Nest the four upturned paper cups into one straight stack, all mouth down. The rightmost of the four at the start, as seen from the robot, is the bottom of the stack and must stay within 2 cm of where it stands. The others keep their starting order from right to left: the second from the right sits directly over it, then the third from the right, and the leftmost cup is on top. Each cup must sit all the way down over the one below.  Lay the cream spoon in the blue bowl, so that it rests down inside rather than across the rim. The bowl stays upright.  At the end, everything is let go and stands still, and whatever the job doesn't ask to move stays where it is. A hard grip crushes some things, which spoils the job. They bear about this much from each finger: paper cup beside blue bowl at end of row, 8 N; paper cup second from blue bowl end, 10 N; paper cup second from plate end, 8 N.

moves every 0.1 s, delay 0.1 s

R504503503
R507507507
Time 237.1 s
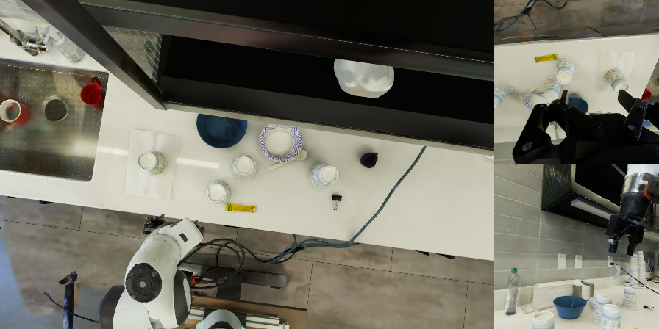C587 R457758227504597524402499520083e475690092

R516515515499500500500
R525522523
R526522524499500500500
R529525527
R530526529499500499500
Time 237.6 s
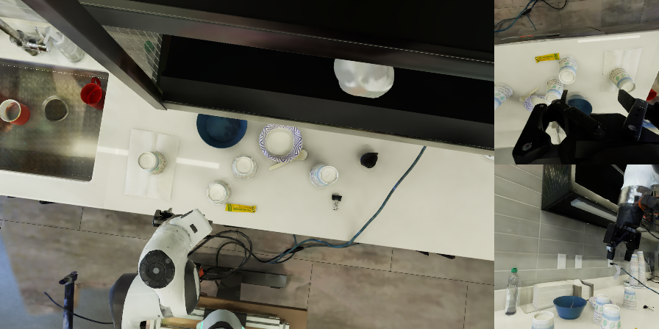C587 R462763231502597522402497522083e475688097

R531527531
R524519525
R525519526500499498500
R526519528
R530521532499499498500
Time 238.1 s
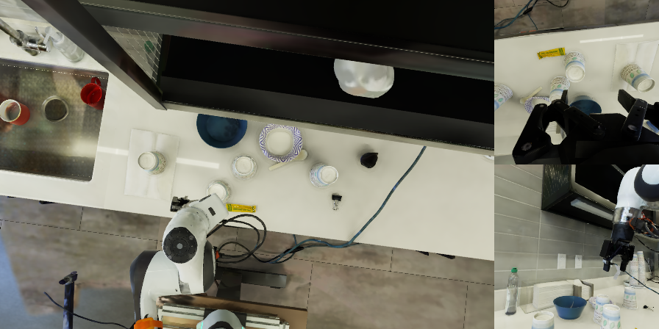C587 R471773238503598520403498523083e476686107

R524516527
R525518529
R527519531
R530522533500499499500
R525517527
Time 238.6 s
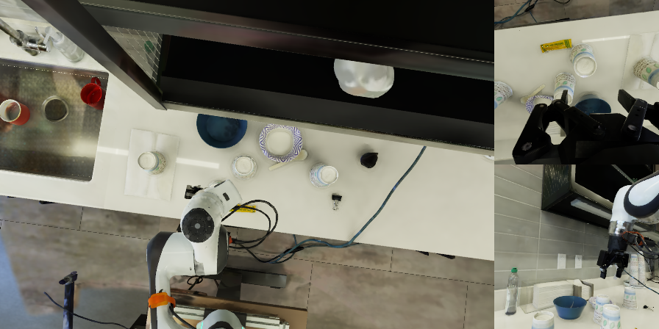C587 R481782247503598519403498524083e479686119

R526519529499499499500
R527520530
R530523533499499498500
R524518528
R523519528
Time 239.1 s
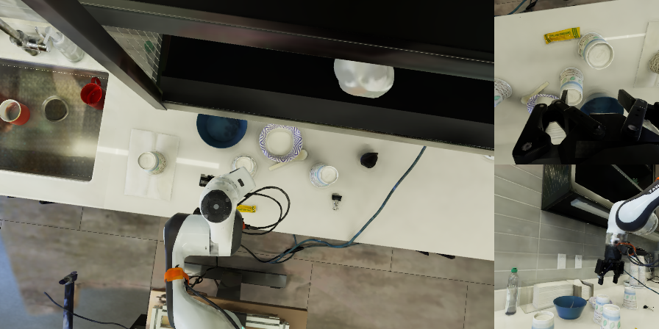C587 R488790254503599516403499525083e481686130

R522518527
R522517526
R521515523
R517511519
R515508517
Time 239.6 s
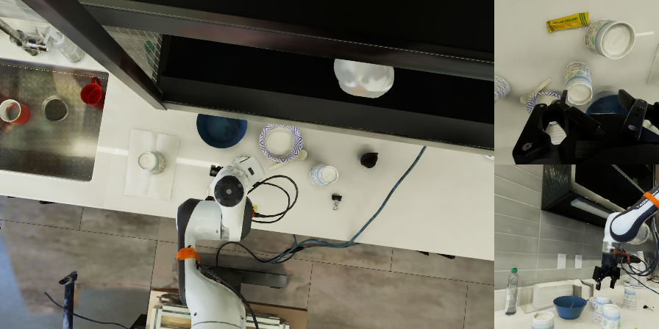C587 R495798261503599515403499525083e484689140

R513506516502498498500
R512505514502498498500
R512504513
R512504512
R512504512
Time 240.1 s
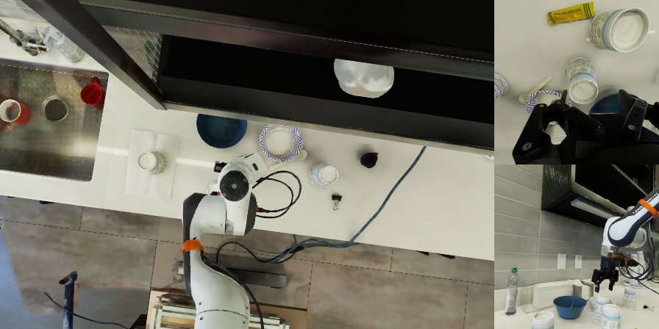C587 R497801263503599516403499525083e486690144

R512504512
R510503511
R508501510
R507499508
R506498507
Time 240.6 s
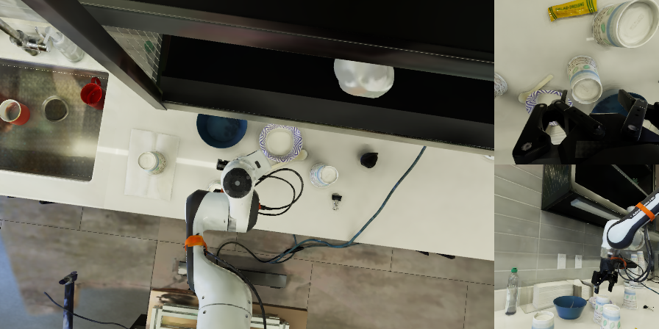C587 R499803265503599516403499525083e486691146

R506497507
R506497506
R506498505
R504499504
R502500502
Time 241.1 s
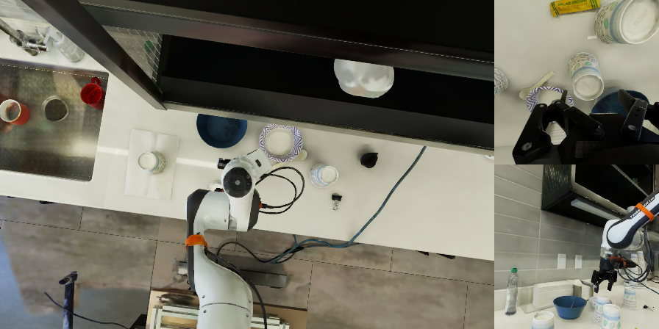C587 R500802266504598517403500524083e487691146

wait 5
R500503499
R501505498
R501507498
R501509497
R502511496
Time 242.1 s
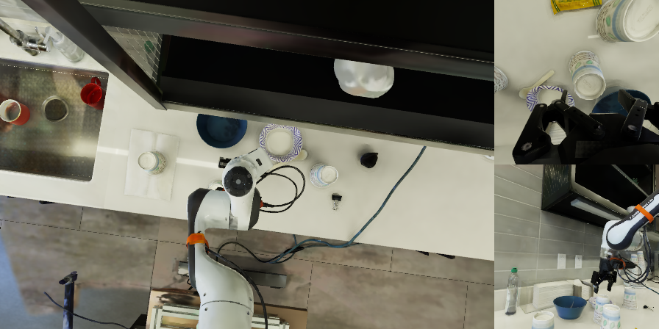C587 R501803267504598517403500523083e487691147

R502511496
R502512495
R501512495
R500511494
R500511494
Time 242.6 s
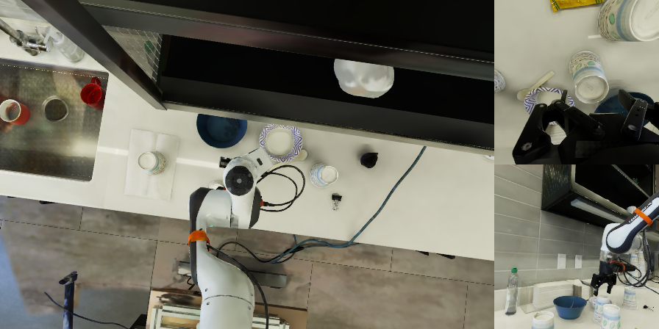C587 R501806267504598517403500523083e487692149

R500511494
R501511494
R501509494500501500482
R501508495500501500482
R500506495500501500486
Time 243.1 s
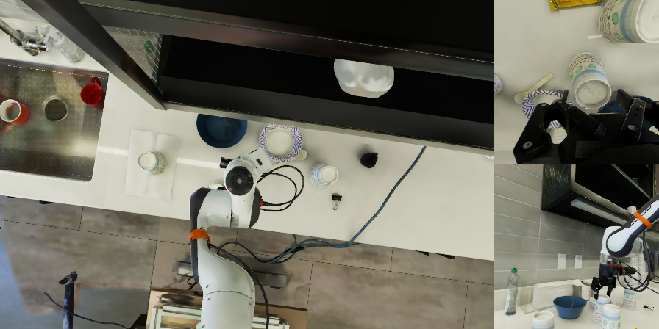C587 R501810267504598517403500523076e488693150

R500506495500501500495
R500506494
R500507494
R500508494
R500509494
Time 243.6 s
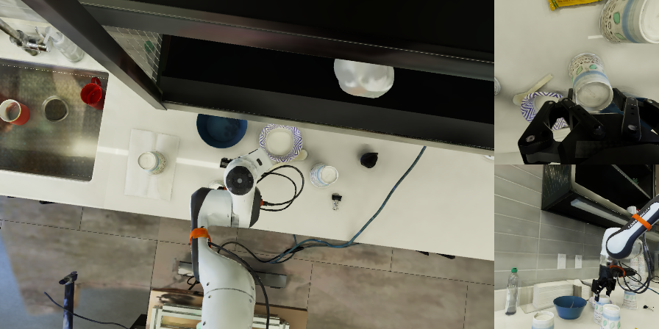C587 R501811267504599517403500523066e488693151

R500510494
R500510494
R501508495
R501505495
R500503495
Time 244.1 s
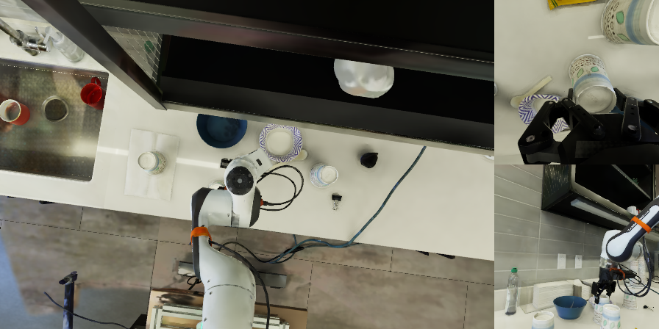C587 R501814267504599517403500523066e488694153

R500501495
R500501494
R500501495
R500501494
R500500495
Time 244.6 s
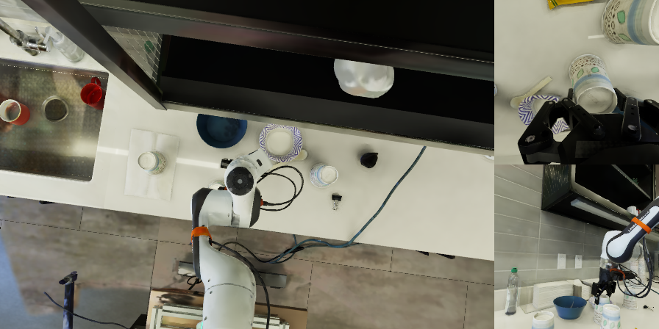C587 R501815267504598517403500523066e488694153

R500500500
hold
hold
hold
R500494501
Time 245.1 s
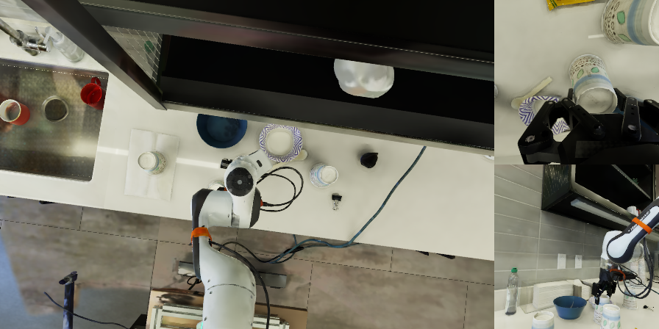C587 R501815267504598517403500524066e488693151

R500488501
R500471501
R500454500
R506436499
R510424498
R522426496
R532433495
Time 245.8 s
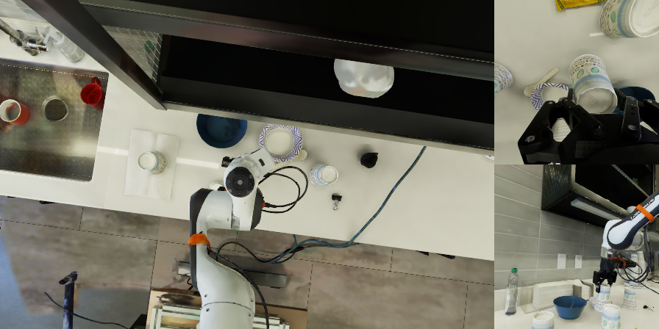C587 R504799267506598518403502525066e487691146

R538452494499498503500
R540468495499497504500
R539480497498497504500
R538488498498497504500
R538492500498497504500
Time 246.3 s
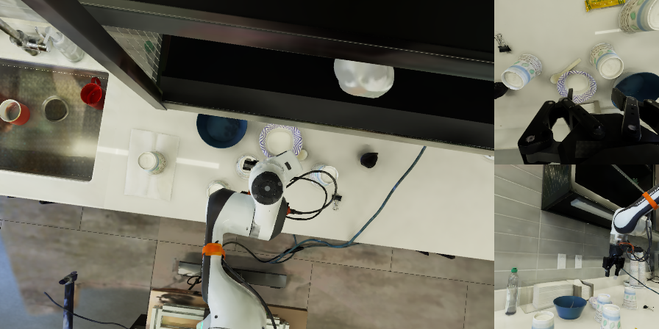C587 R521783264508598518404503526066e488689139

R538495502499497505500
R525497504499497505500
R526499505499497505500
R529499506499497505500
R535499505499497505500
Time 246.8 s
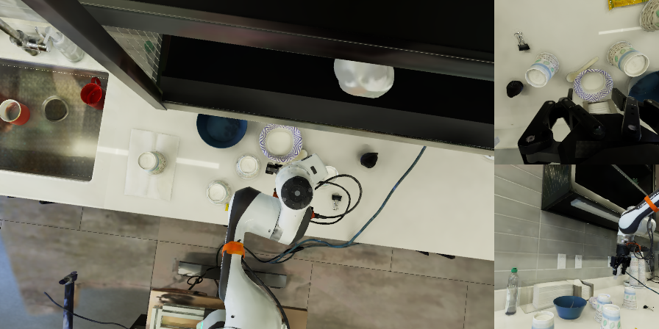C587 R536782261508598518404503526066e491689140

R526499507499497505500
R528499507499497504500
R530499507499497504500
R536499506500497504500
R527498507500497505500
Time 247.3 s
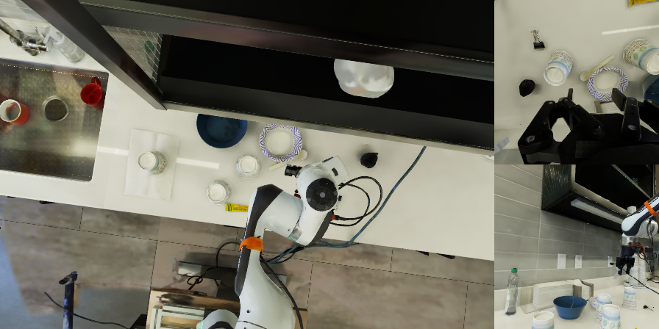C587 R550783259509598517404504526066e494690143

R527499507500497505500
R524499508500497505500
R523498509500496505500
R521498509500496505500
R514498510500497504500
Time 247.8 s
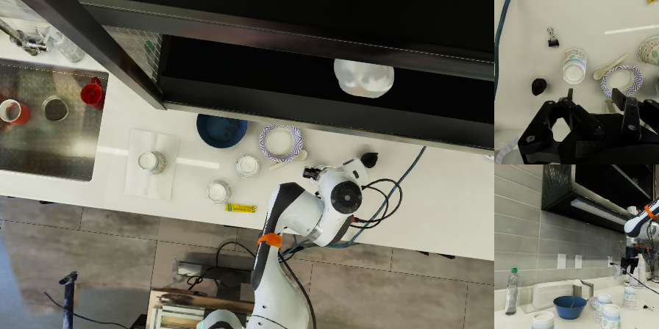C587 R563783258508598517404503526066e498692146

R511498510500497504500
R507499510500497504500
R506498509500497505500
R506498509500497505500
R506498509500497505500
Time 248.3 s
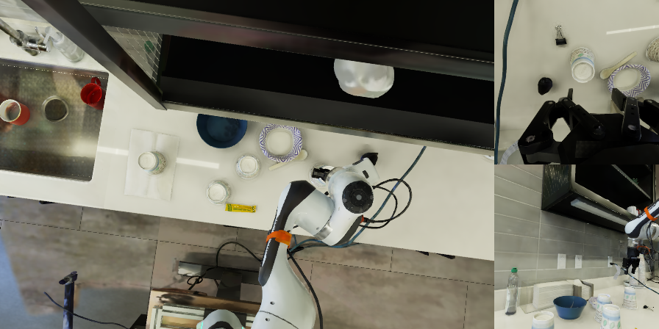C587 R568783258508598517404504526066e500693148

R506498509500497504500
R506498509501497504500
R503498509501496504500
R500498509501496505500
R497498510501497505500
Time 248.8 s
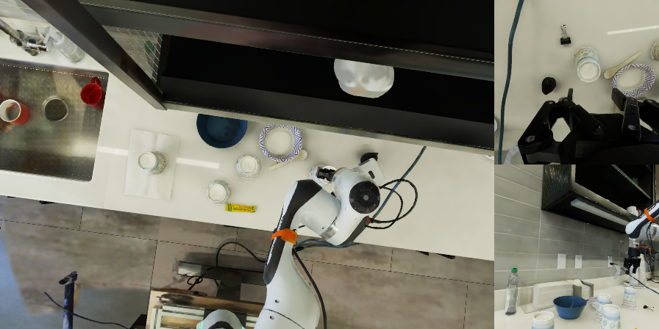C587 R572783257508598517404504526066e501694149

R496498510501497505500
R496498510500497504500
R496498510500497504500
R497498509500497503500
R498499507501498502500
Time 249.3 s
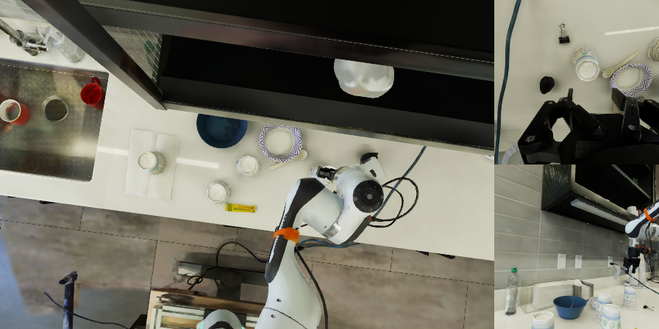C587 R571783258506598517403501525066e502695149

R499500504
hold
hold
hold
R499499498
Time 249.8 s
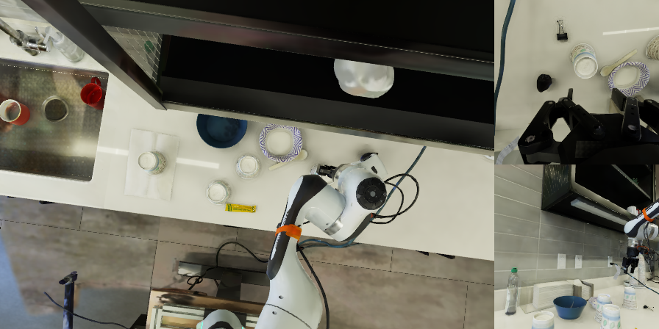C587 R571783260504598518403500523066e502696151

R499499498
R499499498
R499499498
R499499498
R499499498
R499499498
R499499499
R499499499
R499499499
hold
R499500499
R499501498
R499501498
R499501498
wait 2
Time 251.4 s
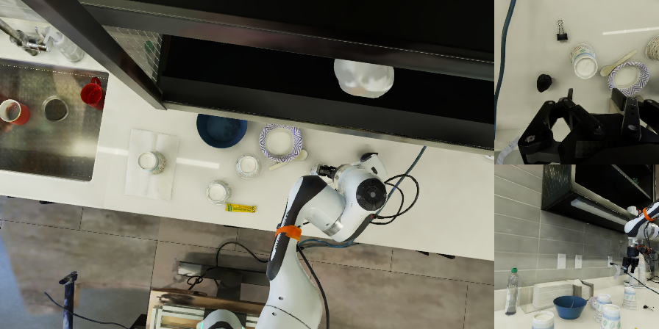C587 R571783260504598518403500523066e502695150

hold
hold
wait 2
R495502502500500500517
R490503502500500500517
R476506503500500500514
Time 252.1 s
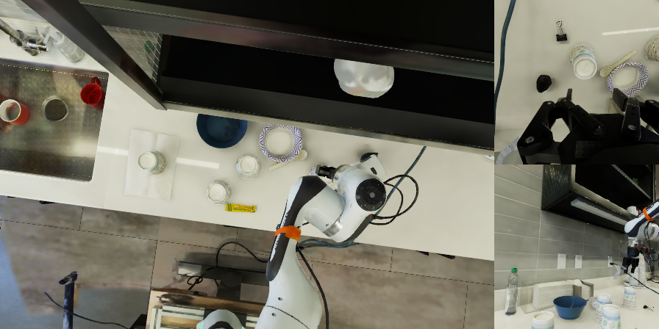C587 R570783260504598517403499523078e501695150

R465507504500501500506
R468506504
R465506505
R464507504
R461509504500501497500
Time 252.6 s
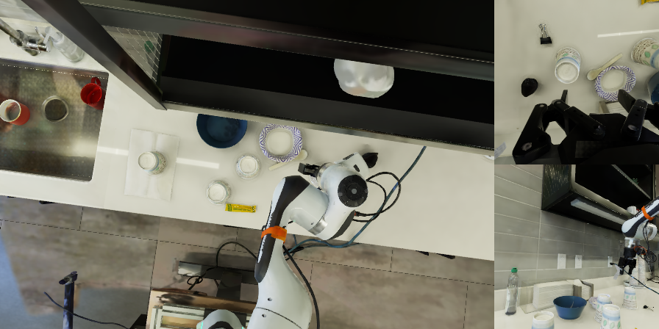C587 R556786261501599517403497523083e498693148

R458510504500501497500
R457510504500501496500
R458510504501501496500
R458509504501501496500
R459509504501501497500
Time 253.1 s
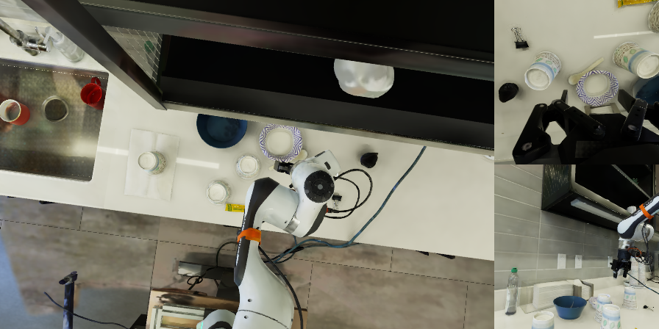C587 R538790263501599516403497522083e494692146

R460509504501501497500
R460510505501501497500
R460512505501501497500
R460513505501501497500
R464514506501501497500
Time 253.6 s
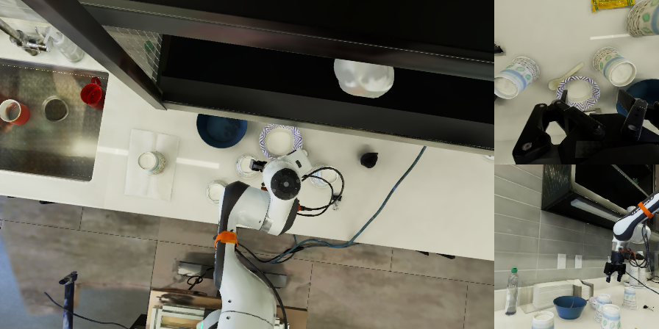C587 R520794264501599516403497522083e490691145

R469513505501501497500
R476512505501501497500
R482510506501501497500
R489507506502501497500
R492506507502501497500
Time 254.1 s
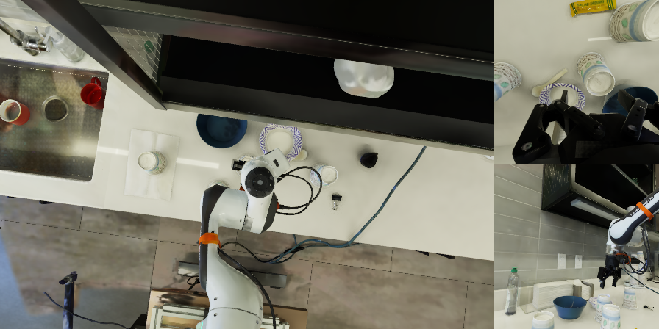C587 R510798264501599515403498522083e488691145

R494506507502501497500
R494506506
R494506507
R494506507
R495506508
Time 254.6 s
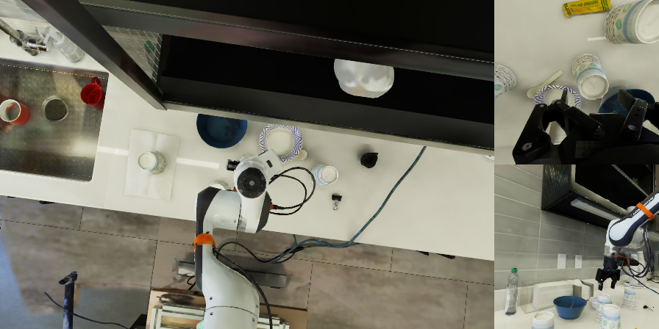C587 R506800264502599516403499523083e488690145

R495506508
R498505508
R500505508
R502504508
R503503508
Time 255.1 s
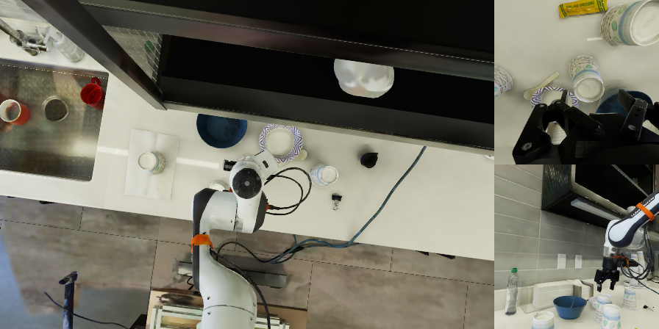C587 R504801264502599516403499523083e487691145

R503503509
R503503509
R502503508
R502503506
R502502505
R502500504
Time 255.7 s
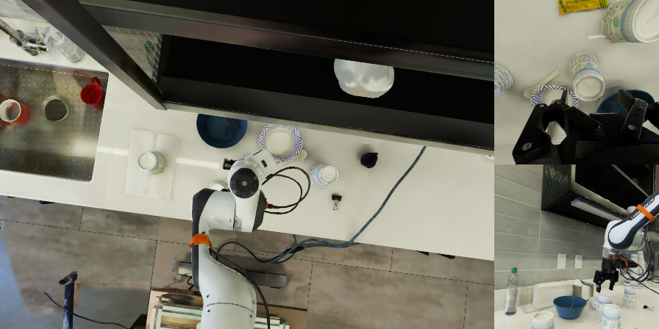C587 R504802266504598517403500523083e487691146

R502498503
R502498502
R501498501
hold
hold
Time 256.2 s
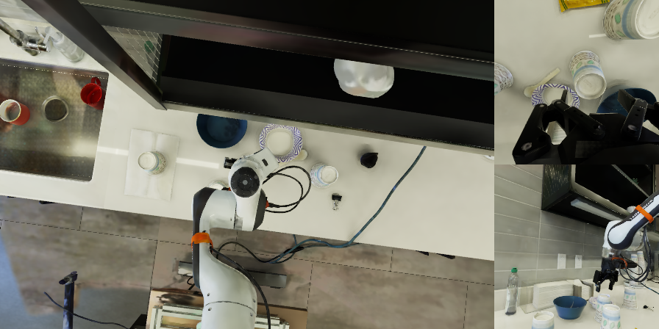C587 R505802267504598517403500523083e487691147

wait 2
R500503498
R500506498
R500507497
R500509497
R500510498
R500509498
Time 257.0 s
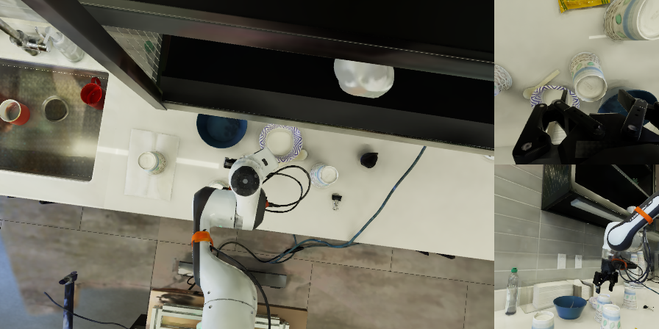C587 R504804266504599516403500523083e488692148

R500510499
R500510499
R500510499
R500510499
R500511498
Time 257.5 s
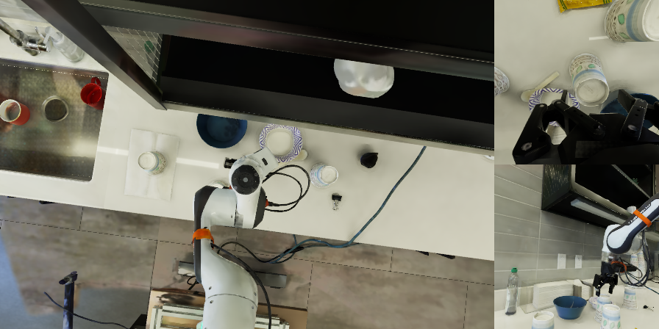C587 R504807266504599515403500523083e488692150

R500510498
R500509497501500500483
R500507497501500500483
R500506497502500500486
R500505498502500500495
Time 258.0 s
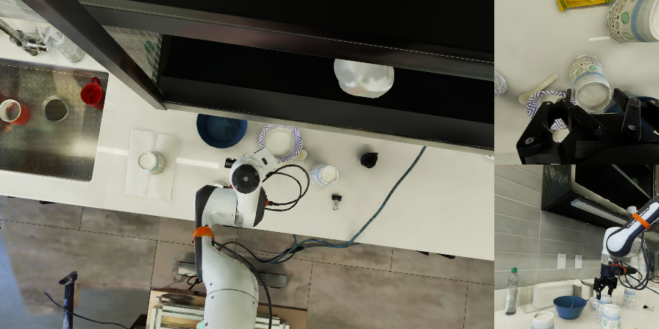C587 R505810266504599515403500523068e488693151

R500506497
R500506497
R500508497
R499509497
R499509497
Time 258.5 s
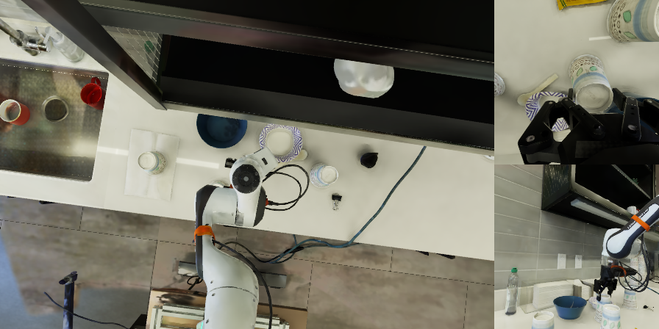C587 R505812267504599515403500523066e489693152

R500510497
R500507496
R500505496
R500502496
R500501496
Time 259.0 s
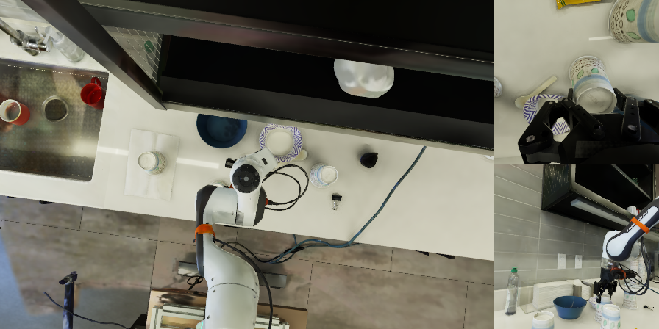C587 R505814267503599515403500523066e489694153

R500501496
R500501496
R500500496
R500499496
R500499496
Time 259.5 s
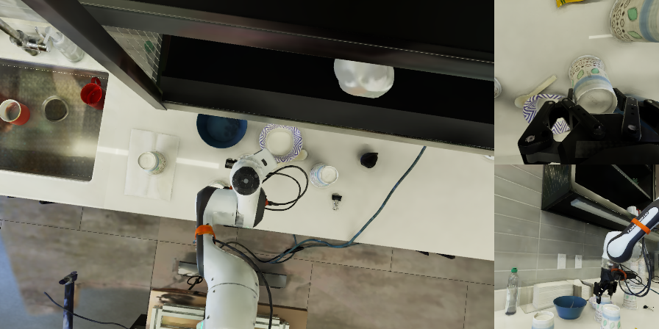C587 R505815267504598517403500523066e489694153

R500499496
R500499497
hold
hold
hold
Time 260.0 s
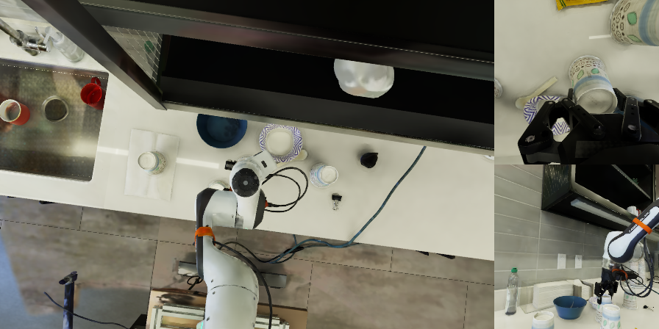C587 R504815266504599517403500523066e489693152

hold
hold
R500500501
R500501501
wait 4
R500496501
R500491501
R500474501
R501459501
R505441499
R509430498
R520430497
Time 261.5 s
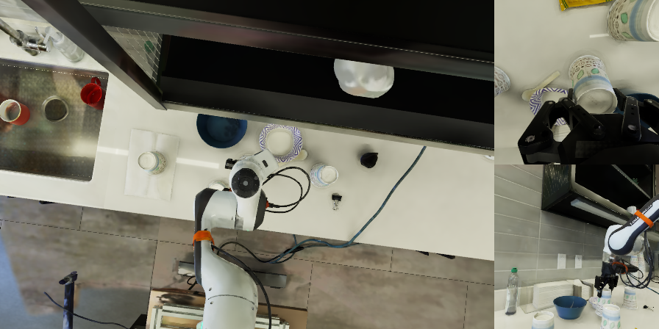C587 R506805266505598518403501523066e488692148

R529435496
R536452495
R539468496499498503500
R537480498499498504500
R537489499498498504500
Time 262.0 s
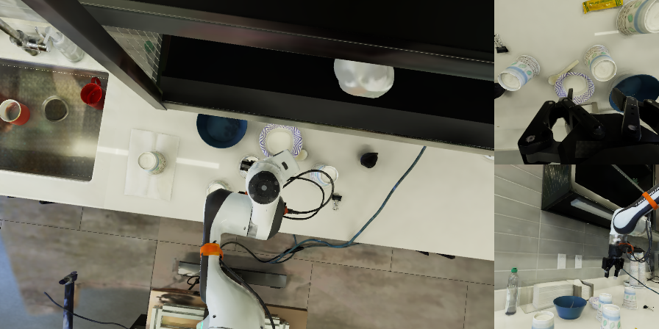C587 R519784264508598518403503525066e488689139

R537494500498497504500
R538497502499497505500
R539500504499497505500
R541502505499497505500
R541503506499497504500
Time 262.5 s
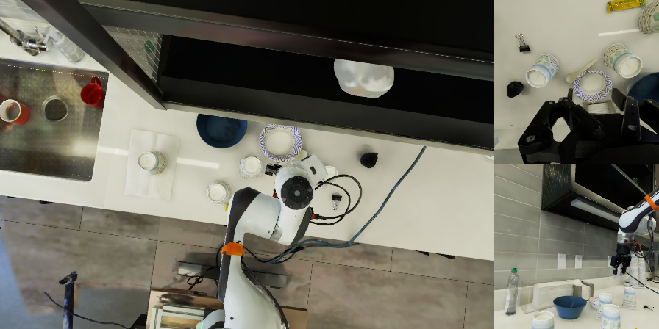C587 R537781260508598517403503526066e490689140

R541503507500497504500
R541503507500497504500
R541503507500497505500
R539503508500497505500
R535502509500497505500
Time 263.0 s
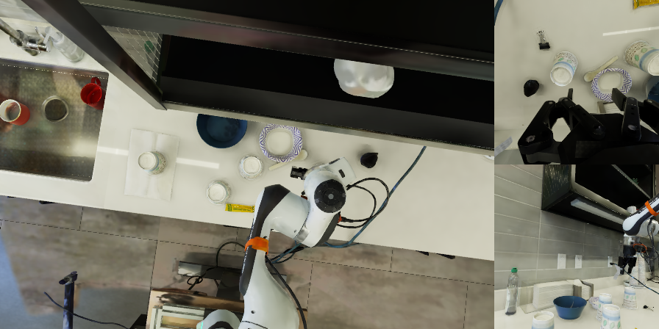C587 R556782258508598517403503526066e495691144

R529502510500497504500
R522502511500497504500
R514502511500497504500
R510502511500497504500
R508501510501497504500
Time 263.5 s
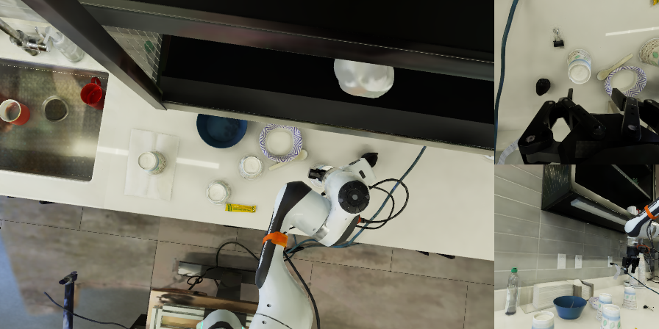C587 R566782257508598516404504526066e499693147

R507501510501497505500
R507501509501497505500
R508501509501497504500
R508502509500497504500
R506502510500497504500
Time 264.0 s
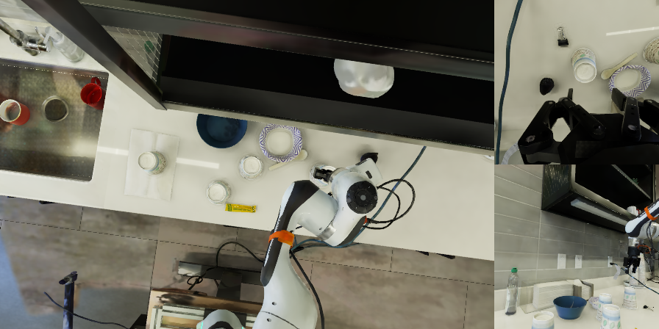C587 R570782257508598516403504526066e500694148

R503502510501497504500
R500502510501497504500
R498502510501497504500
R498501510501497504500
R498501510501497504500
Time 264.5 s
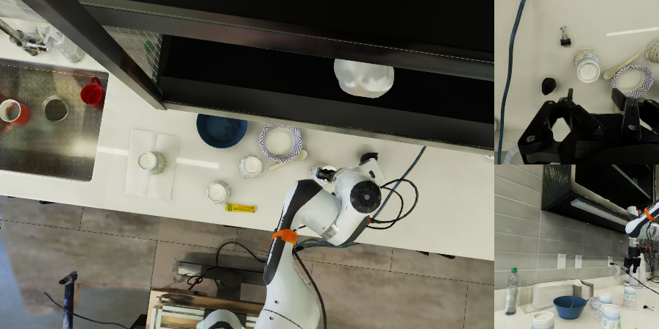C587 R571783257508598516403503526066e501694149

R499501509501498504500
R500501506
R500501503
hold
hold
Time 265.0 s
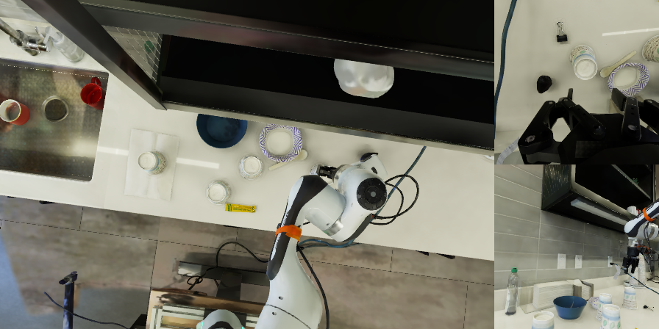C587 R571783259504598517403499524066e502695151

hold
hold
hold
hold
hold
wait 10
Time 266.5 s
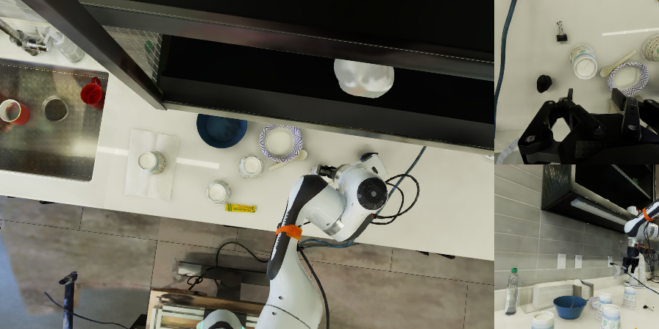C587 R571783259503598517403499523066e502695151

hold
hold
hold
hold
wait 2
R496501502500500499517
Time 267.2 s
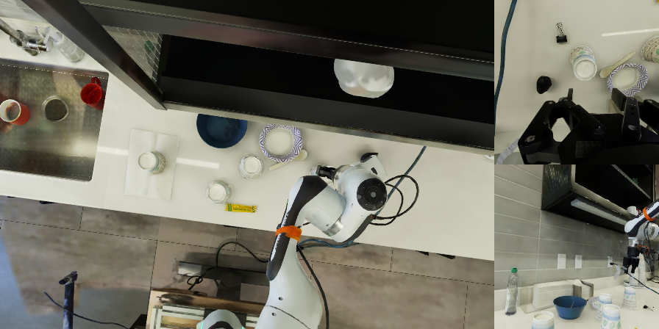C587 R571783259503599517403499523066e502695150

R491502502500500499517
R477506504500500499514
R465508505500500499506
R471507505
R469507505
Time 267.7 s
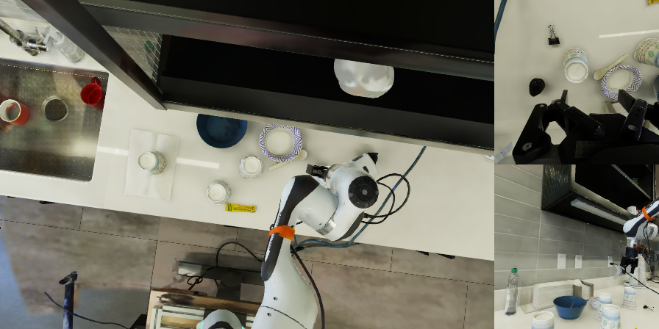C587 R563785260501599516403498523083e500694150

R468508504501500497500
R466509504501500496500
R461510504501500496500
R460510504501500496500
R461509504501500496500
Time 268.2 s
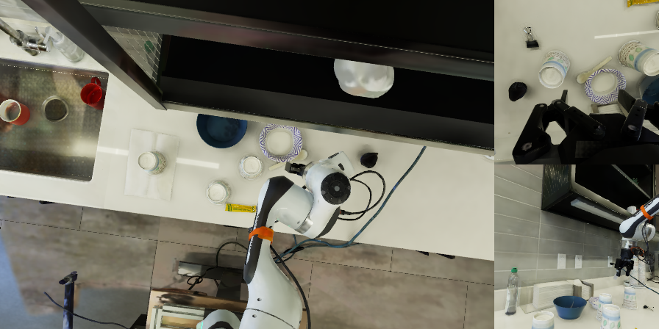C587 R548788262500599516403496523083e496693147

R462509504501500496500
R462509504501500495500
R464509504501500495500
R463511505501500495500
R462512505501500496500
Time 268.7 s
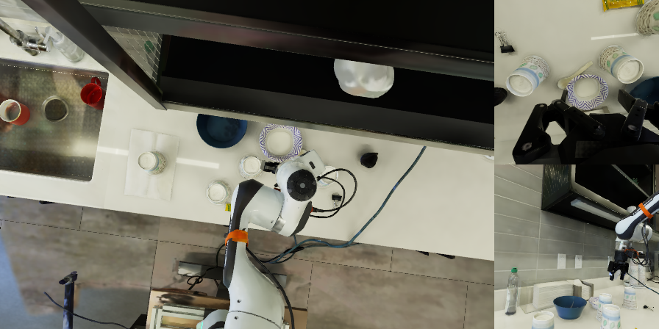C587 R530792263500599516403497523083e492691145

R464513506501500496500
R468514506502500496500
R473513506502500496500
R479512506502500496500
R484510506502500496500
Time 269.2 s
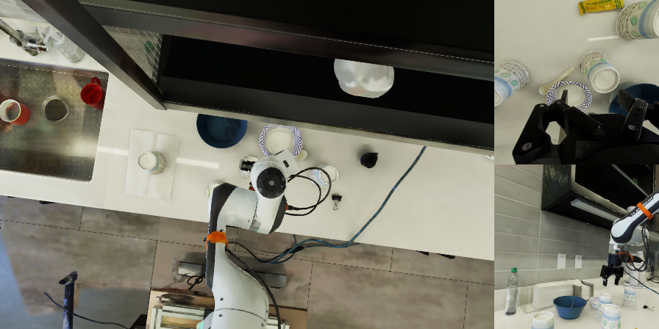C587 R515797264501599515403497523083e489691145

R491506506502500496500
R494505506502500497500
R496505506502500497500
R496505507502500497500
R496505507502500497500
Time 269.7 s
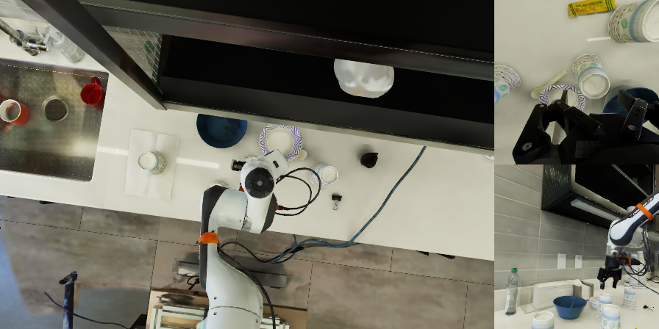C587 R510800264501599515403497524083e488691145

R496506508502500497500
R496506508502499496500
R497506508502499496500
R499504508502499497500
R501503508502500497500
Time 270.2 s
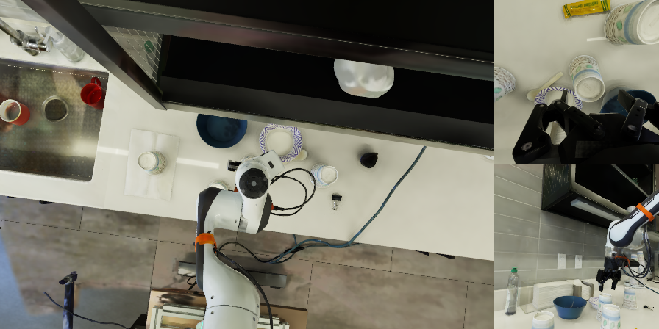C587 R506802264501599515403498524083e488691146

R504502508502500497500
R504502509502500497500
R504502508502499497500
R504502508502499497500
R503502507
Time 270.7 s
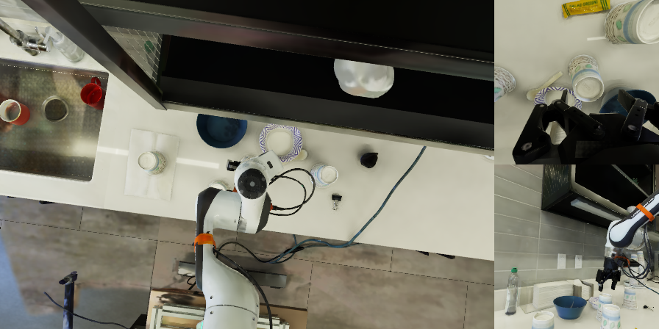C587 R506801264502599516403498524083e488691146

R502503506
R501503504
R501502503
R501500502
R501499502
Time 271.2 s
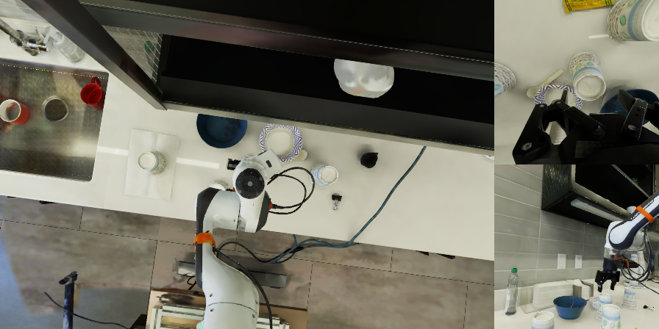C587 R507802265504598517403500523083e488691146

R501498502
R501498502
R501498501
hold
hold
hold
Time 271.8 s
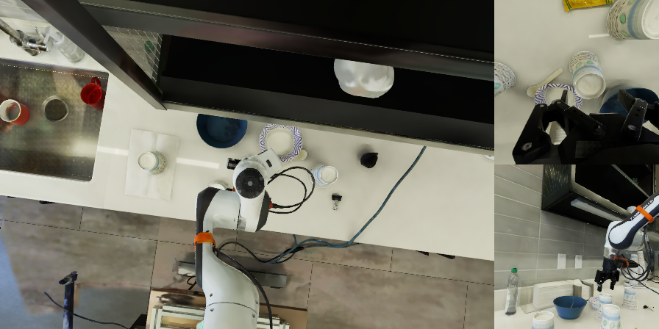C587 R507802266504598517403500523083e488691147

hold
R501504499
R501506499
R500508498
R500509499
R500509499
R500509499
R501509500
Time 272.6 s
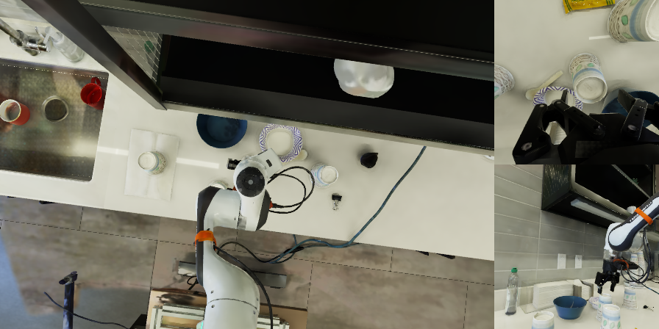C587 R507805266503599516403500523083e488692148

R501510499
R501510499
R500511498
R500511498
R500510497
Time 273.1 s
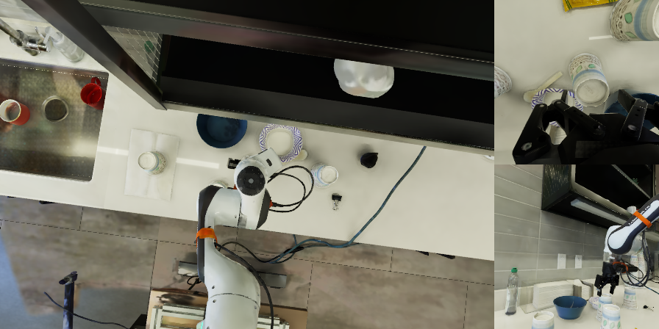C587 R507808266503599516403500523083e489692150

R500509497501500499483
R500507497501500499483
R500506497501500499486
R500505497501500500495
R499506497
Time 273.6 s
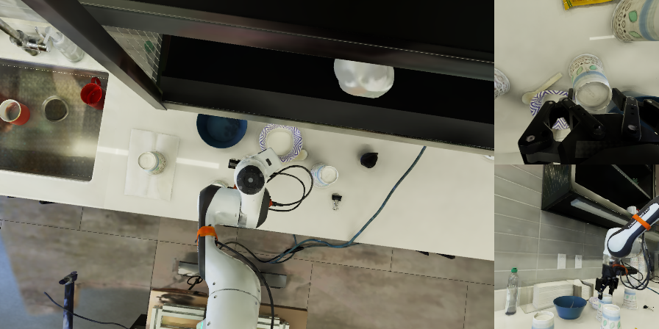C587 R507811266504599515403500523066e489693151

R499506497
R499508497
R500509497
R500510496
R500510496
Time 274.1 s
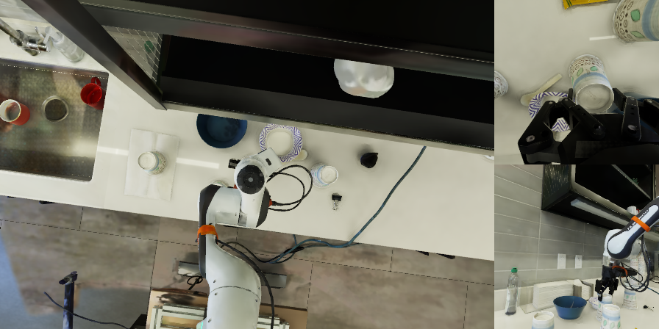C587 R507812266504599515403500523066e489694152

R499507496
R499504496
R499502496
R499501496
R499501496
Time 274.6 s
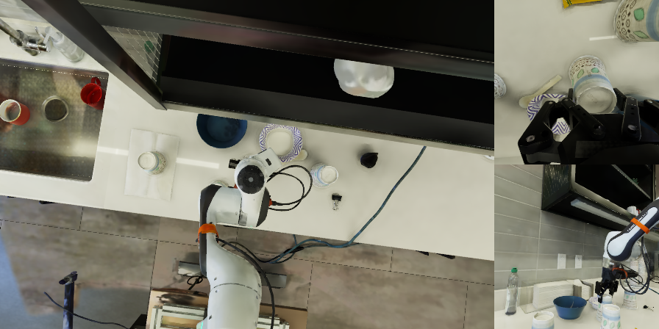C587 R507814266503599515403500523066e490694153

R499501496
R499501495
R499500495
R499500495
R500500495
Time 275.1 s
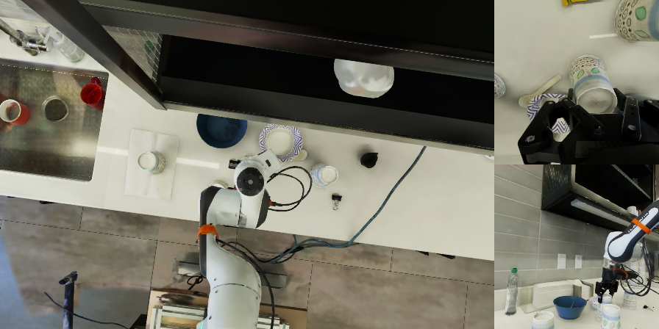C587 R507815266504598517403500523066e489694153

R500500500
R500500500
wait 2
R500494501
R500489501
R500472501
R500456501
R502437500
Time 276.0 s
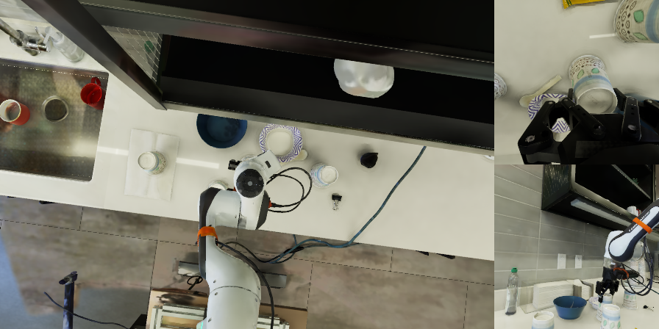C587 R507811266504598517403500523066e489693150

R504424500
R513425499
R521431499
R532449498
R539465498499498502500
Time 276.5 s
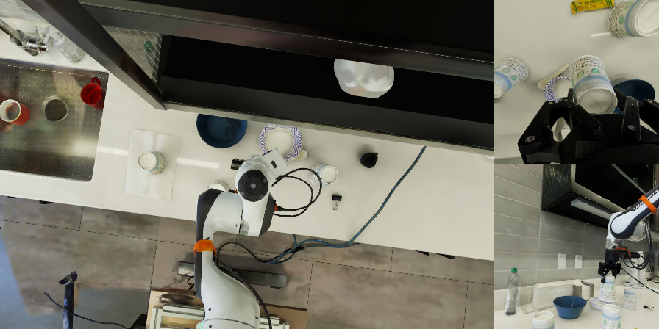C587 R512789265506598518403502524066e487689141

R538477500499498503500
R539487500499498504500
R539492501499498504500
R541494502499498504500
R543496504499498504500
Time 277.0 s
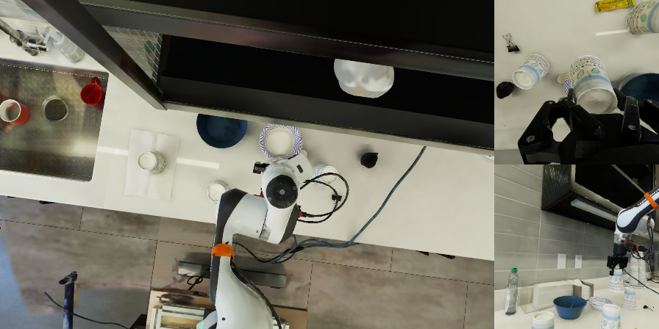C587 R528782261507598518403503525066e489689139

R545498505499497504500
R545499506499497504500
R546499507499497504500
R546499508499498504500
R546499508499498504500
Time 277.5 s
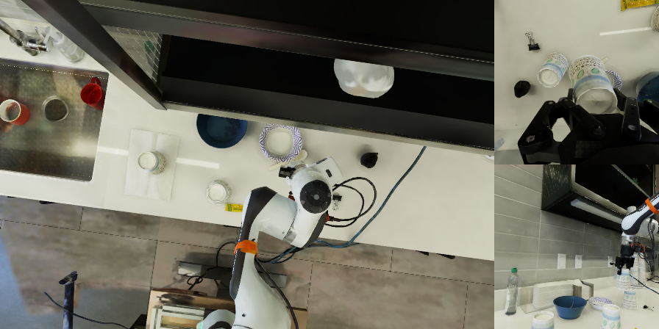C587 R546783259507598518403503525066e493690141

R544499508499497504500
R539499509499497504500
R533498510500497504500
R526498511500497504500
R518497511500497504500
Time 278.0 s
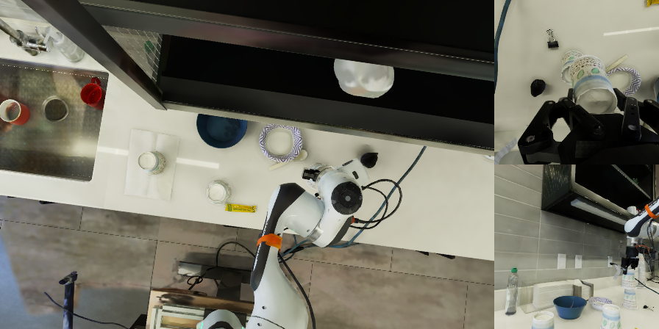C587 R562783257507598517403503525066e497692145

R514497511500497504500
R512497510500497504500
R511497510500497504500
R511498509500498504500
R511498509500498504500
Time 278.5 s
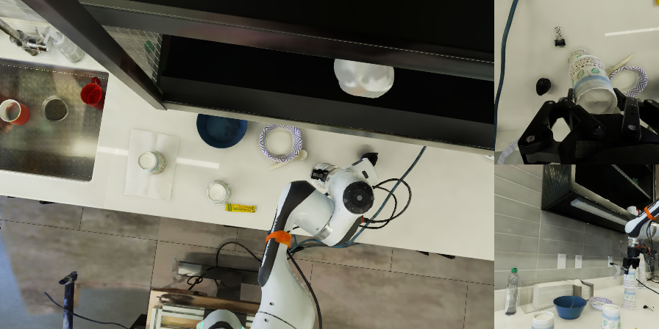C587 R567783257507598516403503525066e499693147

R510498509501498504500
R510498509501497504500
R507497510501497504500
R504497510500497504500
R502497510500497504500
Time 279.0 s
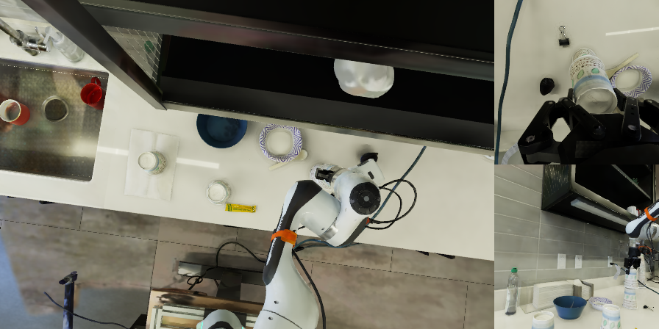C587 R571783257507598517403503525066e500694148

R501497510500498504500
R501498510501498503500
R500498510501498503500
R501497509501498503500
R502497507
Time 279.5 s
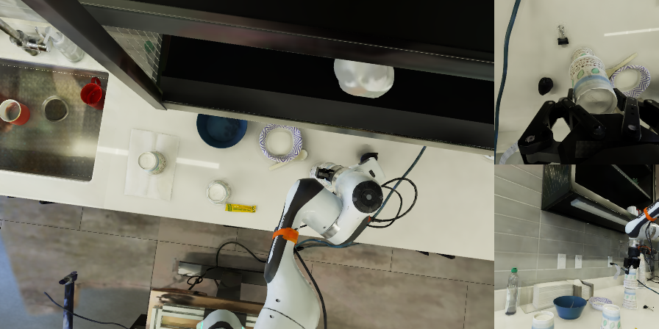C587 R570783258505598517403501524066e501695149

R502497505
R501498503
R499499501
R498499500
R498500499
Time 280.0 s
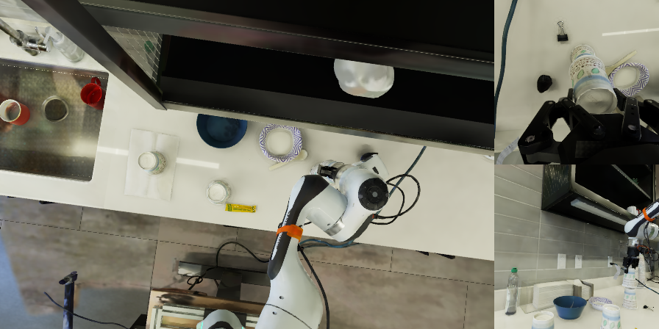C587 R571783260503598517403499523066e502696151

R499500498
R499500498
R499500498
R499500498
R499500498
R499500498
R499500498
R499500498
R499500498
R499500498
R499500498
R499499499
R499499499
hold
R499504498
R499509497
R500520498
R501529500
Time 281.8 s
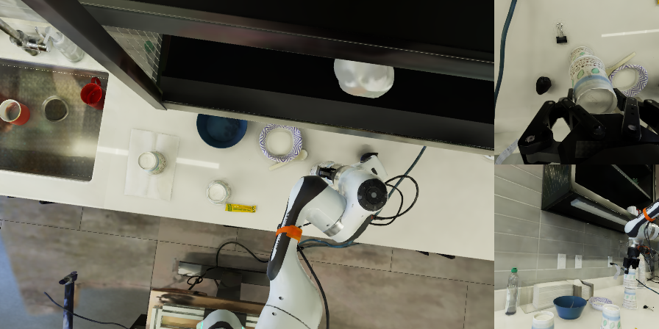C587 R570784258503599516403499523066e502695151

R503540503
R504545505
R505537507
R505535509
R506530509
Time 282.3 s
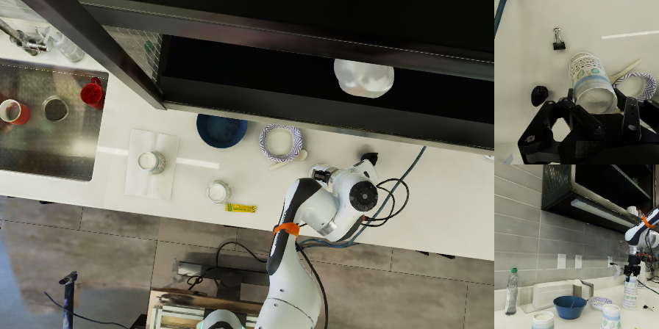C587 R569796256503599515403499524066e503696152

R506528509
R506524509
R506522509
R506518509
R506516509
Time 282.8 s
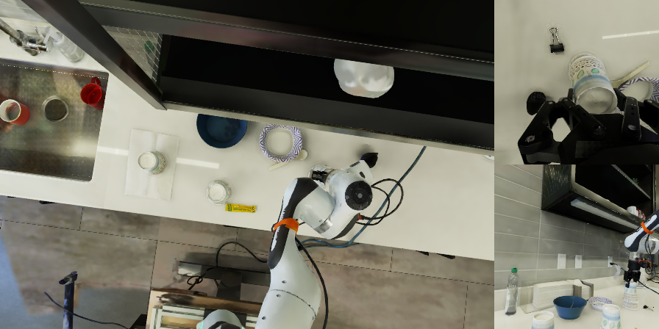C587 R569804256503599515403499524066e504698154

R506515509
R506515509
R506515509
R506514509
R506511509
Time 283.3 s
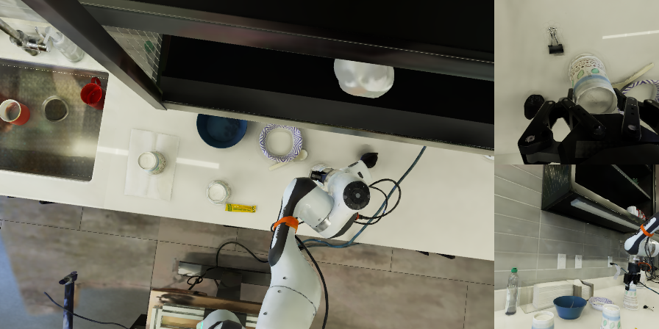C587 R569808257503599515403499524066e505699156

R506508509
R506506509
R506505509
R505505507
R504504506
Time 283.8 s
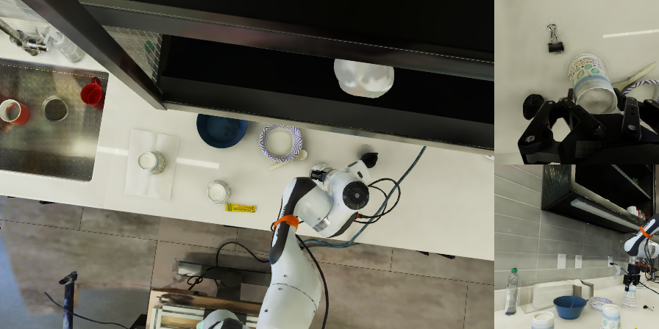C587 R570810257503599517403499524066e505699156

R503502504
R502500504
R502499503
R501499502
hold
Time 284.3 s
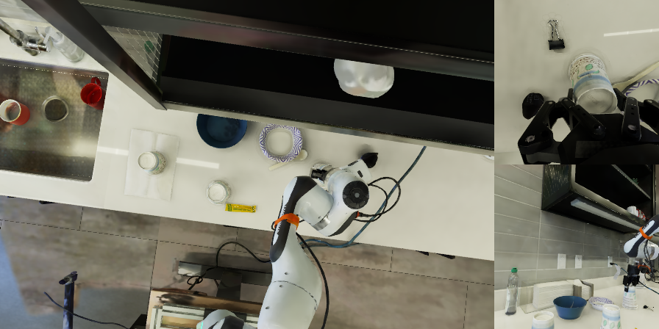C587 R571811259504598517403499523066e506700157

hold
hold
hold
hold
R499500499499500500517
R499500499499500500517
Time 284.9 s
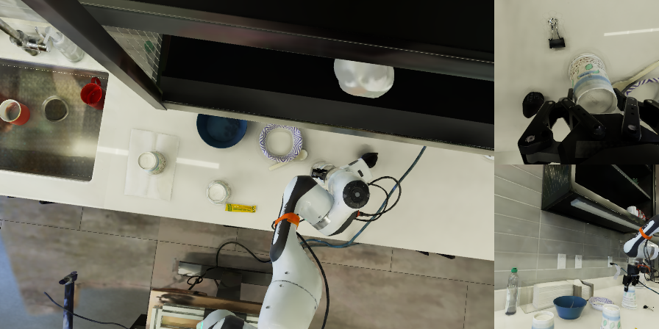C587 R571811259504598518403500523068e506700158

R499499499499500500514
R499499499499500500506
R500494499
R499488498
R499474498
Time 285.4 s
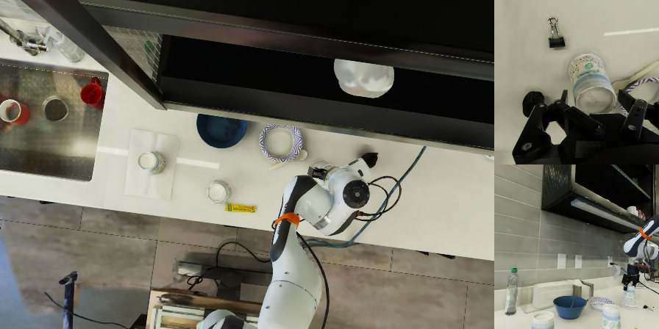C587 R571810259504598518403500523083e506700157

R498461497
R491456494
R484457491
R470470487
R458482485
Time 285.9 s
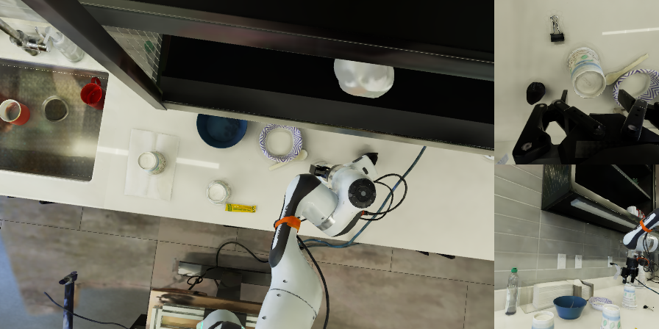C587 R570799261503598519402498522083e504698155

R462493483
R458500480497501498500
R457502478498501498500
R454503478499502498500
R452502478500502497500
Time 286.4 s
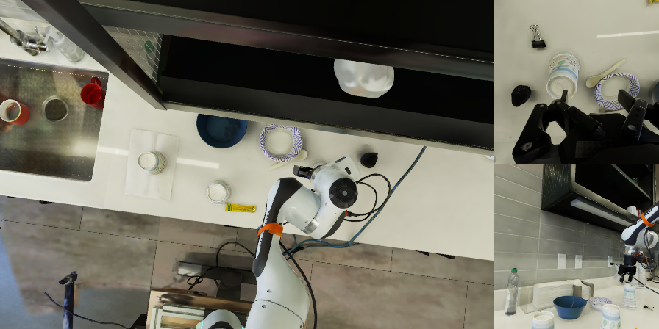C587 R555796259500599517402497521083e499694150

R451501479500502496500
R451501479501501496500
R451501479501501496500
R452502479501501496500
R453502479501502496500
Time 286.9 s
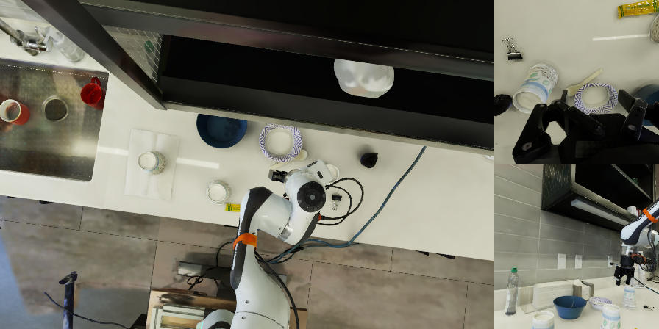C587 R536798256500599516402497521083e493691143

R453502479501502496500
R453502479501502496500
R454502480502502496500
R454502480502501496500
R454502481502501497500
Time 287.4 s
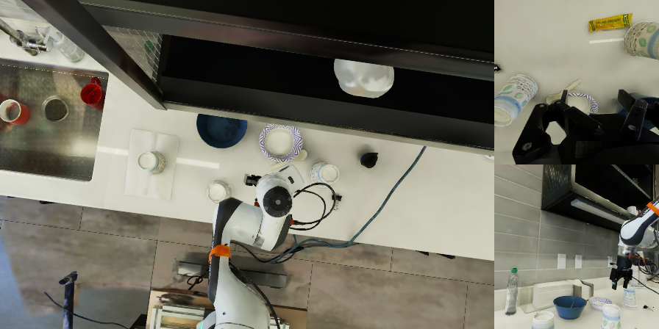C587 R516800253501599515402497522083e487688137

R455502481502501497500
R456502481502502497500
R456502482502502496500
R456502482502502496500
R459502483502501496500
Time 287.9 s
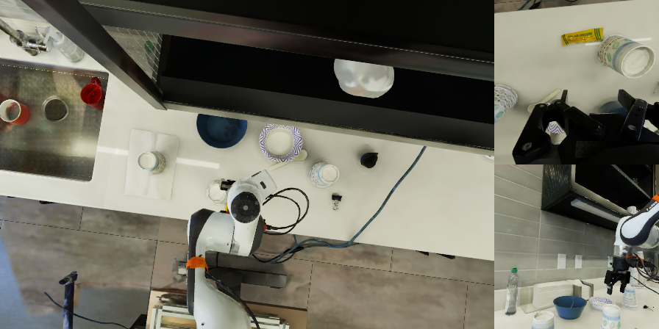C587 R499801249500599515402497522083e484687133

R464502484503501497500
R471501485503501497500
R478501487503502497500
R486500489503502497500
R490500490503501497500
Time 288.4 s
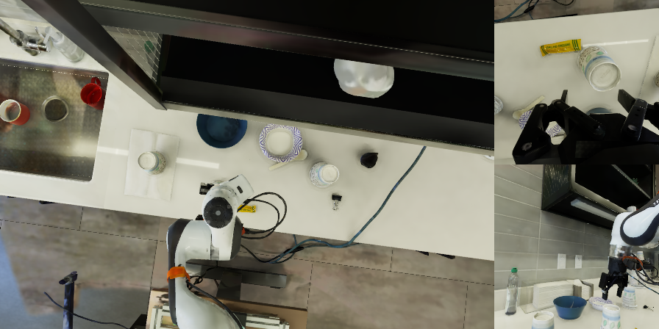C587 R484802247501599515402497522083e481686130

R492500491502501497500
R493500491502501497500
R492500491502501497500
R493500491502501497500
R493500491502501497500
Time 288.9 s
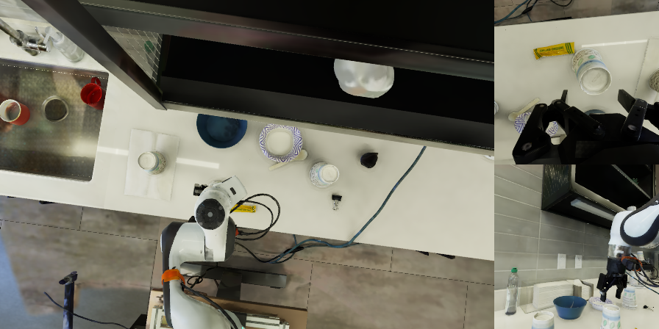C587 R481802246500599515402497522083e480686129

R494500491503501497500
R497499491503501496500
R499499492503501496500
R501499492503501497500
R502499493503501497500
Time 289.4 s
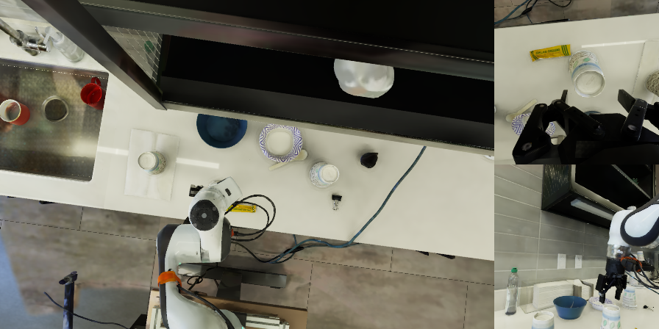C587 R478802245501599515402498522083e480686129

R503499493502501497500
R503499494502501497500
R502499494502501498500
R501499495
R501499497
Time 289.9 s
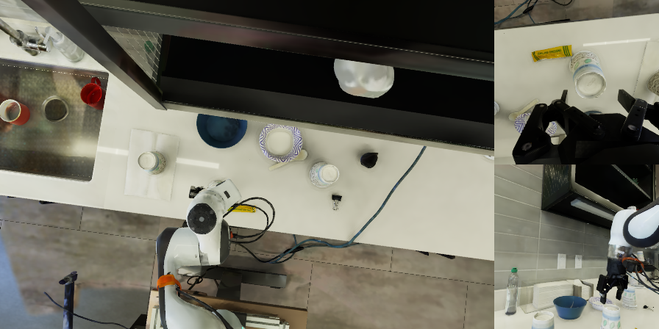C587 R478802244503599516403499522083e479686127

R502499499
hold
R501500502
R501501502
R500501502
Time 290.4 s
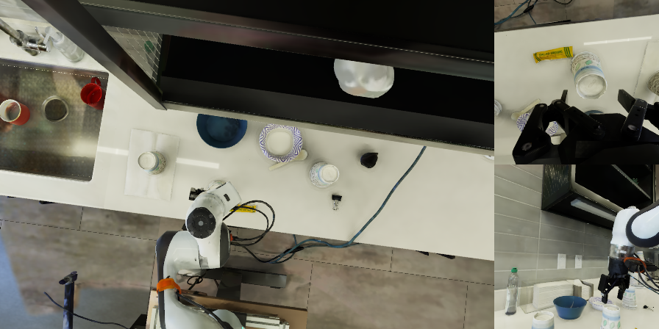C587 R479802243504598517403500523083e479686125

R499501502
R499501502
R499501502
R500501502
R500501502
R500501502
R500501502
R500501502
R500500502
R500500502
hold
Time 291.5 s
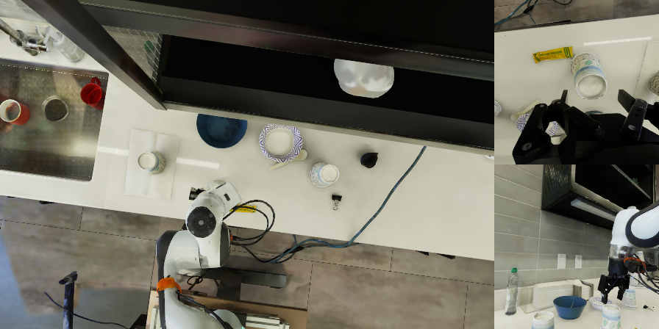C587 R479802243504598517403500523083e479686126

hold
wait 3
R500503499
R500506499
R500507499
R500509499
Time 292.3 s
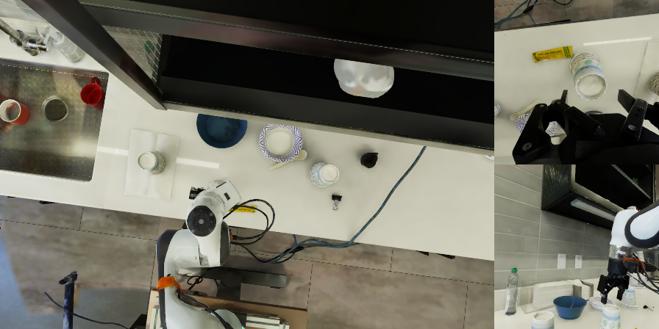C587 R478803244503599517403499523083e479686127

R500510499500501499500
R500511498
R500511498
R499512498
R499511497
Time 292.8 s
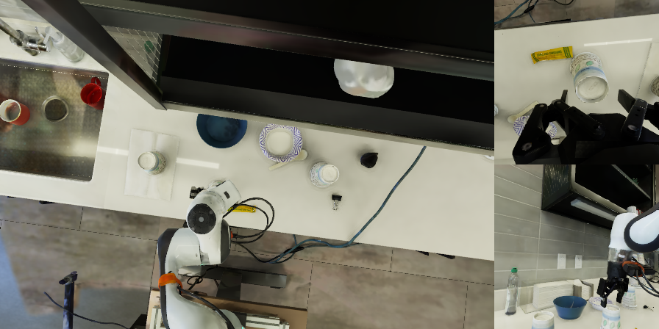C587 R479806244504599516402500522083e480686129

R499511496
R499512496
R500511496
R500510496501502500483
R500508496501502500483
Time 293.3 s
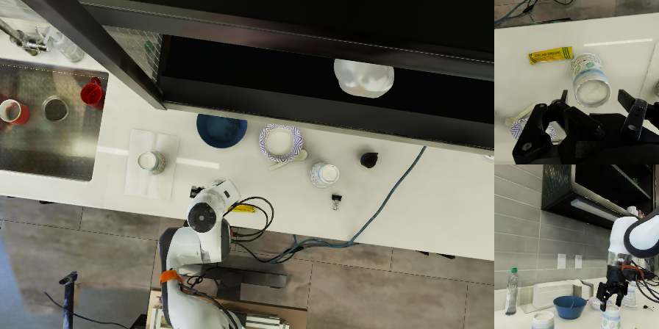C587 R478809244504599516402500522082e480687132

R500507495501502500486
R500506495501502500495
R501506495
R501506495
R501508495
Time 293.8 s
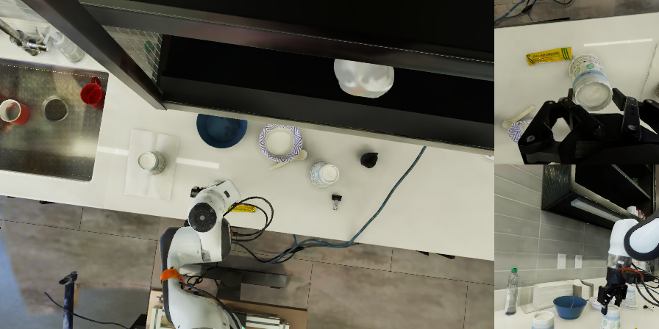C587 R478811244503599516402500522066e480687133

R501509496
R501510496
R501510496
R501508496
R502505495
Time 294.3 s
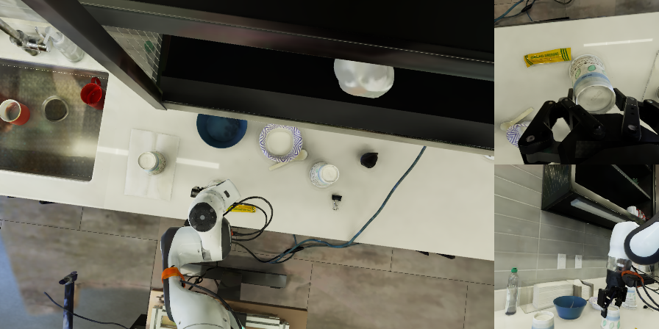C587 R478814245503599516402500522066e481687134

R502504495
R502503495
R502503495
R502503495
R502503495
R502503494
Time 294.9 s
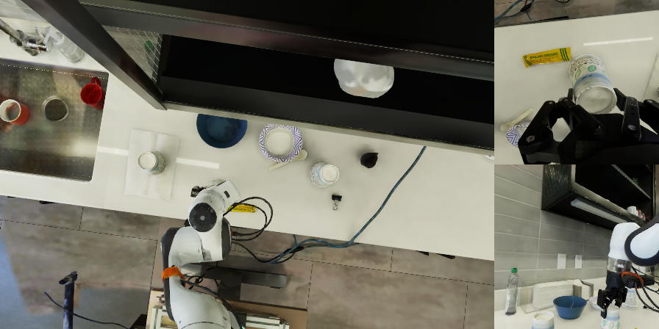C587 R478814245503599517403499523066e481687135

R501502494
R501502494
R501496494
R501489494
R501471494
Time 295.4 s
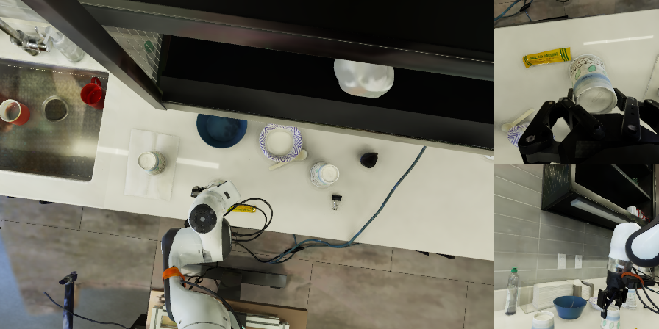C587 R478814244504598517403499524066e481687134

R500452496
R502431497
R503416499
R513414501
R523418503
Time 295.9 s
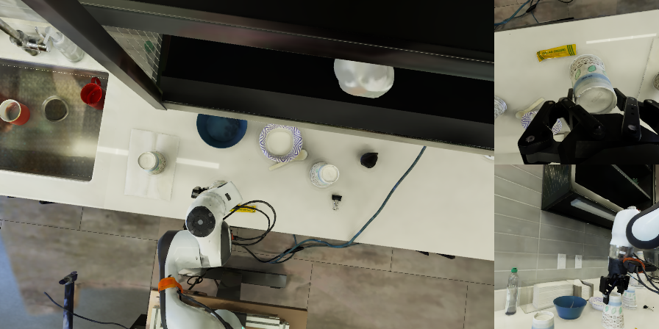C587 R481799244507598518403502525066e479686125

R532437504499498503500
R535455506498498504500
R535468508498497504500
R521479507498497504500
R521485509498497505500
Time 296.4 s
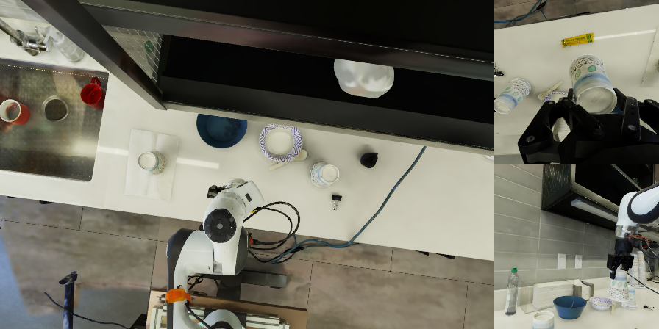C587 R497780245509598519404503526066e479685118

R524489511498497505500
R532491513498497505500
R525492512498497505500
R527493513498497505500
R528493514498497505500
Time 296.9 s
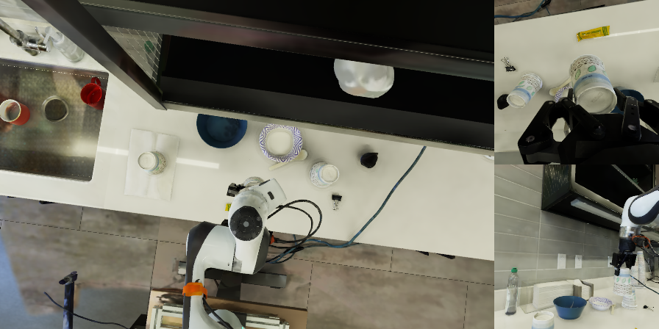C587 R510779246509598519404504526066e481685120

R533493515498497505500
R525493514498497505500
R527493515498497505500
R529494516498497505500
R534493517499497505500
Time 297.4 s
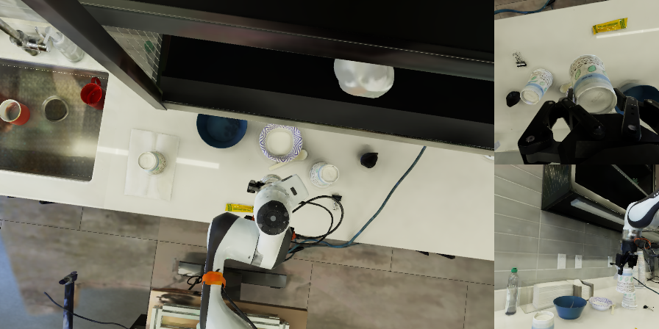C587 R524779248509598518404504527066e484686126

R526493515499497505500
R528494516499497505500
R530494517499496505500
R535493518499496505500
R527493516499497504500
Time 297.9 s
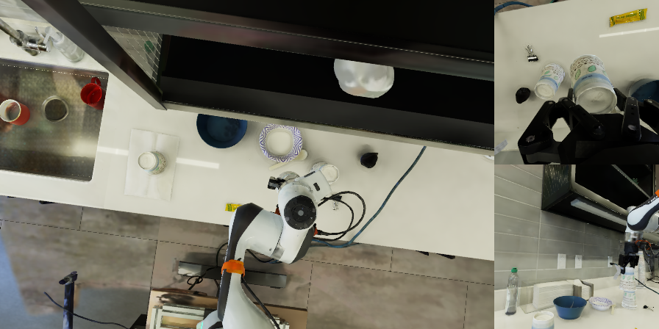C587 R538779251508598517404504526066e488687132

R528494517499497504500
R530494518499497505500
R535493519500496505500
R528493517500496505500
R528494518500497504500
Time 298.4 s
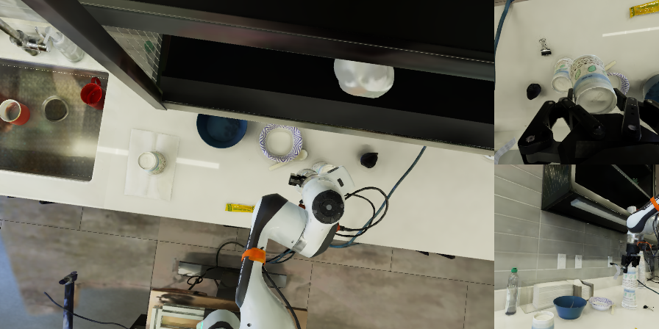C587 R554780253508598517404504527066e493689139

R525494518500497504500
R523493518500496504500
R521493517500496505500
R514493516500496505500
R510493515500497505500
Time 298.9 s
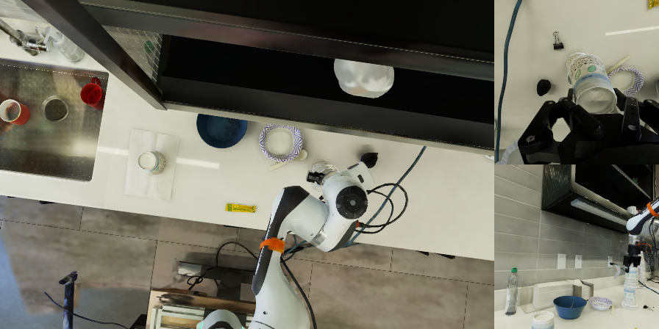C587 R565780255508598517404504527066e497691144

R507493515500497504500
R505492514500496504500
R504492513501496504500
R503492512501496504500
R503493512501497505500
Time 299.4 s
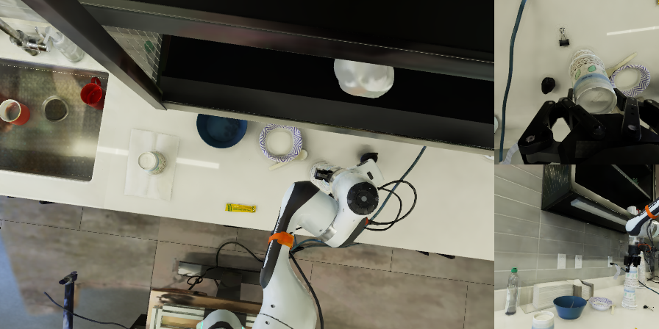C587 R570780256509598516404504526066e499693147

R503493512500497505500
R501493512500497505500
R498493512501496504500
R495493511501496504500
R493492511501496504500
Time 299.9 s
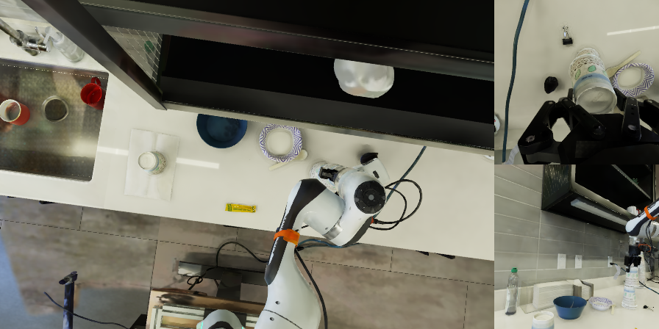C587 R573780257508598516404504527066e501694149

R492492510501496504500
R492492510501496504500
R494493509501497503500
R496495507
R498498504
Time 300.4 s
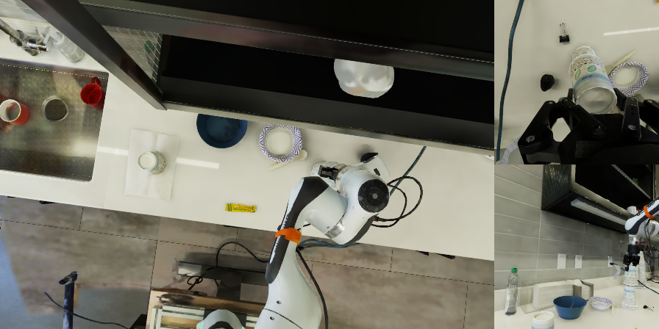C587 R571779259505598517403501524066e501695150

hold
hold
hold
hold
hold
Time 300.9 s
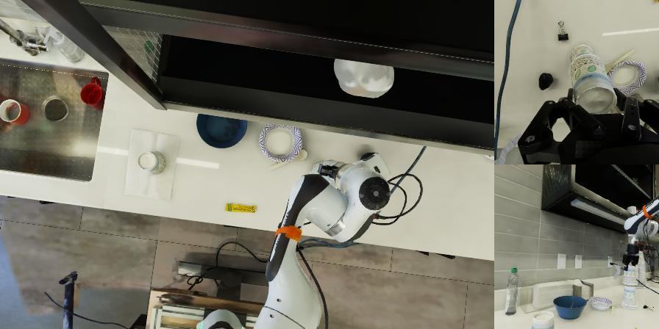C587 R571779260504598517403500523066e501695151

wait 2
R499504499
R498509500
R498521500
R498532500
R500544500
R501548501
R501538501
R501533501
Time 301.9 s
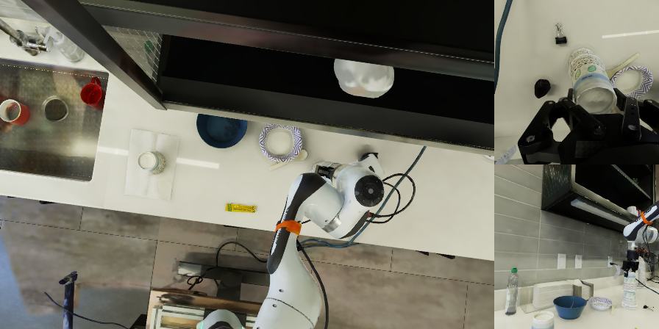C587 R571790259503599515403499524066e503697153

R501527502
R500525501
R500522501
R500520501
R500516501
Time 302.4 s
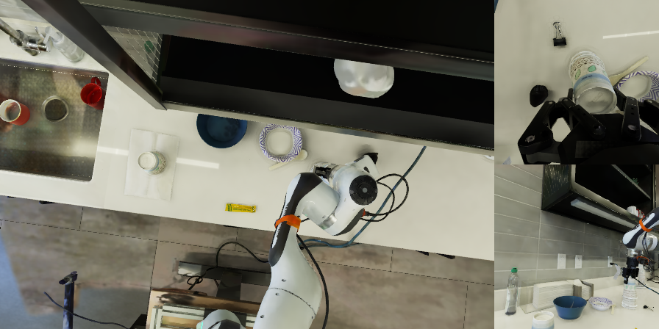C587 R571800259503599515403499524066e504699156

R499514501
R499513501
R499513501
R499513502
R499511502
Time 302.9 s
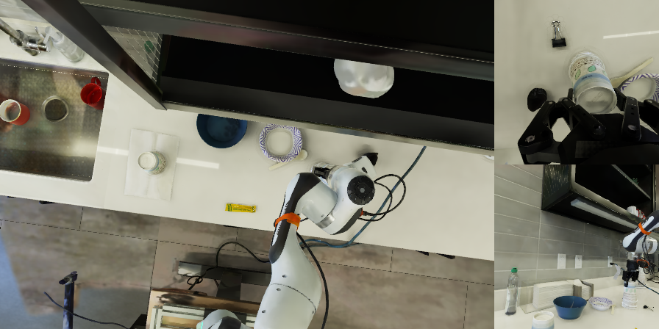C587 R571804259503599515403500524066e505700157

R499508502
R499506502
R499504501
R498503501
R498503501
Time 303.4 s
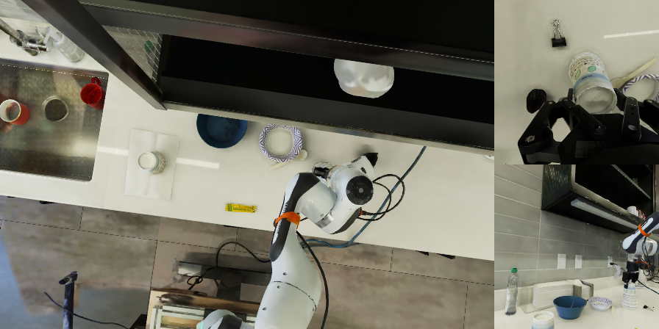C587 R572806260504599515403500524066e505700158

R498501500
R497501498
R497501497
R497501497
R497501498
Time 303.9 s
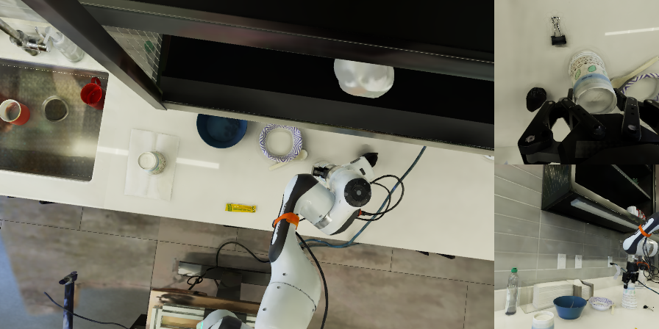C587 R572807260505598517403500524066e505700157

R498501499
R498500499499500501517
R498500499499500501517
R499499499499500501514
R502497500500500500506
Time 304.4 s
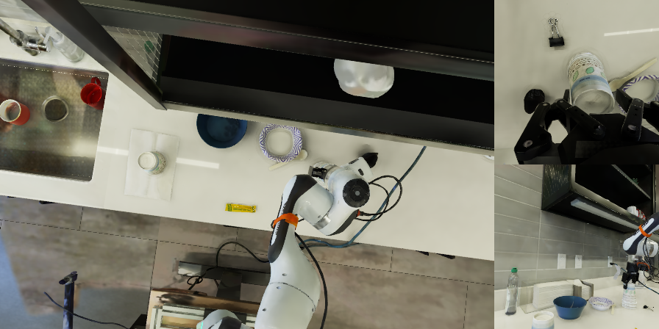C587 R570808260504598517403500523081e505700157

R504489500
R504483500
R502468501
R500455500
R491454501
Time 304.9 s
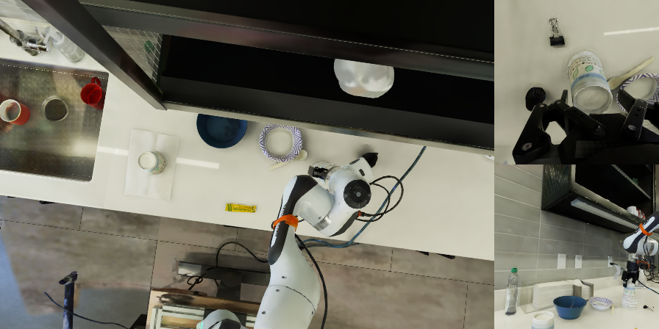C587 R570804260504598518403500523083e504699156

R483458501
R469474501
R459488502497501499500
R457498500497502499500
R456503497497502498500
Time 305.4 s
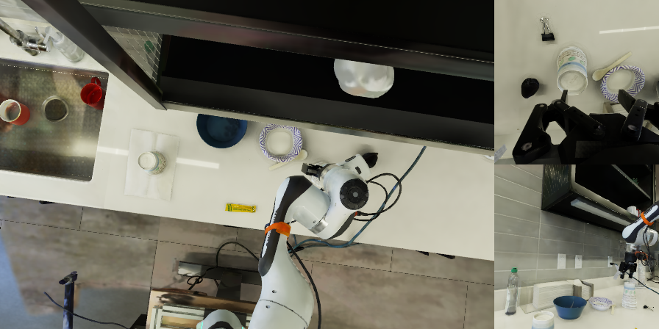C587 R561792262502598520402498522083e500695151

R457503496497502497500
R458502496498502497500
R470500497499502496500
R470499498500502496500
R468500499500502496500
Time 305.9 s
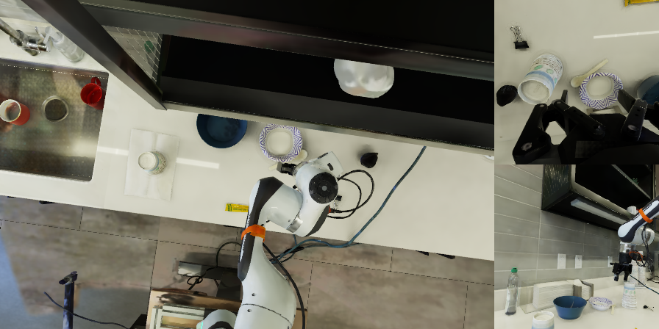C587 R542794262500599516402496522083e495692148

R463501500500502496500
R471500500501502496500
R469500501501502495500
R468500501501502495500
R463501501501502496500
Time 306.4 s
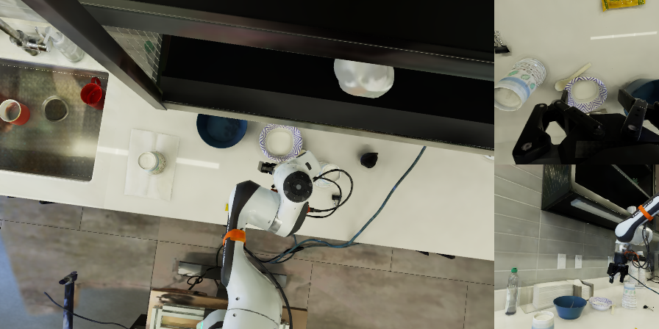C587 R528795263500599516403497522083e491691145

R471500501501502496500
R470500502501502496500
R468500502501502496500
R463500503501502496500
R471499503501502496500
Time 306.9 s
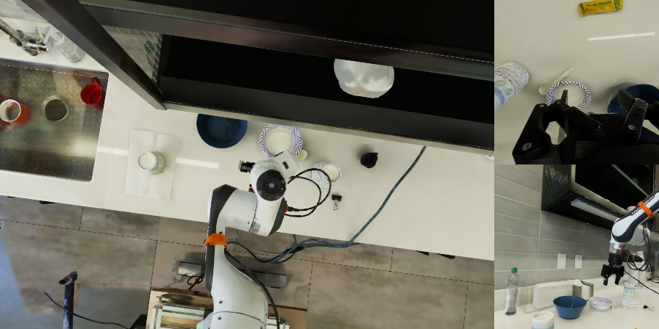C587 R514796263500599516403497522083e488690144

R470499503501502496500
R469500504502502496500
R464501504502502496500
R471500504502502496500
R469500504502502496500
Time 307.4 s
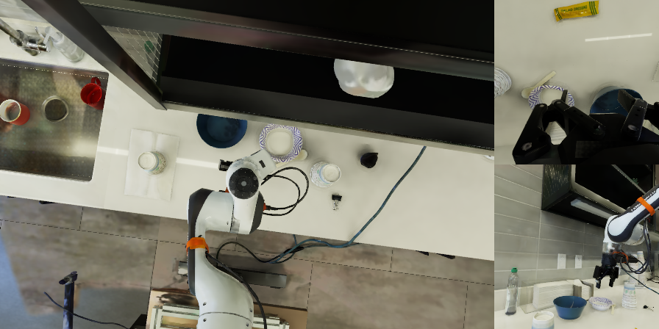C587 R499797264501599515403497522083e486690143

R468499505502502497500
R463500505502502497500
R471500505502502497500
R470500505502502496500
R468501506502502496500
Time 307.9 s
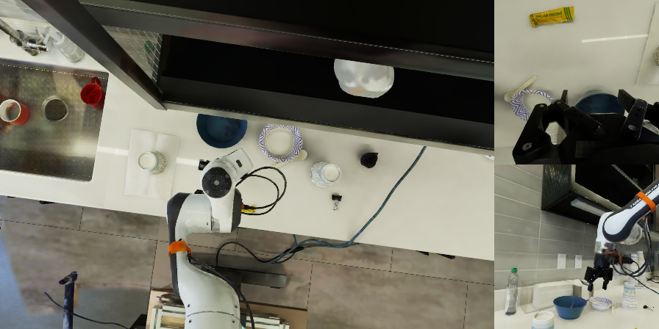C587 R484798264501599515403497522083e483690143

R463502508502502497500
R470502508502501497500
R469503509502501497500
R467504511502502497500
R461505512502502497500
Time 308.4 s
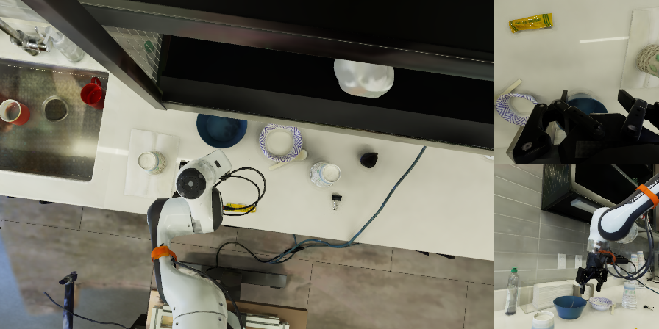C587 R470798264502599515403498522083e481690144

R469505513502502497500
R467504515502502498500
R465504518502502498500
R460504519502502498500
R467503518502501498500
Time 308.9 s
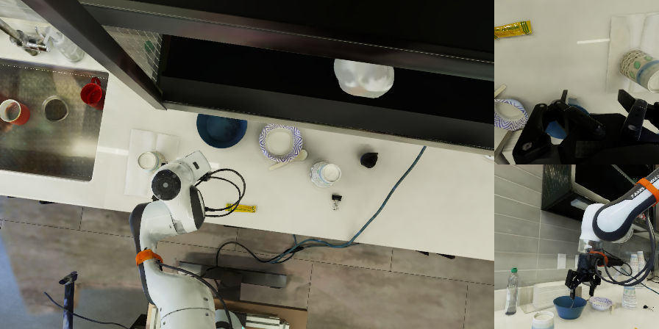C587 R456799264502599515403498523083e478690145

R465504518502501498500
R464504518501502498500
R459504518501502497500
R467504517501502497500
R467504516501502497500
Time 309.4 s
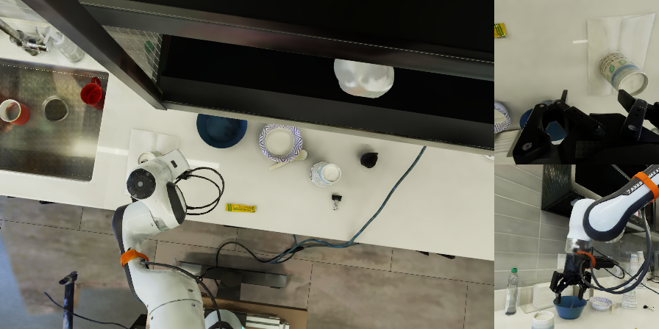C587 R441800265501599517402498522083e476692149

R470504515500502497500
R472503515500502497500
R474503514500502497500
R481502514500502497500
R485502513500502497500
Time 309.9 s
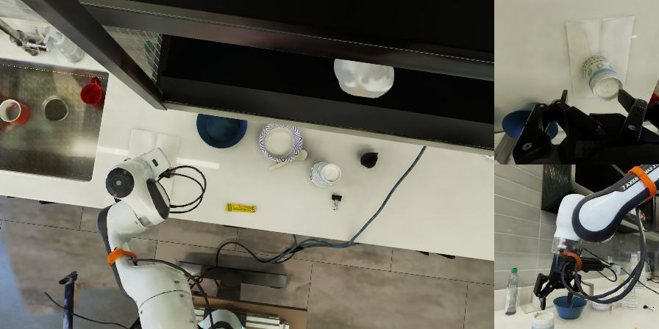C587 R429802267501599517402497522083e473694153

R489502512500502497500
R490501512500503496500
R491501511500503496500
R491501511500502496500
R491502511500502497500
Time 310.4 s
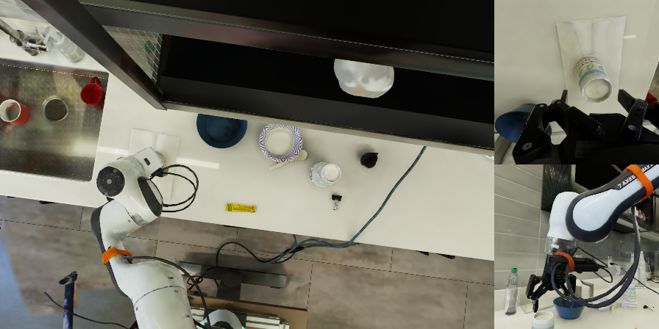C587 R424802267501599517402497522083e472695155

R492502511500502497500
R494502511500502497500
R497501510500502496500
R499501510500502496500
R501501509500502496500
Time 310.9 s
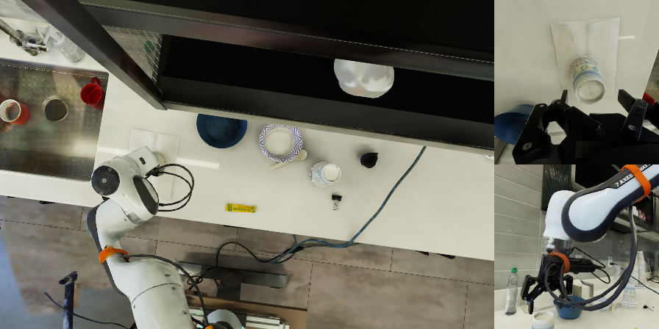C587 R421802268501599517402497522083e471696157

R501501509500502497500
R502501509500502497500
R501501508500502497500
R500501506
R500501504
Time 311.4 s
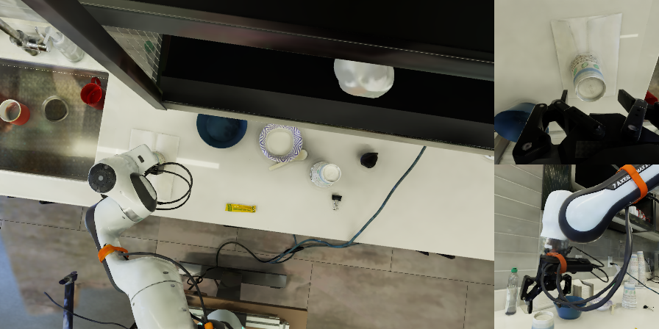C587 R421802269504599517403500523083e470697158

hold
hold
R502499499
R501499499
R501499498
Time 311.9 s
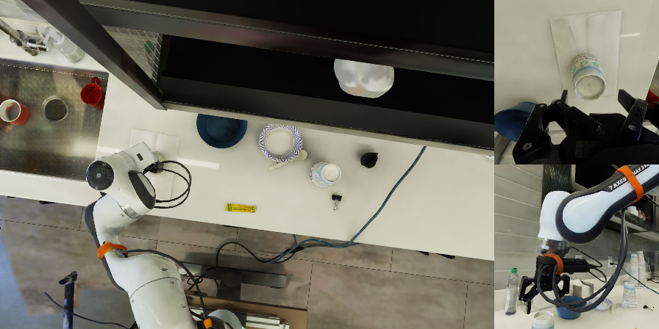C587 R421803270504598517403500524083e470698159

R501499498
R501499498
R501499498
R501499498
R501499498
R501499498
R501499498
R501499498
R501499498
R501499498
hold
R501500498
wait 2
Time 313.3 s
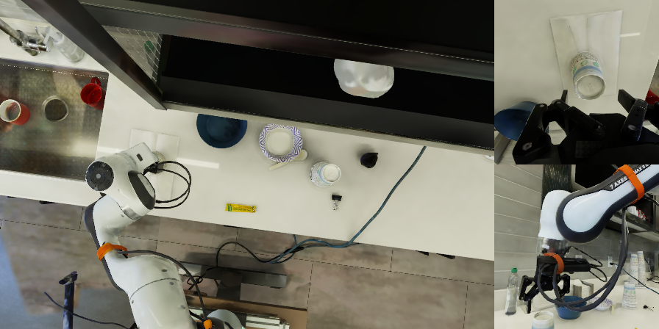C587 R421802270505598517403501524083e470697159

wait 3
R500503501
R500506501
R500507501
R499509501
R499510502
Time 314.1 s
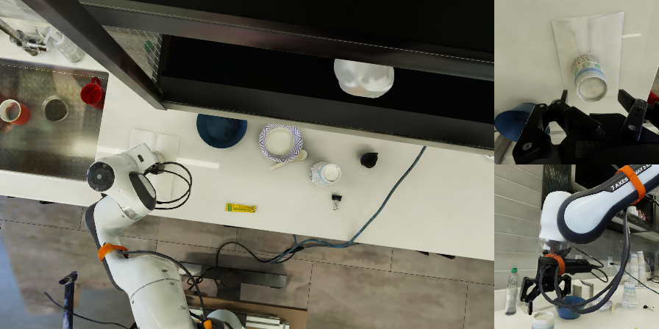C587 R422803269505599516403501524083e470697159

R498510504
R497511505
R496513506
R496513507
R495514509
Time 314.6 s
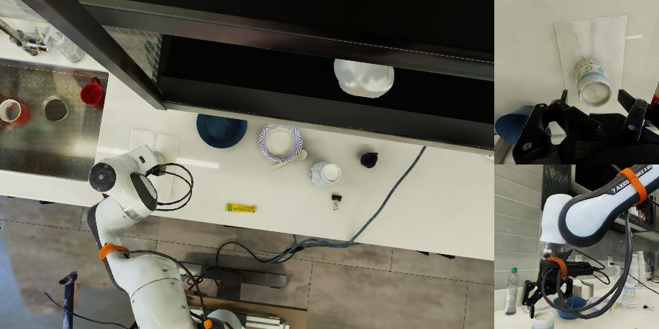C587 R423806268506599515403502524083e470697159

R495515509502500502500
R494514510502500502500
R494513510503500502483
R494512510503500502483
R494511509503500501486
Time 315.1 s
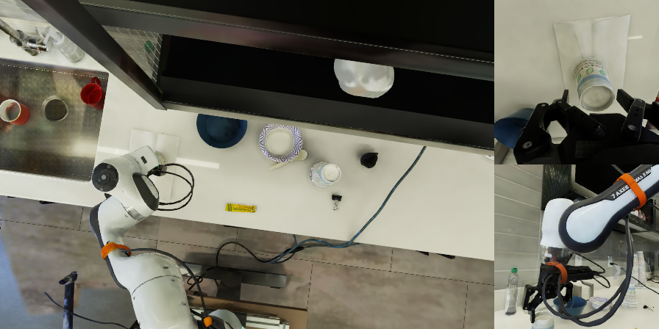C587 R423808268505599515403502524076e470698160

R494510509502500501495
R494510509
R494511510
R494513510503500502500
R494514510503500502500
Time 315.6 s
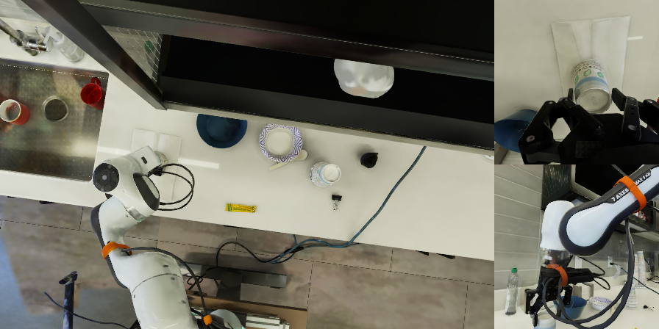C587 R423810268506599515403502523066e470698160

R494515510503501502500
R495515509
R494512509
R494509509
R494507509
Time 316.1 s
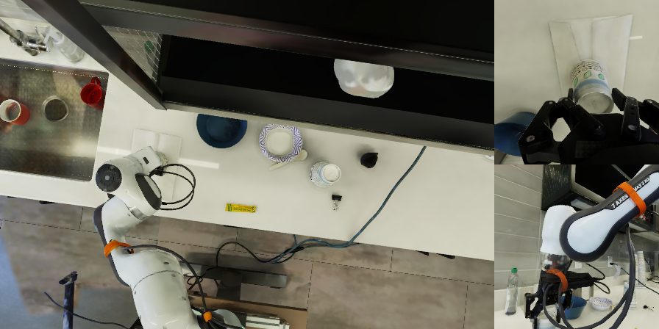C587 R423813268505599515403502523066e470699161

R494506509
R494506509
R495506508
R496505506
R498502504
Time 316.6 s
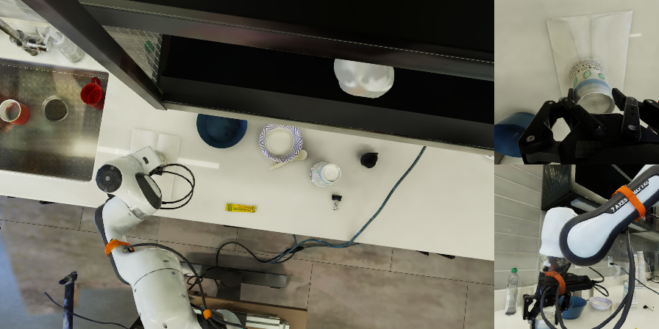C587 R422814269504598517403500524066e469700162

R499501503
R499501502
R499500502
R499500502
hold
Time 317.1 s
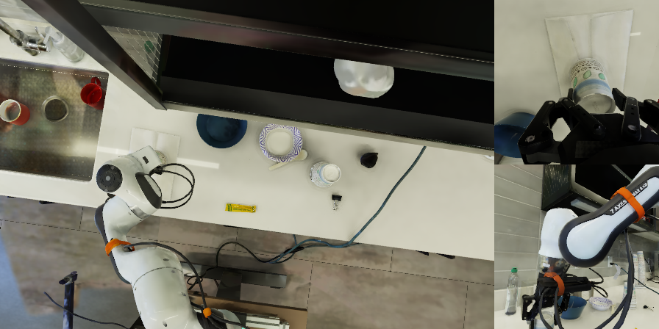C587 R421814270504598517403499524066e469700163

hold
hold
hold
hold
R501501499
R501502499
R501502499
R501502499
R501502499
R501502499
R501502499
R501502499
R501502499
R501502499
R501502499
R501502499
R501502499
R501502499
R501501499
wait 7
R501498499
R501495499
R501489499
R501484499
R501484499
R500484499
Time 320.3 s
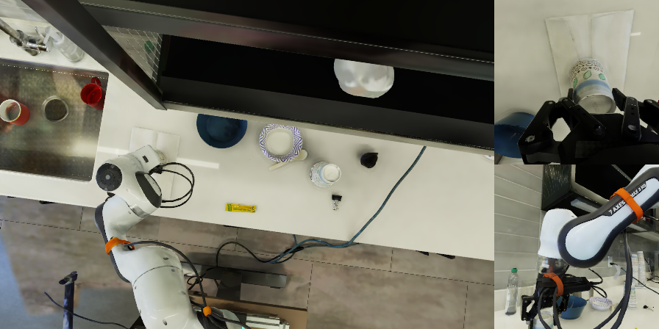C587 R421814270504598517403500524066e469700163

R500485499
R499485499
R499486499
R499489497
R498493496
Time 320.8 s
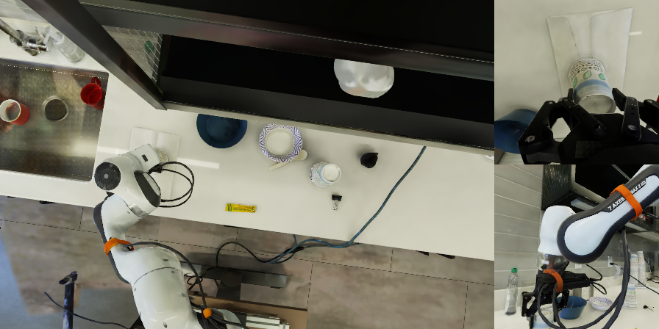C587 R422811271505598518403500525066e469700162

R498498496
R498501496
R499503497
R500503498
R500503498
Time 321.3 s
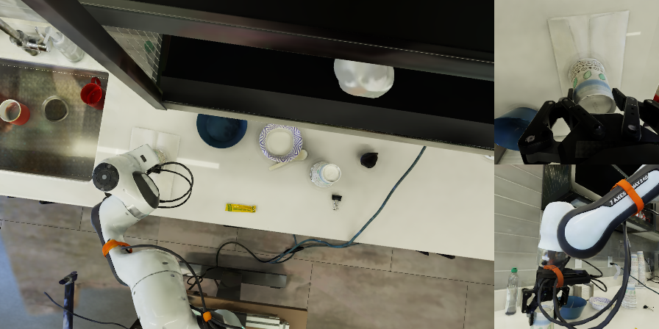C587 R421810270504598517403500524066e469699161

R500502499
hold
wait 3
R500495501
R500489501
R500474501
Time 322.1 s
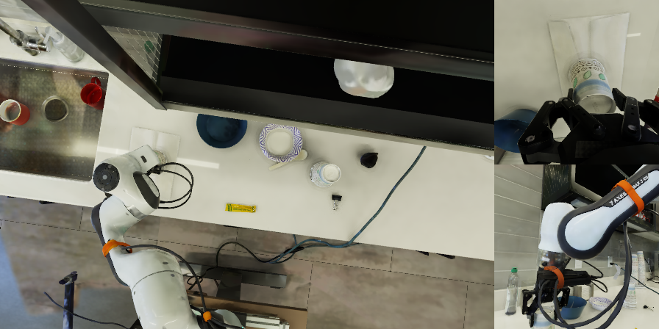C587 R421810270504598517403500524066e470699161

R501459501
R504441500
R508428500
R518426499
R527430498
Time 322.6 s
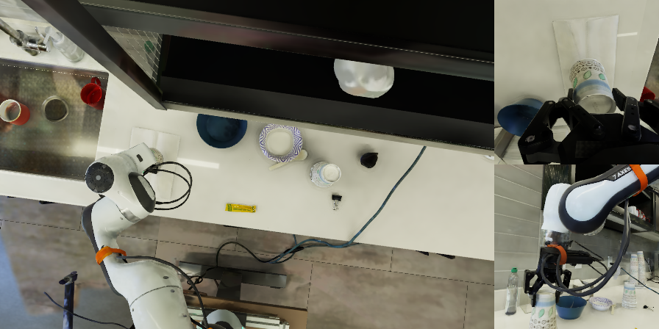C587 R422794270503598518403499524066e471695155

R537447497
R542462497
R542474498
R545485497
R547492495
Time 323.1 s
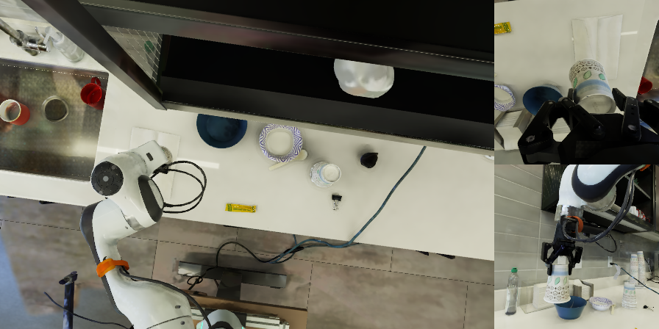C587 R435775269503598518403499524066e475691146

R550496493
R539498493
R539498493
R540499493
R545499494
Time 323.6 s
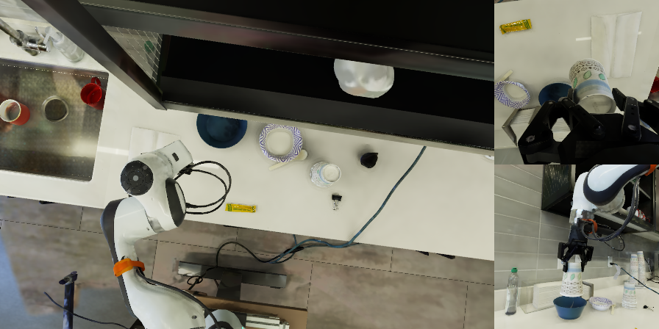C587 R451774268504599517403500524066e477689142

R537499496
R539499497
R540499497
R545499498
R537499499
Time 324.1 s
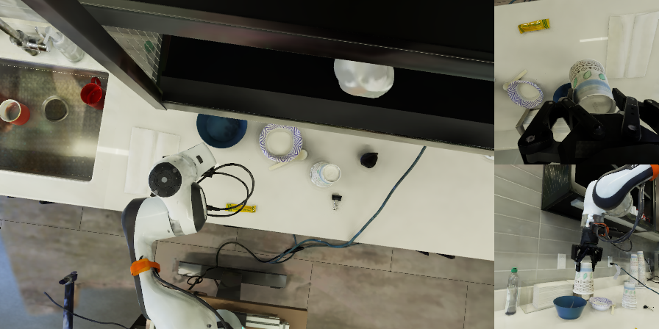C587 R467774265504599515403500524066e480688138

R538499500
R539499499
R544499499
R536499500
R538499500
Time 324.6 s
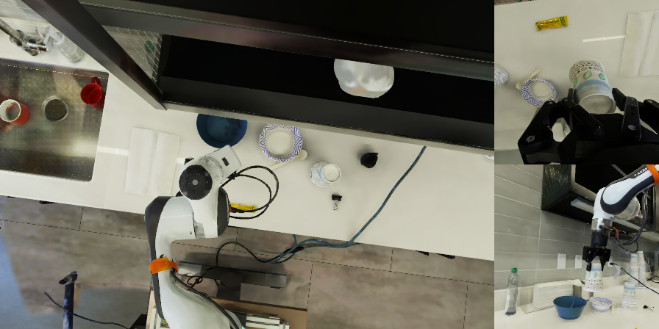C587 R481775264504599515403500524066e481687136

R539499501
R545499500
R537499501
R538499501
R540499501
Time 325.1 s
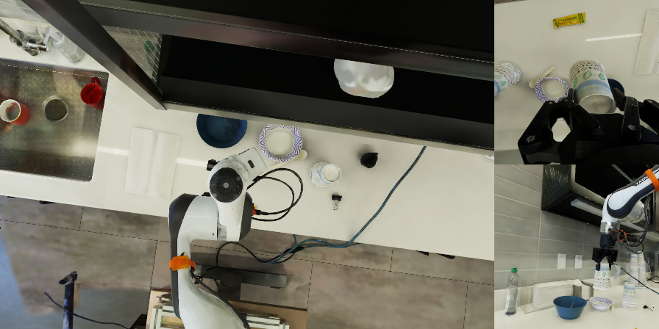C587 R497775262504599515403500524066e484687135

R545499501
R537499502
R538499502
R540499502
R545500503
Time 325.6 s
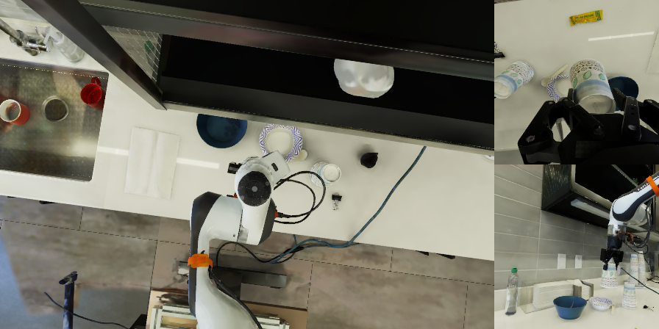C587 R511775260503599515403500524066e486687135

R538500504
R540500506
R542500507
R548500508
R541500510
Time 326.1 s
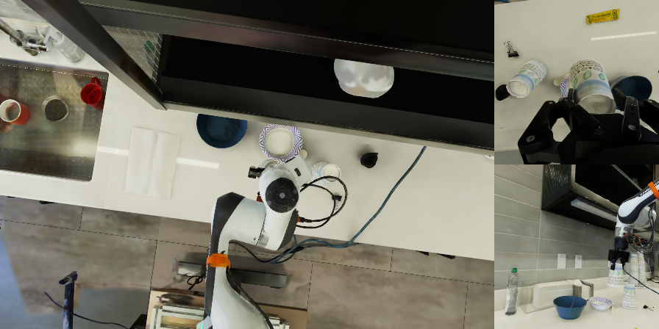C587 R525775257503599516403499524066e488687135

R543501511
R545501512
R550501511
R542501512
R544501511
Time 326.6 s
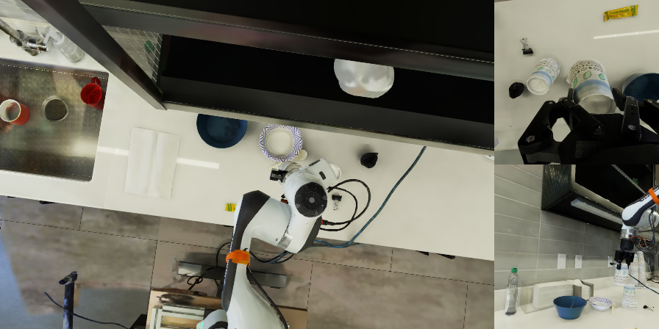C587 R540775256503599517403499524066e490688137

R546501510
R551501509
R543501509
R541501509
R537501509
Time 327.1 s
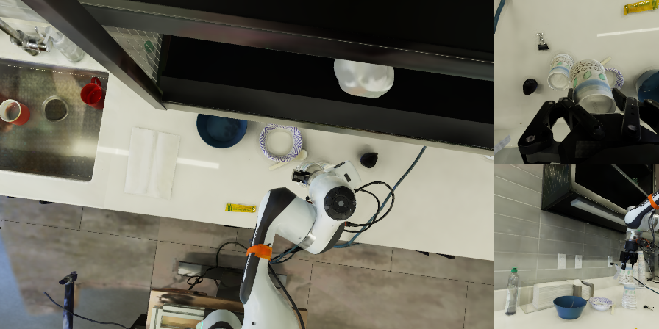C587 R553775256503598518403499524066e494690140

R536500508
R533500507
R527500507
R523500507
R520501507
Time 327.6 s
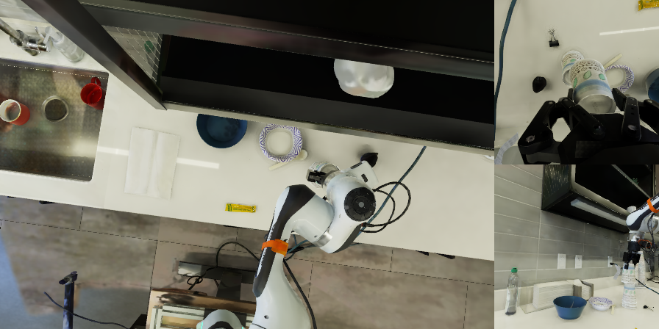C587 R562775256503598519403499524066e496691143

R518501506
R518501506
R518500505
R518500505
R518500505
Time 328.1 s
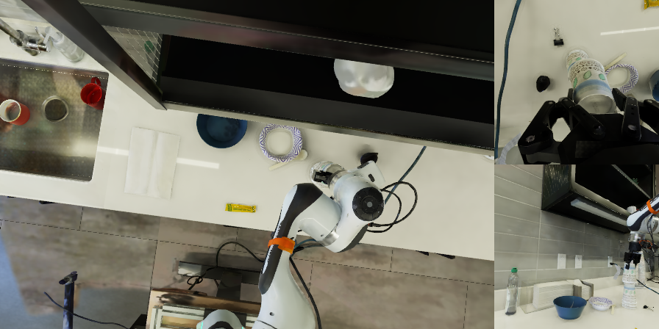C587 R567775256503598519403499524066e498692145

R515501506
R511501506
R509501506
R508500506
R507500506
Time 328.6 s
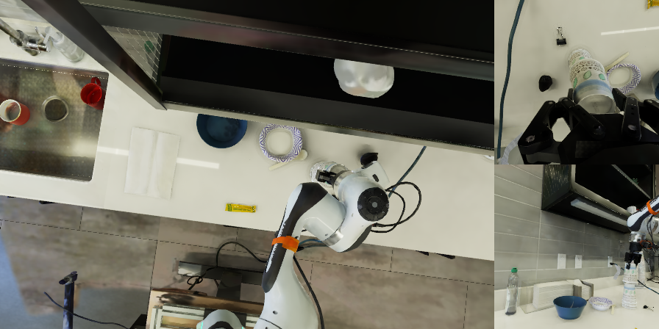C587 R569775256503598519403499524066e499693146

R507500506
R507501506
R505501504
R503501503
hold
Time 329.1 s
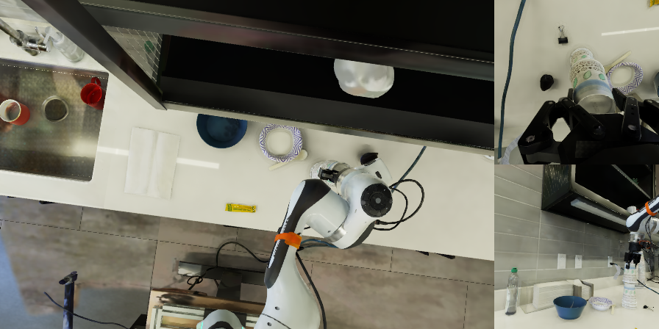C587 R571776257504598517403499524066e500694148

hold
R498499499
R499499498
R499499498
R499499497
R499499498
R499499498
R499499498
R499499498
R499499498
R499499498
R499500498
R499500498
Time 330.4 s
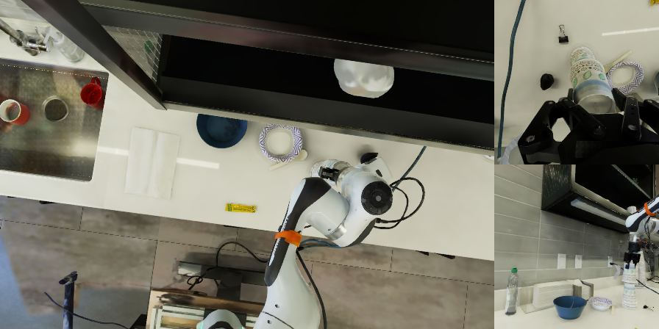C587 R571775258504598517403499524066e500694149

R499501498
R499501498
R499502498
hold
hold
hold
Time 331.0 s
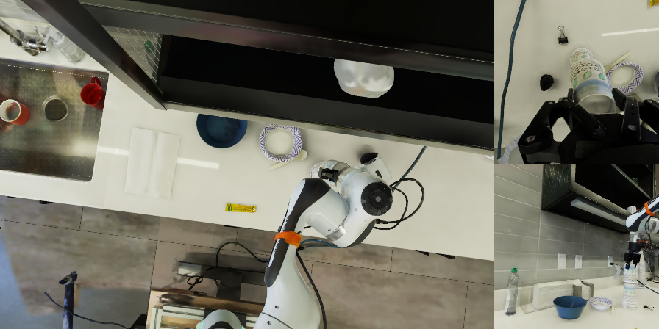C587 R570776257503598517403499524066e500694148

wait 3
R501504502
R501509502
R501521502
R502531503
R502542505
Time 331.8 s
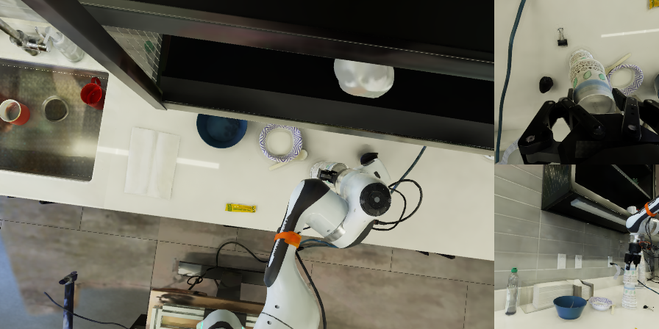C587 R570778256503599516403499524066e500694148

R503546506
R503538508
R502534509
R502529509
R502527509
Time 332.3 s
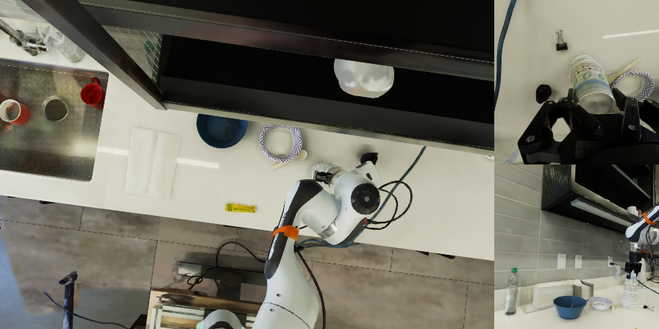C587 R570791255504599515403500525066e501695151

R502524509
R502521509
R502518509
R502516510
R502515510
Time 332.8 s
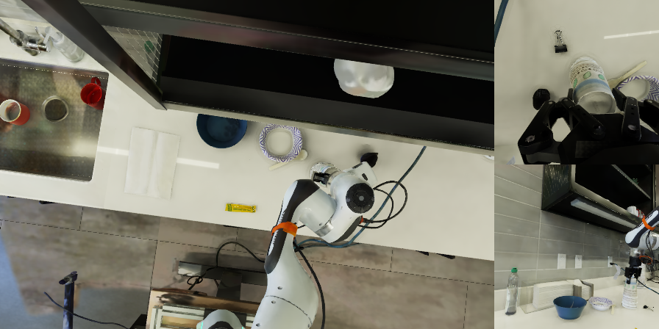C587 R570798255504599515403501525066e501696152

R502515510
R502515510
R502514509
R503511509
R503508509
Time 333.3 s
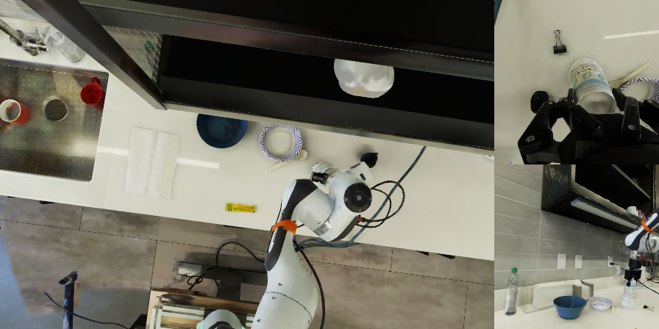C587 R570802255504599515403501525066e502697154

R503506509
R503505509
R503505509
R502505508
R502504506
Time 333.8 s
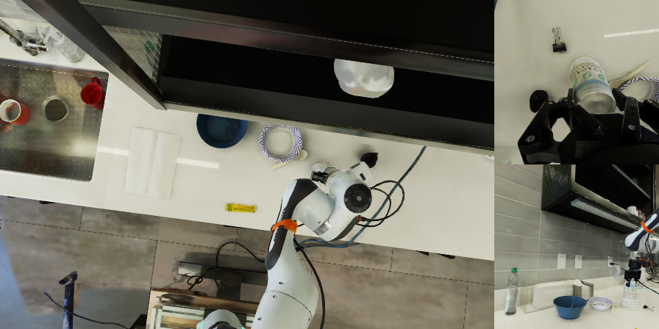C587 R570803256504598517403500524066e502697154

R501504504
R501503502
R500503501
R500502500
hold
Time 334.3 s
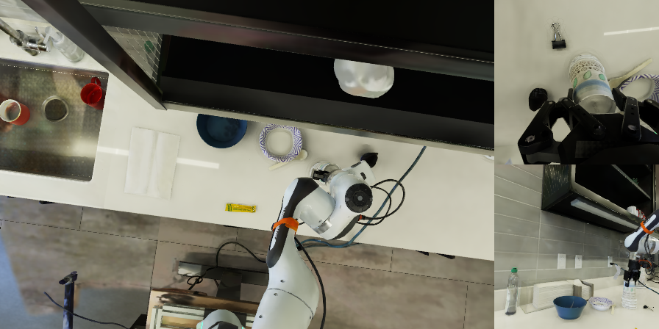C587 R571803257504598518403500524066e503698155

hold
hold
R499501499499499500517
R499501499499499500517
R499500499499500500514
R501495500500500500506
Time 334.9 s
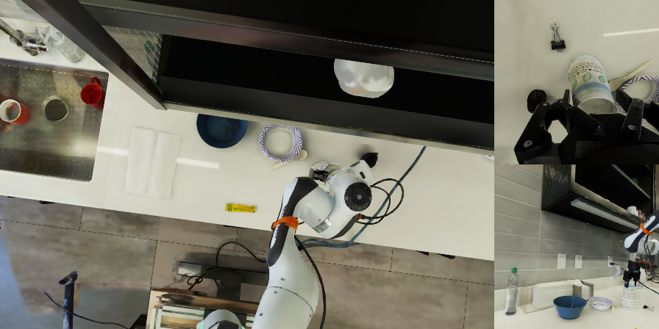C587 R570806257503599517403499524084e503698156

R501485500
R501479500
R500465498
R499454496499502500500
R495450495499507500500
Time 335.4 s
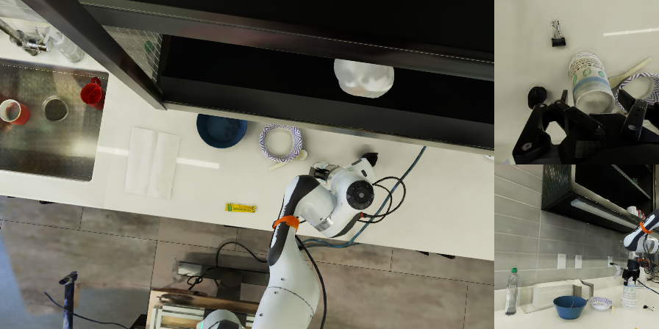C587 R571801259503598517403499523083e503698155

R491451494498513500500
R479466494497518500500
R467480496497520499500
R458493498496521499460
R452501497496521499460
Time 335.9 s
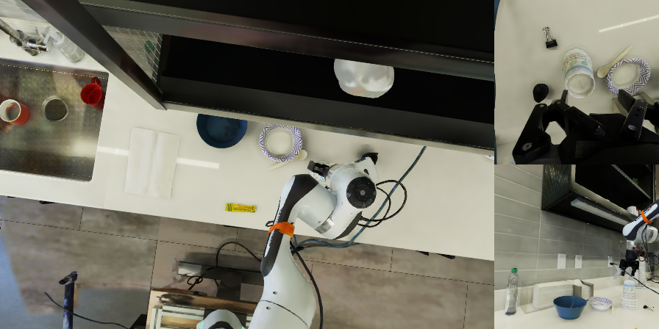C587 R565788261504599517408497538082e500695152

R454504494496520499460
R454506492497520499460
R455507491498521499463
R460506491498519499472
R462511492498520498481
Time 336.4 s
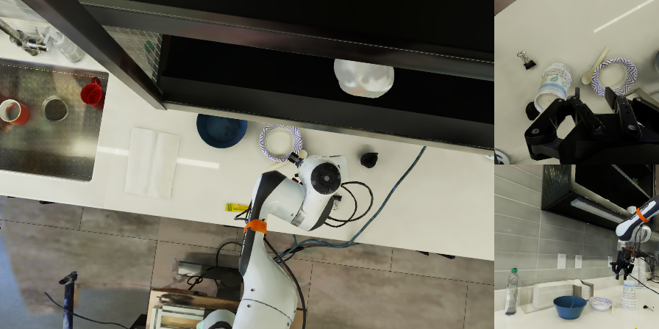C587 R546791264505599511421497561036e495694151

R463517493499521498489
R470518493499519498500
R473524494500519498500
R476530496500519497500
R480531497500518497500
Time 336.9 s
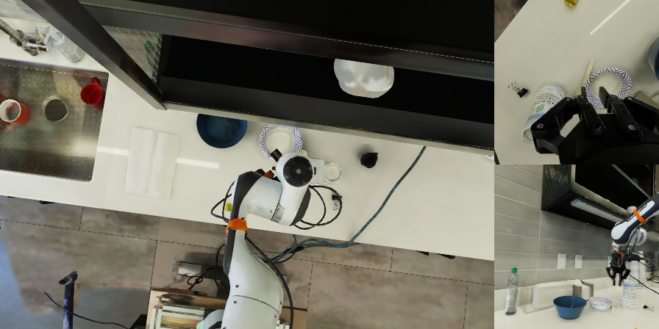C587 R533799263505600506437498578025e492694153

R481537499500518497500
R482541500500519497500
R485540500500518497500
R489538500501514497500
R493534500501510497500
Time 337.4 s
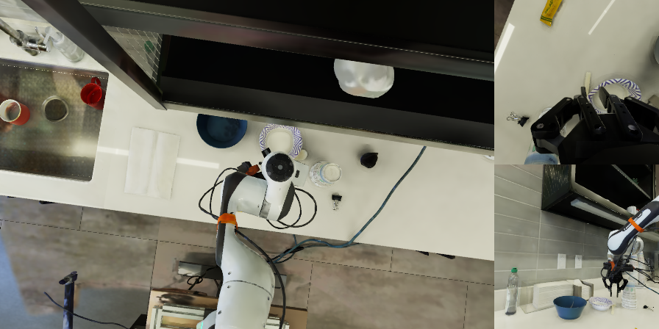C587 R526811263505600503453500588025e491696157

R496528500501508497500
R498521499501506497500
R499517500502504497500
R499514499502502497500
R499512499502502497500
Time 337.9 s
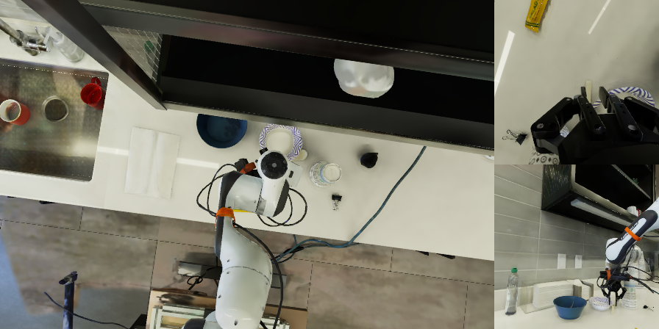C587 R524821264505600502460501592025e491699162

R499511498502501497500
R499510499502501497500
R499510498502501497500
R499510498502501497500
R499507498502501497500
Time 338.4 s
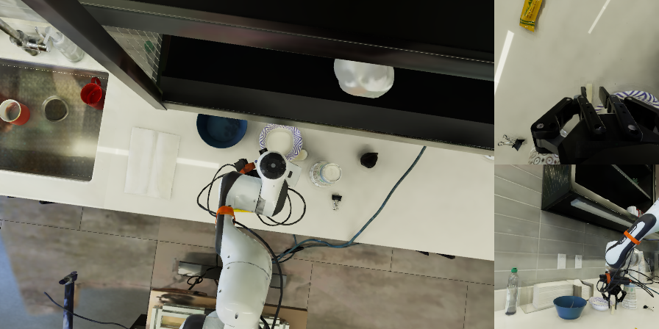C587 R524825264506600502460501592025e491700163

R499505498502501497500
R499502499502501497500
R499500498502501497500
R499500498502501498500
R500500498502501498500
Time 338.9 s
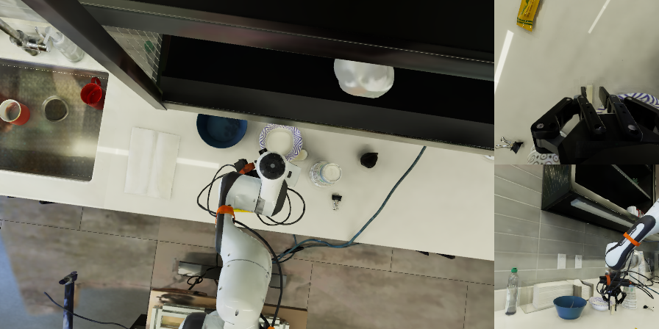C587 R524827264506600502460500592025e491701164

R500500497
R500499497
R500497497
R500496497
R500496498
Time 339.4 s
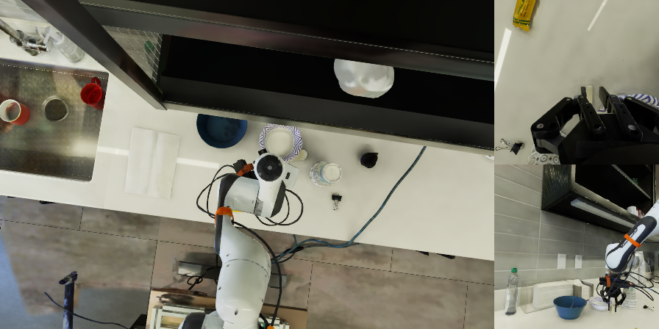C587 R524828264508600503461500592025e491701164

R501496498
R501498499
hold
hold
hold
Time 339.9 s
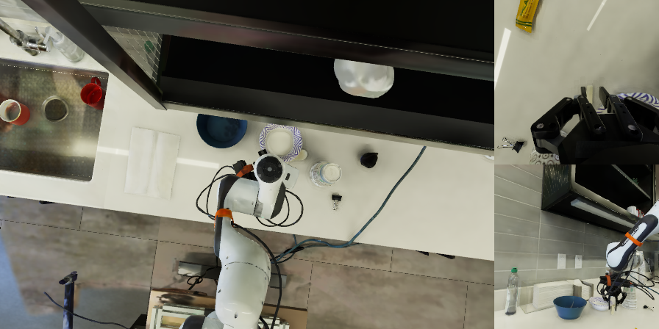C587 R524827263508600504461499592025e491700163

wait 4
R501505501
R503509502
R504512502
R505515504
R505515505
R505514507
R505513507
R505513508
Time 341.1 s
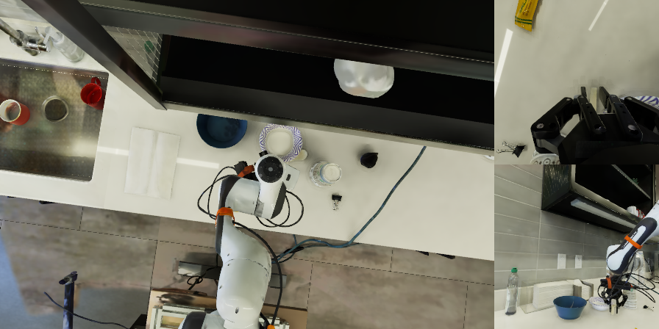C587 R525830262508600503461501592025e491701165

R505513508
R504510508
R504508508
R504505508
R504504508
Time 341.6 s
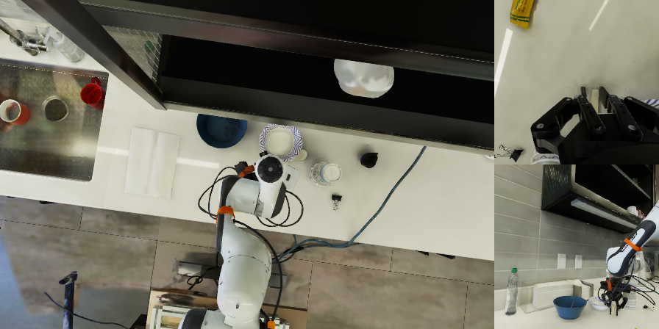C587 R525833262508600503461501592025e492702166

R504504508
R503504508
R503504507
R502504506
R500503504
R499503502
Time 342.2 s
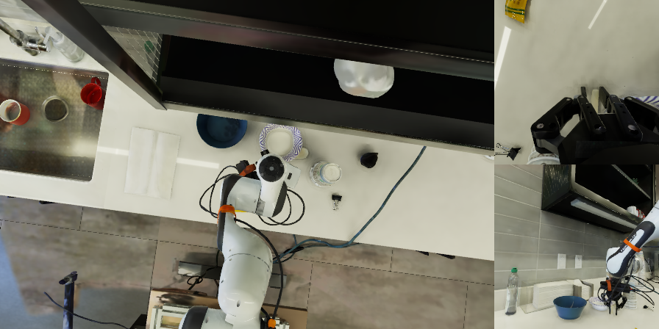C587 R526833264509600504461500592025e492703167

R497503501
R497502500
R497502500
R497502500
R497502500
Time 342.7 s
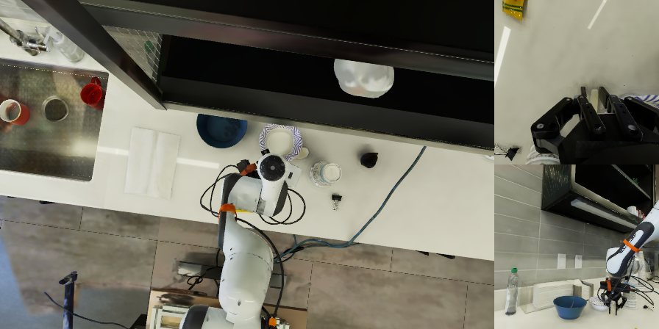C587 R527833264508600504461500592025e492703167

R497502500
R499501500500501500495
R502499501500501500495
R501499501499501500477
R501497500499500500481
R501497500499500500483
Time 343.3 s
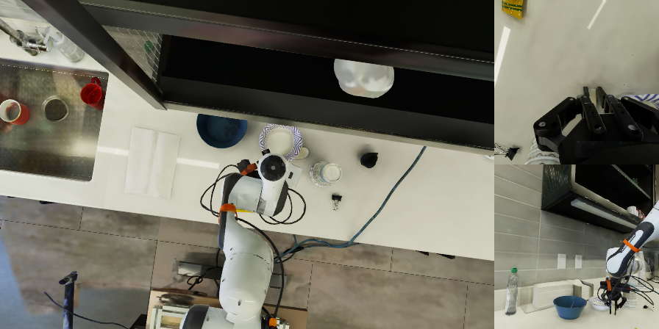C587 R527833265508600504461500592014e492703167

R500497499499500500489
R500497498499500500489
R500497497499500500489
R500497497
R499497497
R499497497
R499497497
R499494495
R499490494
R499489490
R499488488
R499488485
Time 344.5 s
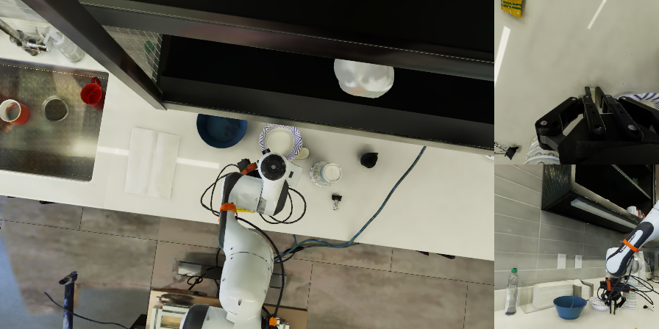C587 R527832265508600504461500592011e492703167

R499489483
R498489480
R498490480
R499490483
R499491486
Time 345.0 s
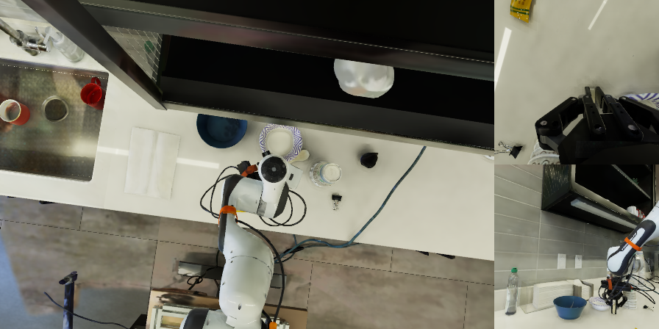C587 R527831262508600503461500592011e492702165

R500492488
R500493489
R500493489
R500493491
R501494493
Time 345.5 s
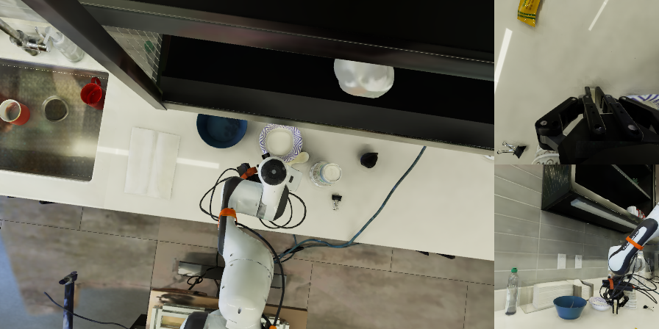C587 R527830261507600503461500592011e492701164

R501496496
R501499498
hold
R500502502
R500502503
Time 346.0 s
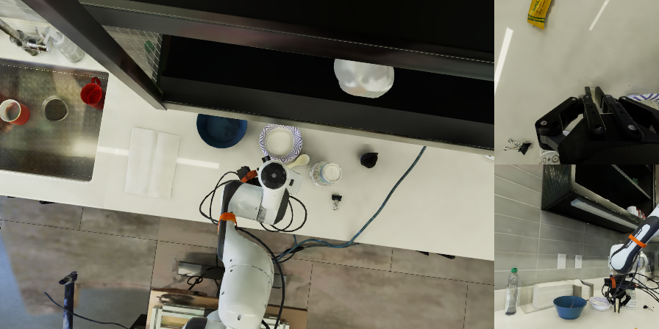C587 R527829259508600503461500592011e492699162

R500502503
R501502503
R501502503
R501502503
R501502503
R501502503
R501502503
R501502503
R501501503
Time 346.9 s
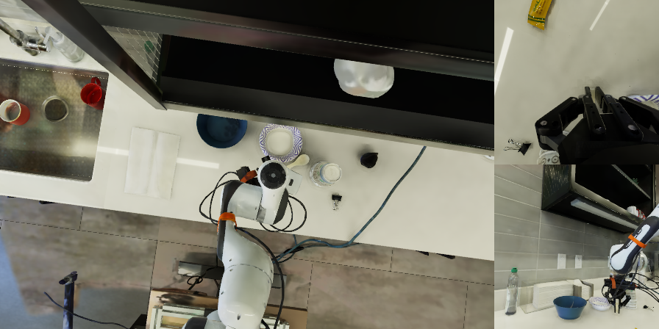C587 R527829259508600503461500592011e492699162

R501500503
R501500503
R501500502
hold
hold
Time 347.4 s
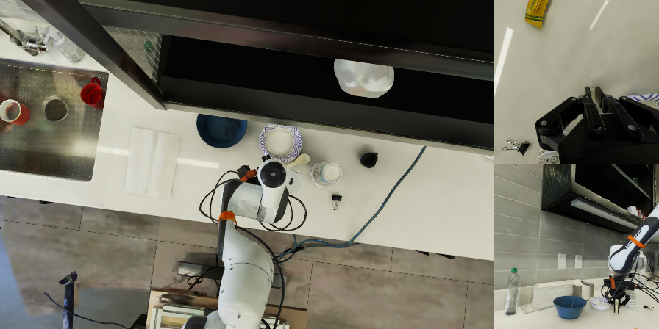C587 R527829259508600503461500592011e492699162

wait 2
R499496497
R499492494
R496481491
R494469488
R488456490500502502490
R483448489499503503490
R475441497498506507490
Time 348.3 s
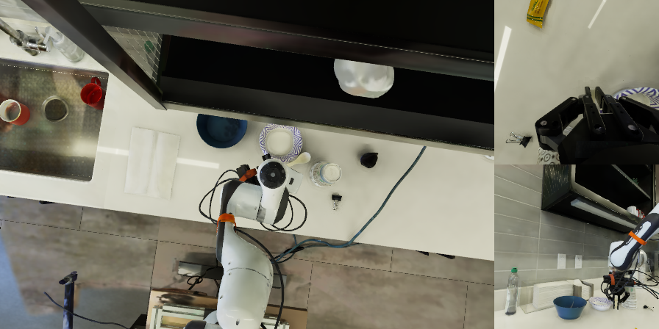C587 R526823260509600505461499592011e491698160

R470438505497508510490
R462440516496510513490
R455443525496512515490
R452458528497511515490
R451471529497510515490
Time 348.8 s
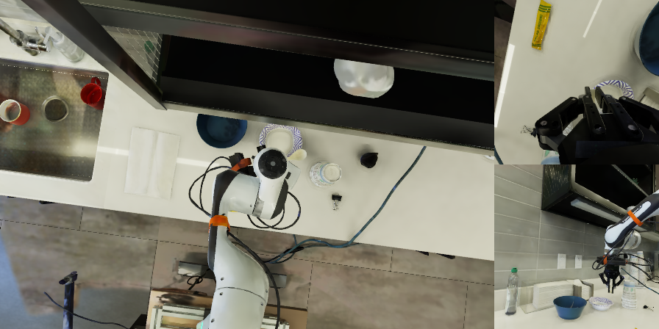C587 R517802265500600502472498596011e489695155

R454483529496509514490
R455493530496509513490
R454498532496509513490
R453501532496508513490
R463500523497506511490
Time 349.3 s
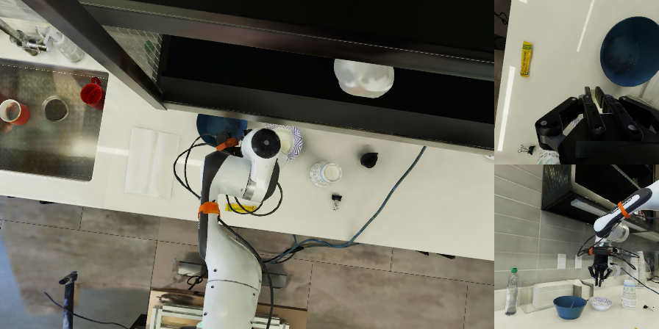C587 R503796276489599502484497599011e488698160

R463499523497506511490
R461497524497506511490
R456496527497507512490
R464496521497505510490
R462497522497505511490
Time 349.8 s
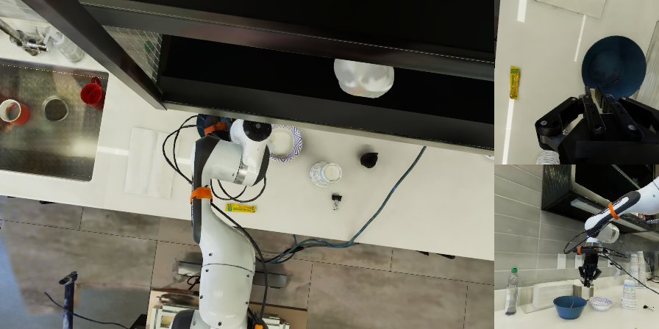C587 R491796285481598501493497600011e487703168

R460497524497506512490
R456496528497507513490
R464496521498505511490
R466496521498505510490
R468496518498504510490
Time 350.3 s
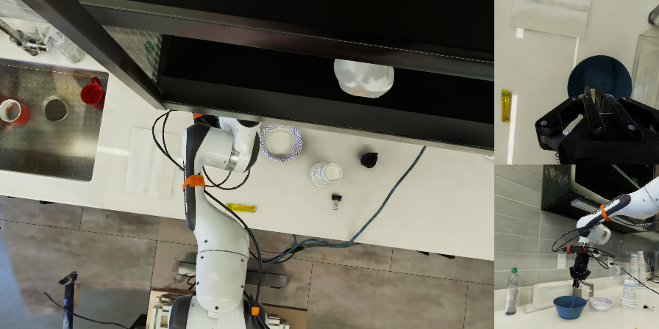C587 R480797294474596502501498600011e486709175

R468494517497504510490
R470494515497504510490
R475494512498503509490
R478494510498502509490
R480494507498502508490
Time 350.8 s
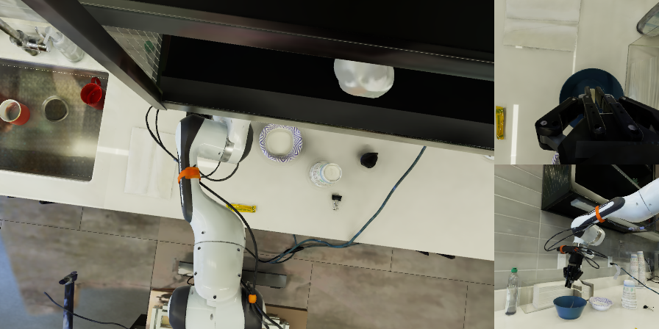C587 R473797300469595503506499600011e485714179

R481493506498501508490
R481493505498501508490
R481493505498501508490
R481494505498501508490
R482494504498501507490
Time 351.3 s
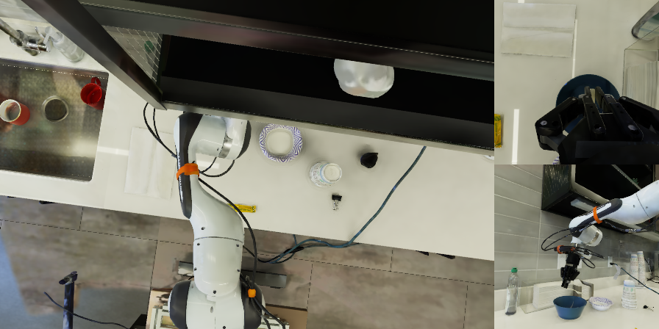C587 R470798303467594503509500600011e485716181

R484494502498501507490
R486493501499500506490
R488493499499500506490
R489492498499499506490
R489492498499499506490
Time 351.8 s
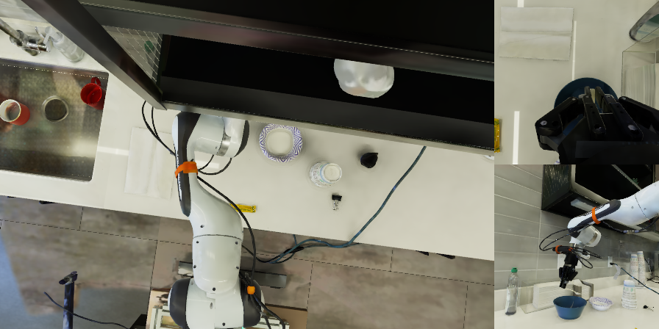C587 R468798304466594503510500599011e484717182

R489493498499499506490
R491494498499499505490
R495496498499499504490
R499498499
hold
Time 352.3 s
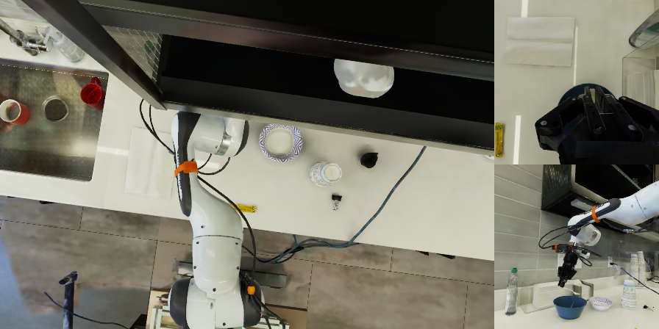C587 R465796303462592502510502599011e485718182

hold
hold
hold
hold
hold
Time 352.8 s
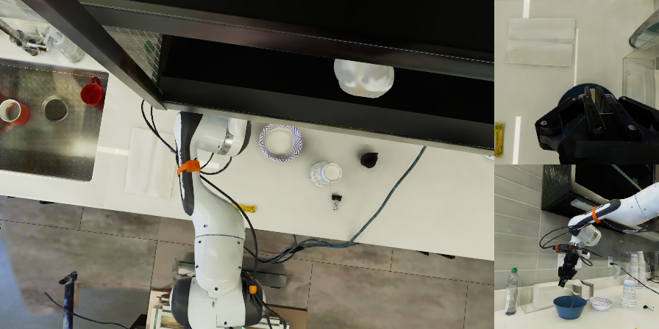C587 R465796303460592502509502600011e485718183

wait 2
R500506500
R500513500
R500525500
R500533501
R500529502
R500528503
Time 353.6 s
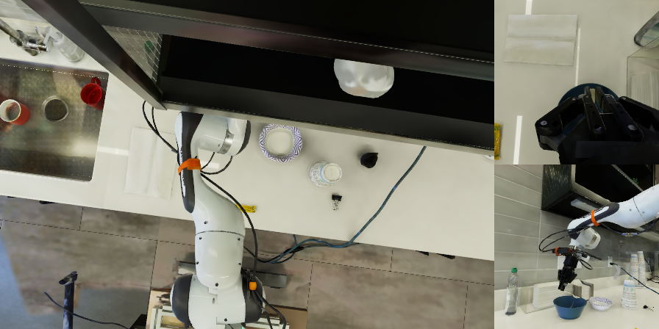C587 R465801303460592500508504600011e485720184

R500524502
R499521502503502499490
R499517501503502499490
R499515501
R500513500
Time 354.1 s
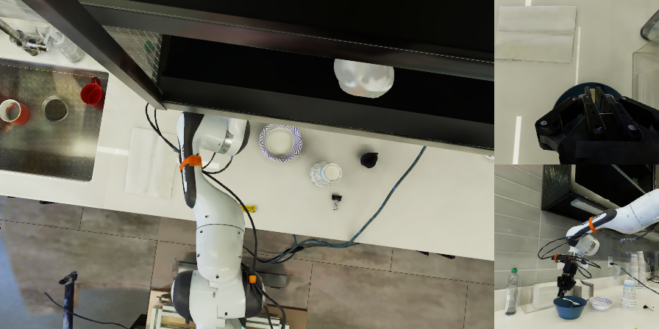C587 R465809304460592500509504600011e485722186

R500512501
R500513501
R500513501
R499513501
R499510501
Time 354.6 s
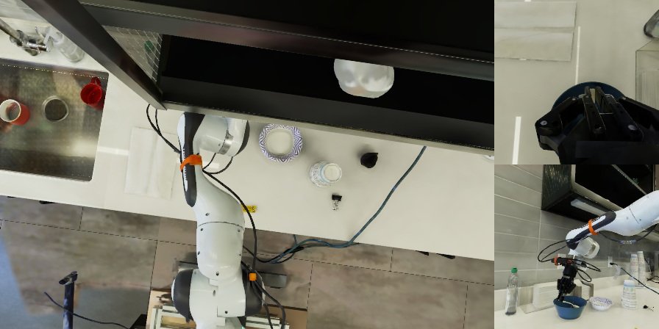C587 R465813304460592500509504600011e485723186

R499506501
R500504501
R500503500
R500503500
R500503500
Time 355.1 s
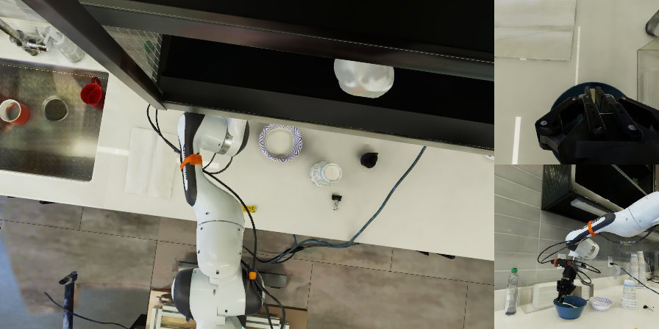C587 R465814304460592500509503600011e485724187

R500502499
R500500497
R500498497
R500496497
R501496497
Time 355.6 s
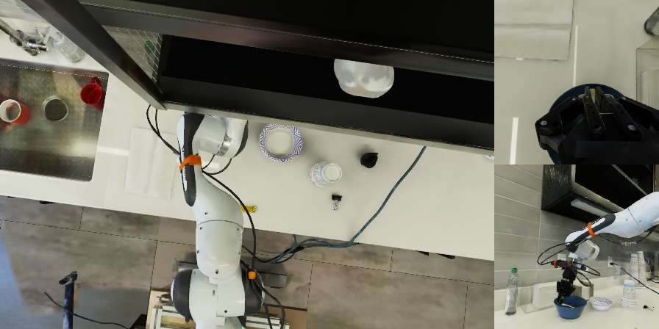C587 R465816304461592503510501600011e485723186

R501497498
hold
hold
R501502501
R501502501
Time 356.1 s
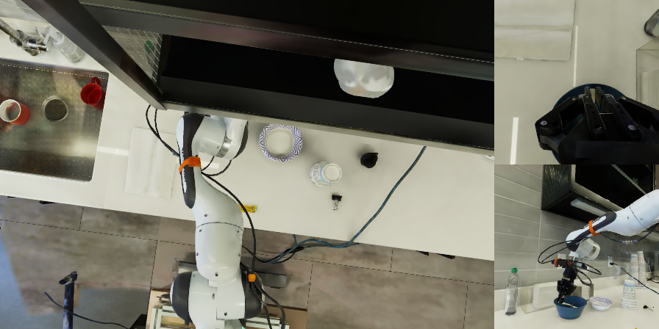C587 R465815303461592503510501600011e485722185

R501501502
R501501502
R501501502
R500501502
R500501502
R500501502
R500501502
R500501502
R499501502
R500501502500500500519
R501501502500500500519
R501501502500500500519
R501500502500500500511
hold
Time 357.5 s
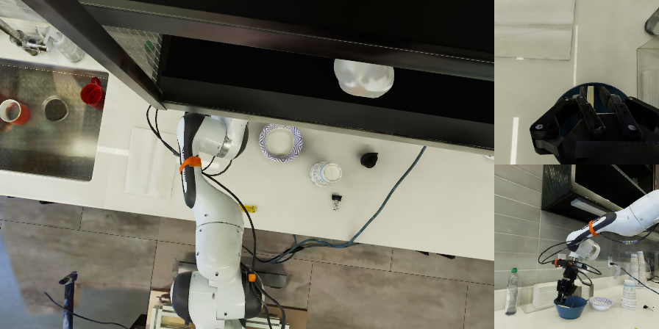C587 R465815303461592503510501599029e485722185

R500499502
R500494502
R500489501
R500474500
R500461497
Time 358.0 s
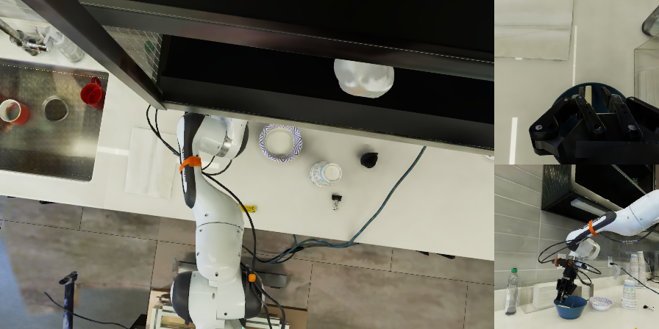C587 R466814304461592504510500600030e485721185

R505453486498499500540
R509449476497500500540
R516455463496500500540
R521462453496501500540
R522472448496501500533
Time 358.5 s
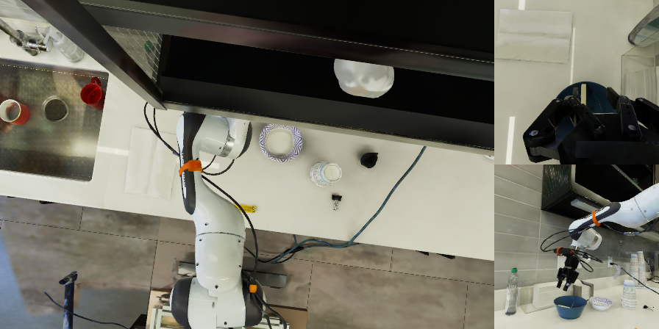C587 R468799304461592505509498600054e486717182

R522477443496500500525
R519480443496499500516
R516482446496499500508
R511485452496499501500
R508488457497499501500
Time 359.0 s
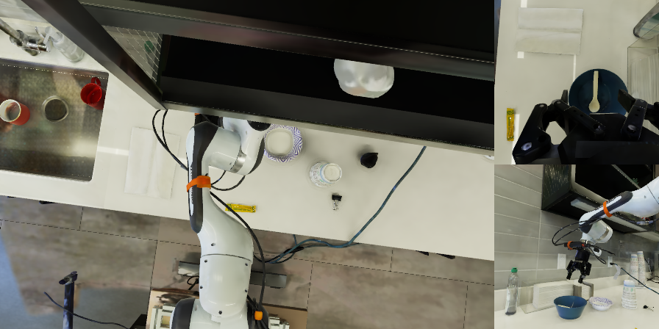C587 R476791293462592505510499599083e487707172

R506490461497499501500
R505491465
R505492468
R504492471
R503493473
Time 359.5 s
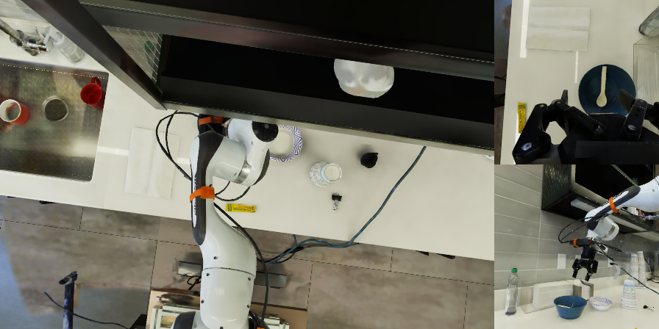C587 R480788285462592504510500600083e488702166

R502493474
R502493474
R502493475
R501494477
R500495479
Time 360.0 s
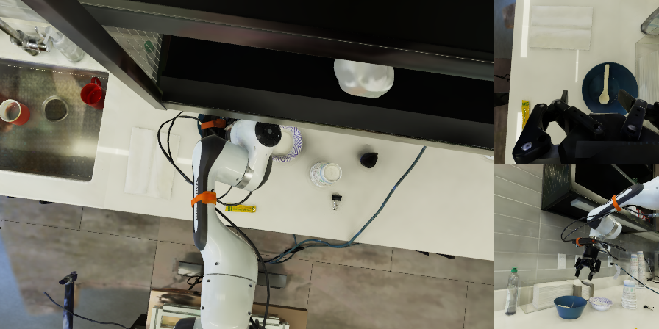C587 R481787283462592504510499599083e488700164

R499496480
R498497481
R499497484
R499497489
R499498494
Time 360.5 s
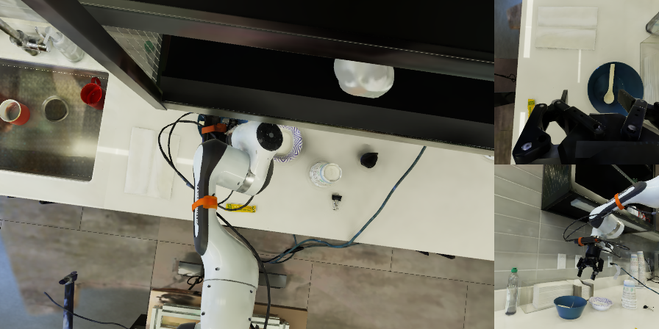C587 R481786278461592502509502600083e488698161

R499499498
hold
R499501503
R499501503
R500501503
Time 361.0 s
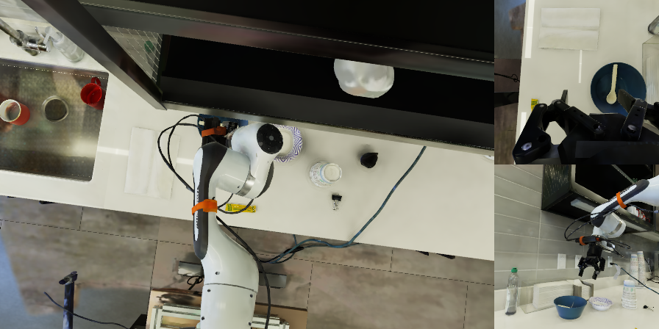C587 R481786277461592502509502600083e488697160

R501501503
R501501503
R501501503
R500501503
R500501503
R500501503
R500501503
R501501503
R501501503
R501500504
R501500503
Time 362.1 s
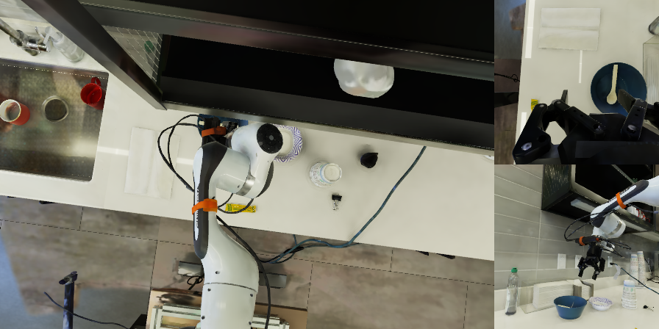C587 R481786277461592502509502600083e488698160

R501500502
R500500501
hold
hold
hold
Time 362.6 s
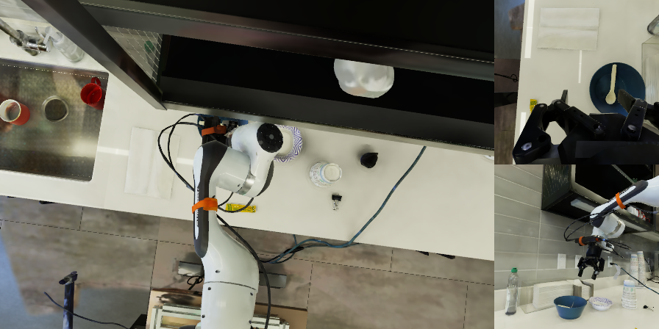C587 R481786278461592502509502600083e488698160

hold
hold
hold
hold
hold
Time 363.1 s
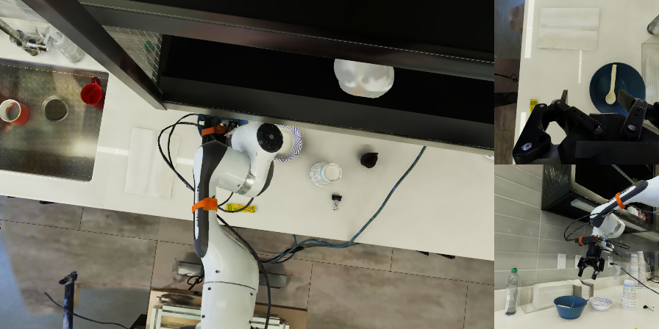C587 R481786278461592502509502600083e488698160

hold
hold
hold
hold
hold
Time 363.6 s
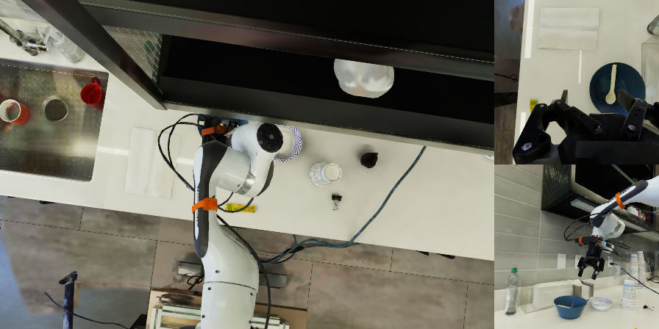C587 R481786278461592502509502600083e488698160

done
